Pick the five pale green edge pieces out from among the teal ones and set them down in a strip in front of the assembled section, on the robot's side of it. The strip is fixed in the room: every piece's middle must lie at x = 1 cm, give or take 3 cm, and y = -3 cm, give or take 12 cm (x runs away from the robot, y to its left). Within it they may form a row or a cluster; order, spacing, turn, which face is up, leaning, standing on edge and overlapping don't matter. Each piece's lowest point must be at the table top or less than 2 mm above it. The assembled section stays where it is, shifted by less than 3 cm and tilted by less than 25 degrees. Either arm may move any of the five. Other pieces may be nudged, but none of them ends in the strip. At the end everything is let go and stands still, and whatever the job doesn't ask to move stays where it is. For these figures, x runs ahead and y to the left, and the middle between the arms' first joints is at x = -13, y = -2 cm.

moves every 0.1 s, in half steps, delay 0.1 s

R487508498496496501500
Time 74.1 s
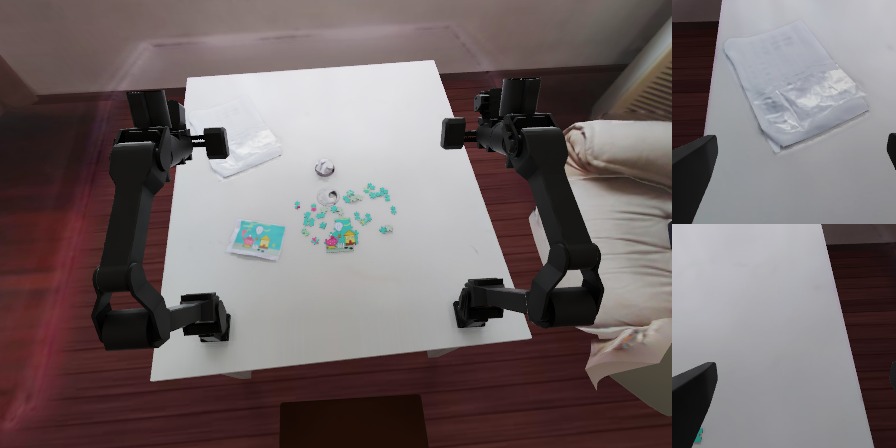C563 R574650390496566575600501504086 L419649380493567574600501508086

R454528492486488502500
R411552479472476502500
R377570460460466502500
R363578437452460499500
R365580416449458493500
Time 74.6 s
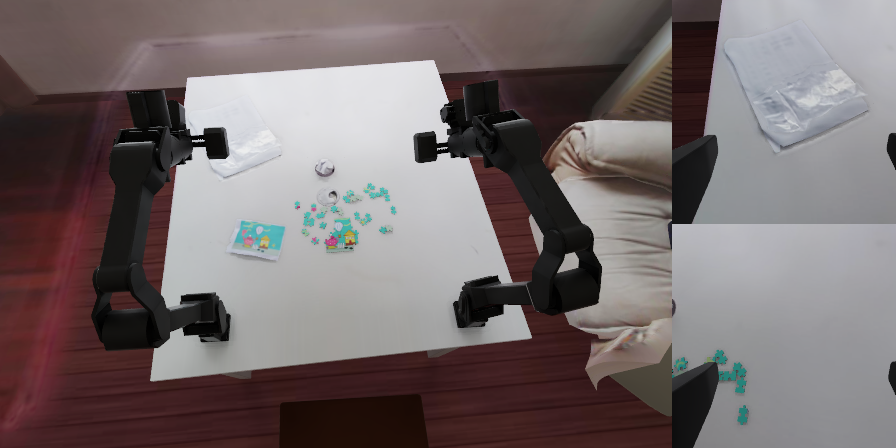C563 R551663382481583552597506525086 L419649380493567574600501508086

R381574404451460489500
R402560403456464486500
R431544416468474486500
R460526447482484490500
R485508478493494496500
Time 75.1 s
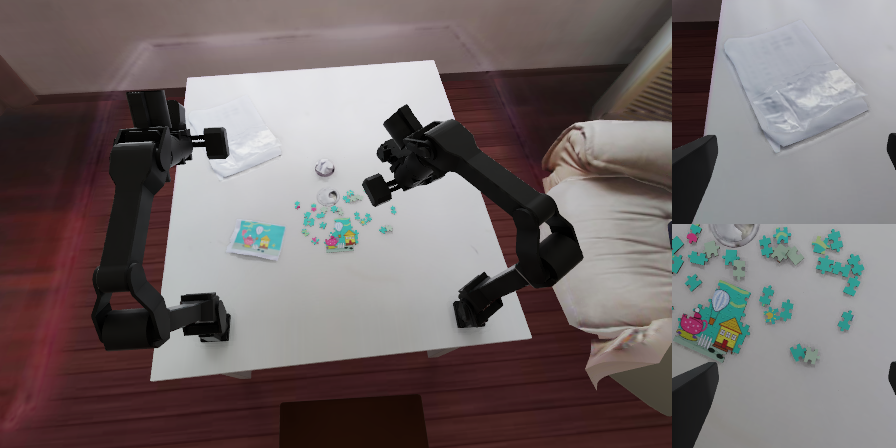C563 R529677361481597517587509548086 L419649380493567574600501508086

R497500497
hold
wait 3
R500502500500498500500
R500508500500492497500
R500516503502484496500
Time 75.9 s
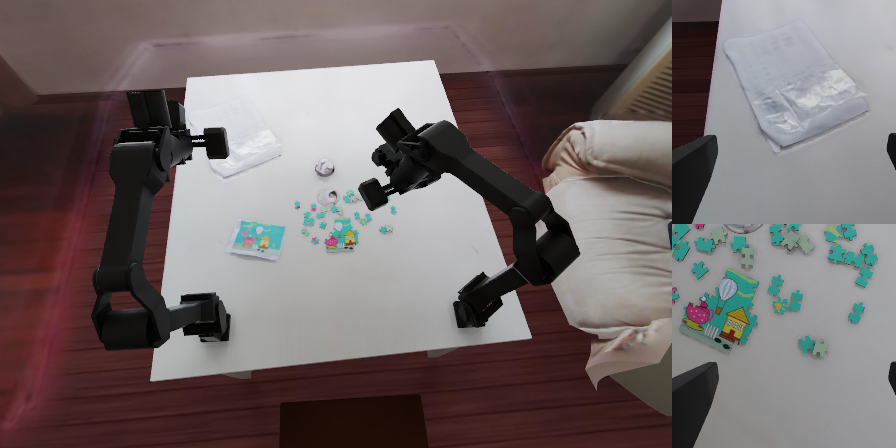C563 R529677360482597516586508550086 L419649380493567574600501508086

R501526504502476493500
R501532504502470490500
R501538504502464487500
R503544506502458487500
R504548504502454487500
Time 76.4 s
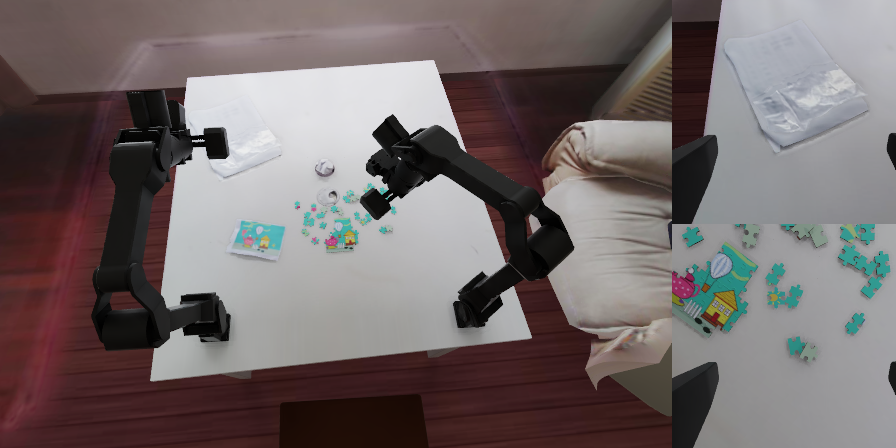C563 R529686361486598512570501572086 L419649380493567574600501508086

R506550503500452486500
R507552502502450484500
R508552500500448486500
R508552500499446487500
R510552499499446487500
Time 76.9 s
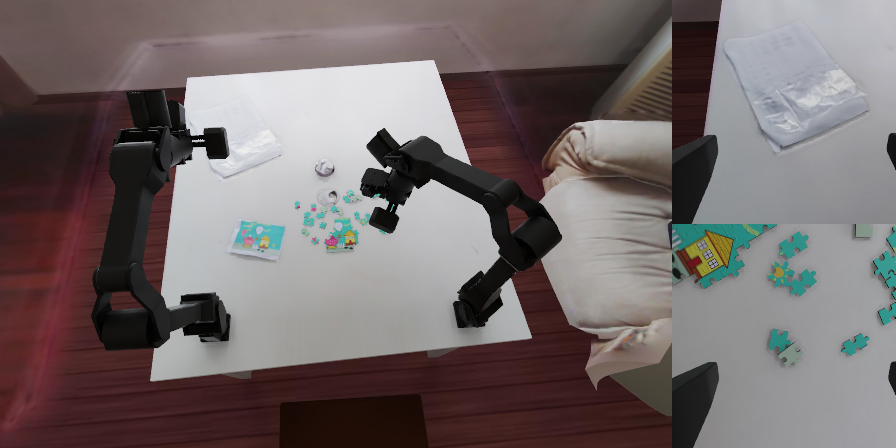C563 R531700362493600507527495596086 L419649380493567574600501508086

R510550496497448489500
R511548495497452489500
R511544495497456491500
R511538495497460491500
R510532493497464494500
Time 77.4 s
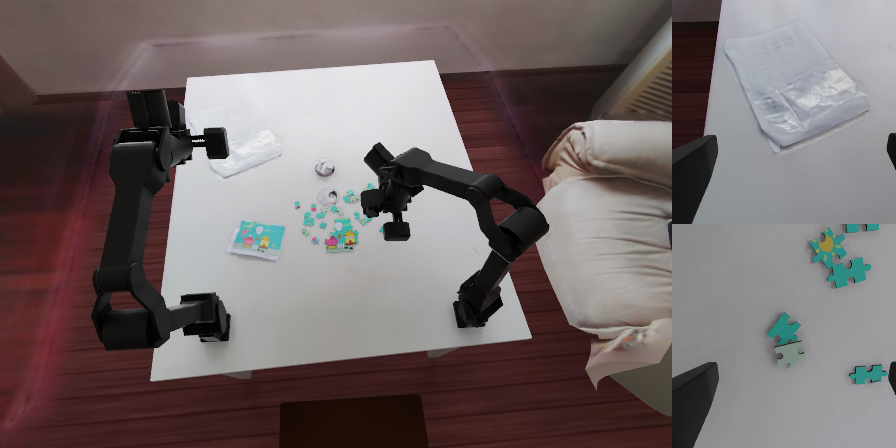C563 R534710361498600503491497600086 L419649380493567574600501508086

R509528495497472494500
R506520497497480497500
R503512497499488499500
R503504497
hold
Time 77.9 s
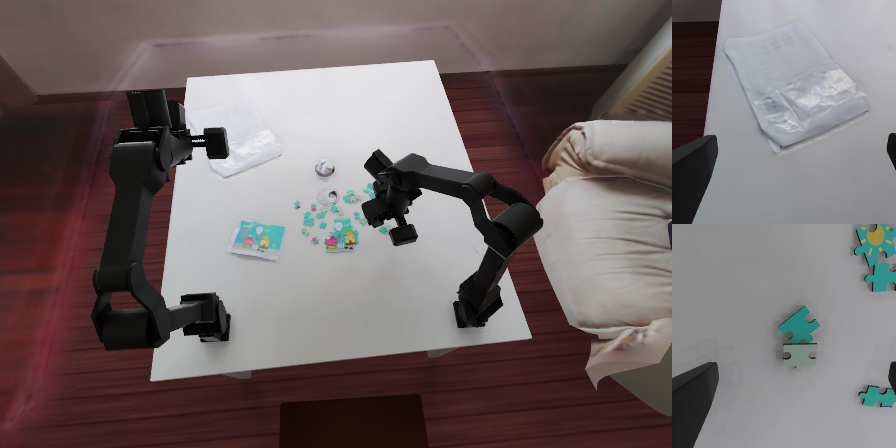C563 R535714360500600501475499597086 L419649380493567574600501508086

hold
hold
hold
R500506500499500499460
R500510500499500499460
R501510501500500500460
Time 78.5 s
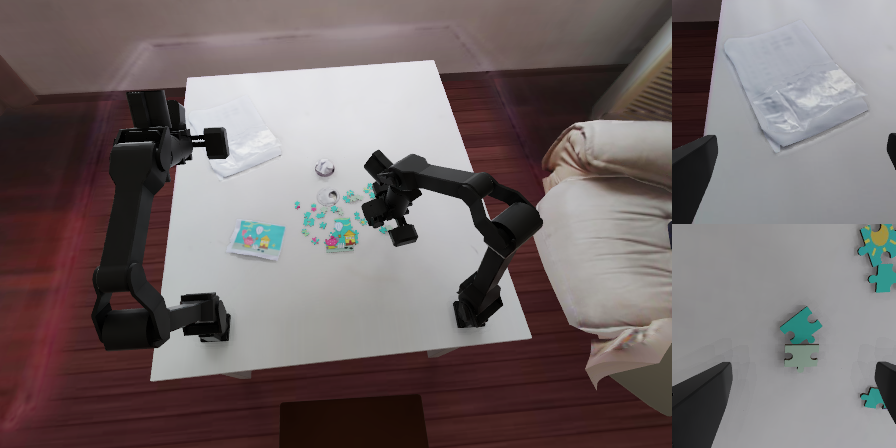C563 R536715360501600500475500597039 L419649380493567574600501508086

R501510501500500500482
R503510500
R501508501
R500510500
R500506500
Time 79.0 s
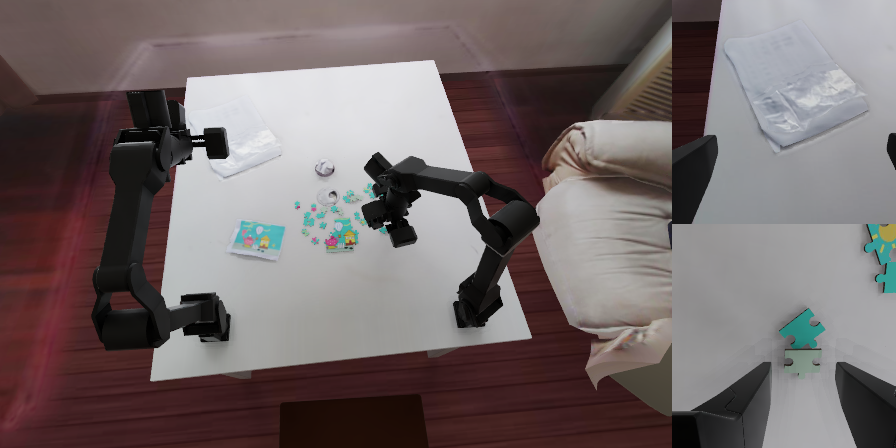C563 R536717360501600500475500597032 L419649380493567574600501508086

R500506500
R500508500
R500510500
R500510500
R500508500
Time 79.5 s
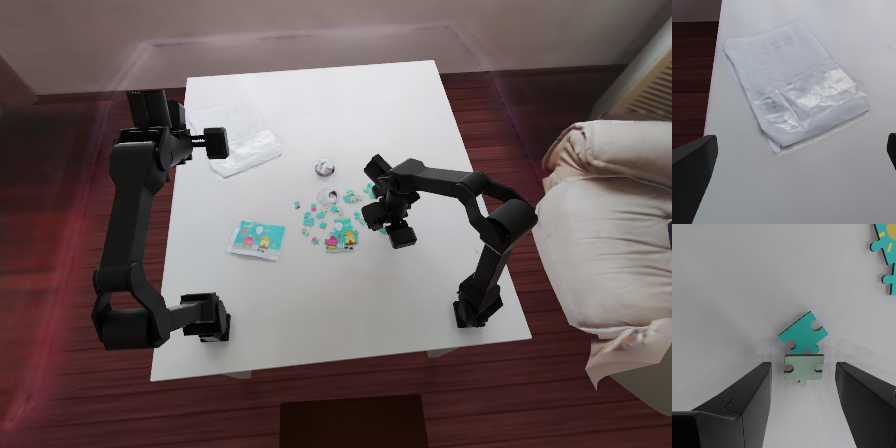C563 R536719360501600500475500597032 L419649380493567574600501508086

R500508500
hold
hold
hold
hold
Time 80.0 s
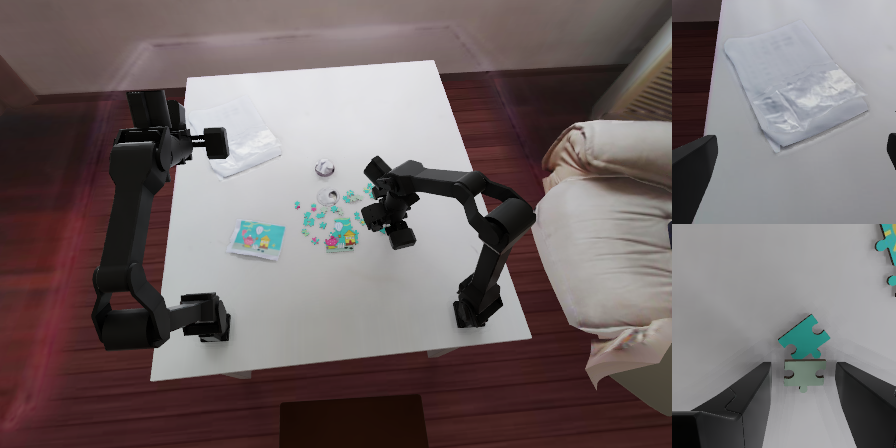C563 R536720360501600500475500597026 L419649380493567574600501508086

R500500500500498500481
R500500500501500499481
R500500500500500500494
hold
hold
hold
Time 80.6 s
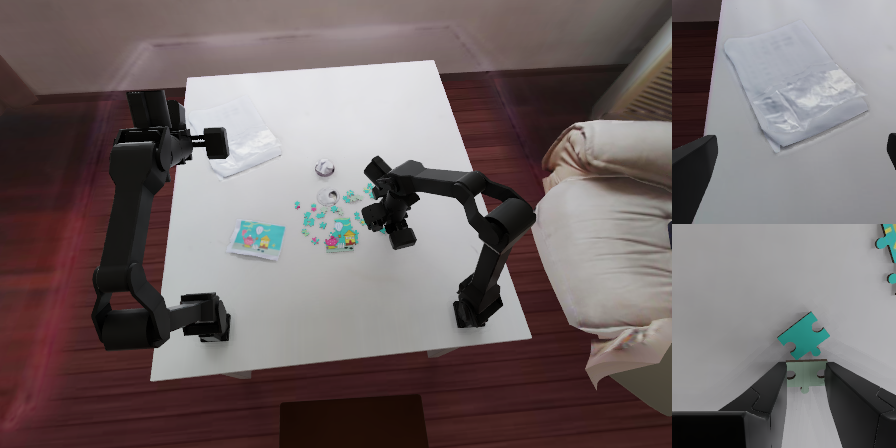C563 R536720360501600500475500597017 L419649380493567574600501508086

R501488501500500500507
R504476502
R504470504
R507470502
R504476502
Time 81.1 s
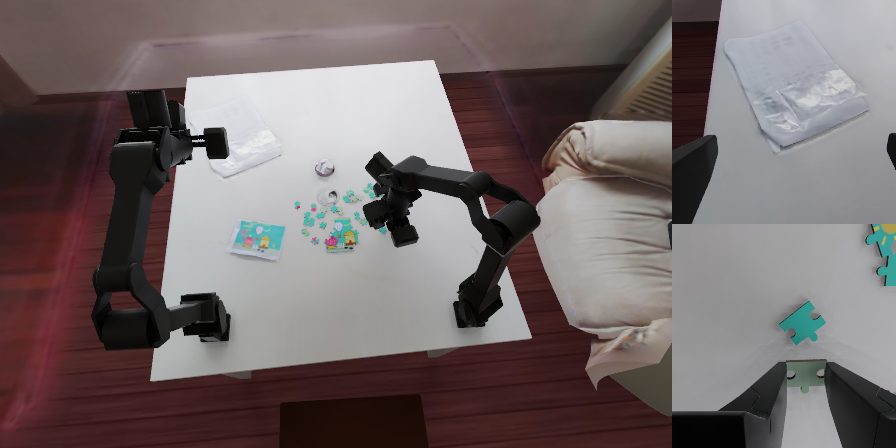C563 R537714360501600500475500597017 L419649380493567574600501508086

R501488501
hold
hold
hold
R490502490
R467504460500494500500
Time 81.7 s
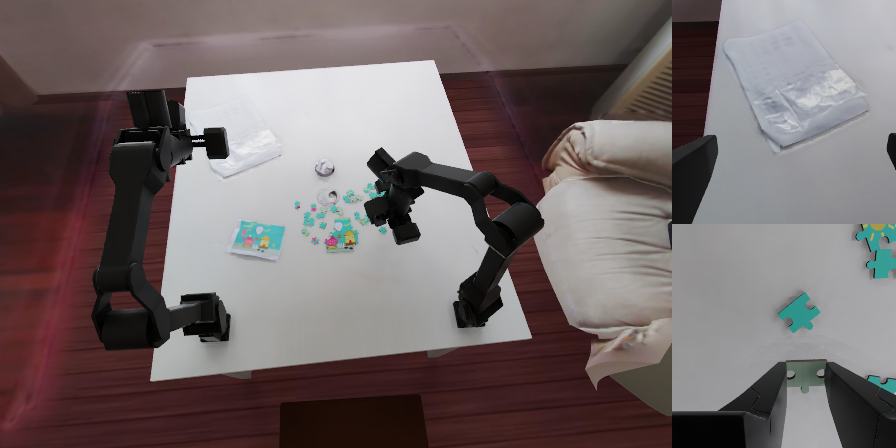C563 R536713358501600500474500597017 L419649380493567574600501508086

R443510419500490500500
R433514392500490500500
R442512387500490500500
R459512399499490501500
R479508432499494501500
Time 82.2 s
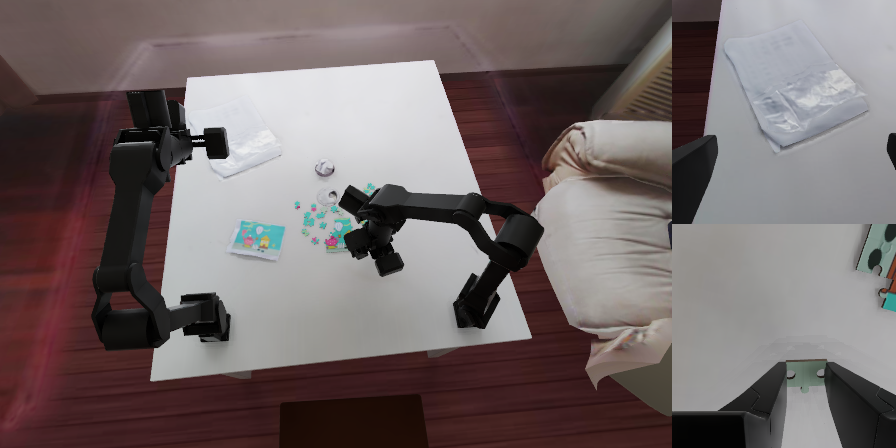C563 R523716336501600501466500594017 L419649380493567574600501508086

R495504472
R500500494
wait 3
R500504500
R499508499
R501510499
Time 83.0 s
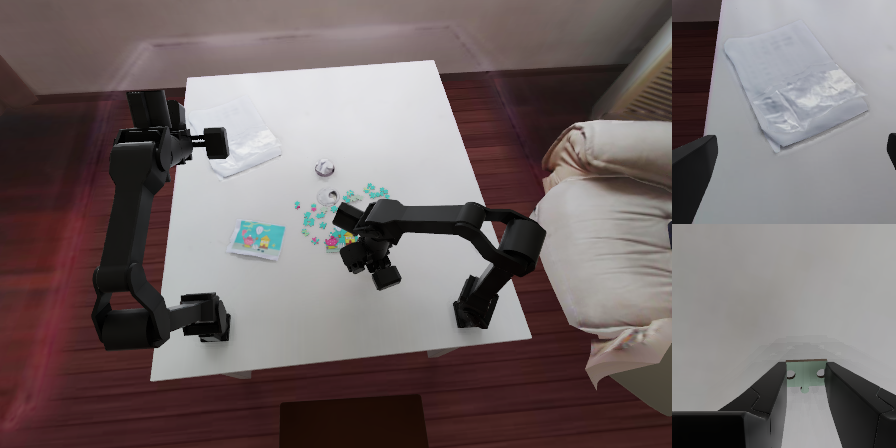C563 R522717332500600501465500594017 L419649380493567574600501508086

R501510499
R500510500
R500510500
R500508500
R501504499
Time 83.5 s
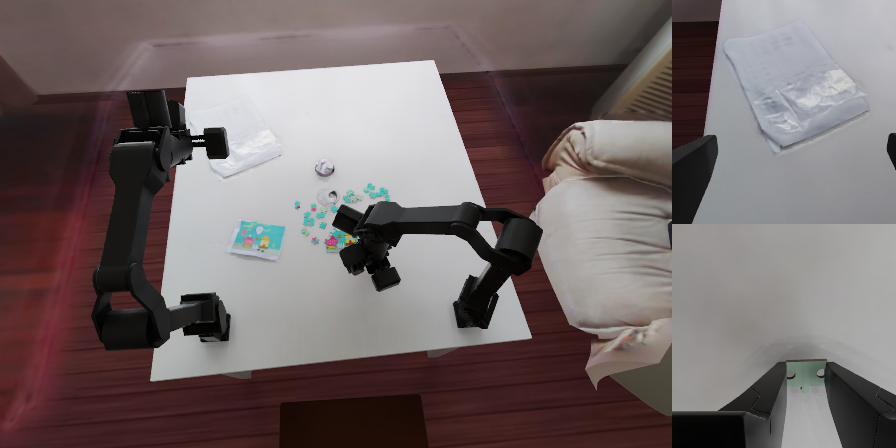C563 R522719332500600501465500594017 L419649380493567574600501508086

hold
hold
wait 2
R501500501500500500514
R500500500500500500510
hold
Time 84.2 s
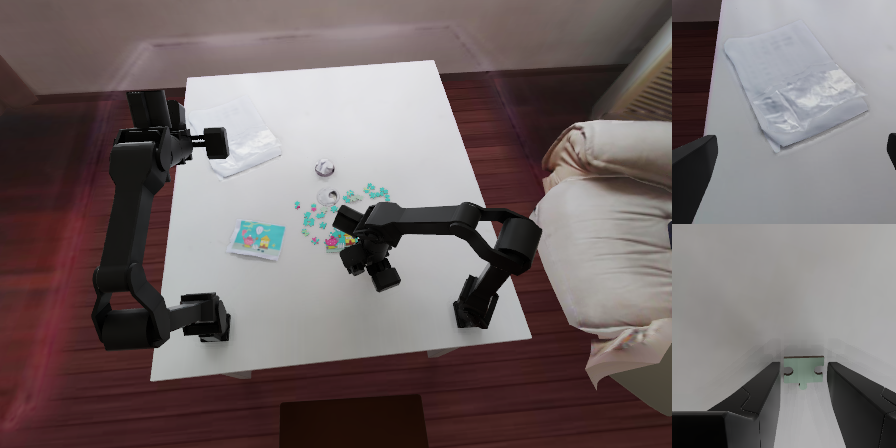C563 R522719332500600501465500594030 L419649380493567574600501508086

hold
hold
hold
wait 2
R500488500
R500476500
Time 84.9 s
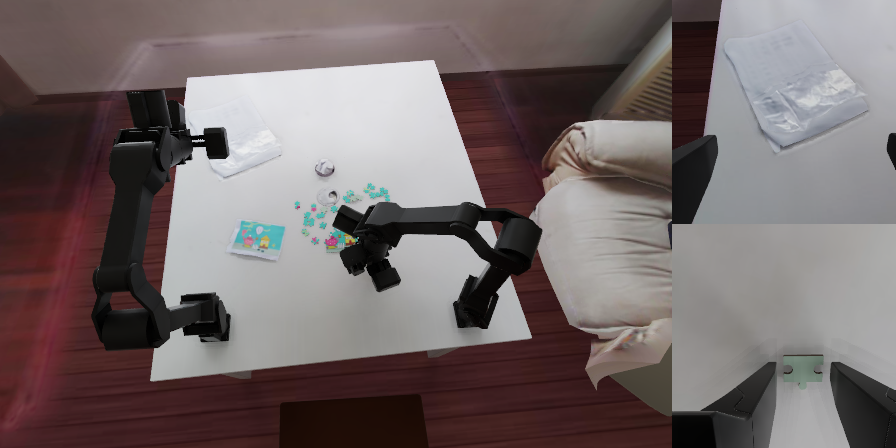C563 R522718332500600501465500594027 L419649380493567574600501508086

R499468501
R499476501
R499488501
hold
hold
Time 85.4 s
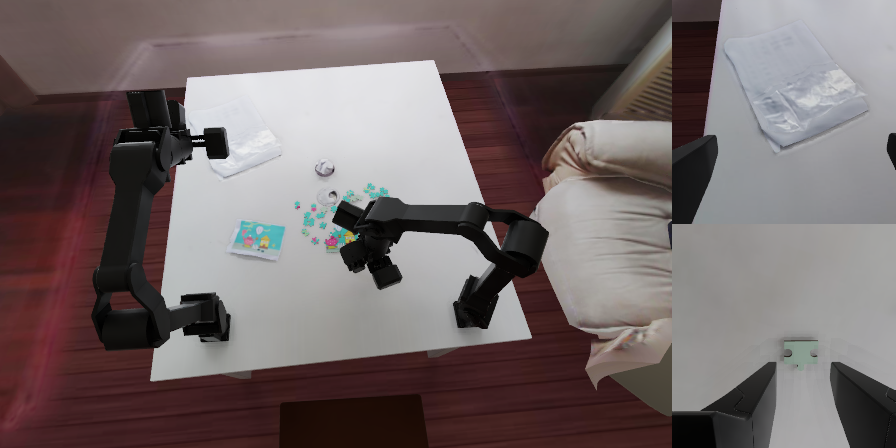C563 R522714332501600500465500594027 L419649380493567574600501508086

hold
R496498507500504500500
R487494529500512500500
R476490556500524500500
R468488583500538500500
R469492604500546500500
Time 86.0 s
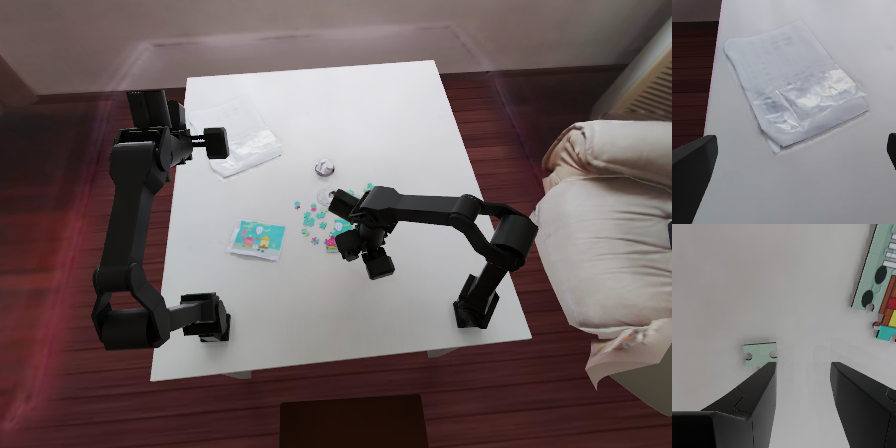C563 R517713342501600500480500598027 L419649380493567574600501508086

R474494621500552500500
R484500628500554500500
R497504630500552500500
R507508620500548500500
R516512604499542499500
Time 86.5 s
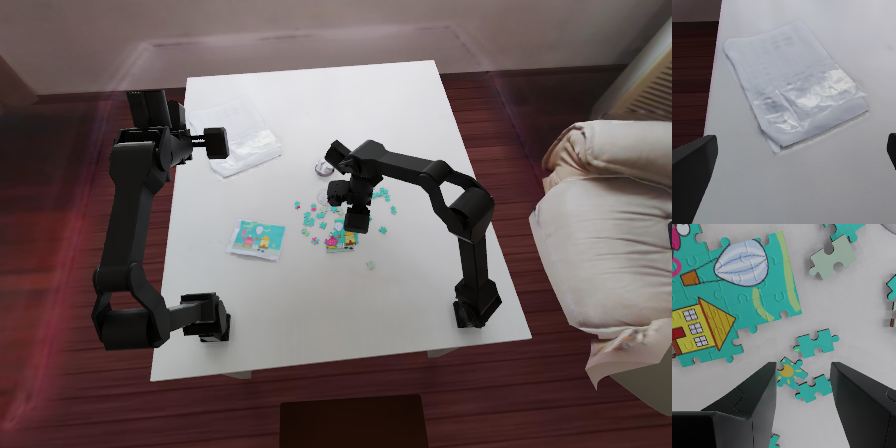C563 R515714376501600500528500596027 L419649380493567574600501508086

R516510578500532500500
R513508546500520500500
R504504518500508500500
R501502504
hold
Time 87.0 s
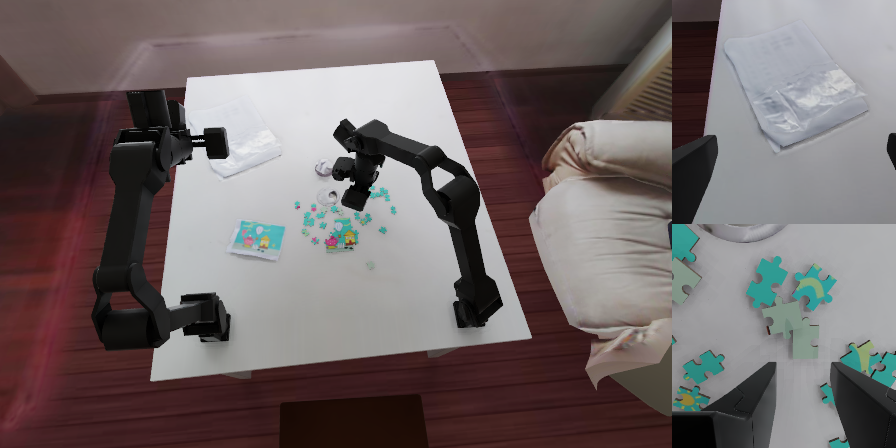C563 R517715384501600499540500592027 L419649380493567574600501508086

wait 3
R500506500500498500500
R499508501
R498508504500496500500
R500510503499496499500
R500508503500496500500
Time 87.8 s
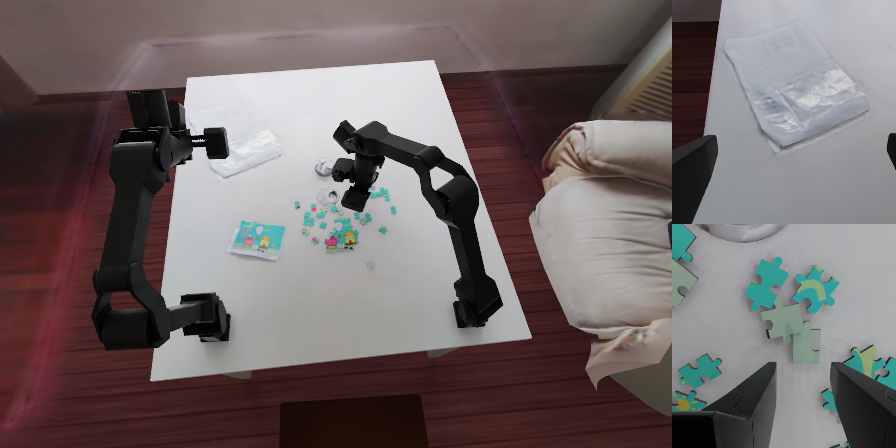C563 R517717385502600499538500593027 L419649380493567574600501508086

R500506503
R501508501
R500506503
R500510500
R500510500
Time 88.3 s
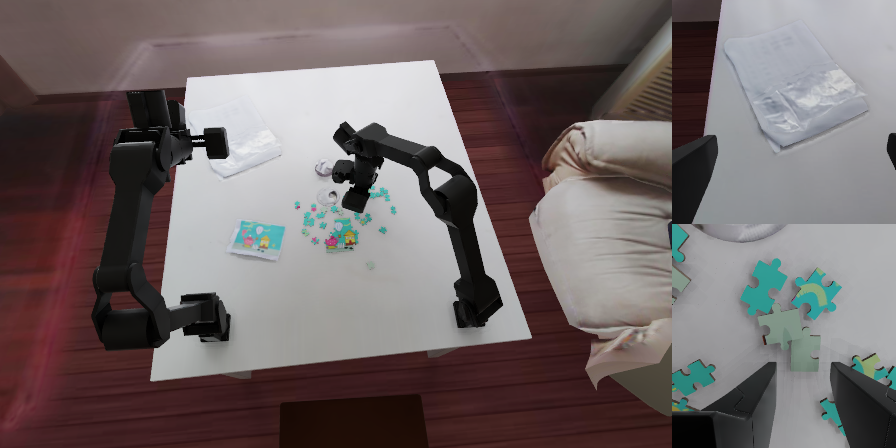C563 R517719385501600499537500593027 L419649380493567574600501508086

R500510500
R500508500
R500504500
hold
hold
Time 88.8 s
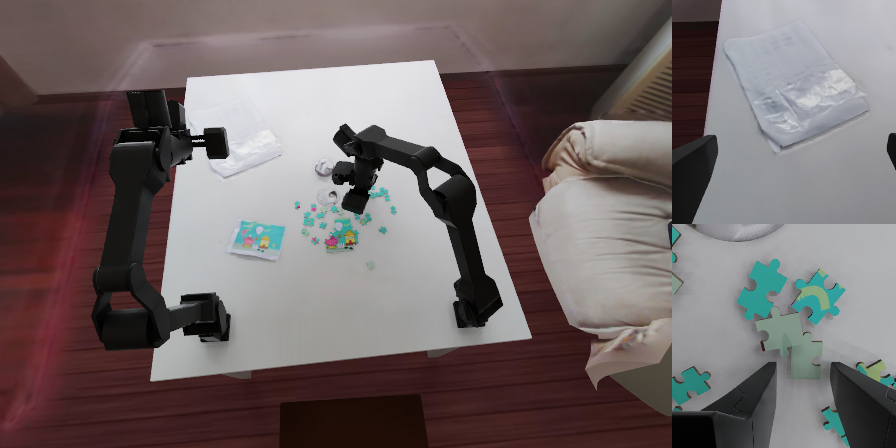C563 R517720385501600499537500593027 L419649380493567574600501508086

hold
hold
R500500500500498500482
R500500500500498500482
R500500500500500500495
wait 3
R503488500
R506476500
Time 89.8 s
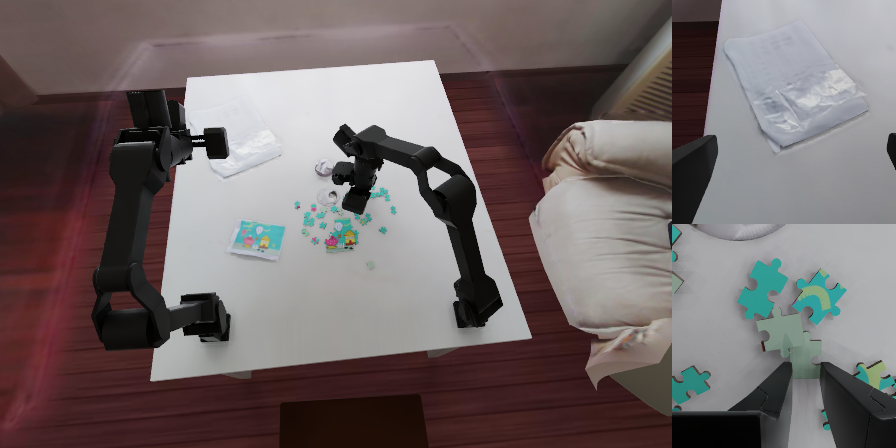C563 R517720385501600499537500593012 L419649380493567574600501508086

R507470502
R507468502
R503480500
R501492501
hold
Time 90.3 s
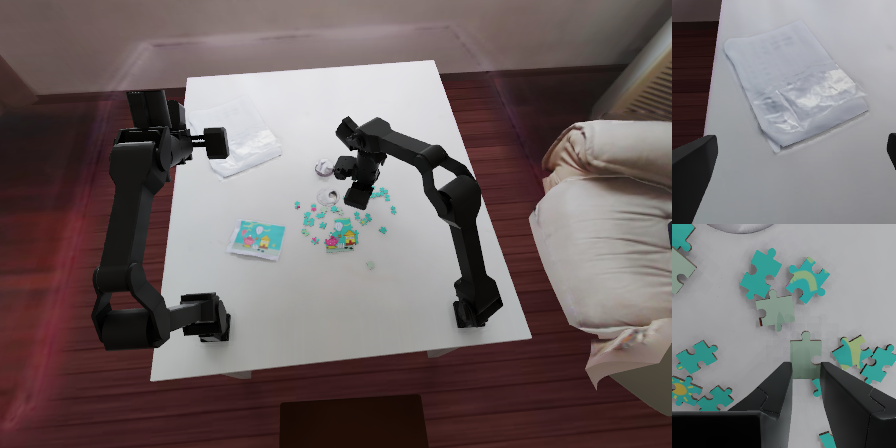C563 R518714385501600500537500593012 L419649380493567574600501508086

hold
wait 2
R496500490
R485498467
R473498434500498500506
R466500406
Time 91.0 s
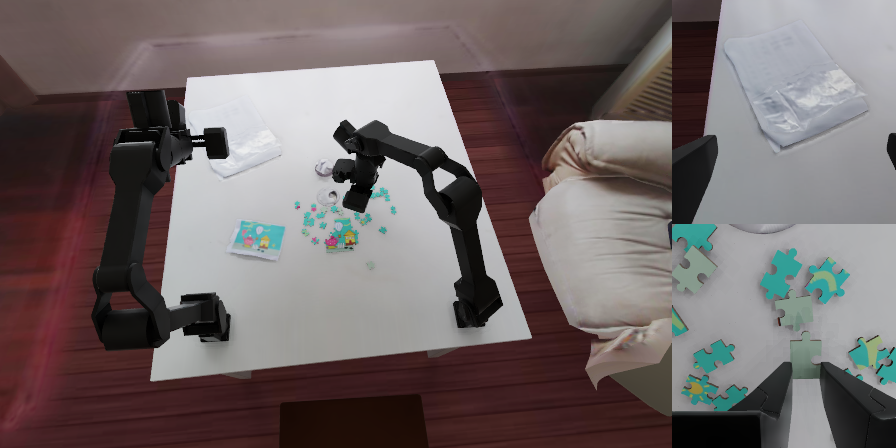C563 R515714376502600500536500593012 L419649380493567574600501508086

R468502385
R476504371499500501500
R489508364
R501510367499498501500
R512512379
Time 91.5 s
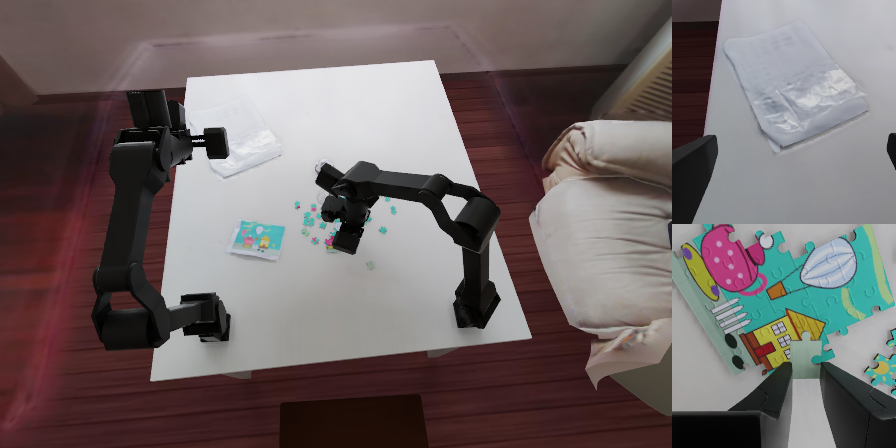C563 R511715344501600499534500594012 L419649380493567574600501508086

R518514397
R519512424
R514508456
R506502483
hold
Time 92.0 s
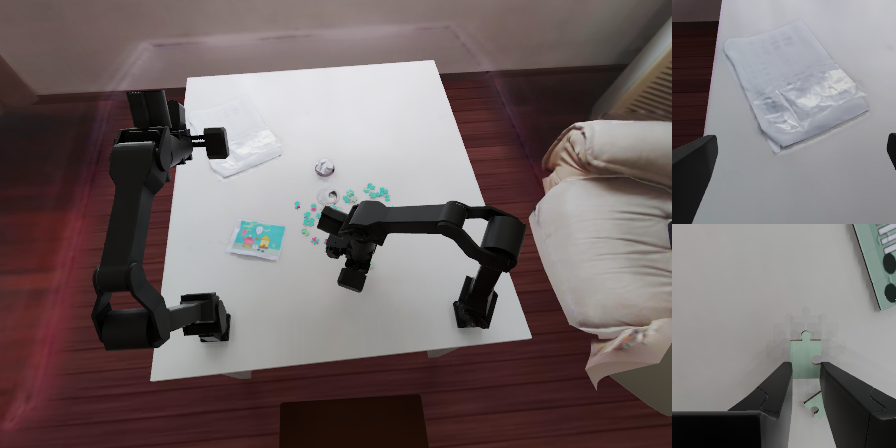C563 R514717331501600500534500594012 L419649380493567574600501508086

hold
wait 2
R500504500
R500506500
R500508500
R500510500
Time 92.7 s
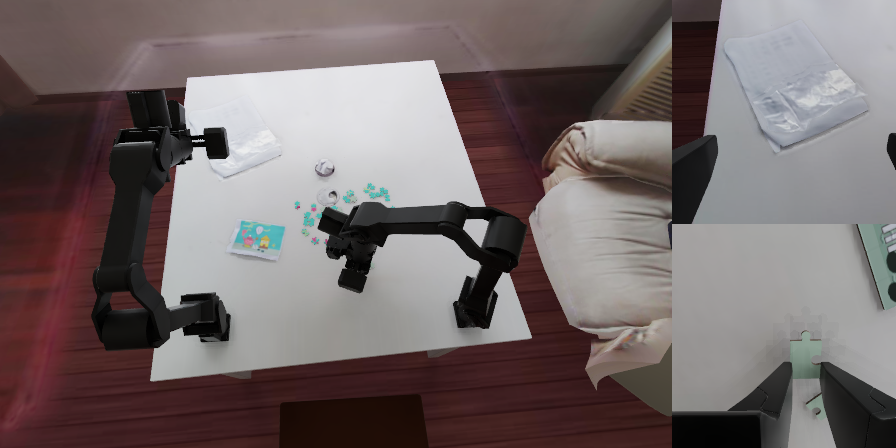C563 R514717331501600500534500594012 L419649380493567574600501508086

R500510500
R501510499
R500506500
hold
hold
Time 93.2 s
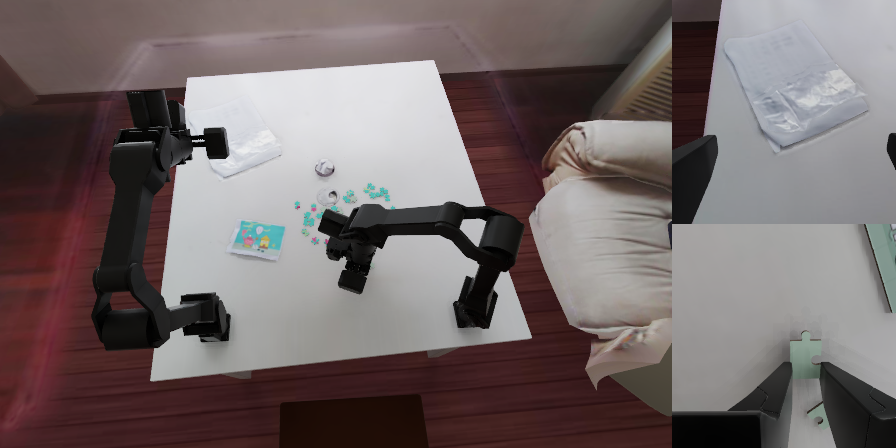C563 R514719331501600500534500594012 L419649380493567574600501508086

hold
hold
R500502500500498500514
R500500500500498500514
R500500500500500500508
hold
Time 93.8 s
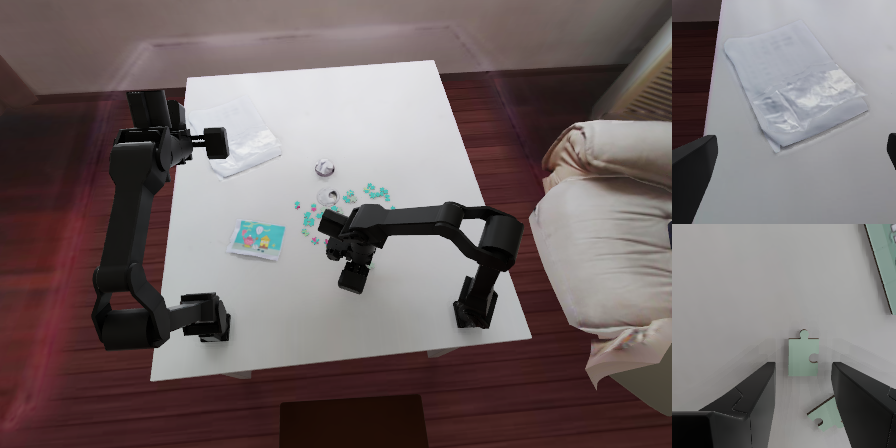C563 R514719331501600500534500594025 L419649380493567574600501508086

hold
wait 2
R500488500
R501476499
R499468501
R500478500
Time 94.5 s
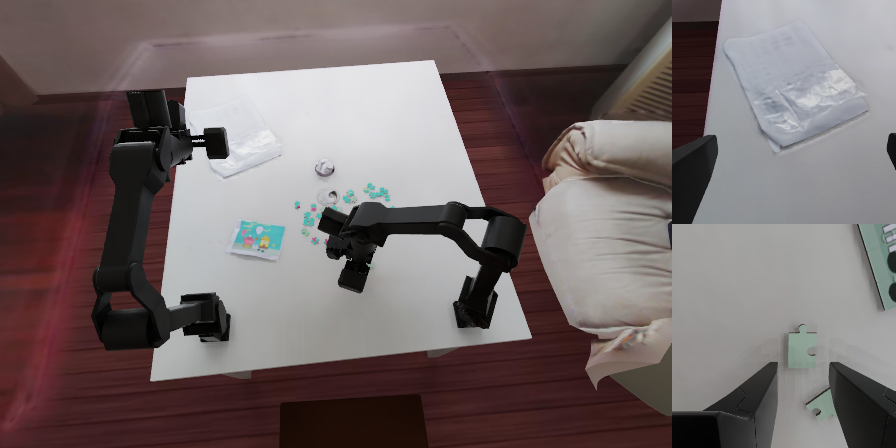C563 R514715331501600500534500594025 L419649380493567574600501508086

R499490501
hold
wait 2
R496498507500504500500
R487494524500514500500
R473492545500526500500
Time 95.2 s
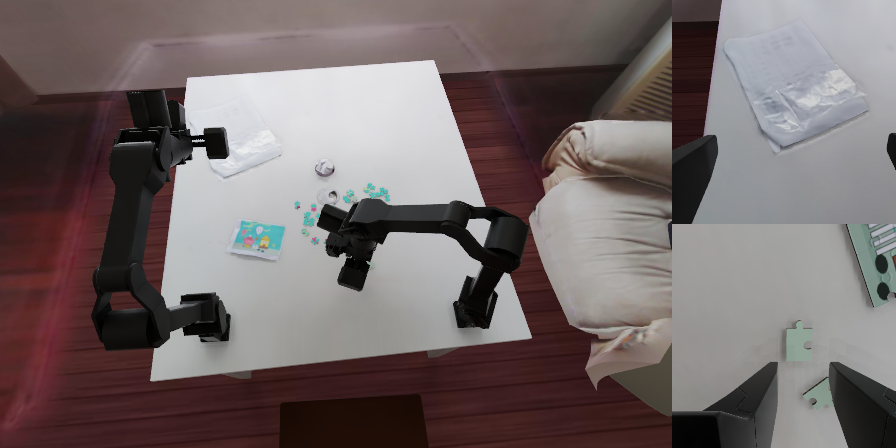C563 R513714333501600500537500593025 L419649380493567574600501508086

R464490564500538500500
R461492581500548500500
R462494594500554500500
R466498601499556501500
R473500603499554501500
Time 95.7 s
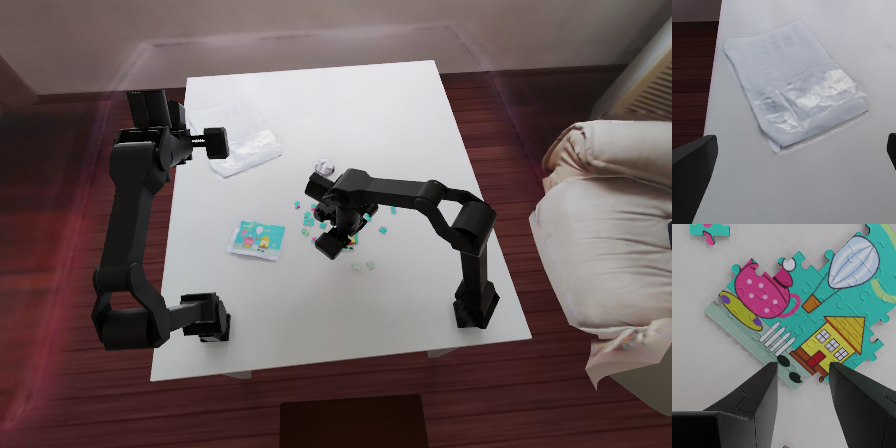C563 R503713354501600499572500570025 L419649380493567574600501508086

R483504596500550500500
R491506583500542500500
R497508564500532500500
R500504538500520500500
R500502514500508500500
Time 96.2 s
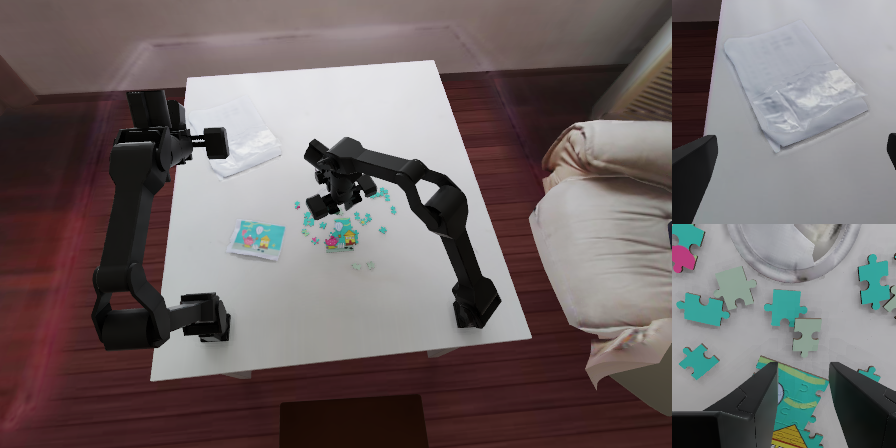C563 R502715372501600499591500542025 L419649380493567574600501508086

hold
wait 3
R500504500500502500500
R500510500
R500510500500504500500
R500508500
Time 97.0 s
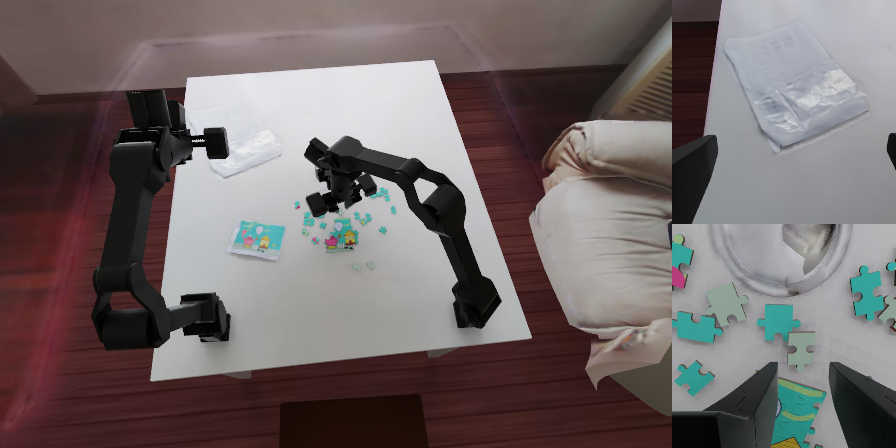C563 R501717373501600499591500540025 L419649380493567574600501508086

R500508500500504500500
R500508500
R501510499
R499510499
R499508499
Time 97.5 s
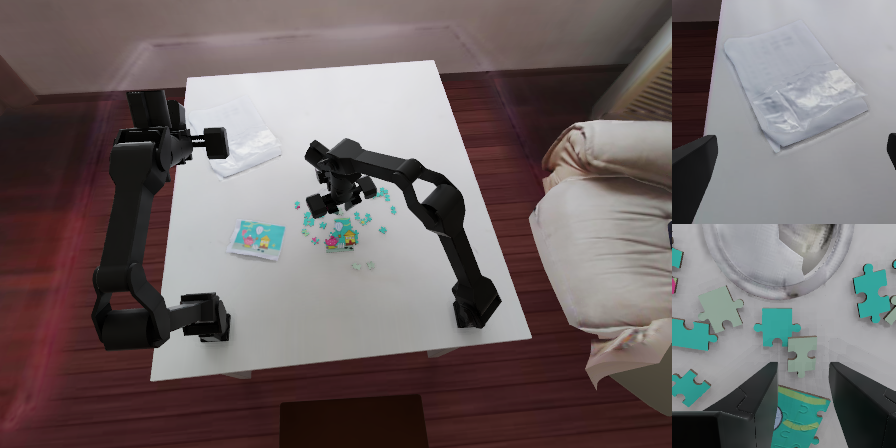C563 R501719372501600499592500539025 L419649380493567574600501508086

R500508500
R501510501
R501510501
R501506499
hold
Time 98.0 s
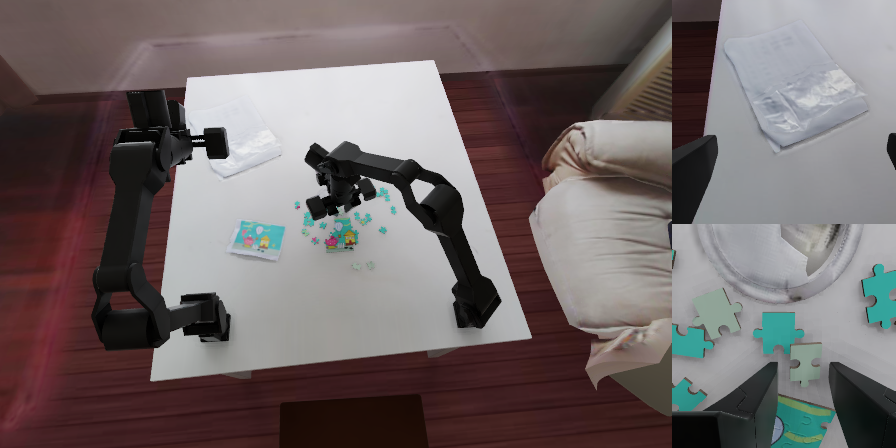C563 R501720372501600499592500539025 L419649380493567574600501508086

hold
hold
R501500499499502499484
R500500500500502500484
R500500500500500500495
hold
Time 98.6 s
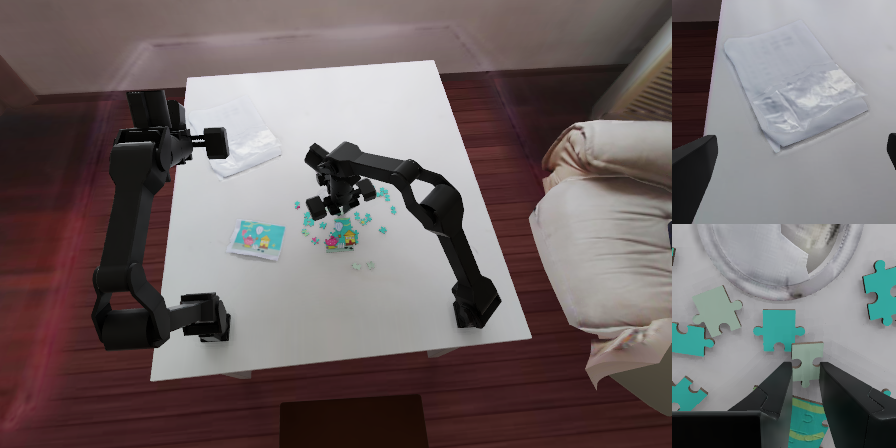C563 R501720372501600499592500539012 L419649380493567574600501508086

hold
hold
R503488500
R504476499
R504470499
R506468497
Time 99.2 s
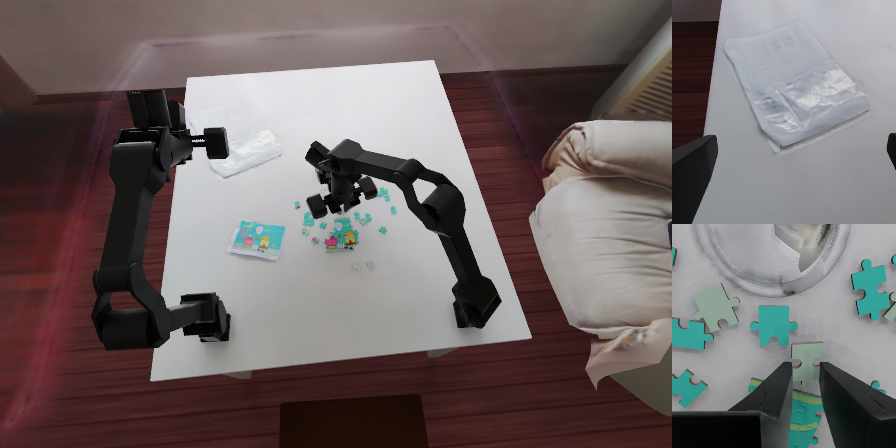C563 R502716372501600499592500538012 L419649380493567574600501508086

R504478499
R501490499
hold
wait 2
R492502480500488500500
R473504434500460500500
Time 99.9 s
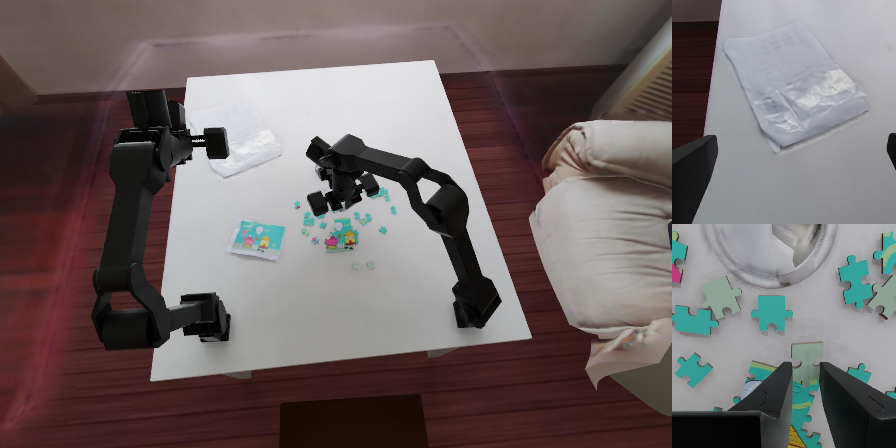C563 R502714371501600499592500540012 L419649380493567574600501508086

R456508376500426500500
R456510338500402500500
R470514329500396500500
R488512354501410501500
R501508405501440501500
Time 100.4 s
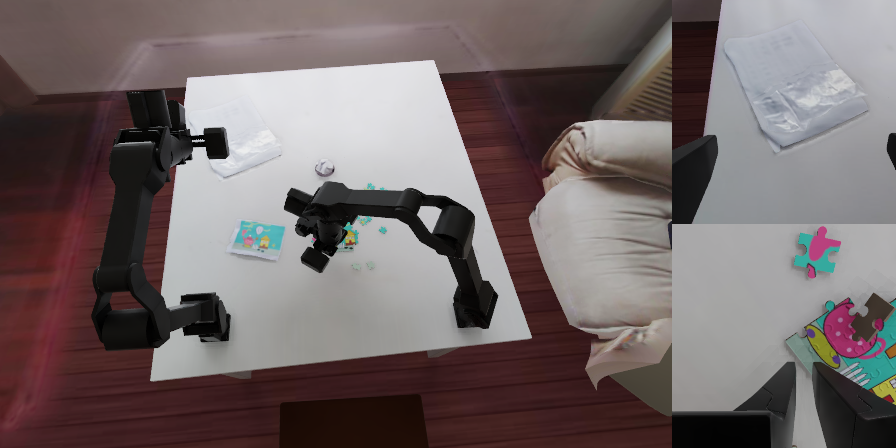C563 R494716333501600500533500594009 L419649380493567574600501508086

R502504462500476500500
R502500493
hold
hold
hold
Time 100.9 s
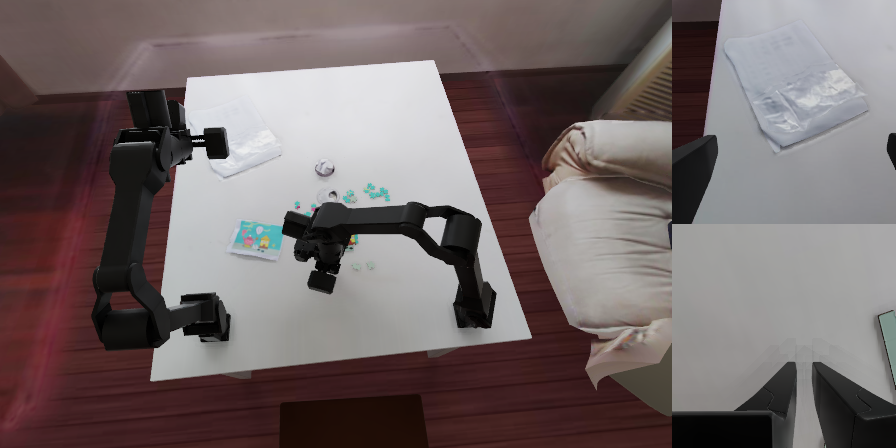C563 R495717330501600500528500596008 L419649380493567574600501508086

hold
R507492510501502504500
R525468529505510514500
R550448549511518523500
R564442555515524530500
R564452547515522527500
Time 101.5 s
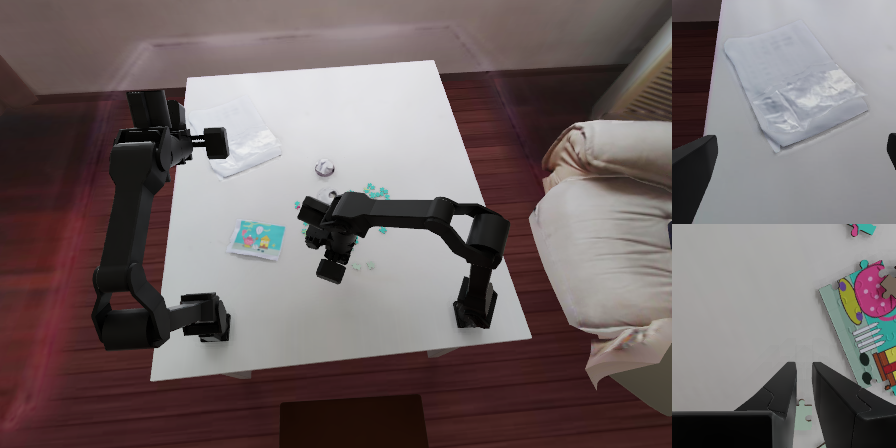C563 R504706339485599508541499591008 L419649380493567574600501508086

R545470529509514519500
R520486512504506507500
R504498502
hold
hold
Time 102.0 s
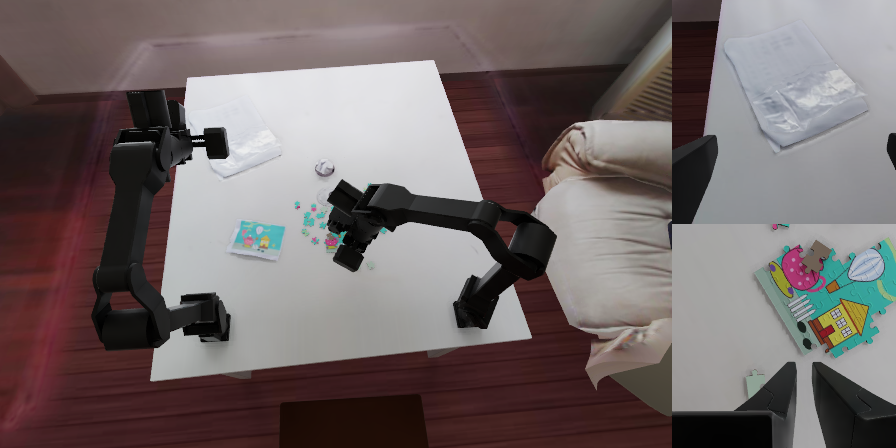C563 R508703342480597512544498590008 L419649380493567574600501508086

hold
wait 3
R493506507496510498515
R484512512493518496515
R481512515493522496506
R481512515493522493500
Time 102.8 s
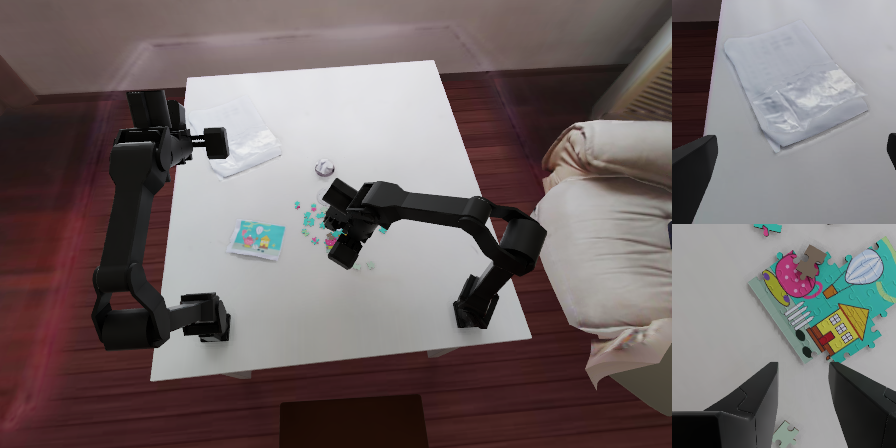C563 R506705344483598510553500585024 L419649380493567574600501508086

R480514516493524493500
R480512516494524494500
R481512515494522494500
R483510514493520496500
R484510512493518496500
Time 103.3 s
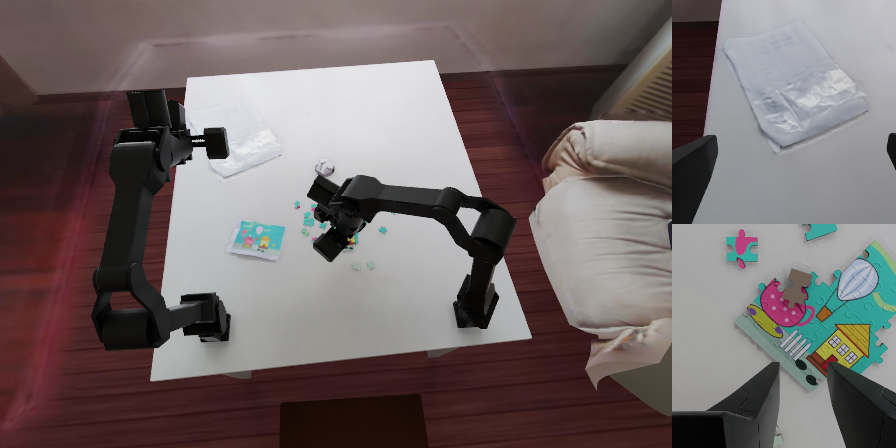C563 R501709347491599507568501573024 L419649380493567574600501508086

R486508511494516497500
R488506511496514496500
R488506508496514496500
R491508508496512496500
R491506508497512497500
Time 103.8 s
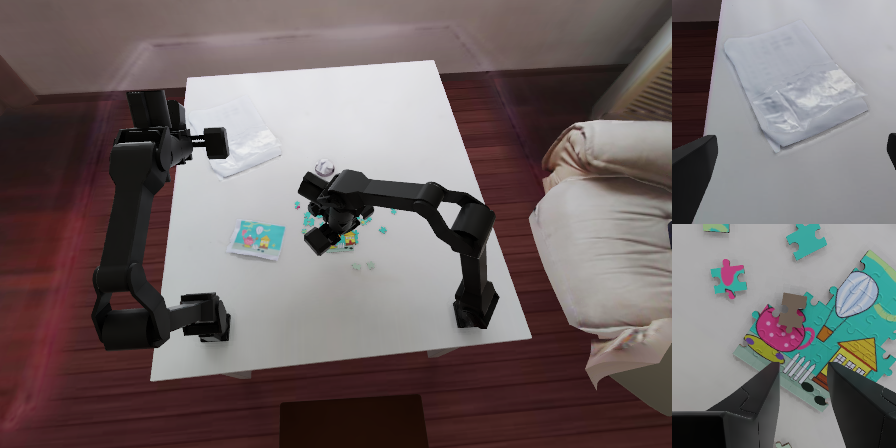C563 R498711350496600504577500563024 L419649380493567574600501508086

R491504508497510497500
R490504507497508500500
R494504506497506500500
R496502504499506499500
R494502506497508497500
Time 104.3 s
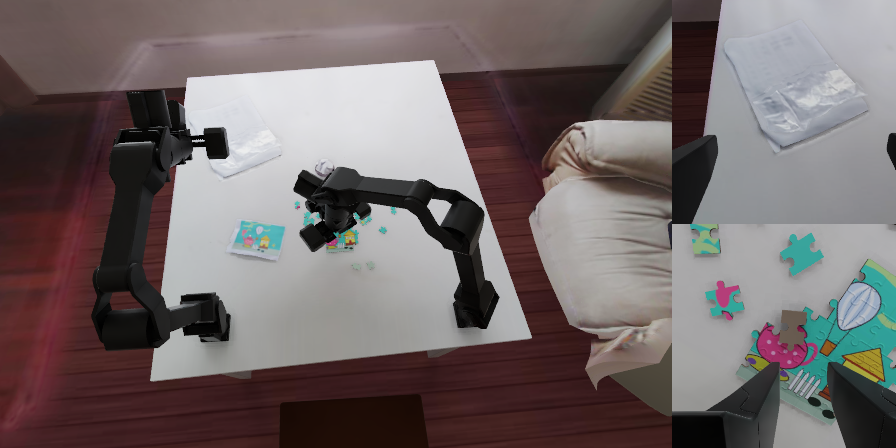C563 R497713351498600502582500558024 L419649380493567574600501508086

R493502507497508497500
R493504504499508499500
R493504504499506499500
R493504507499508499500
R493504507497508500500
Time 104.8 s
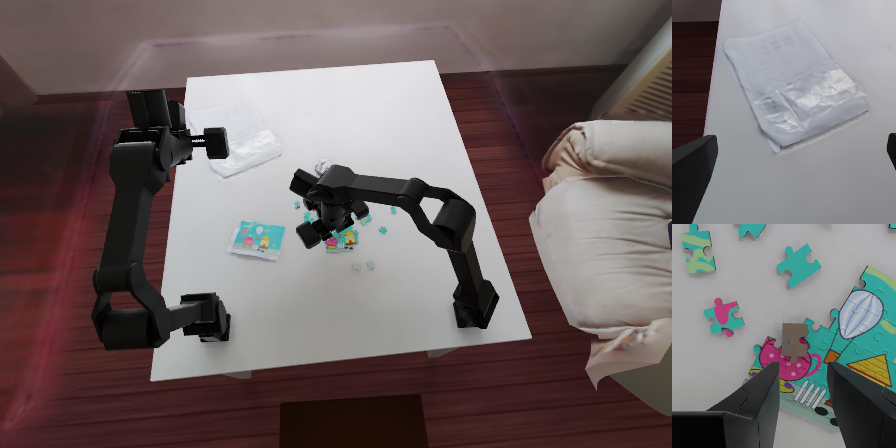C563 R495714352500600501585500553024 L419649380493567574600501508086

R494504506496506498500
R494504503497506497500
R493502504499506499500
R496502504
R499500501
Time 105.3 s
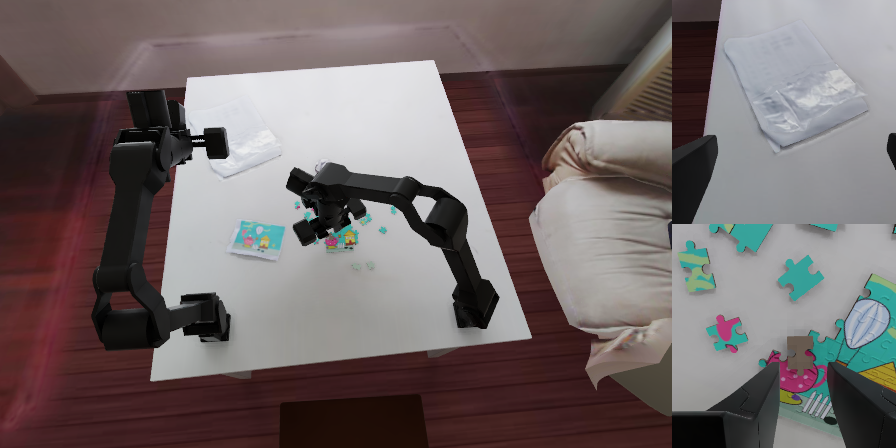C563 R494715354501600499588500548024 L419649380493567574600501508086

hold
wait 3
R500504500
R500508500
R501510499
R500510497
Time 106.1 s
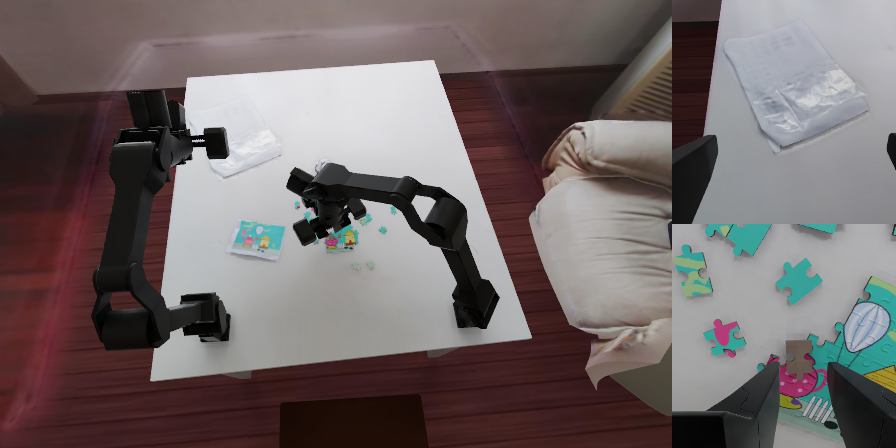C563 R494716354501600499588500548024 L419649380493567574600501508086

R500508497
R500508497
R501506499
R500506500
R500508500
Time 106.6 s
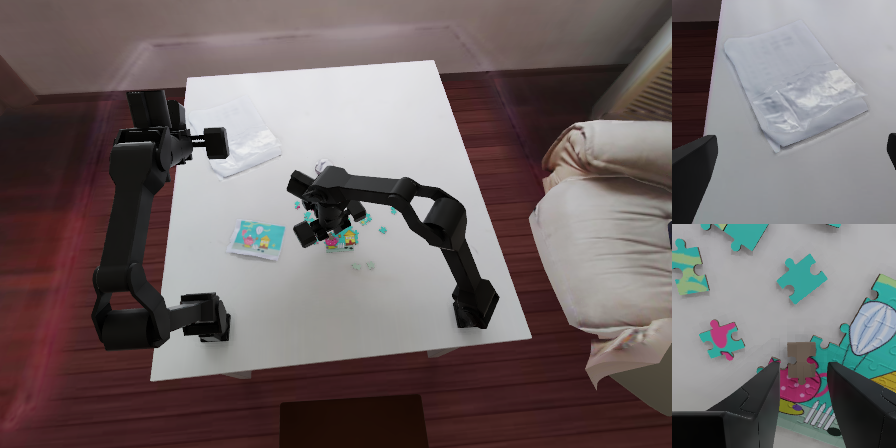C563 R494717353501600499588500548024 L419649380493567574600501508086

R500510500
R501510499
R500510500
R500510500
R500504500
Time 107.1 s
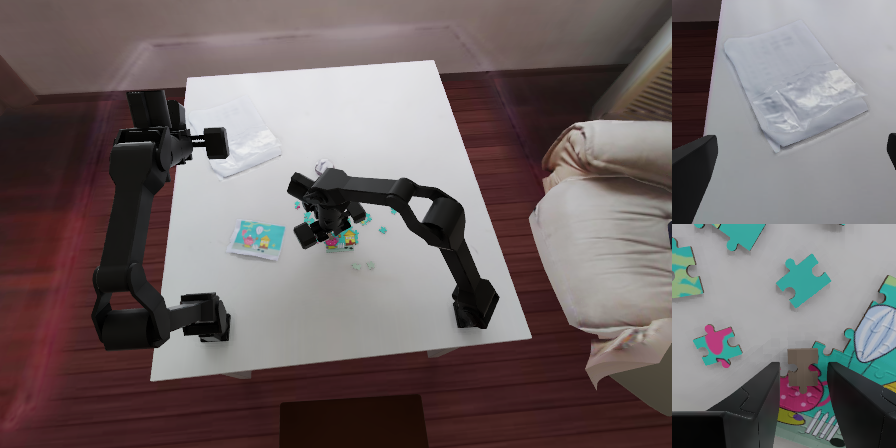C563 R494720353501600499588500548024 L419649380493567574600501508086

hold
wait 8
R500500500500500500485
R500500500500500500485
hold
hold
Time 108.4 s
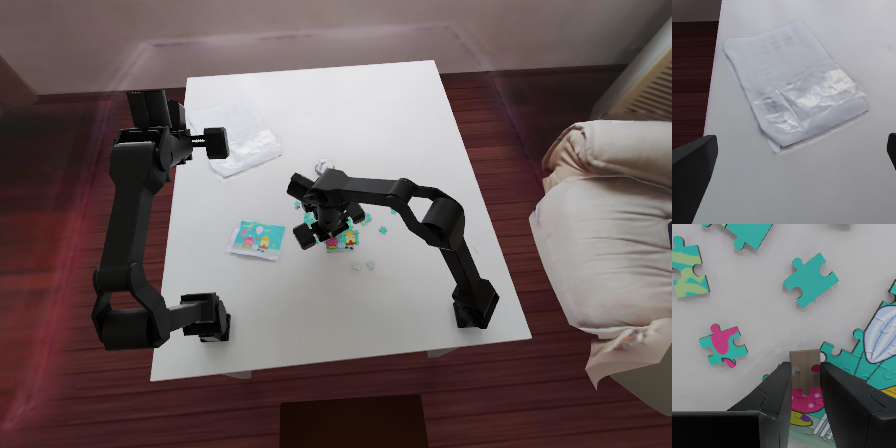C563 R493720353500600498588501548012 L419649380493567574600501508086

hold
hold
R500500500500500500506
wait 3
R501488499
R503476494
R502470496
R497478497
R496492498
R497496500
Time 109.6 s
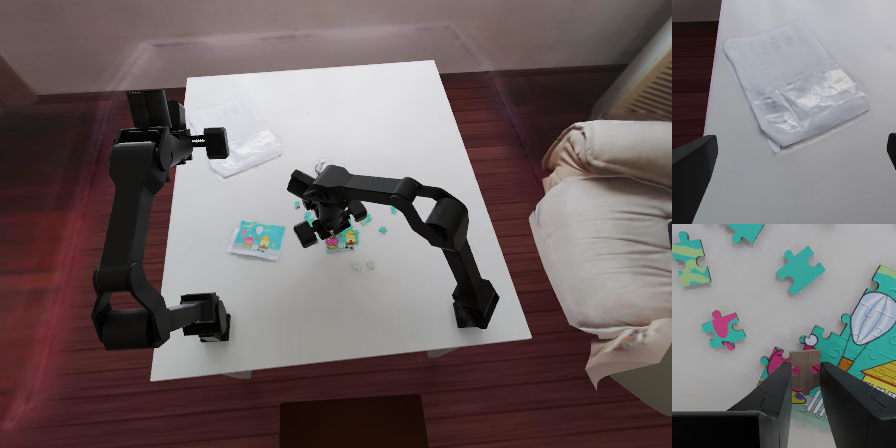C563 R494716352501600498588500548012 L419649380493567574600501508086

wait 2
R496498493500494500500
R495500477500478500500
R493500457501460501500
R493502440501442501500
R495504431500434500500
R499504429501432499500
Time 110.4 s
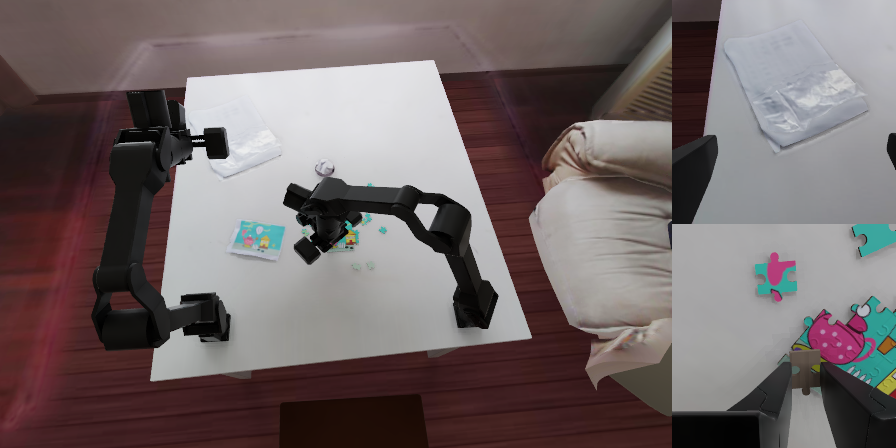C563 R493716339501600499560500580012 L419649380493567574600501508086

R502504435500436500500
R501502446501448501500
R501502469501468501500
R499500487500488500500
hold
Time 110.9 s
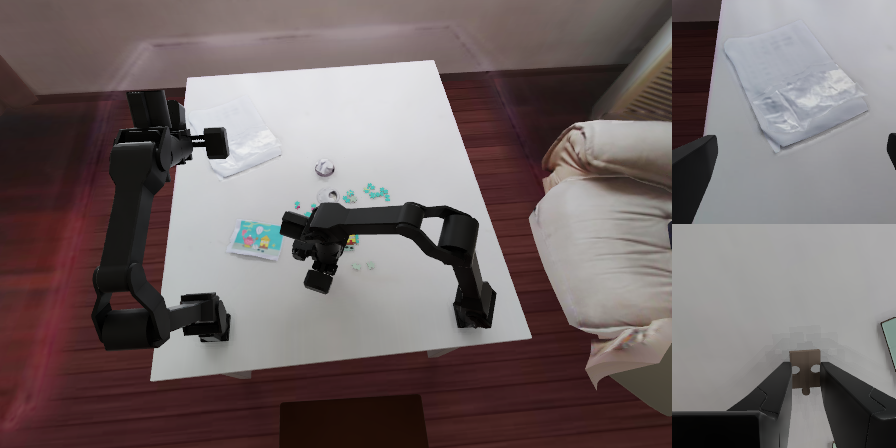C563 R494717330501600499533500595012 L419649380493567574600501508086

hold
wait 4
R500504500
R500506500
R501510499
R500510500
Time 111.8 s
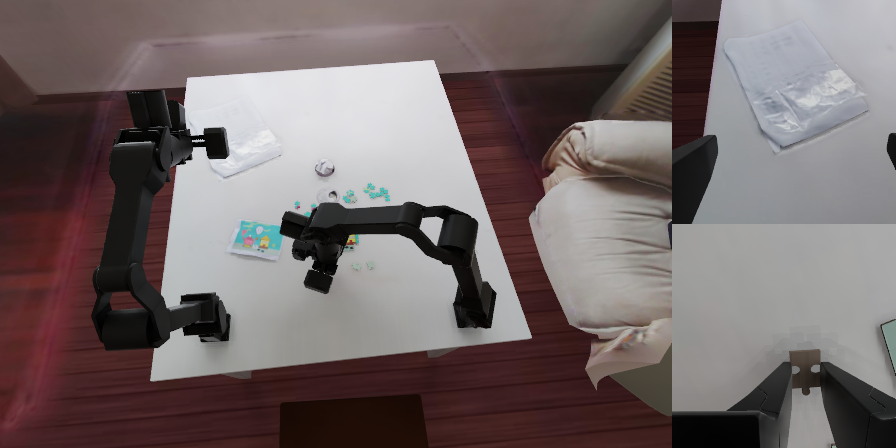C563 R494718330501600499533500594012 L419649380493567574600501508086

R501510499
R501508499
R501506499
hold
hold
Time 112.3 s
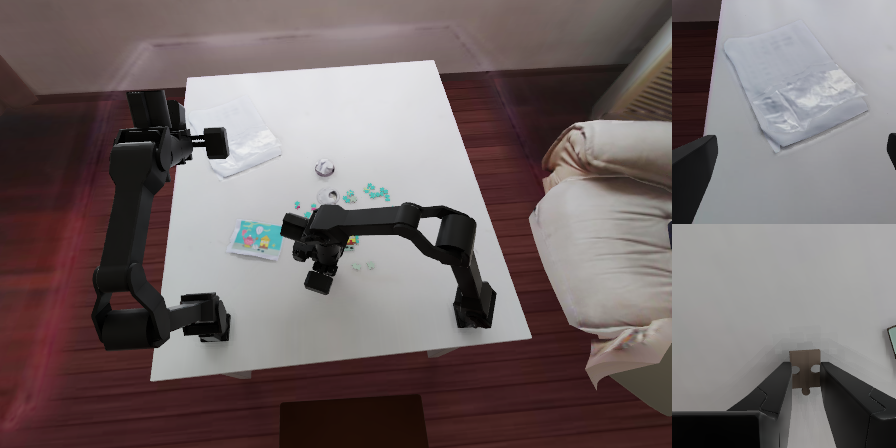C563 R494719330501600499533500594012 L419649380493567574600501508086

hold
hold
R500502500500500500524
R500500500500500500524
R499500499500500500514
hold
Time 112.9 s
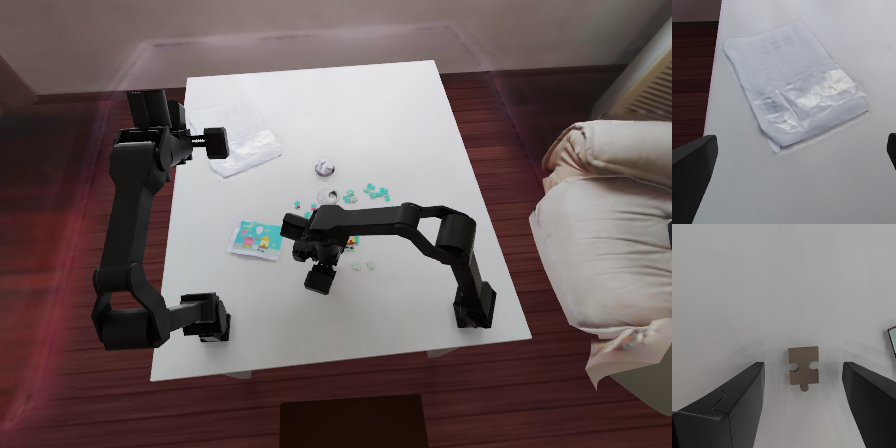C563 R494719330501600499533500594037 L419649380493567574600501508086

hold
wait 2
R500488500
R501476501
R500470500
R500478500
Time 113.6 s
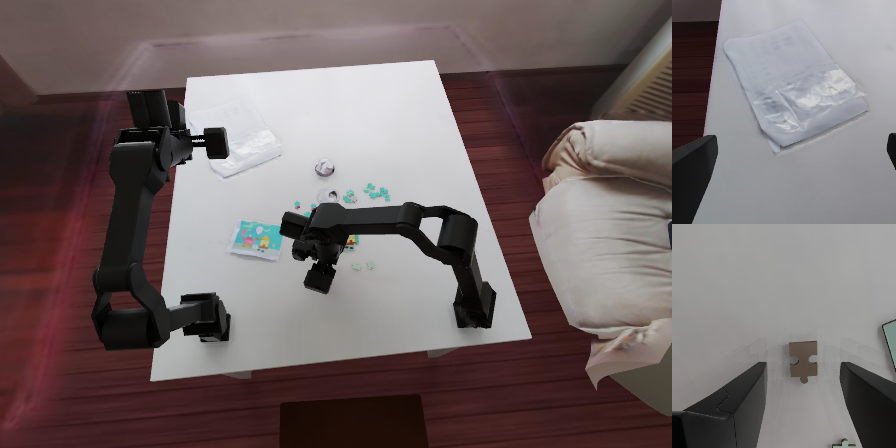C563 R494716330502600499533500594037 L419649380493567574600501508086

R500490500
hold
hold
hold
R500500514
R503498555
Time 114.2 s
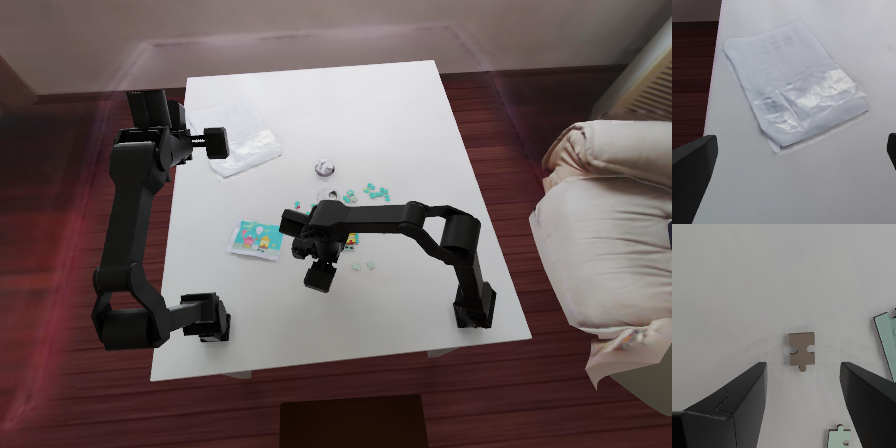C563 R494714332501600499533500594037 L419649380493567574600501508086

R509498608
R522498648501500501500
R542498669503502500500
R562500673
R574502659
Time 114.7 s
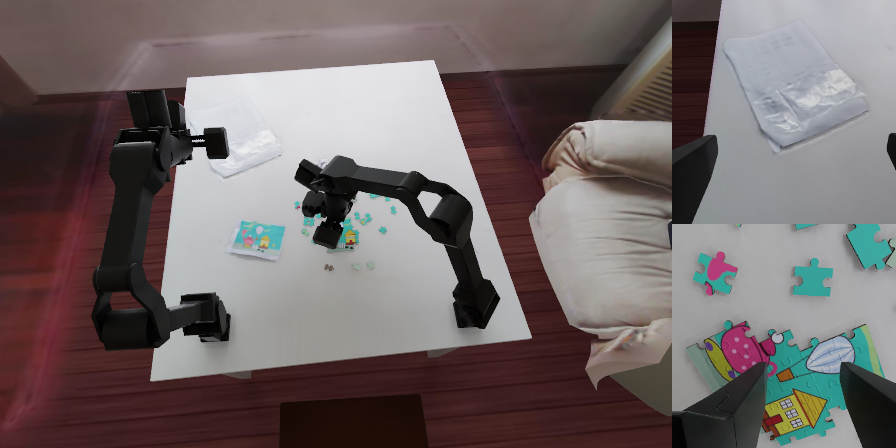C563 R502715366501600499535500594037 L419649380493567574600501508086

R570504623500502500500
R549502575
R519502529
R503500506
hold
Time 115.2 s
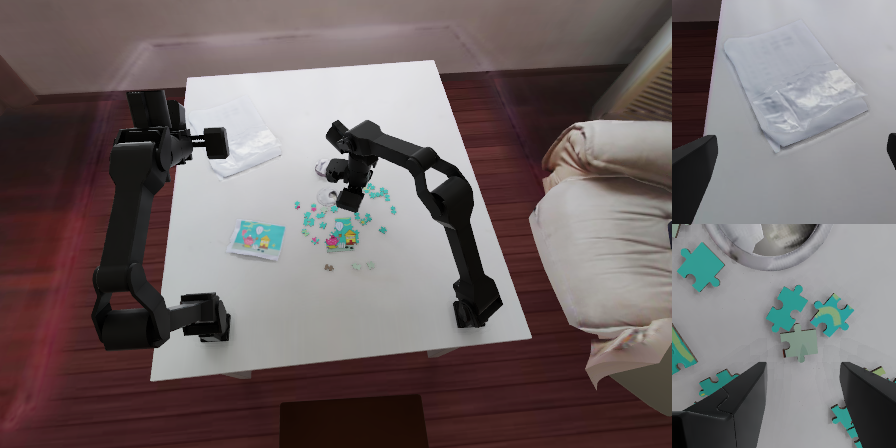C563 R512715383501600499535500594037 L419649380493567574600501508086

hold
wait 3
R499504501500500500495
R499508499500500500495
R500508500
R500510500
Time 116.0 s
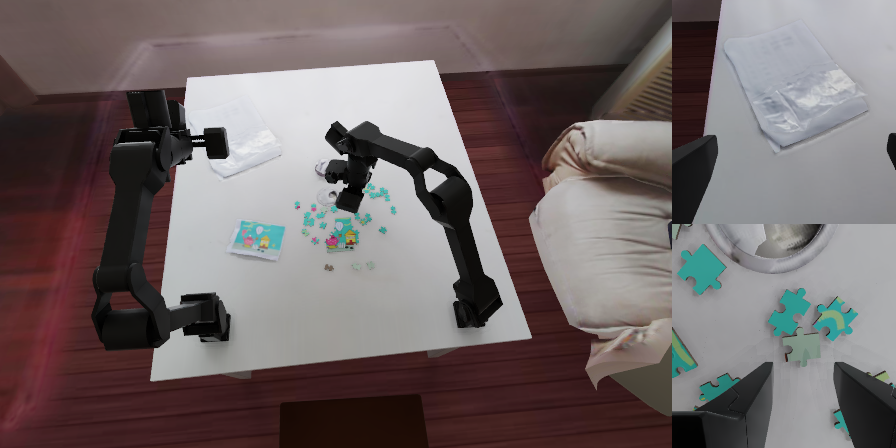C563 R512717383501600499535500594031 L419649380493567574600501508086

R499508501
R499510501
R500506500
R500506500
R500508500
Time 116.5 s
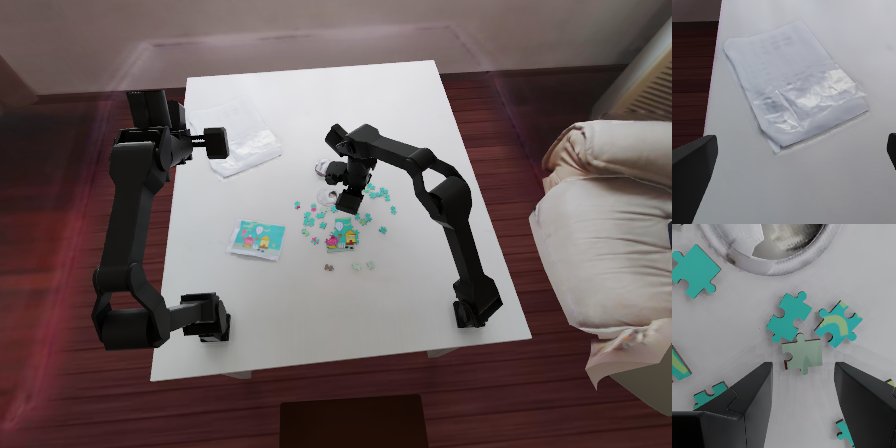C563 R512718383501600499535500594031 L419649380493567574600501508086

R500508500
R500510500
R499510501
R500508500
R500504500
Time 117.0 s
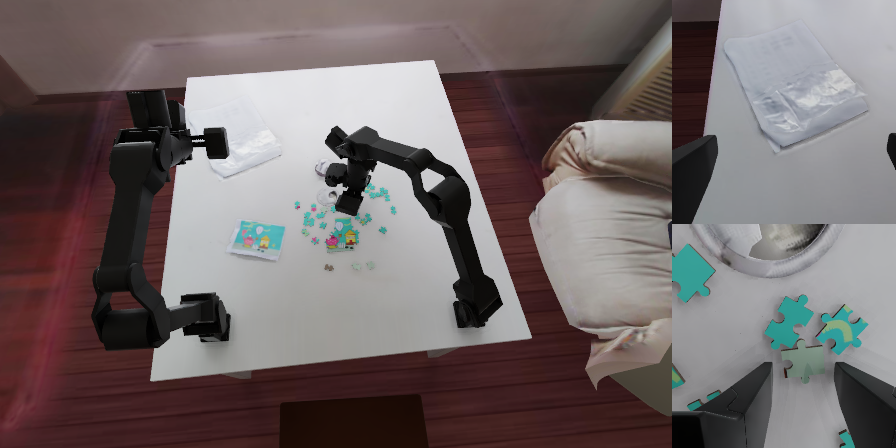C563 R512720384501600499535500594031 L419649380493567574600501508086

hold
hold
hold
R500502500501500499482
R500502500501500499482
R501500499499500499493
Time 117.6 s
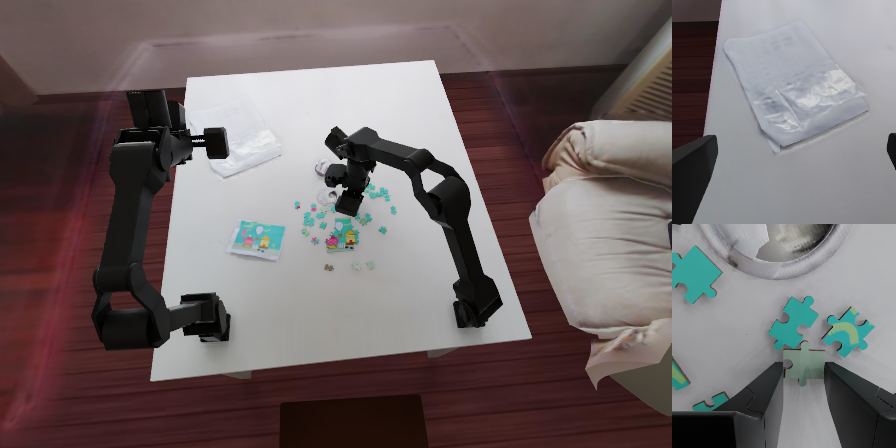C563 R512720383501600499535501594017 L419649380493567574600501508086

hold
hold
hold
R504488502500500500506
R506476503
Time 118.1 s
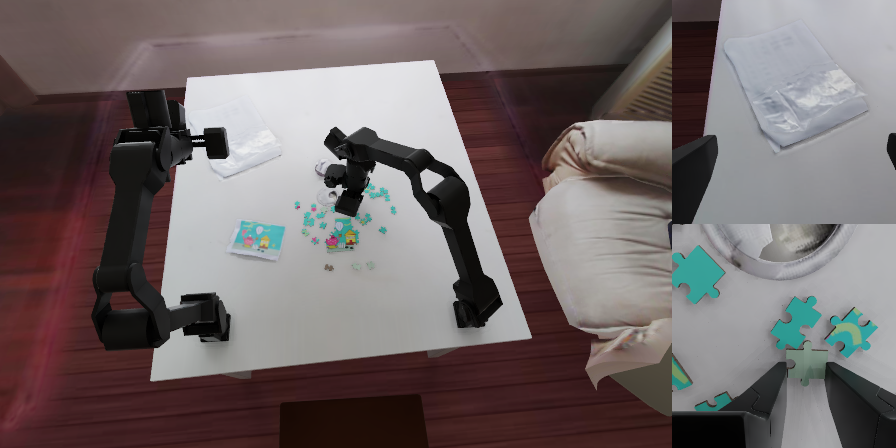C563 R512720383501600499535501594017 L419649380493567574600501508086

R506468500
R504468499
R504476499
R500486500
R500494500
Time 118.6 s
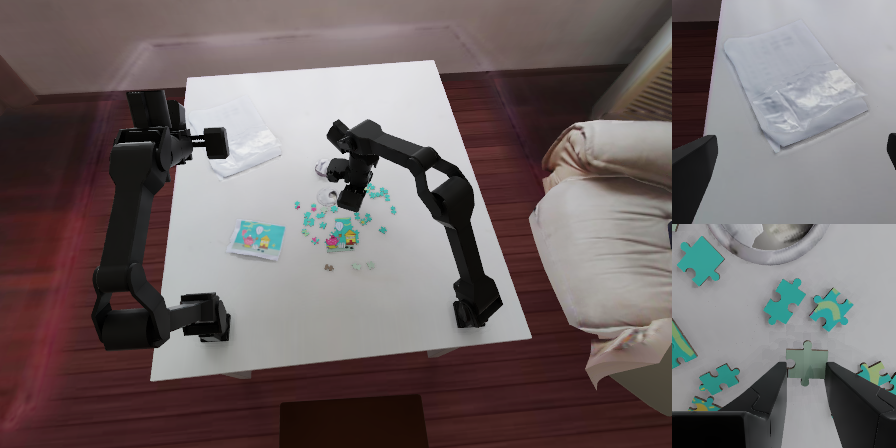C563 R514714384502600499536501593017 L419649380493567574600501508086

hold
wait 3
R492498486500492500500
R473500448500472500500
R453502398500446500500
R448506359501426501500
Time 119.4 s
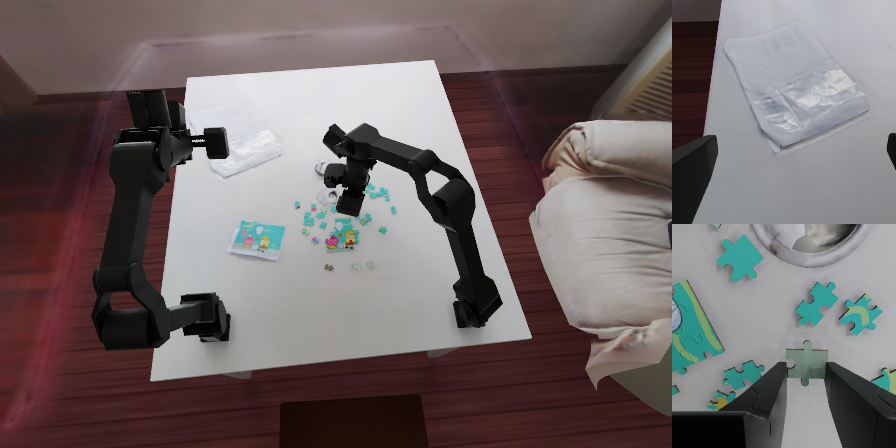C563 R508714370502600499511500599014 L419649380493567574600501508086

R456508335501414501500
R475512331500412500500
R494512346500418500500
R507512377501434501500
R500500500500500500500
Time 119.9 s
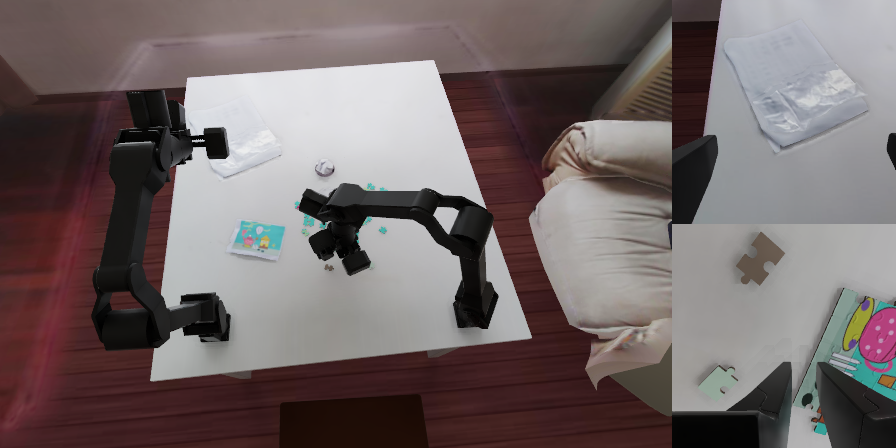C563 R504716336501600500449501586013 L419649380493567574600501508086

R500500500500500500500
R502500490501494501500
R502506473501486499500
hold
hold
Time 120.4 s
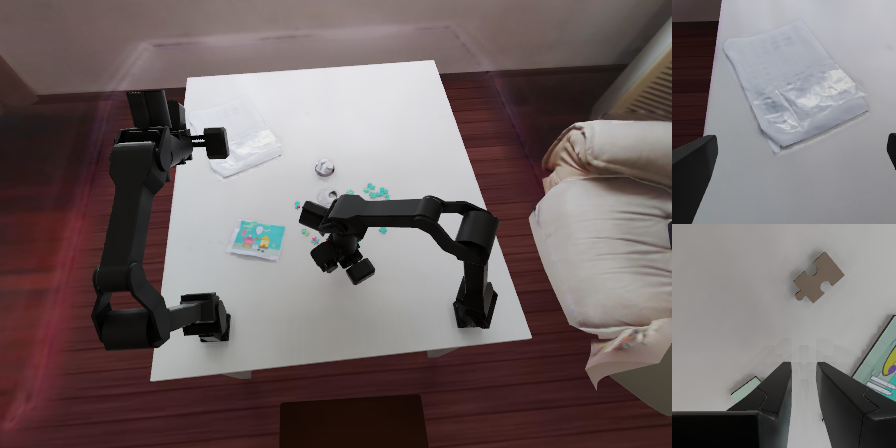C563 R504717335501600501450500586013 L419649380493567574600501508086

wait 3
R500498503500502500500
R497496511499514501500
R492496524500528500500
R489494538500544500500
R489494546500554500500
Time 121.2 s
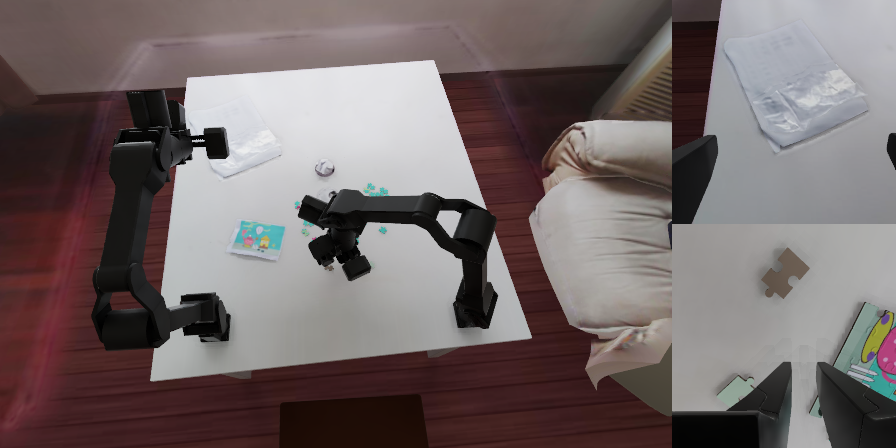C563 R502716340501600500465500594013 L419649380493567574600501508086

R489492555497562500500
R490492559497566500500
R493494565500570500500
R497496564500572500500
R498496562500570500500
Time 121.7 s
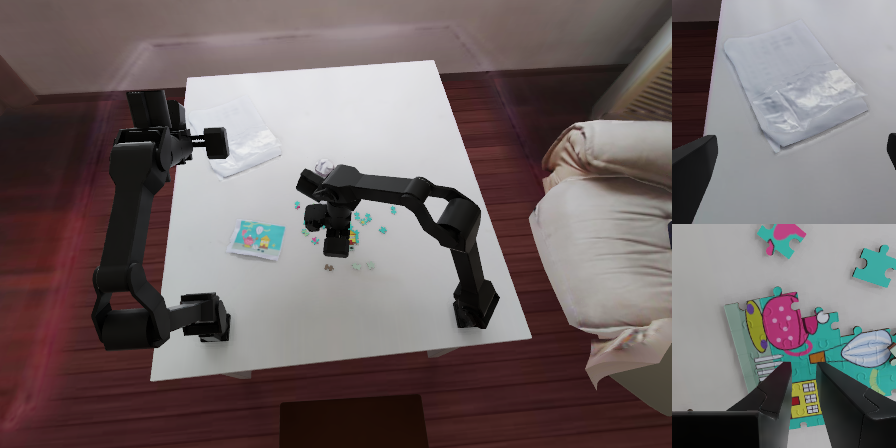C563 R500714356501600500528500596013 L419649380493567574600501508086

R501494559499566499500
R503496552499558501500
R505498545500550500500
R503498533500536500500
R502498520500522500500
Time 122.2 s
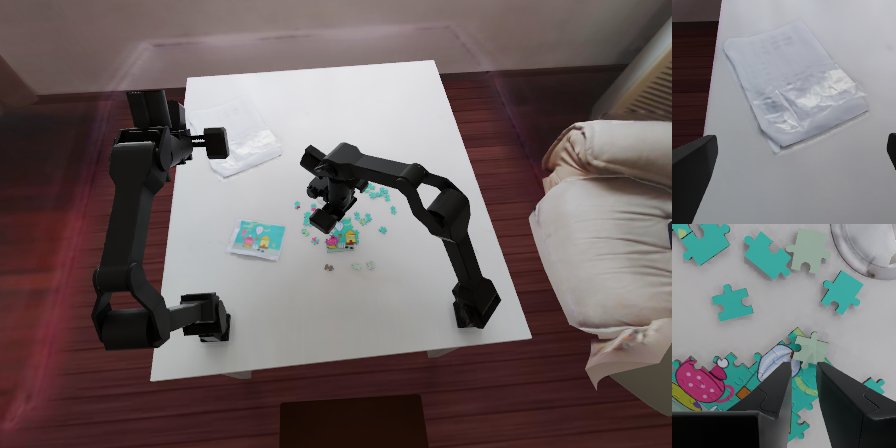C563 R500713368501600499566500575013 L419649380493567574600501508086

R501502507500508500500
hold
hold
hold
hold
R500504497500508500516
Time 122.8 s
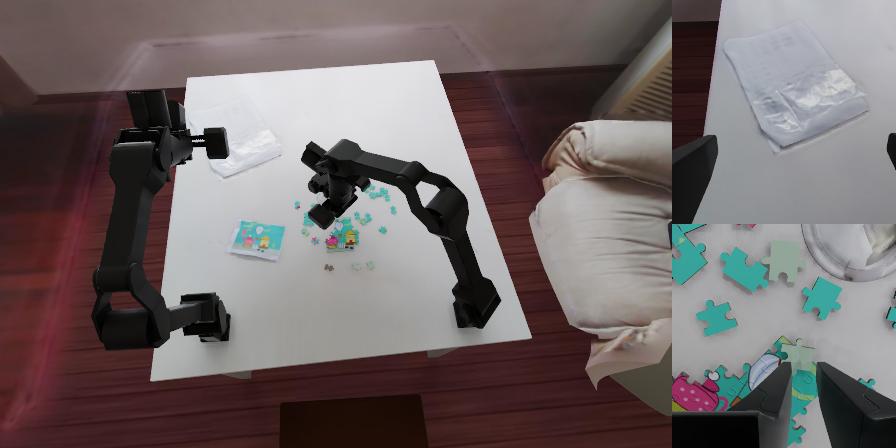C563 R501714368501600499567500574013 L419649380493567574600501508086

R501510499500516500516
R502512496499518499506
R502510496499516499500
R502510496500514500500
R503510497500514500500
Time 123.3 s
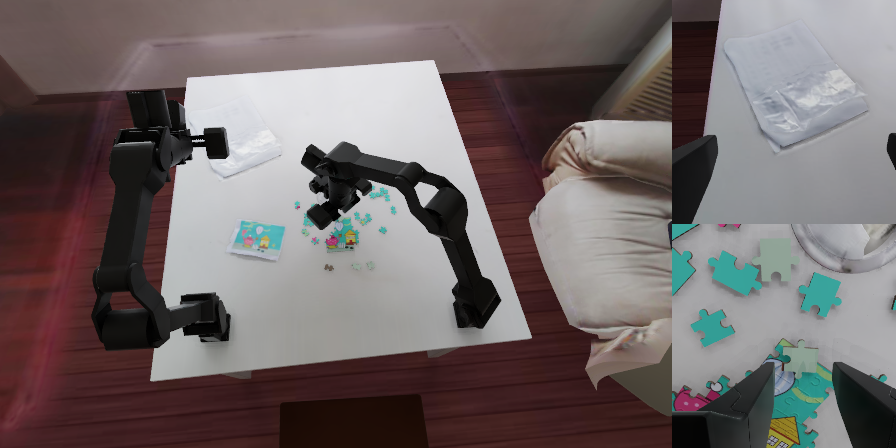C563 R501716368502600499576500564029 L419649380493567574600501508086

R500508497500514500500
R499506499500508500500
R501510499
R501510499
R500510500
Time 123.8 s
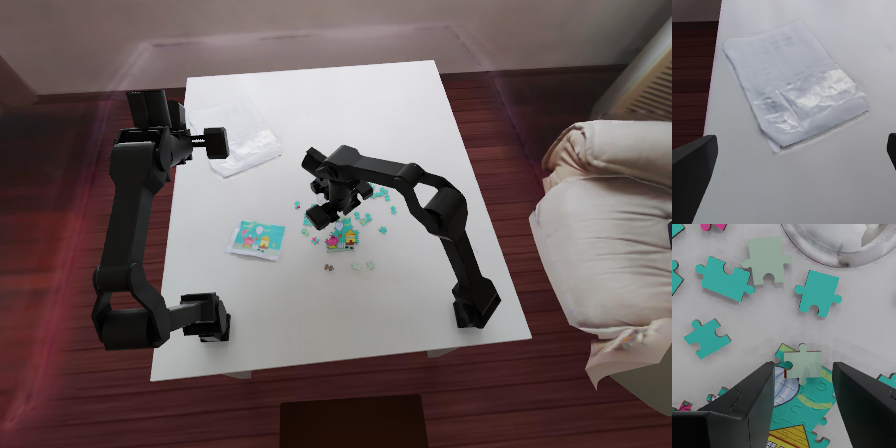C563 R501718367501600499580499560029 L419649380493567574600501508086

R500510500
R501510499
R501510499
R501506499
hold
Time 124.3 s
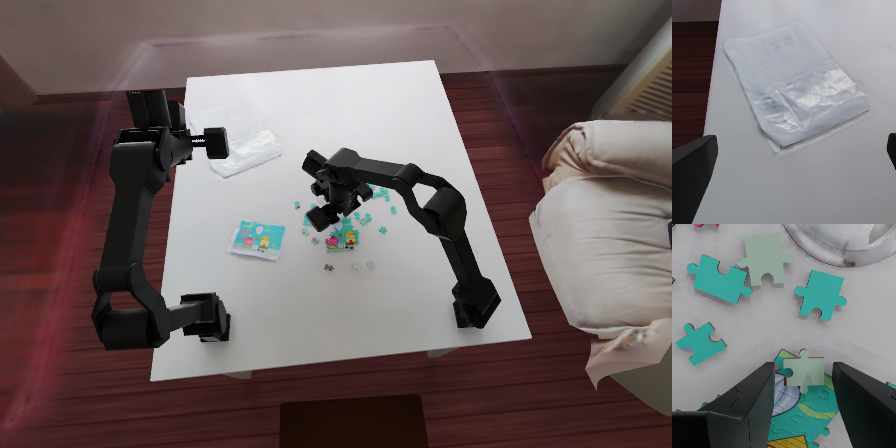C563 R501720367501600499580499560029 L419649380493567574600501508086

hold
hold
R499502499499500501486
R501502499500500500486
hold
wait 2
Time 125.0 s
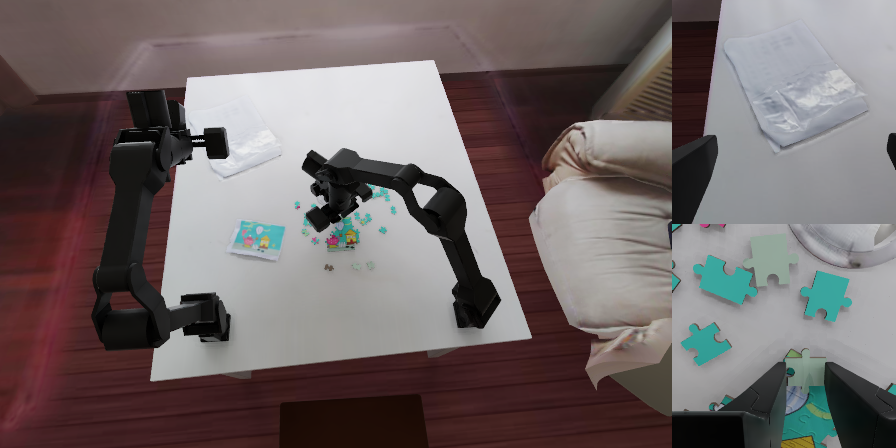C563 R501720367501600499580500560018 L419649380493567574600501508086

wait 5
R500488497
R500478497
R499476499
R497484500
R494492503
R496496501
R496496501
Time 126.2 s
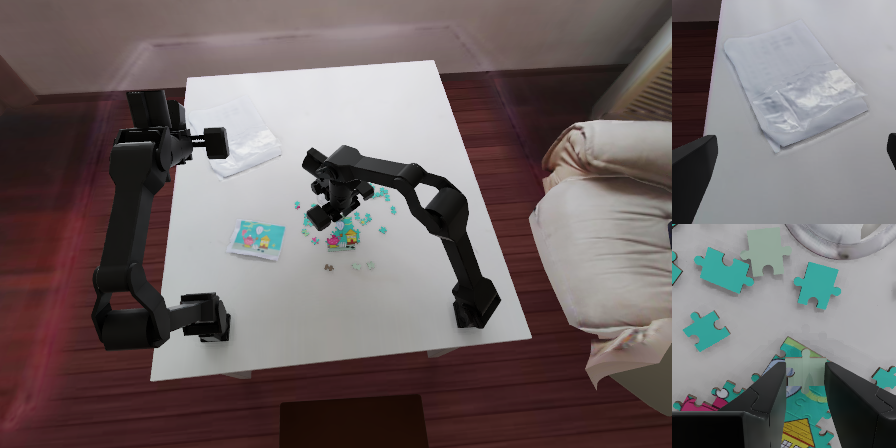C563 R501717367502600499580499560018 L419649380493567574600501508086

R497496500
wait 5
R500498494
R500498486
R501500477
R502500470
R502500476
R502502476
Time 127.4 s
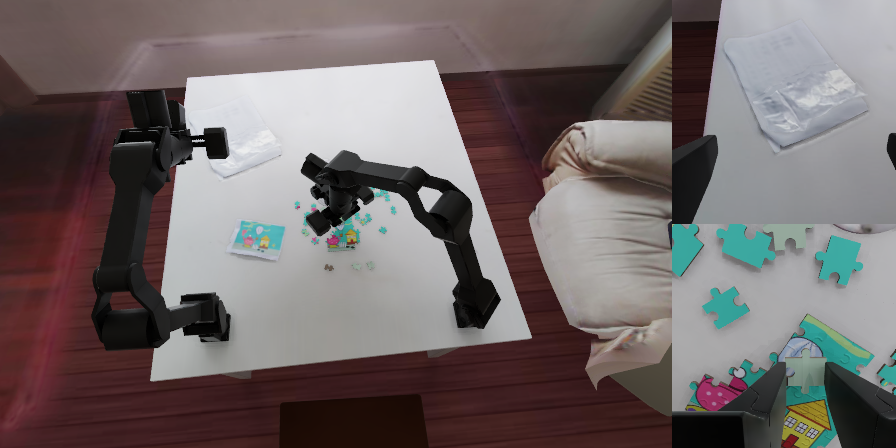C563 R501716361501600499580499560018 L419649380493567574600501508086

R503502475
R502502470
R502502470
R501502472
R502500470
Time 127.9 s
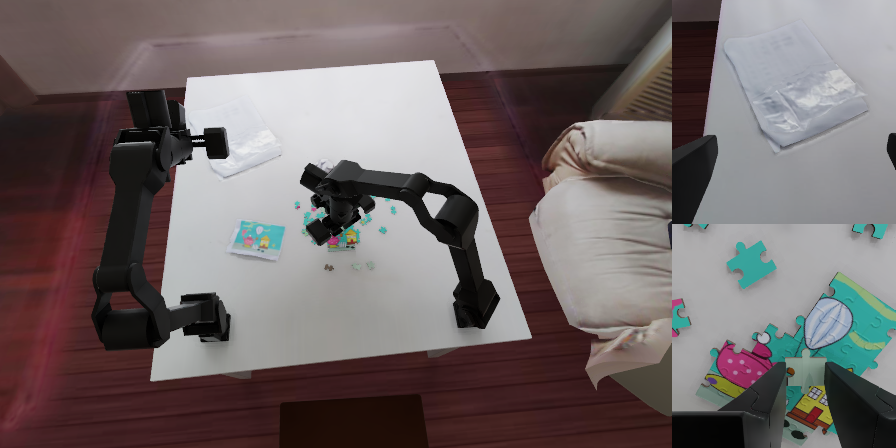C563 R501716354501600500580499560018 L419649380493567574600501508086

R502500470
R502500470
R502500470
R505502470
R502502470
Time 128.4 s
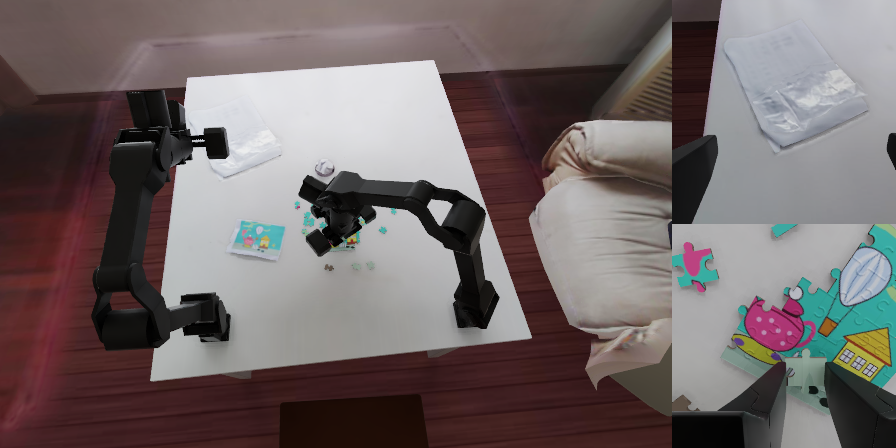C563 R502716347501600500580499560018 L419649380493567574600501508086

R502502470
R504502469
R504500472
R500500483
R502500484499500501500
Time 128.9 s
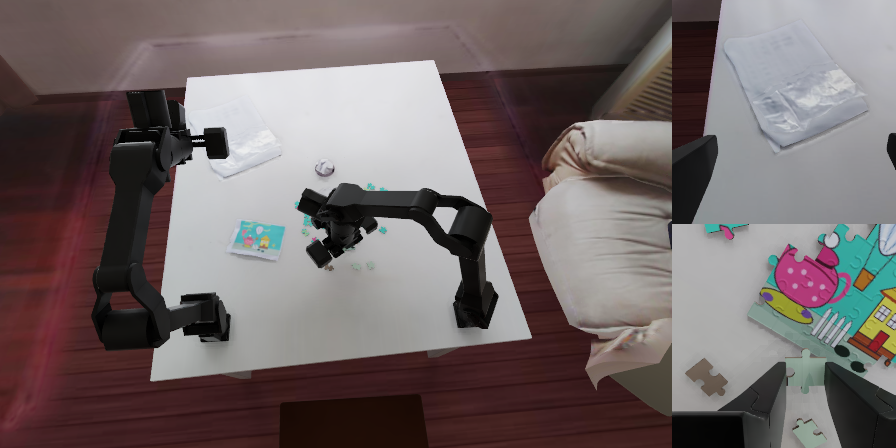C563 R502716341501600500580499560018 L419649380493567574600501508086

R502502482
R503502477
R500500480
R502500484
R500500486
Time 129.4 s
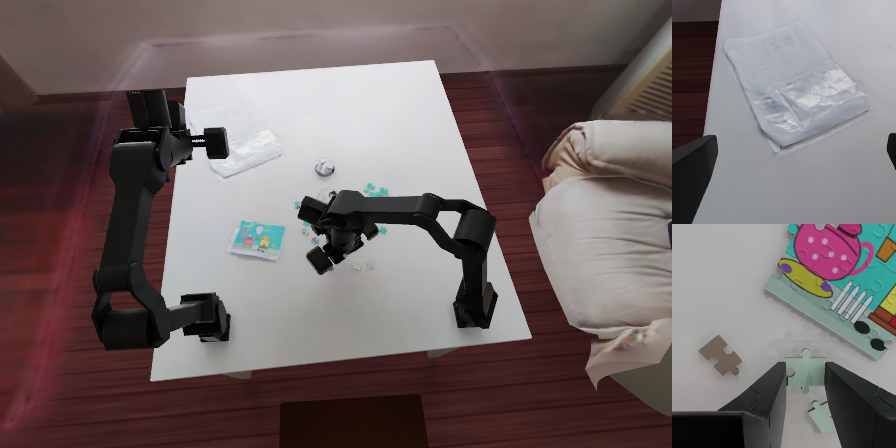C563 R502716337501600500580500560018 L419649380493567574600501508086

R502502487
R502504487
R503504489
R500502489
R500502492
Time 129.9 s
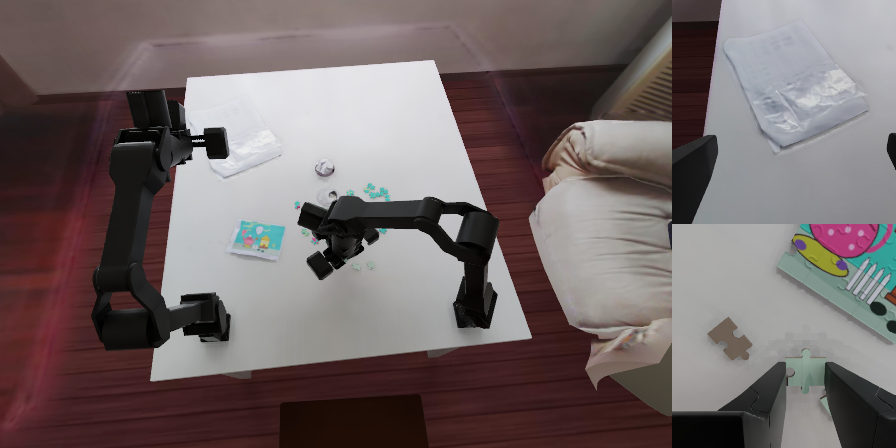C563 R502716334501600500580500560018 L419649380493567574600501508086

R500502492
R502502493
R503504494
R502506493
R500506492
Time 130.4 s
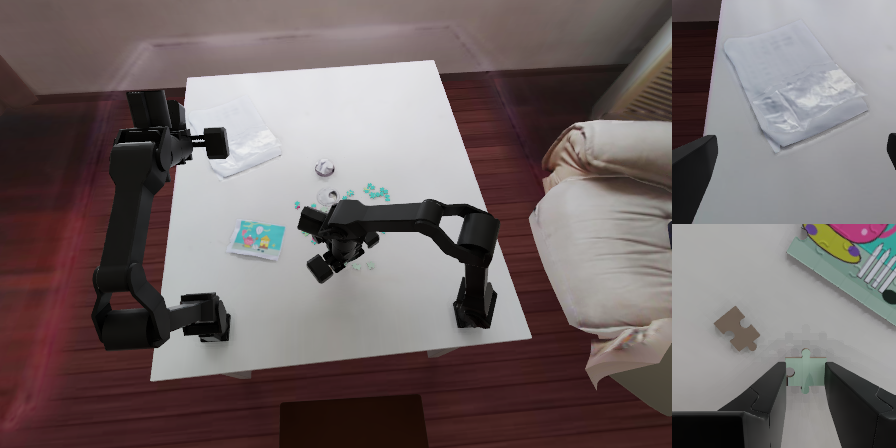C563 R502717332501600500580500560018 L419649380493567574600501508086

R500506494
R500508497
R501510499
R501510501
R501508501
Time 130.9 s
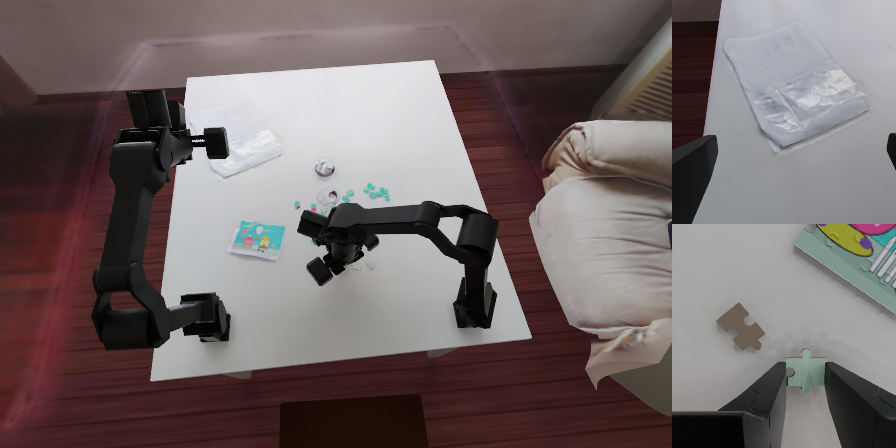C563 R502719331501600500580500560018 L419649380493567574600501508086

R501506499
R501504499
hold
hold
hold
R500500500500500500512
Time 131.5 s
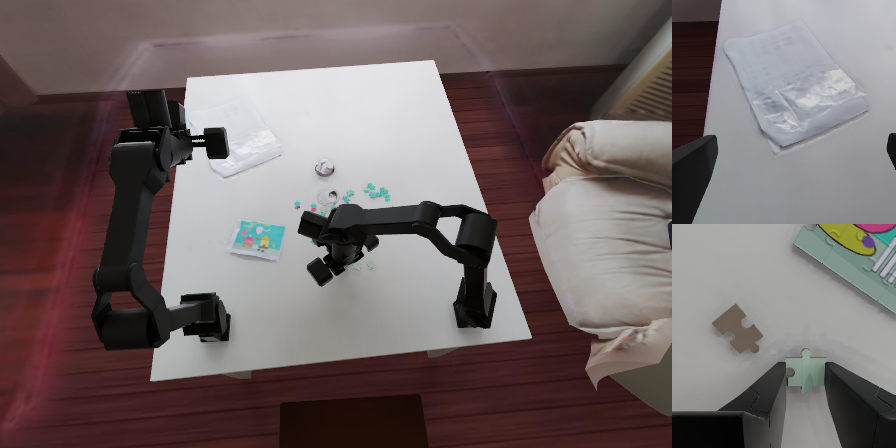C563 R502719331501600500580500560020 L419649380493567574600501508086

R500500500500500500512
R500500500500500500506
hold
hold
hold
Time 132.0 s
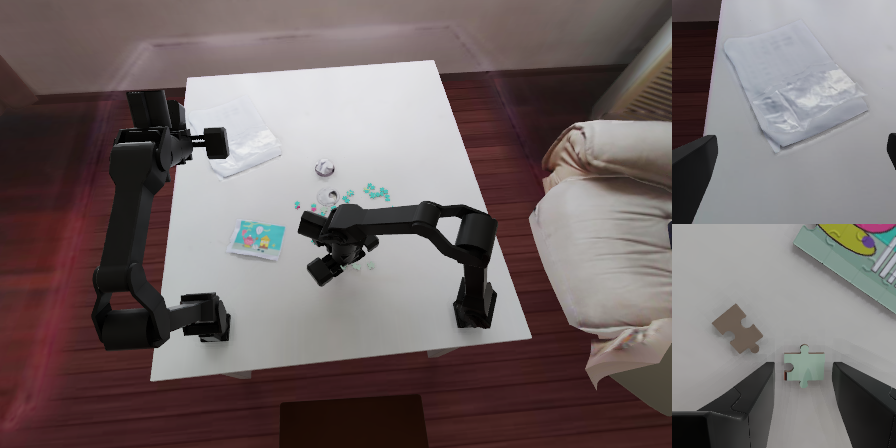C563 R502719331501600500580500560029 L419649380493567574600501508086

hold
R500488500
R501476499
R500470500
R500478500
R500490500
hold
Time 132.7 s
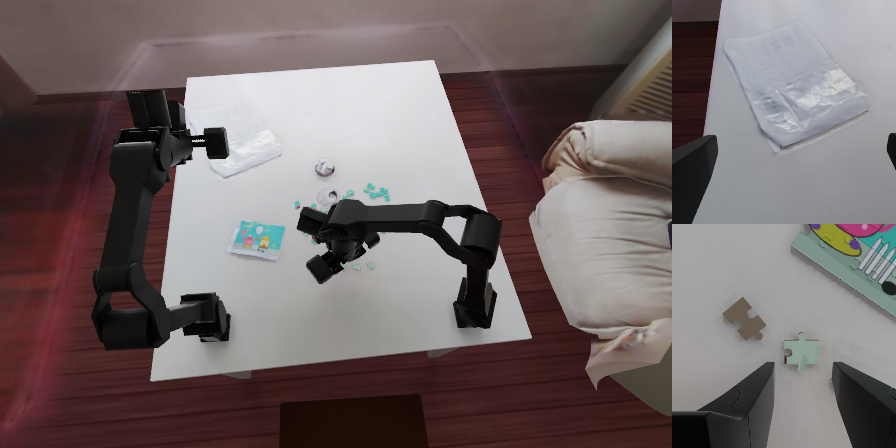C563 R502714331501600500580500560029 L419649380493567574600501508086

hold
hold
R498500504499504499500
R488496517500514500500
R478494532500530500500
R468492547500544500500
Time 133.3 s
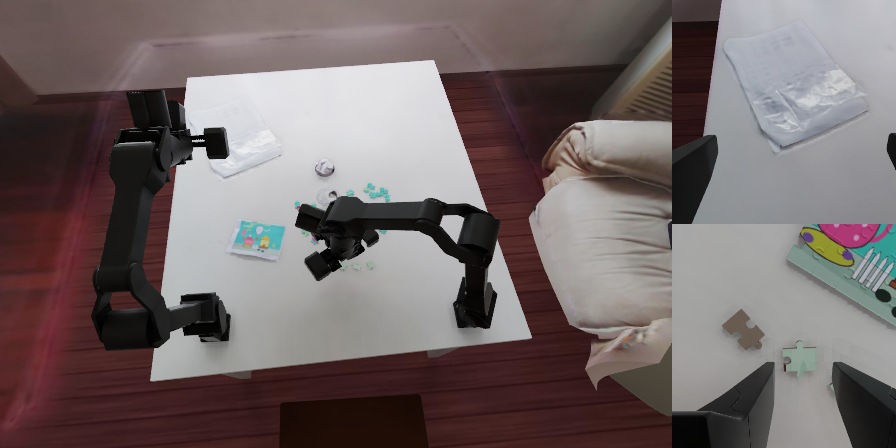C563 R500714334501600499585500552029 L419649380493567574600501508086

R464492561499554501500
R463492574499562501500
R464496581499568499500
R468498585499572499500
R475500587500572500500
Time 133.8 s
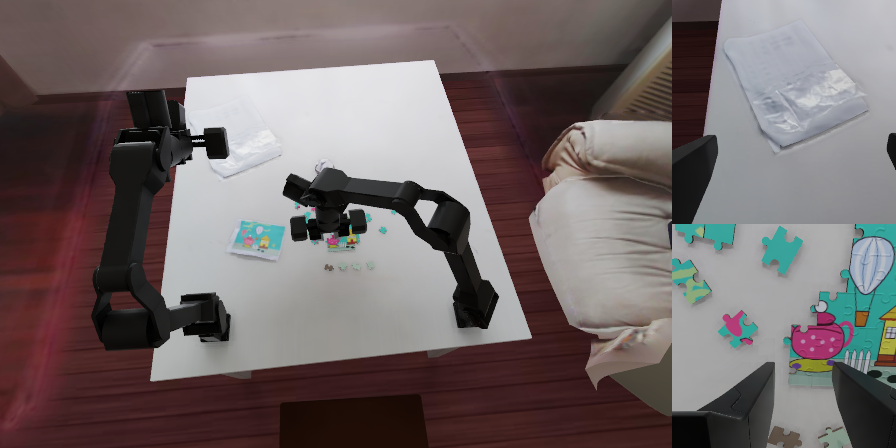C563 R491713353501600499600499500029 L419649380493567574600501508086

R482504586499570501500
R487506582499566501500
R494508572500560500500
R499508559500550500500
R500506544500538500500
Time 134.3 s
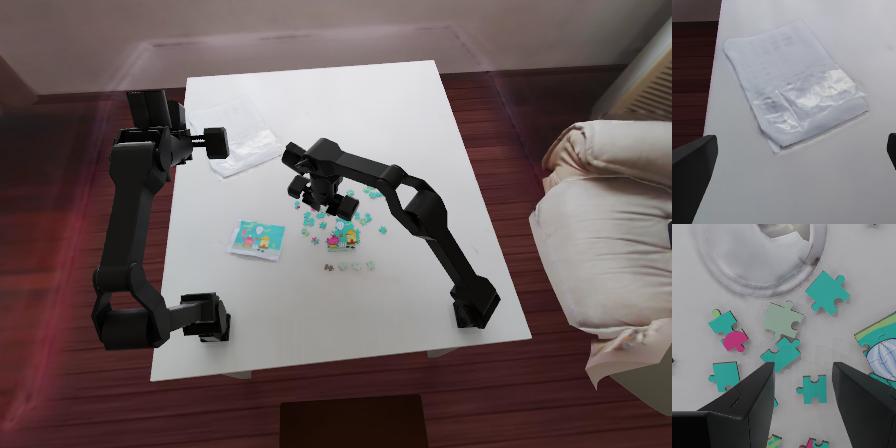C563 R489715373500600499585499447029 L419649380493567574600501508086

R502504526500522500500
R501502510500508500500
hold
hold
hold
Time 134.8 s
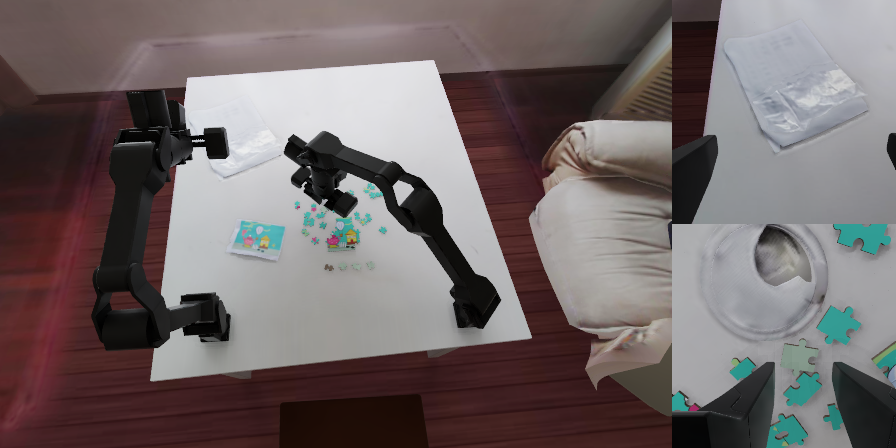C563 R489716376501600499579499439029 L419649380493567574600501508086

hold
R499504499
R499508499
R500510500500502500500
R500510500
R499510499
R500508500500502500500
R500508500
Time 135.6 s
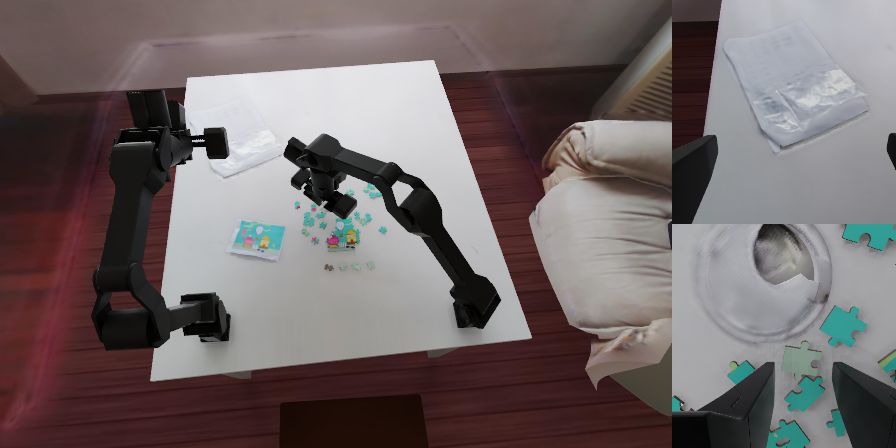C563 R489718376500600499579499439029 L419649380493567574600501508086

R500510500
R500510500
R500510500
R500510500
R500510500
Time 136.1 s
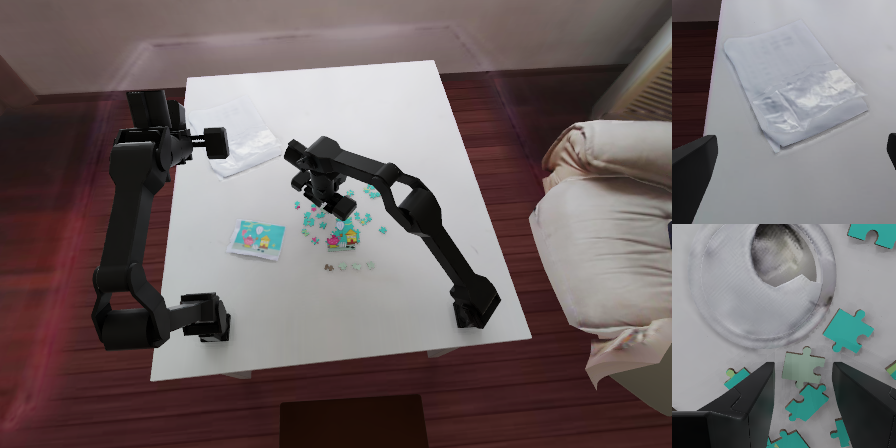C563 R489720376500600499579499438029 L419649380493567574600501508086

R500504500
hold
hold
hold
R500502500
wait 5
R501502499500500500486
R500502500500500500486
hold
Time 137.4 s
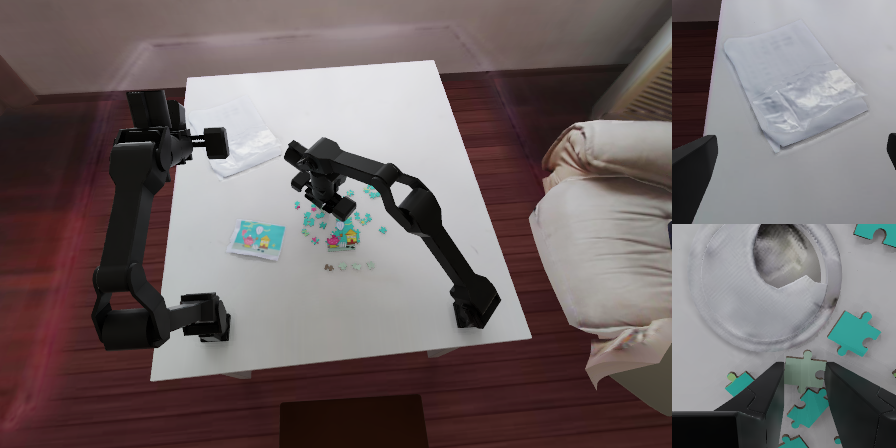C563 R489720376500600499579500438019 L419649380493567574600501508086

hold
hold
R500500500500500500507
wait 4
R497498497
R497498494
R499500496
hold
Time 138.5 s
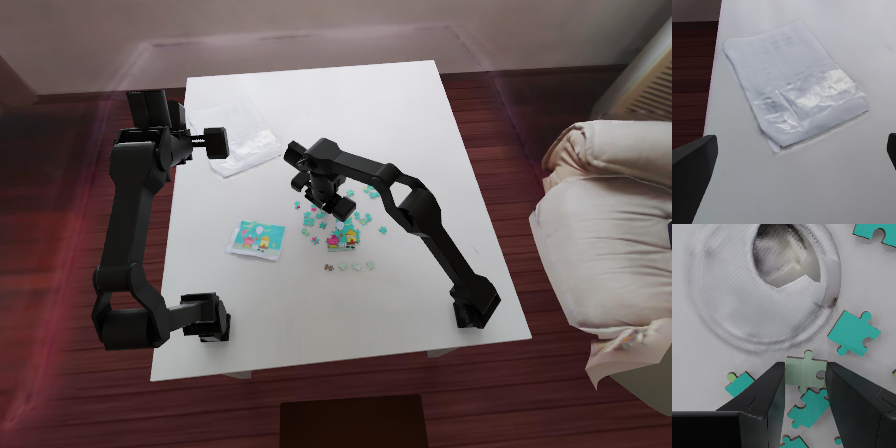C563 R489720376500600500579499438019 L419649380493567574600501508086

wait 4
R499498499499500501514
R499498499499500501507
hold
hold
hold
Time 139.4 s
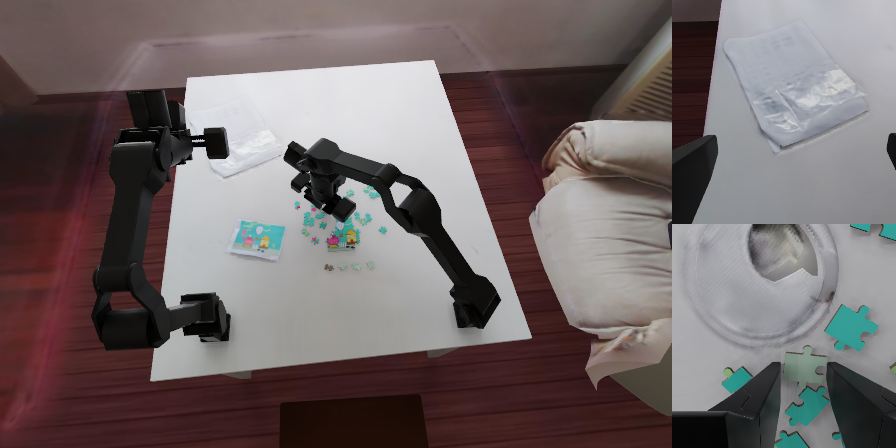C563 R489720375500600498579499438025 L419649380493567574600501508086

hold
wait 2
R501498504500512500500
R504498507500524500500
R503500506500518500500
R500502503500506500500
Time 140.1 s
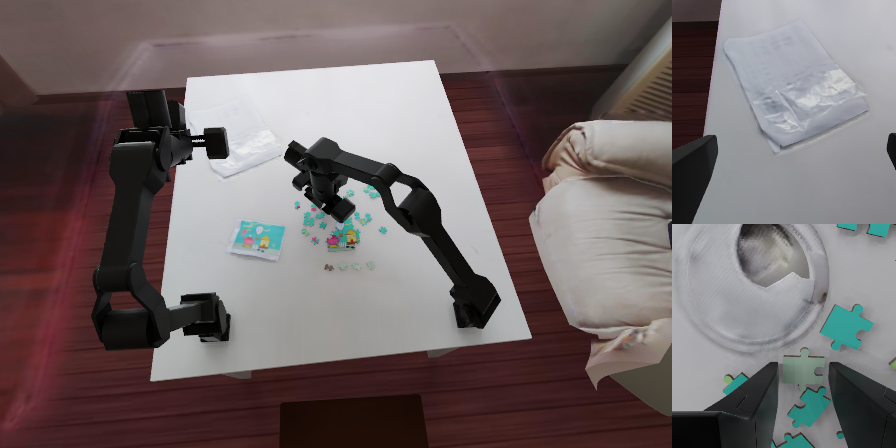C563 R489720376500600498571499429025 L419649380493567574600501508086

hold
hold
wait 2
R500500500501500501489
R500500500500500500489
hold
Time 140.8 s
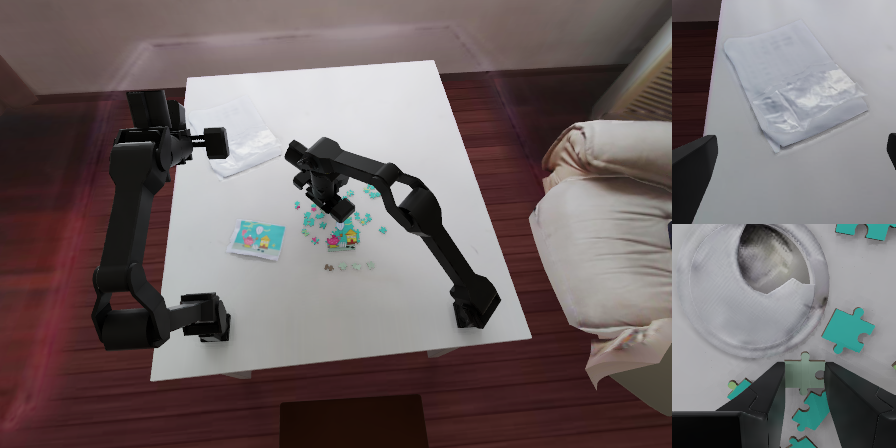C563 R489720376500600499571499430018 L419649380493567574600501508086

hold
hold
R501502499500500500507
hold
hold
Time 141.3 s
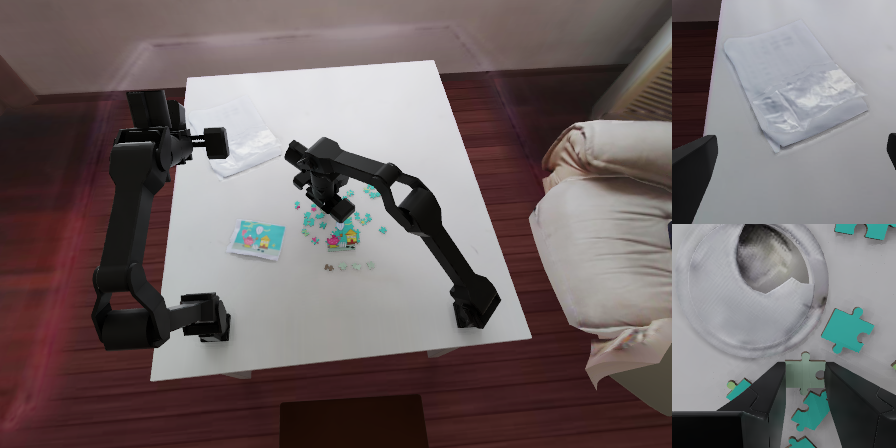C563 R489720376500600499572499430018 L419649380493567574600501508086

hold
R501488501
R503476503
R501474501
R499484501
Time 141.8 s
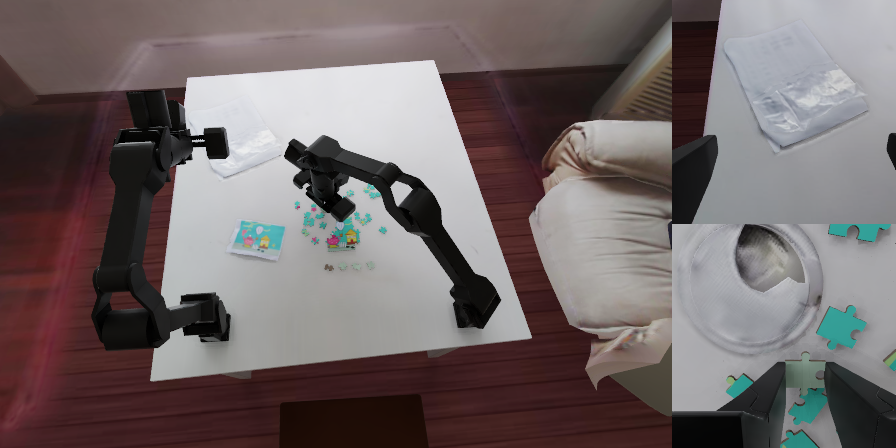C563 R490718376501600498572498430018 L419649380493567574600501508086

R497492503
R497496503
hold
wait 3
R500494494
R499492487500496500500
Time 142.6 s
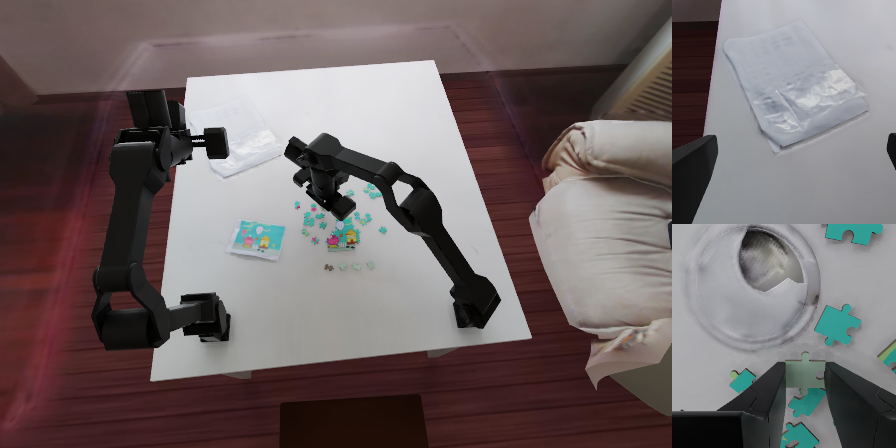C563 R490717376500600498572499430018 L419649380493567574600501508086

R498494477500492500500
R496498473500490500500
R496500479500492500500
R496500479500494500500
R498500474500492500500
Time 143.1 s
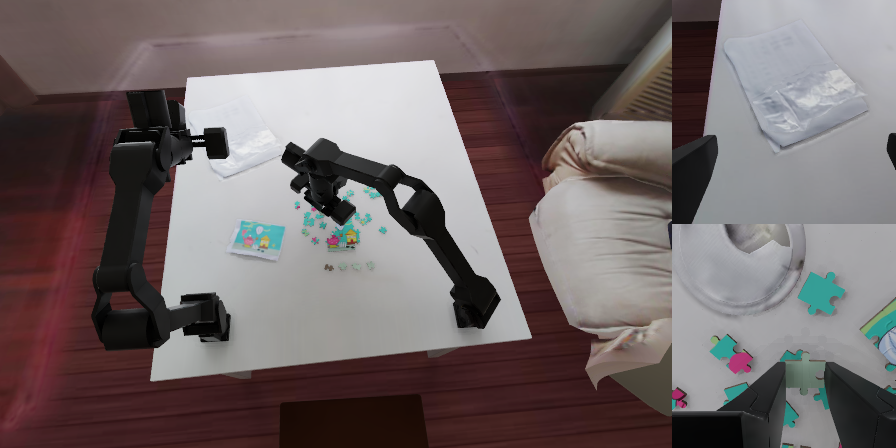C563 R489716371500600498576499435018 L419649380493567574600501508086

R498502472500490500500
R496500476500492500500
R498500477500492500500
R498500474500490500500
R497500470500490500500
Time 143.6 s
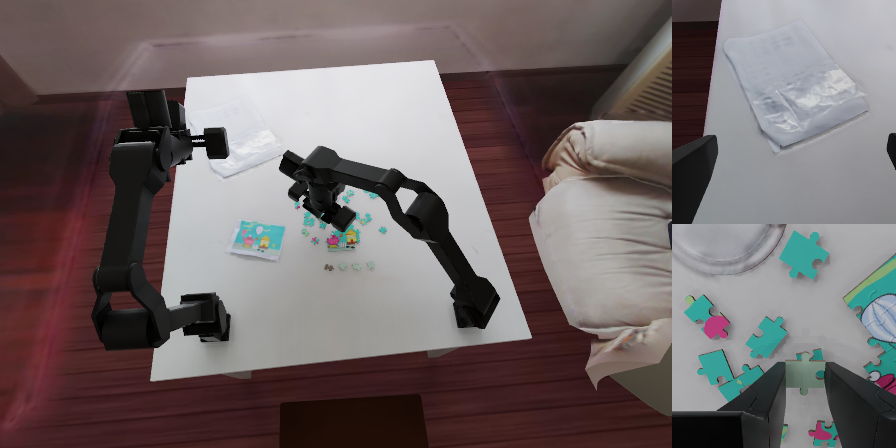C563 R488716364500600498581499441018 L419649380493567574600501508086

R497500470500490500500
R499500476500492500500
R499502476500492500500
R496500473500490500500
R497500470500490500500
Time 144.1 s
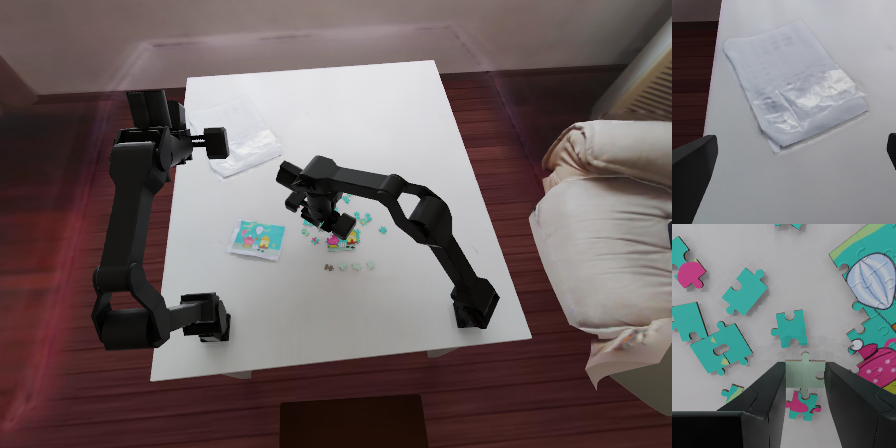C563 R487716357500600499586499449018 L419649380493567574600501508086

R497500470500490500500
R496502476500492500500
R496502476500492500500
R496500473500490500500
R497500470500488500500
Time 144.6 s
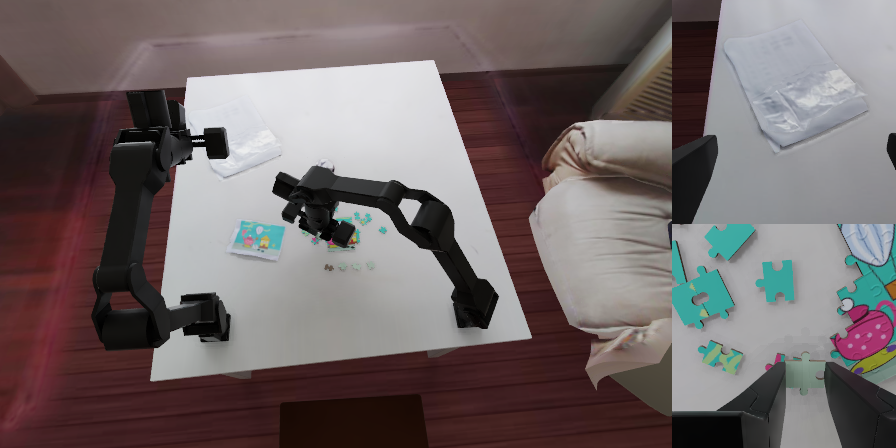C563 R486716351500600499589499455018 L419649380493567574600501508086

R497500470500488500500
R498500477500492500500
R496500476500492500500
R496500473500492500500
R497500470500490500500
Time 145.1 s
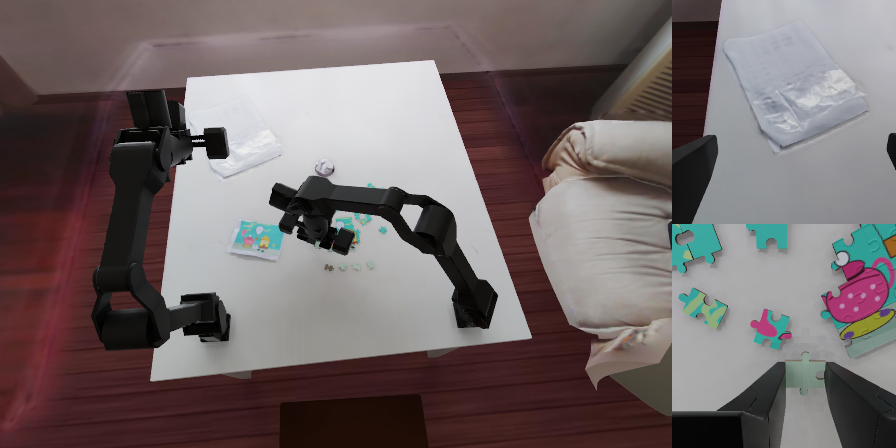C563 R485715343500600499593499464018 L419649380493567574600501508086

R497500470500490500500
R498500477500492500500
R498500480500492500500
R498500480500492500500
R498500480500494500500
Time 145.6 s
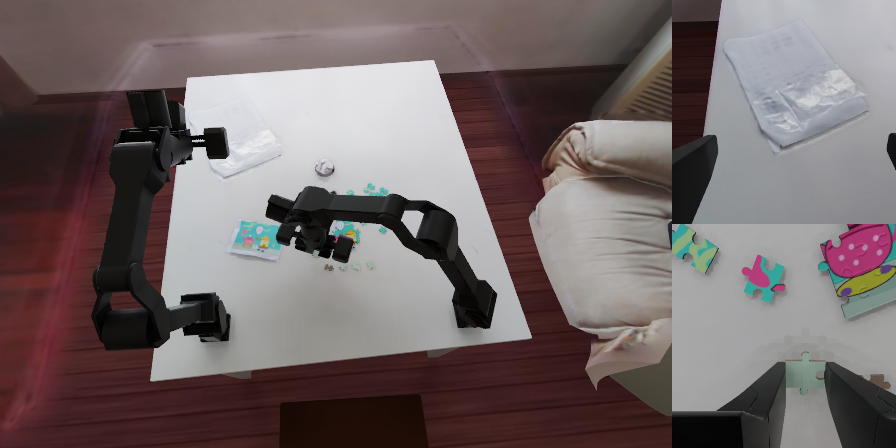C563 R484715338500600499596499470018 L419649380493567574600501508086

R499502482500494500500
R499500482
R500500489500496500500
R499502490
R499506490500496500500
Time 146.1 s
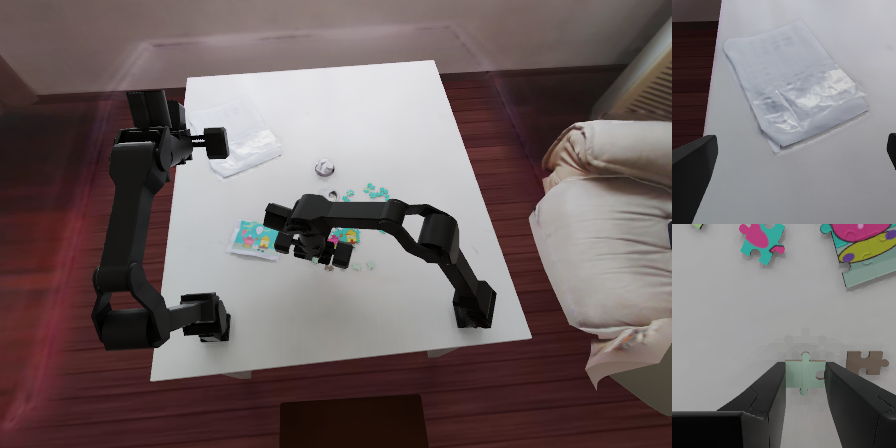C563 R484715335500600499596499474018 L419649380493567574600501508086

R499506490
R499504490500496500500
R500504492
R500504492500496500500
R499504493
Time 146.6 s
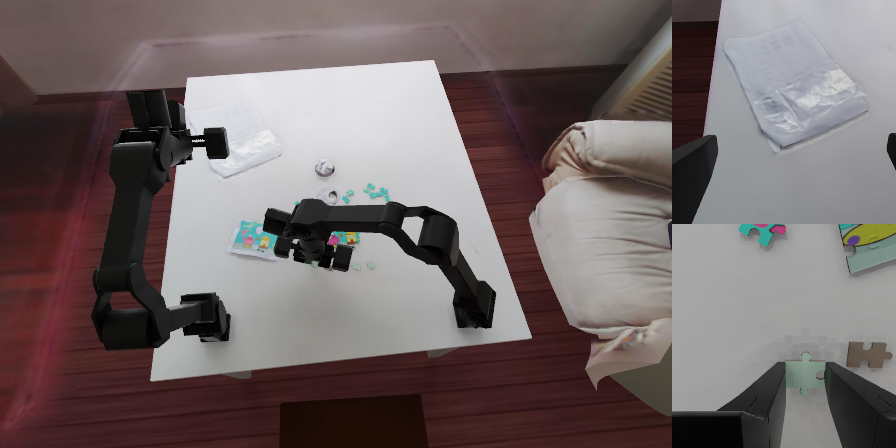C563 R484717332500600499597499476018 L419649380493567574600501508086

R500506494
R499506496
R500506494500498500500
R500506494
R500506497
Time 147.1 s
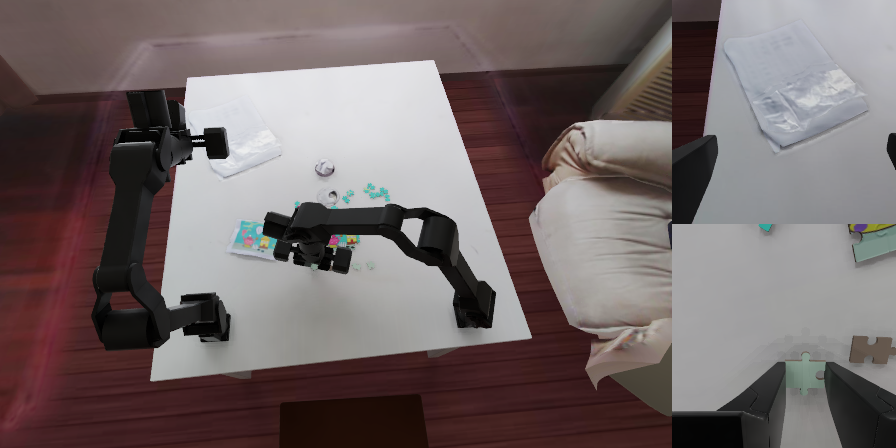C563 R483718331500600499598500478018 L419649380493567574600501508086

R499508499
R500510500
R501510499
R501504499
hold
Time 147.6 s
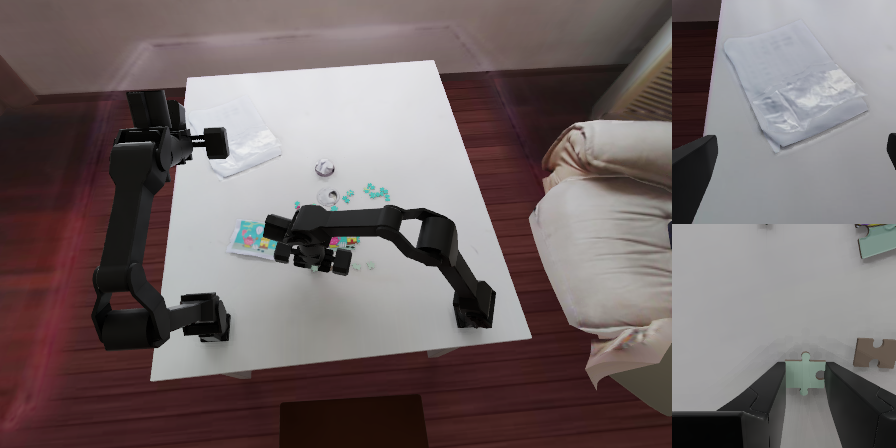C563 R483719331500600499598500478018 L419649380493567574600501508086

hold
hold
R499502501500500500514
R500500500500500500511
R500500500499500499505
hold
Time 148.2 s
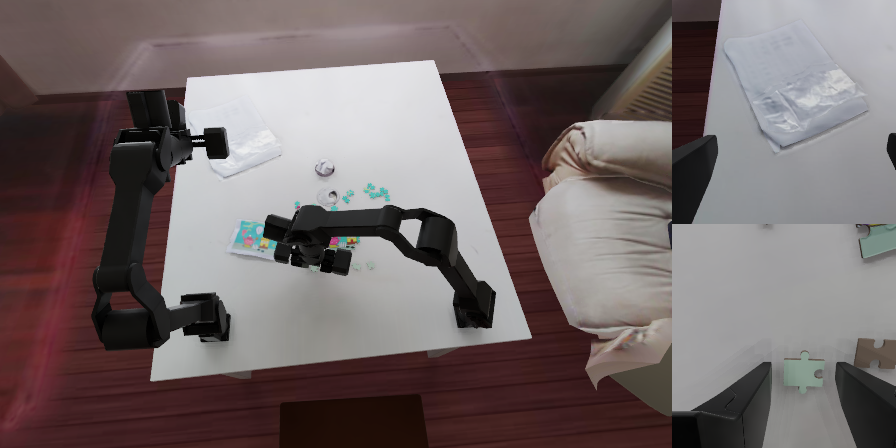C563 R483719331500600499598499478028 L419649380493567574600501508086

hold
hold
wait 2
R500488500
R501478499
R500470500
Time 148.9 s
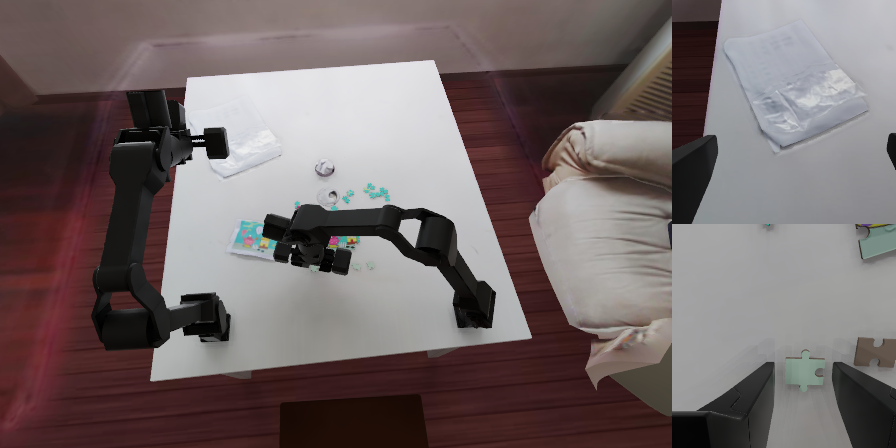C563 R483717331500600499598499478029 L419649380493567574600501508086

R501468501
R500478500
R500492500
hold
hold
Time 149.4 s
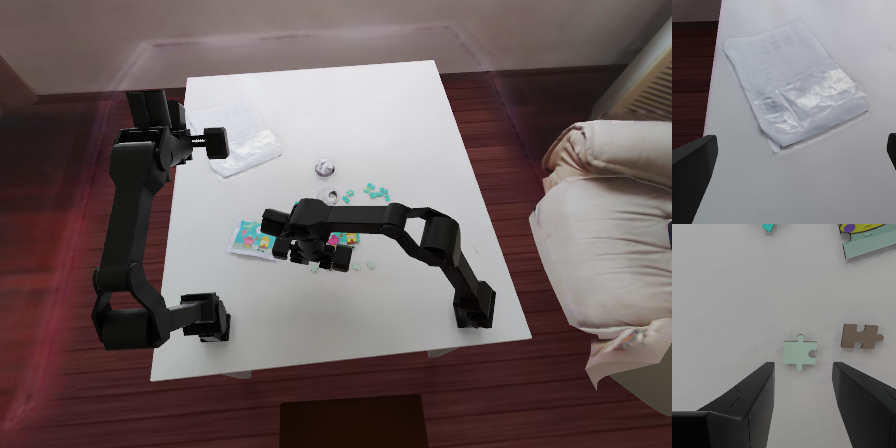C563 R484713331501600499598499478029 L419649380493567574600501508086

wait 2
R503496506501500501500
R506486524503498506500
R512474544504498510500
R521462568507496513500
R532450586511494514500
R546440600514494517500
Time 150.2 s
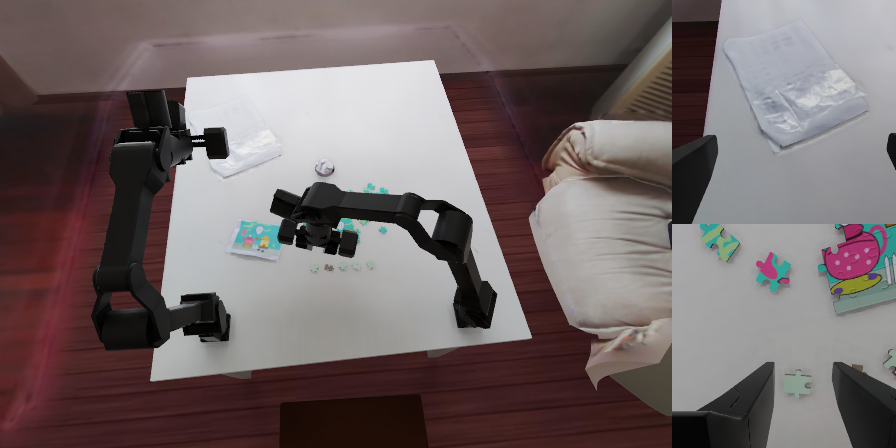C563 R489704346490599504598510482029 L419649380493567574600501508086

R561430610519492517500
R578426617525492518500
R593420616528492515500
R609418612534494512500
R622416602538494508500
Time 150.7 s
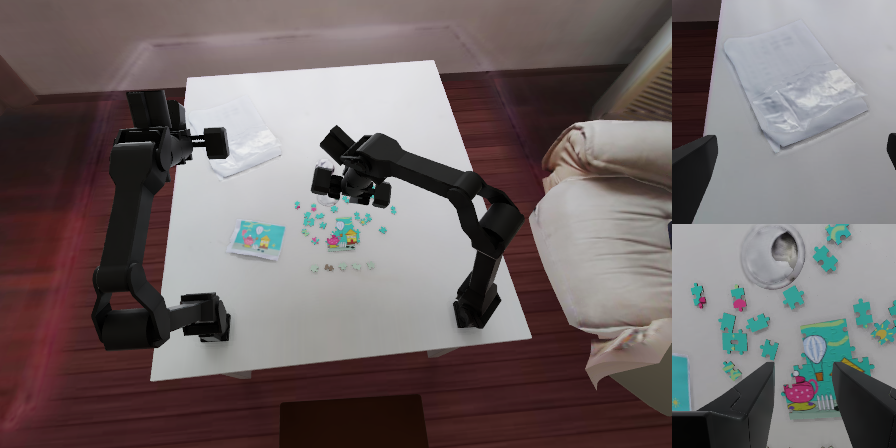C563 R511684375476594526596527492029 L419649380493567574600501508086

R634416588541494502500
R642416574541496497500
R646420557541498491500
R643424540539500485500
R637428525537502481500
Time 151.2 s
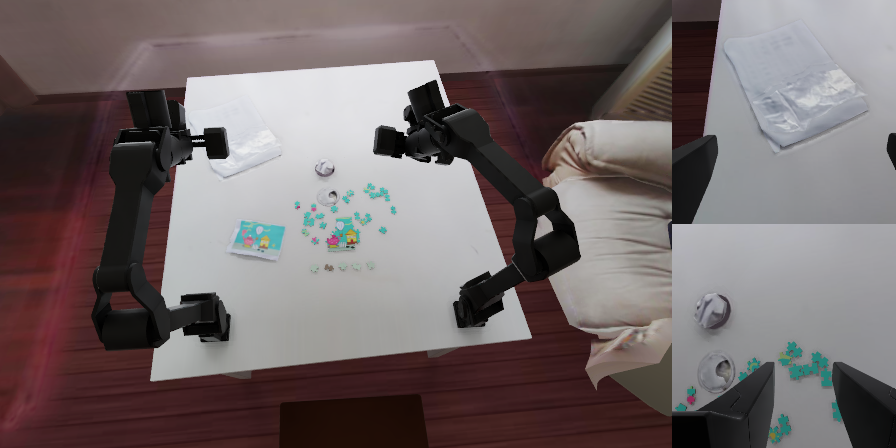C563 R547664390480581556598521504029 L419649380493567574600501508086

R626436510536502480500
R610446500530502480500
R594456494525504479500
R577464491519504482500
R557474490513502485500
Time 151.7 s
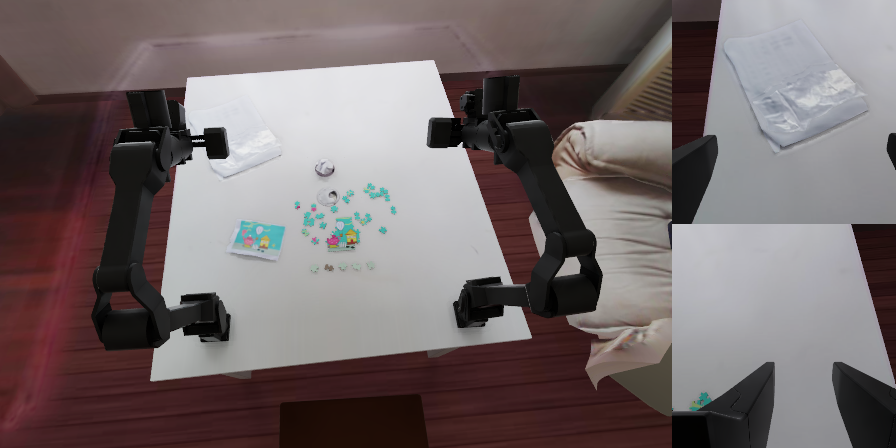C563 R572652390494568573600504504029 L419649380493567574600501508086

R533484494507502490500
R511496497
hold
hold
hold
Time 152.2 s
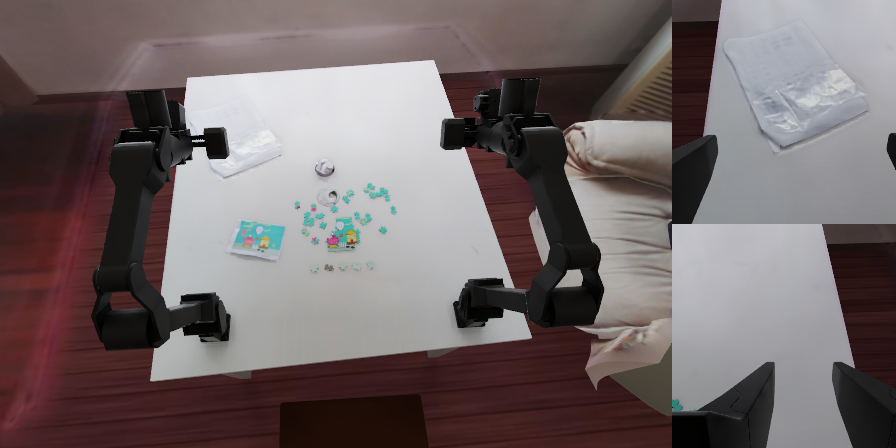C563 R574650389496567574600501504029 L419649380493567574600501508086

hold
hold
hold
hold
hold
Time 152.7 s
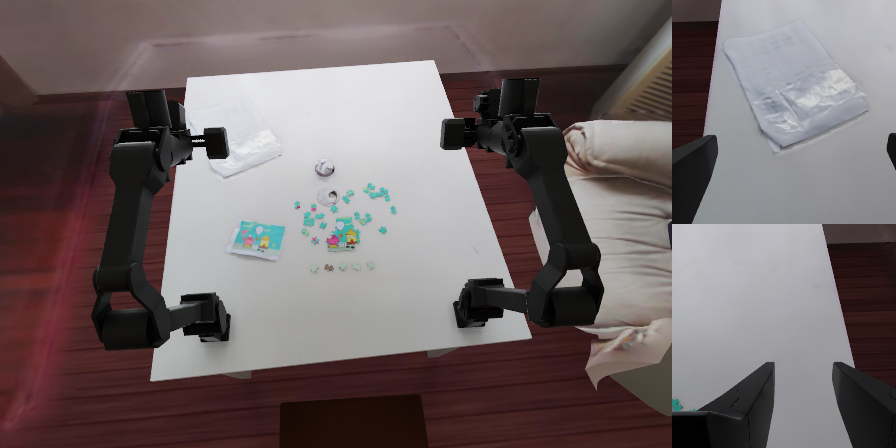C563 R574650389496567574600501504029 L419649380493567574600501508086

hold
hold
hold
hold
hold
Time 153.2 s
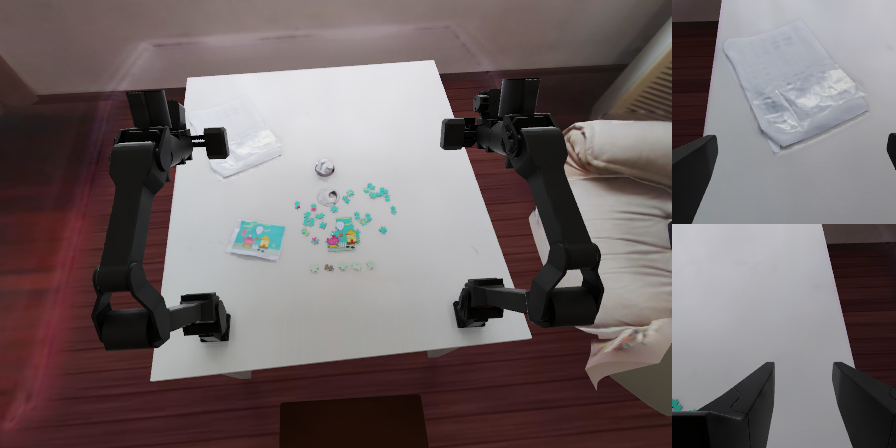C563 R574650389496567574600501504029 L419649380493567574600501508086

done
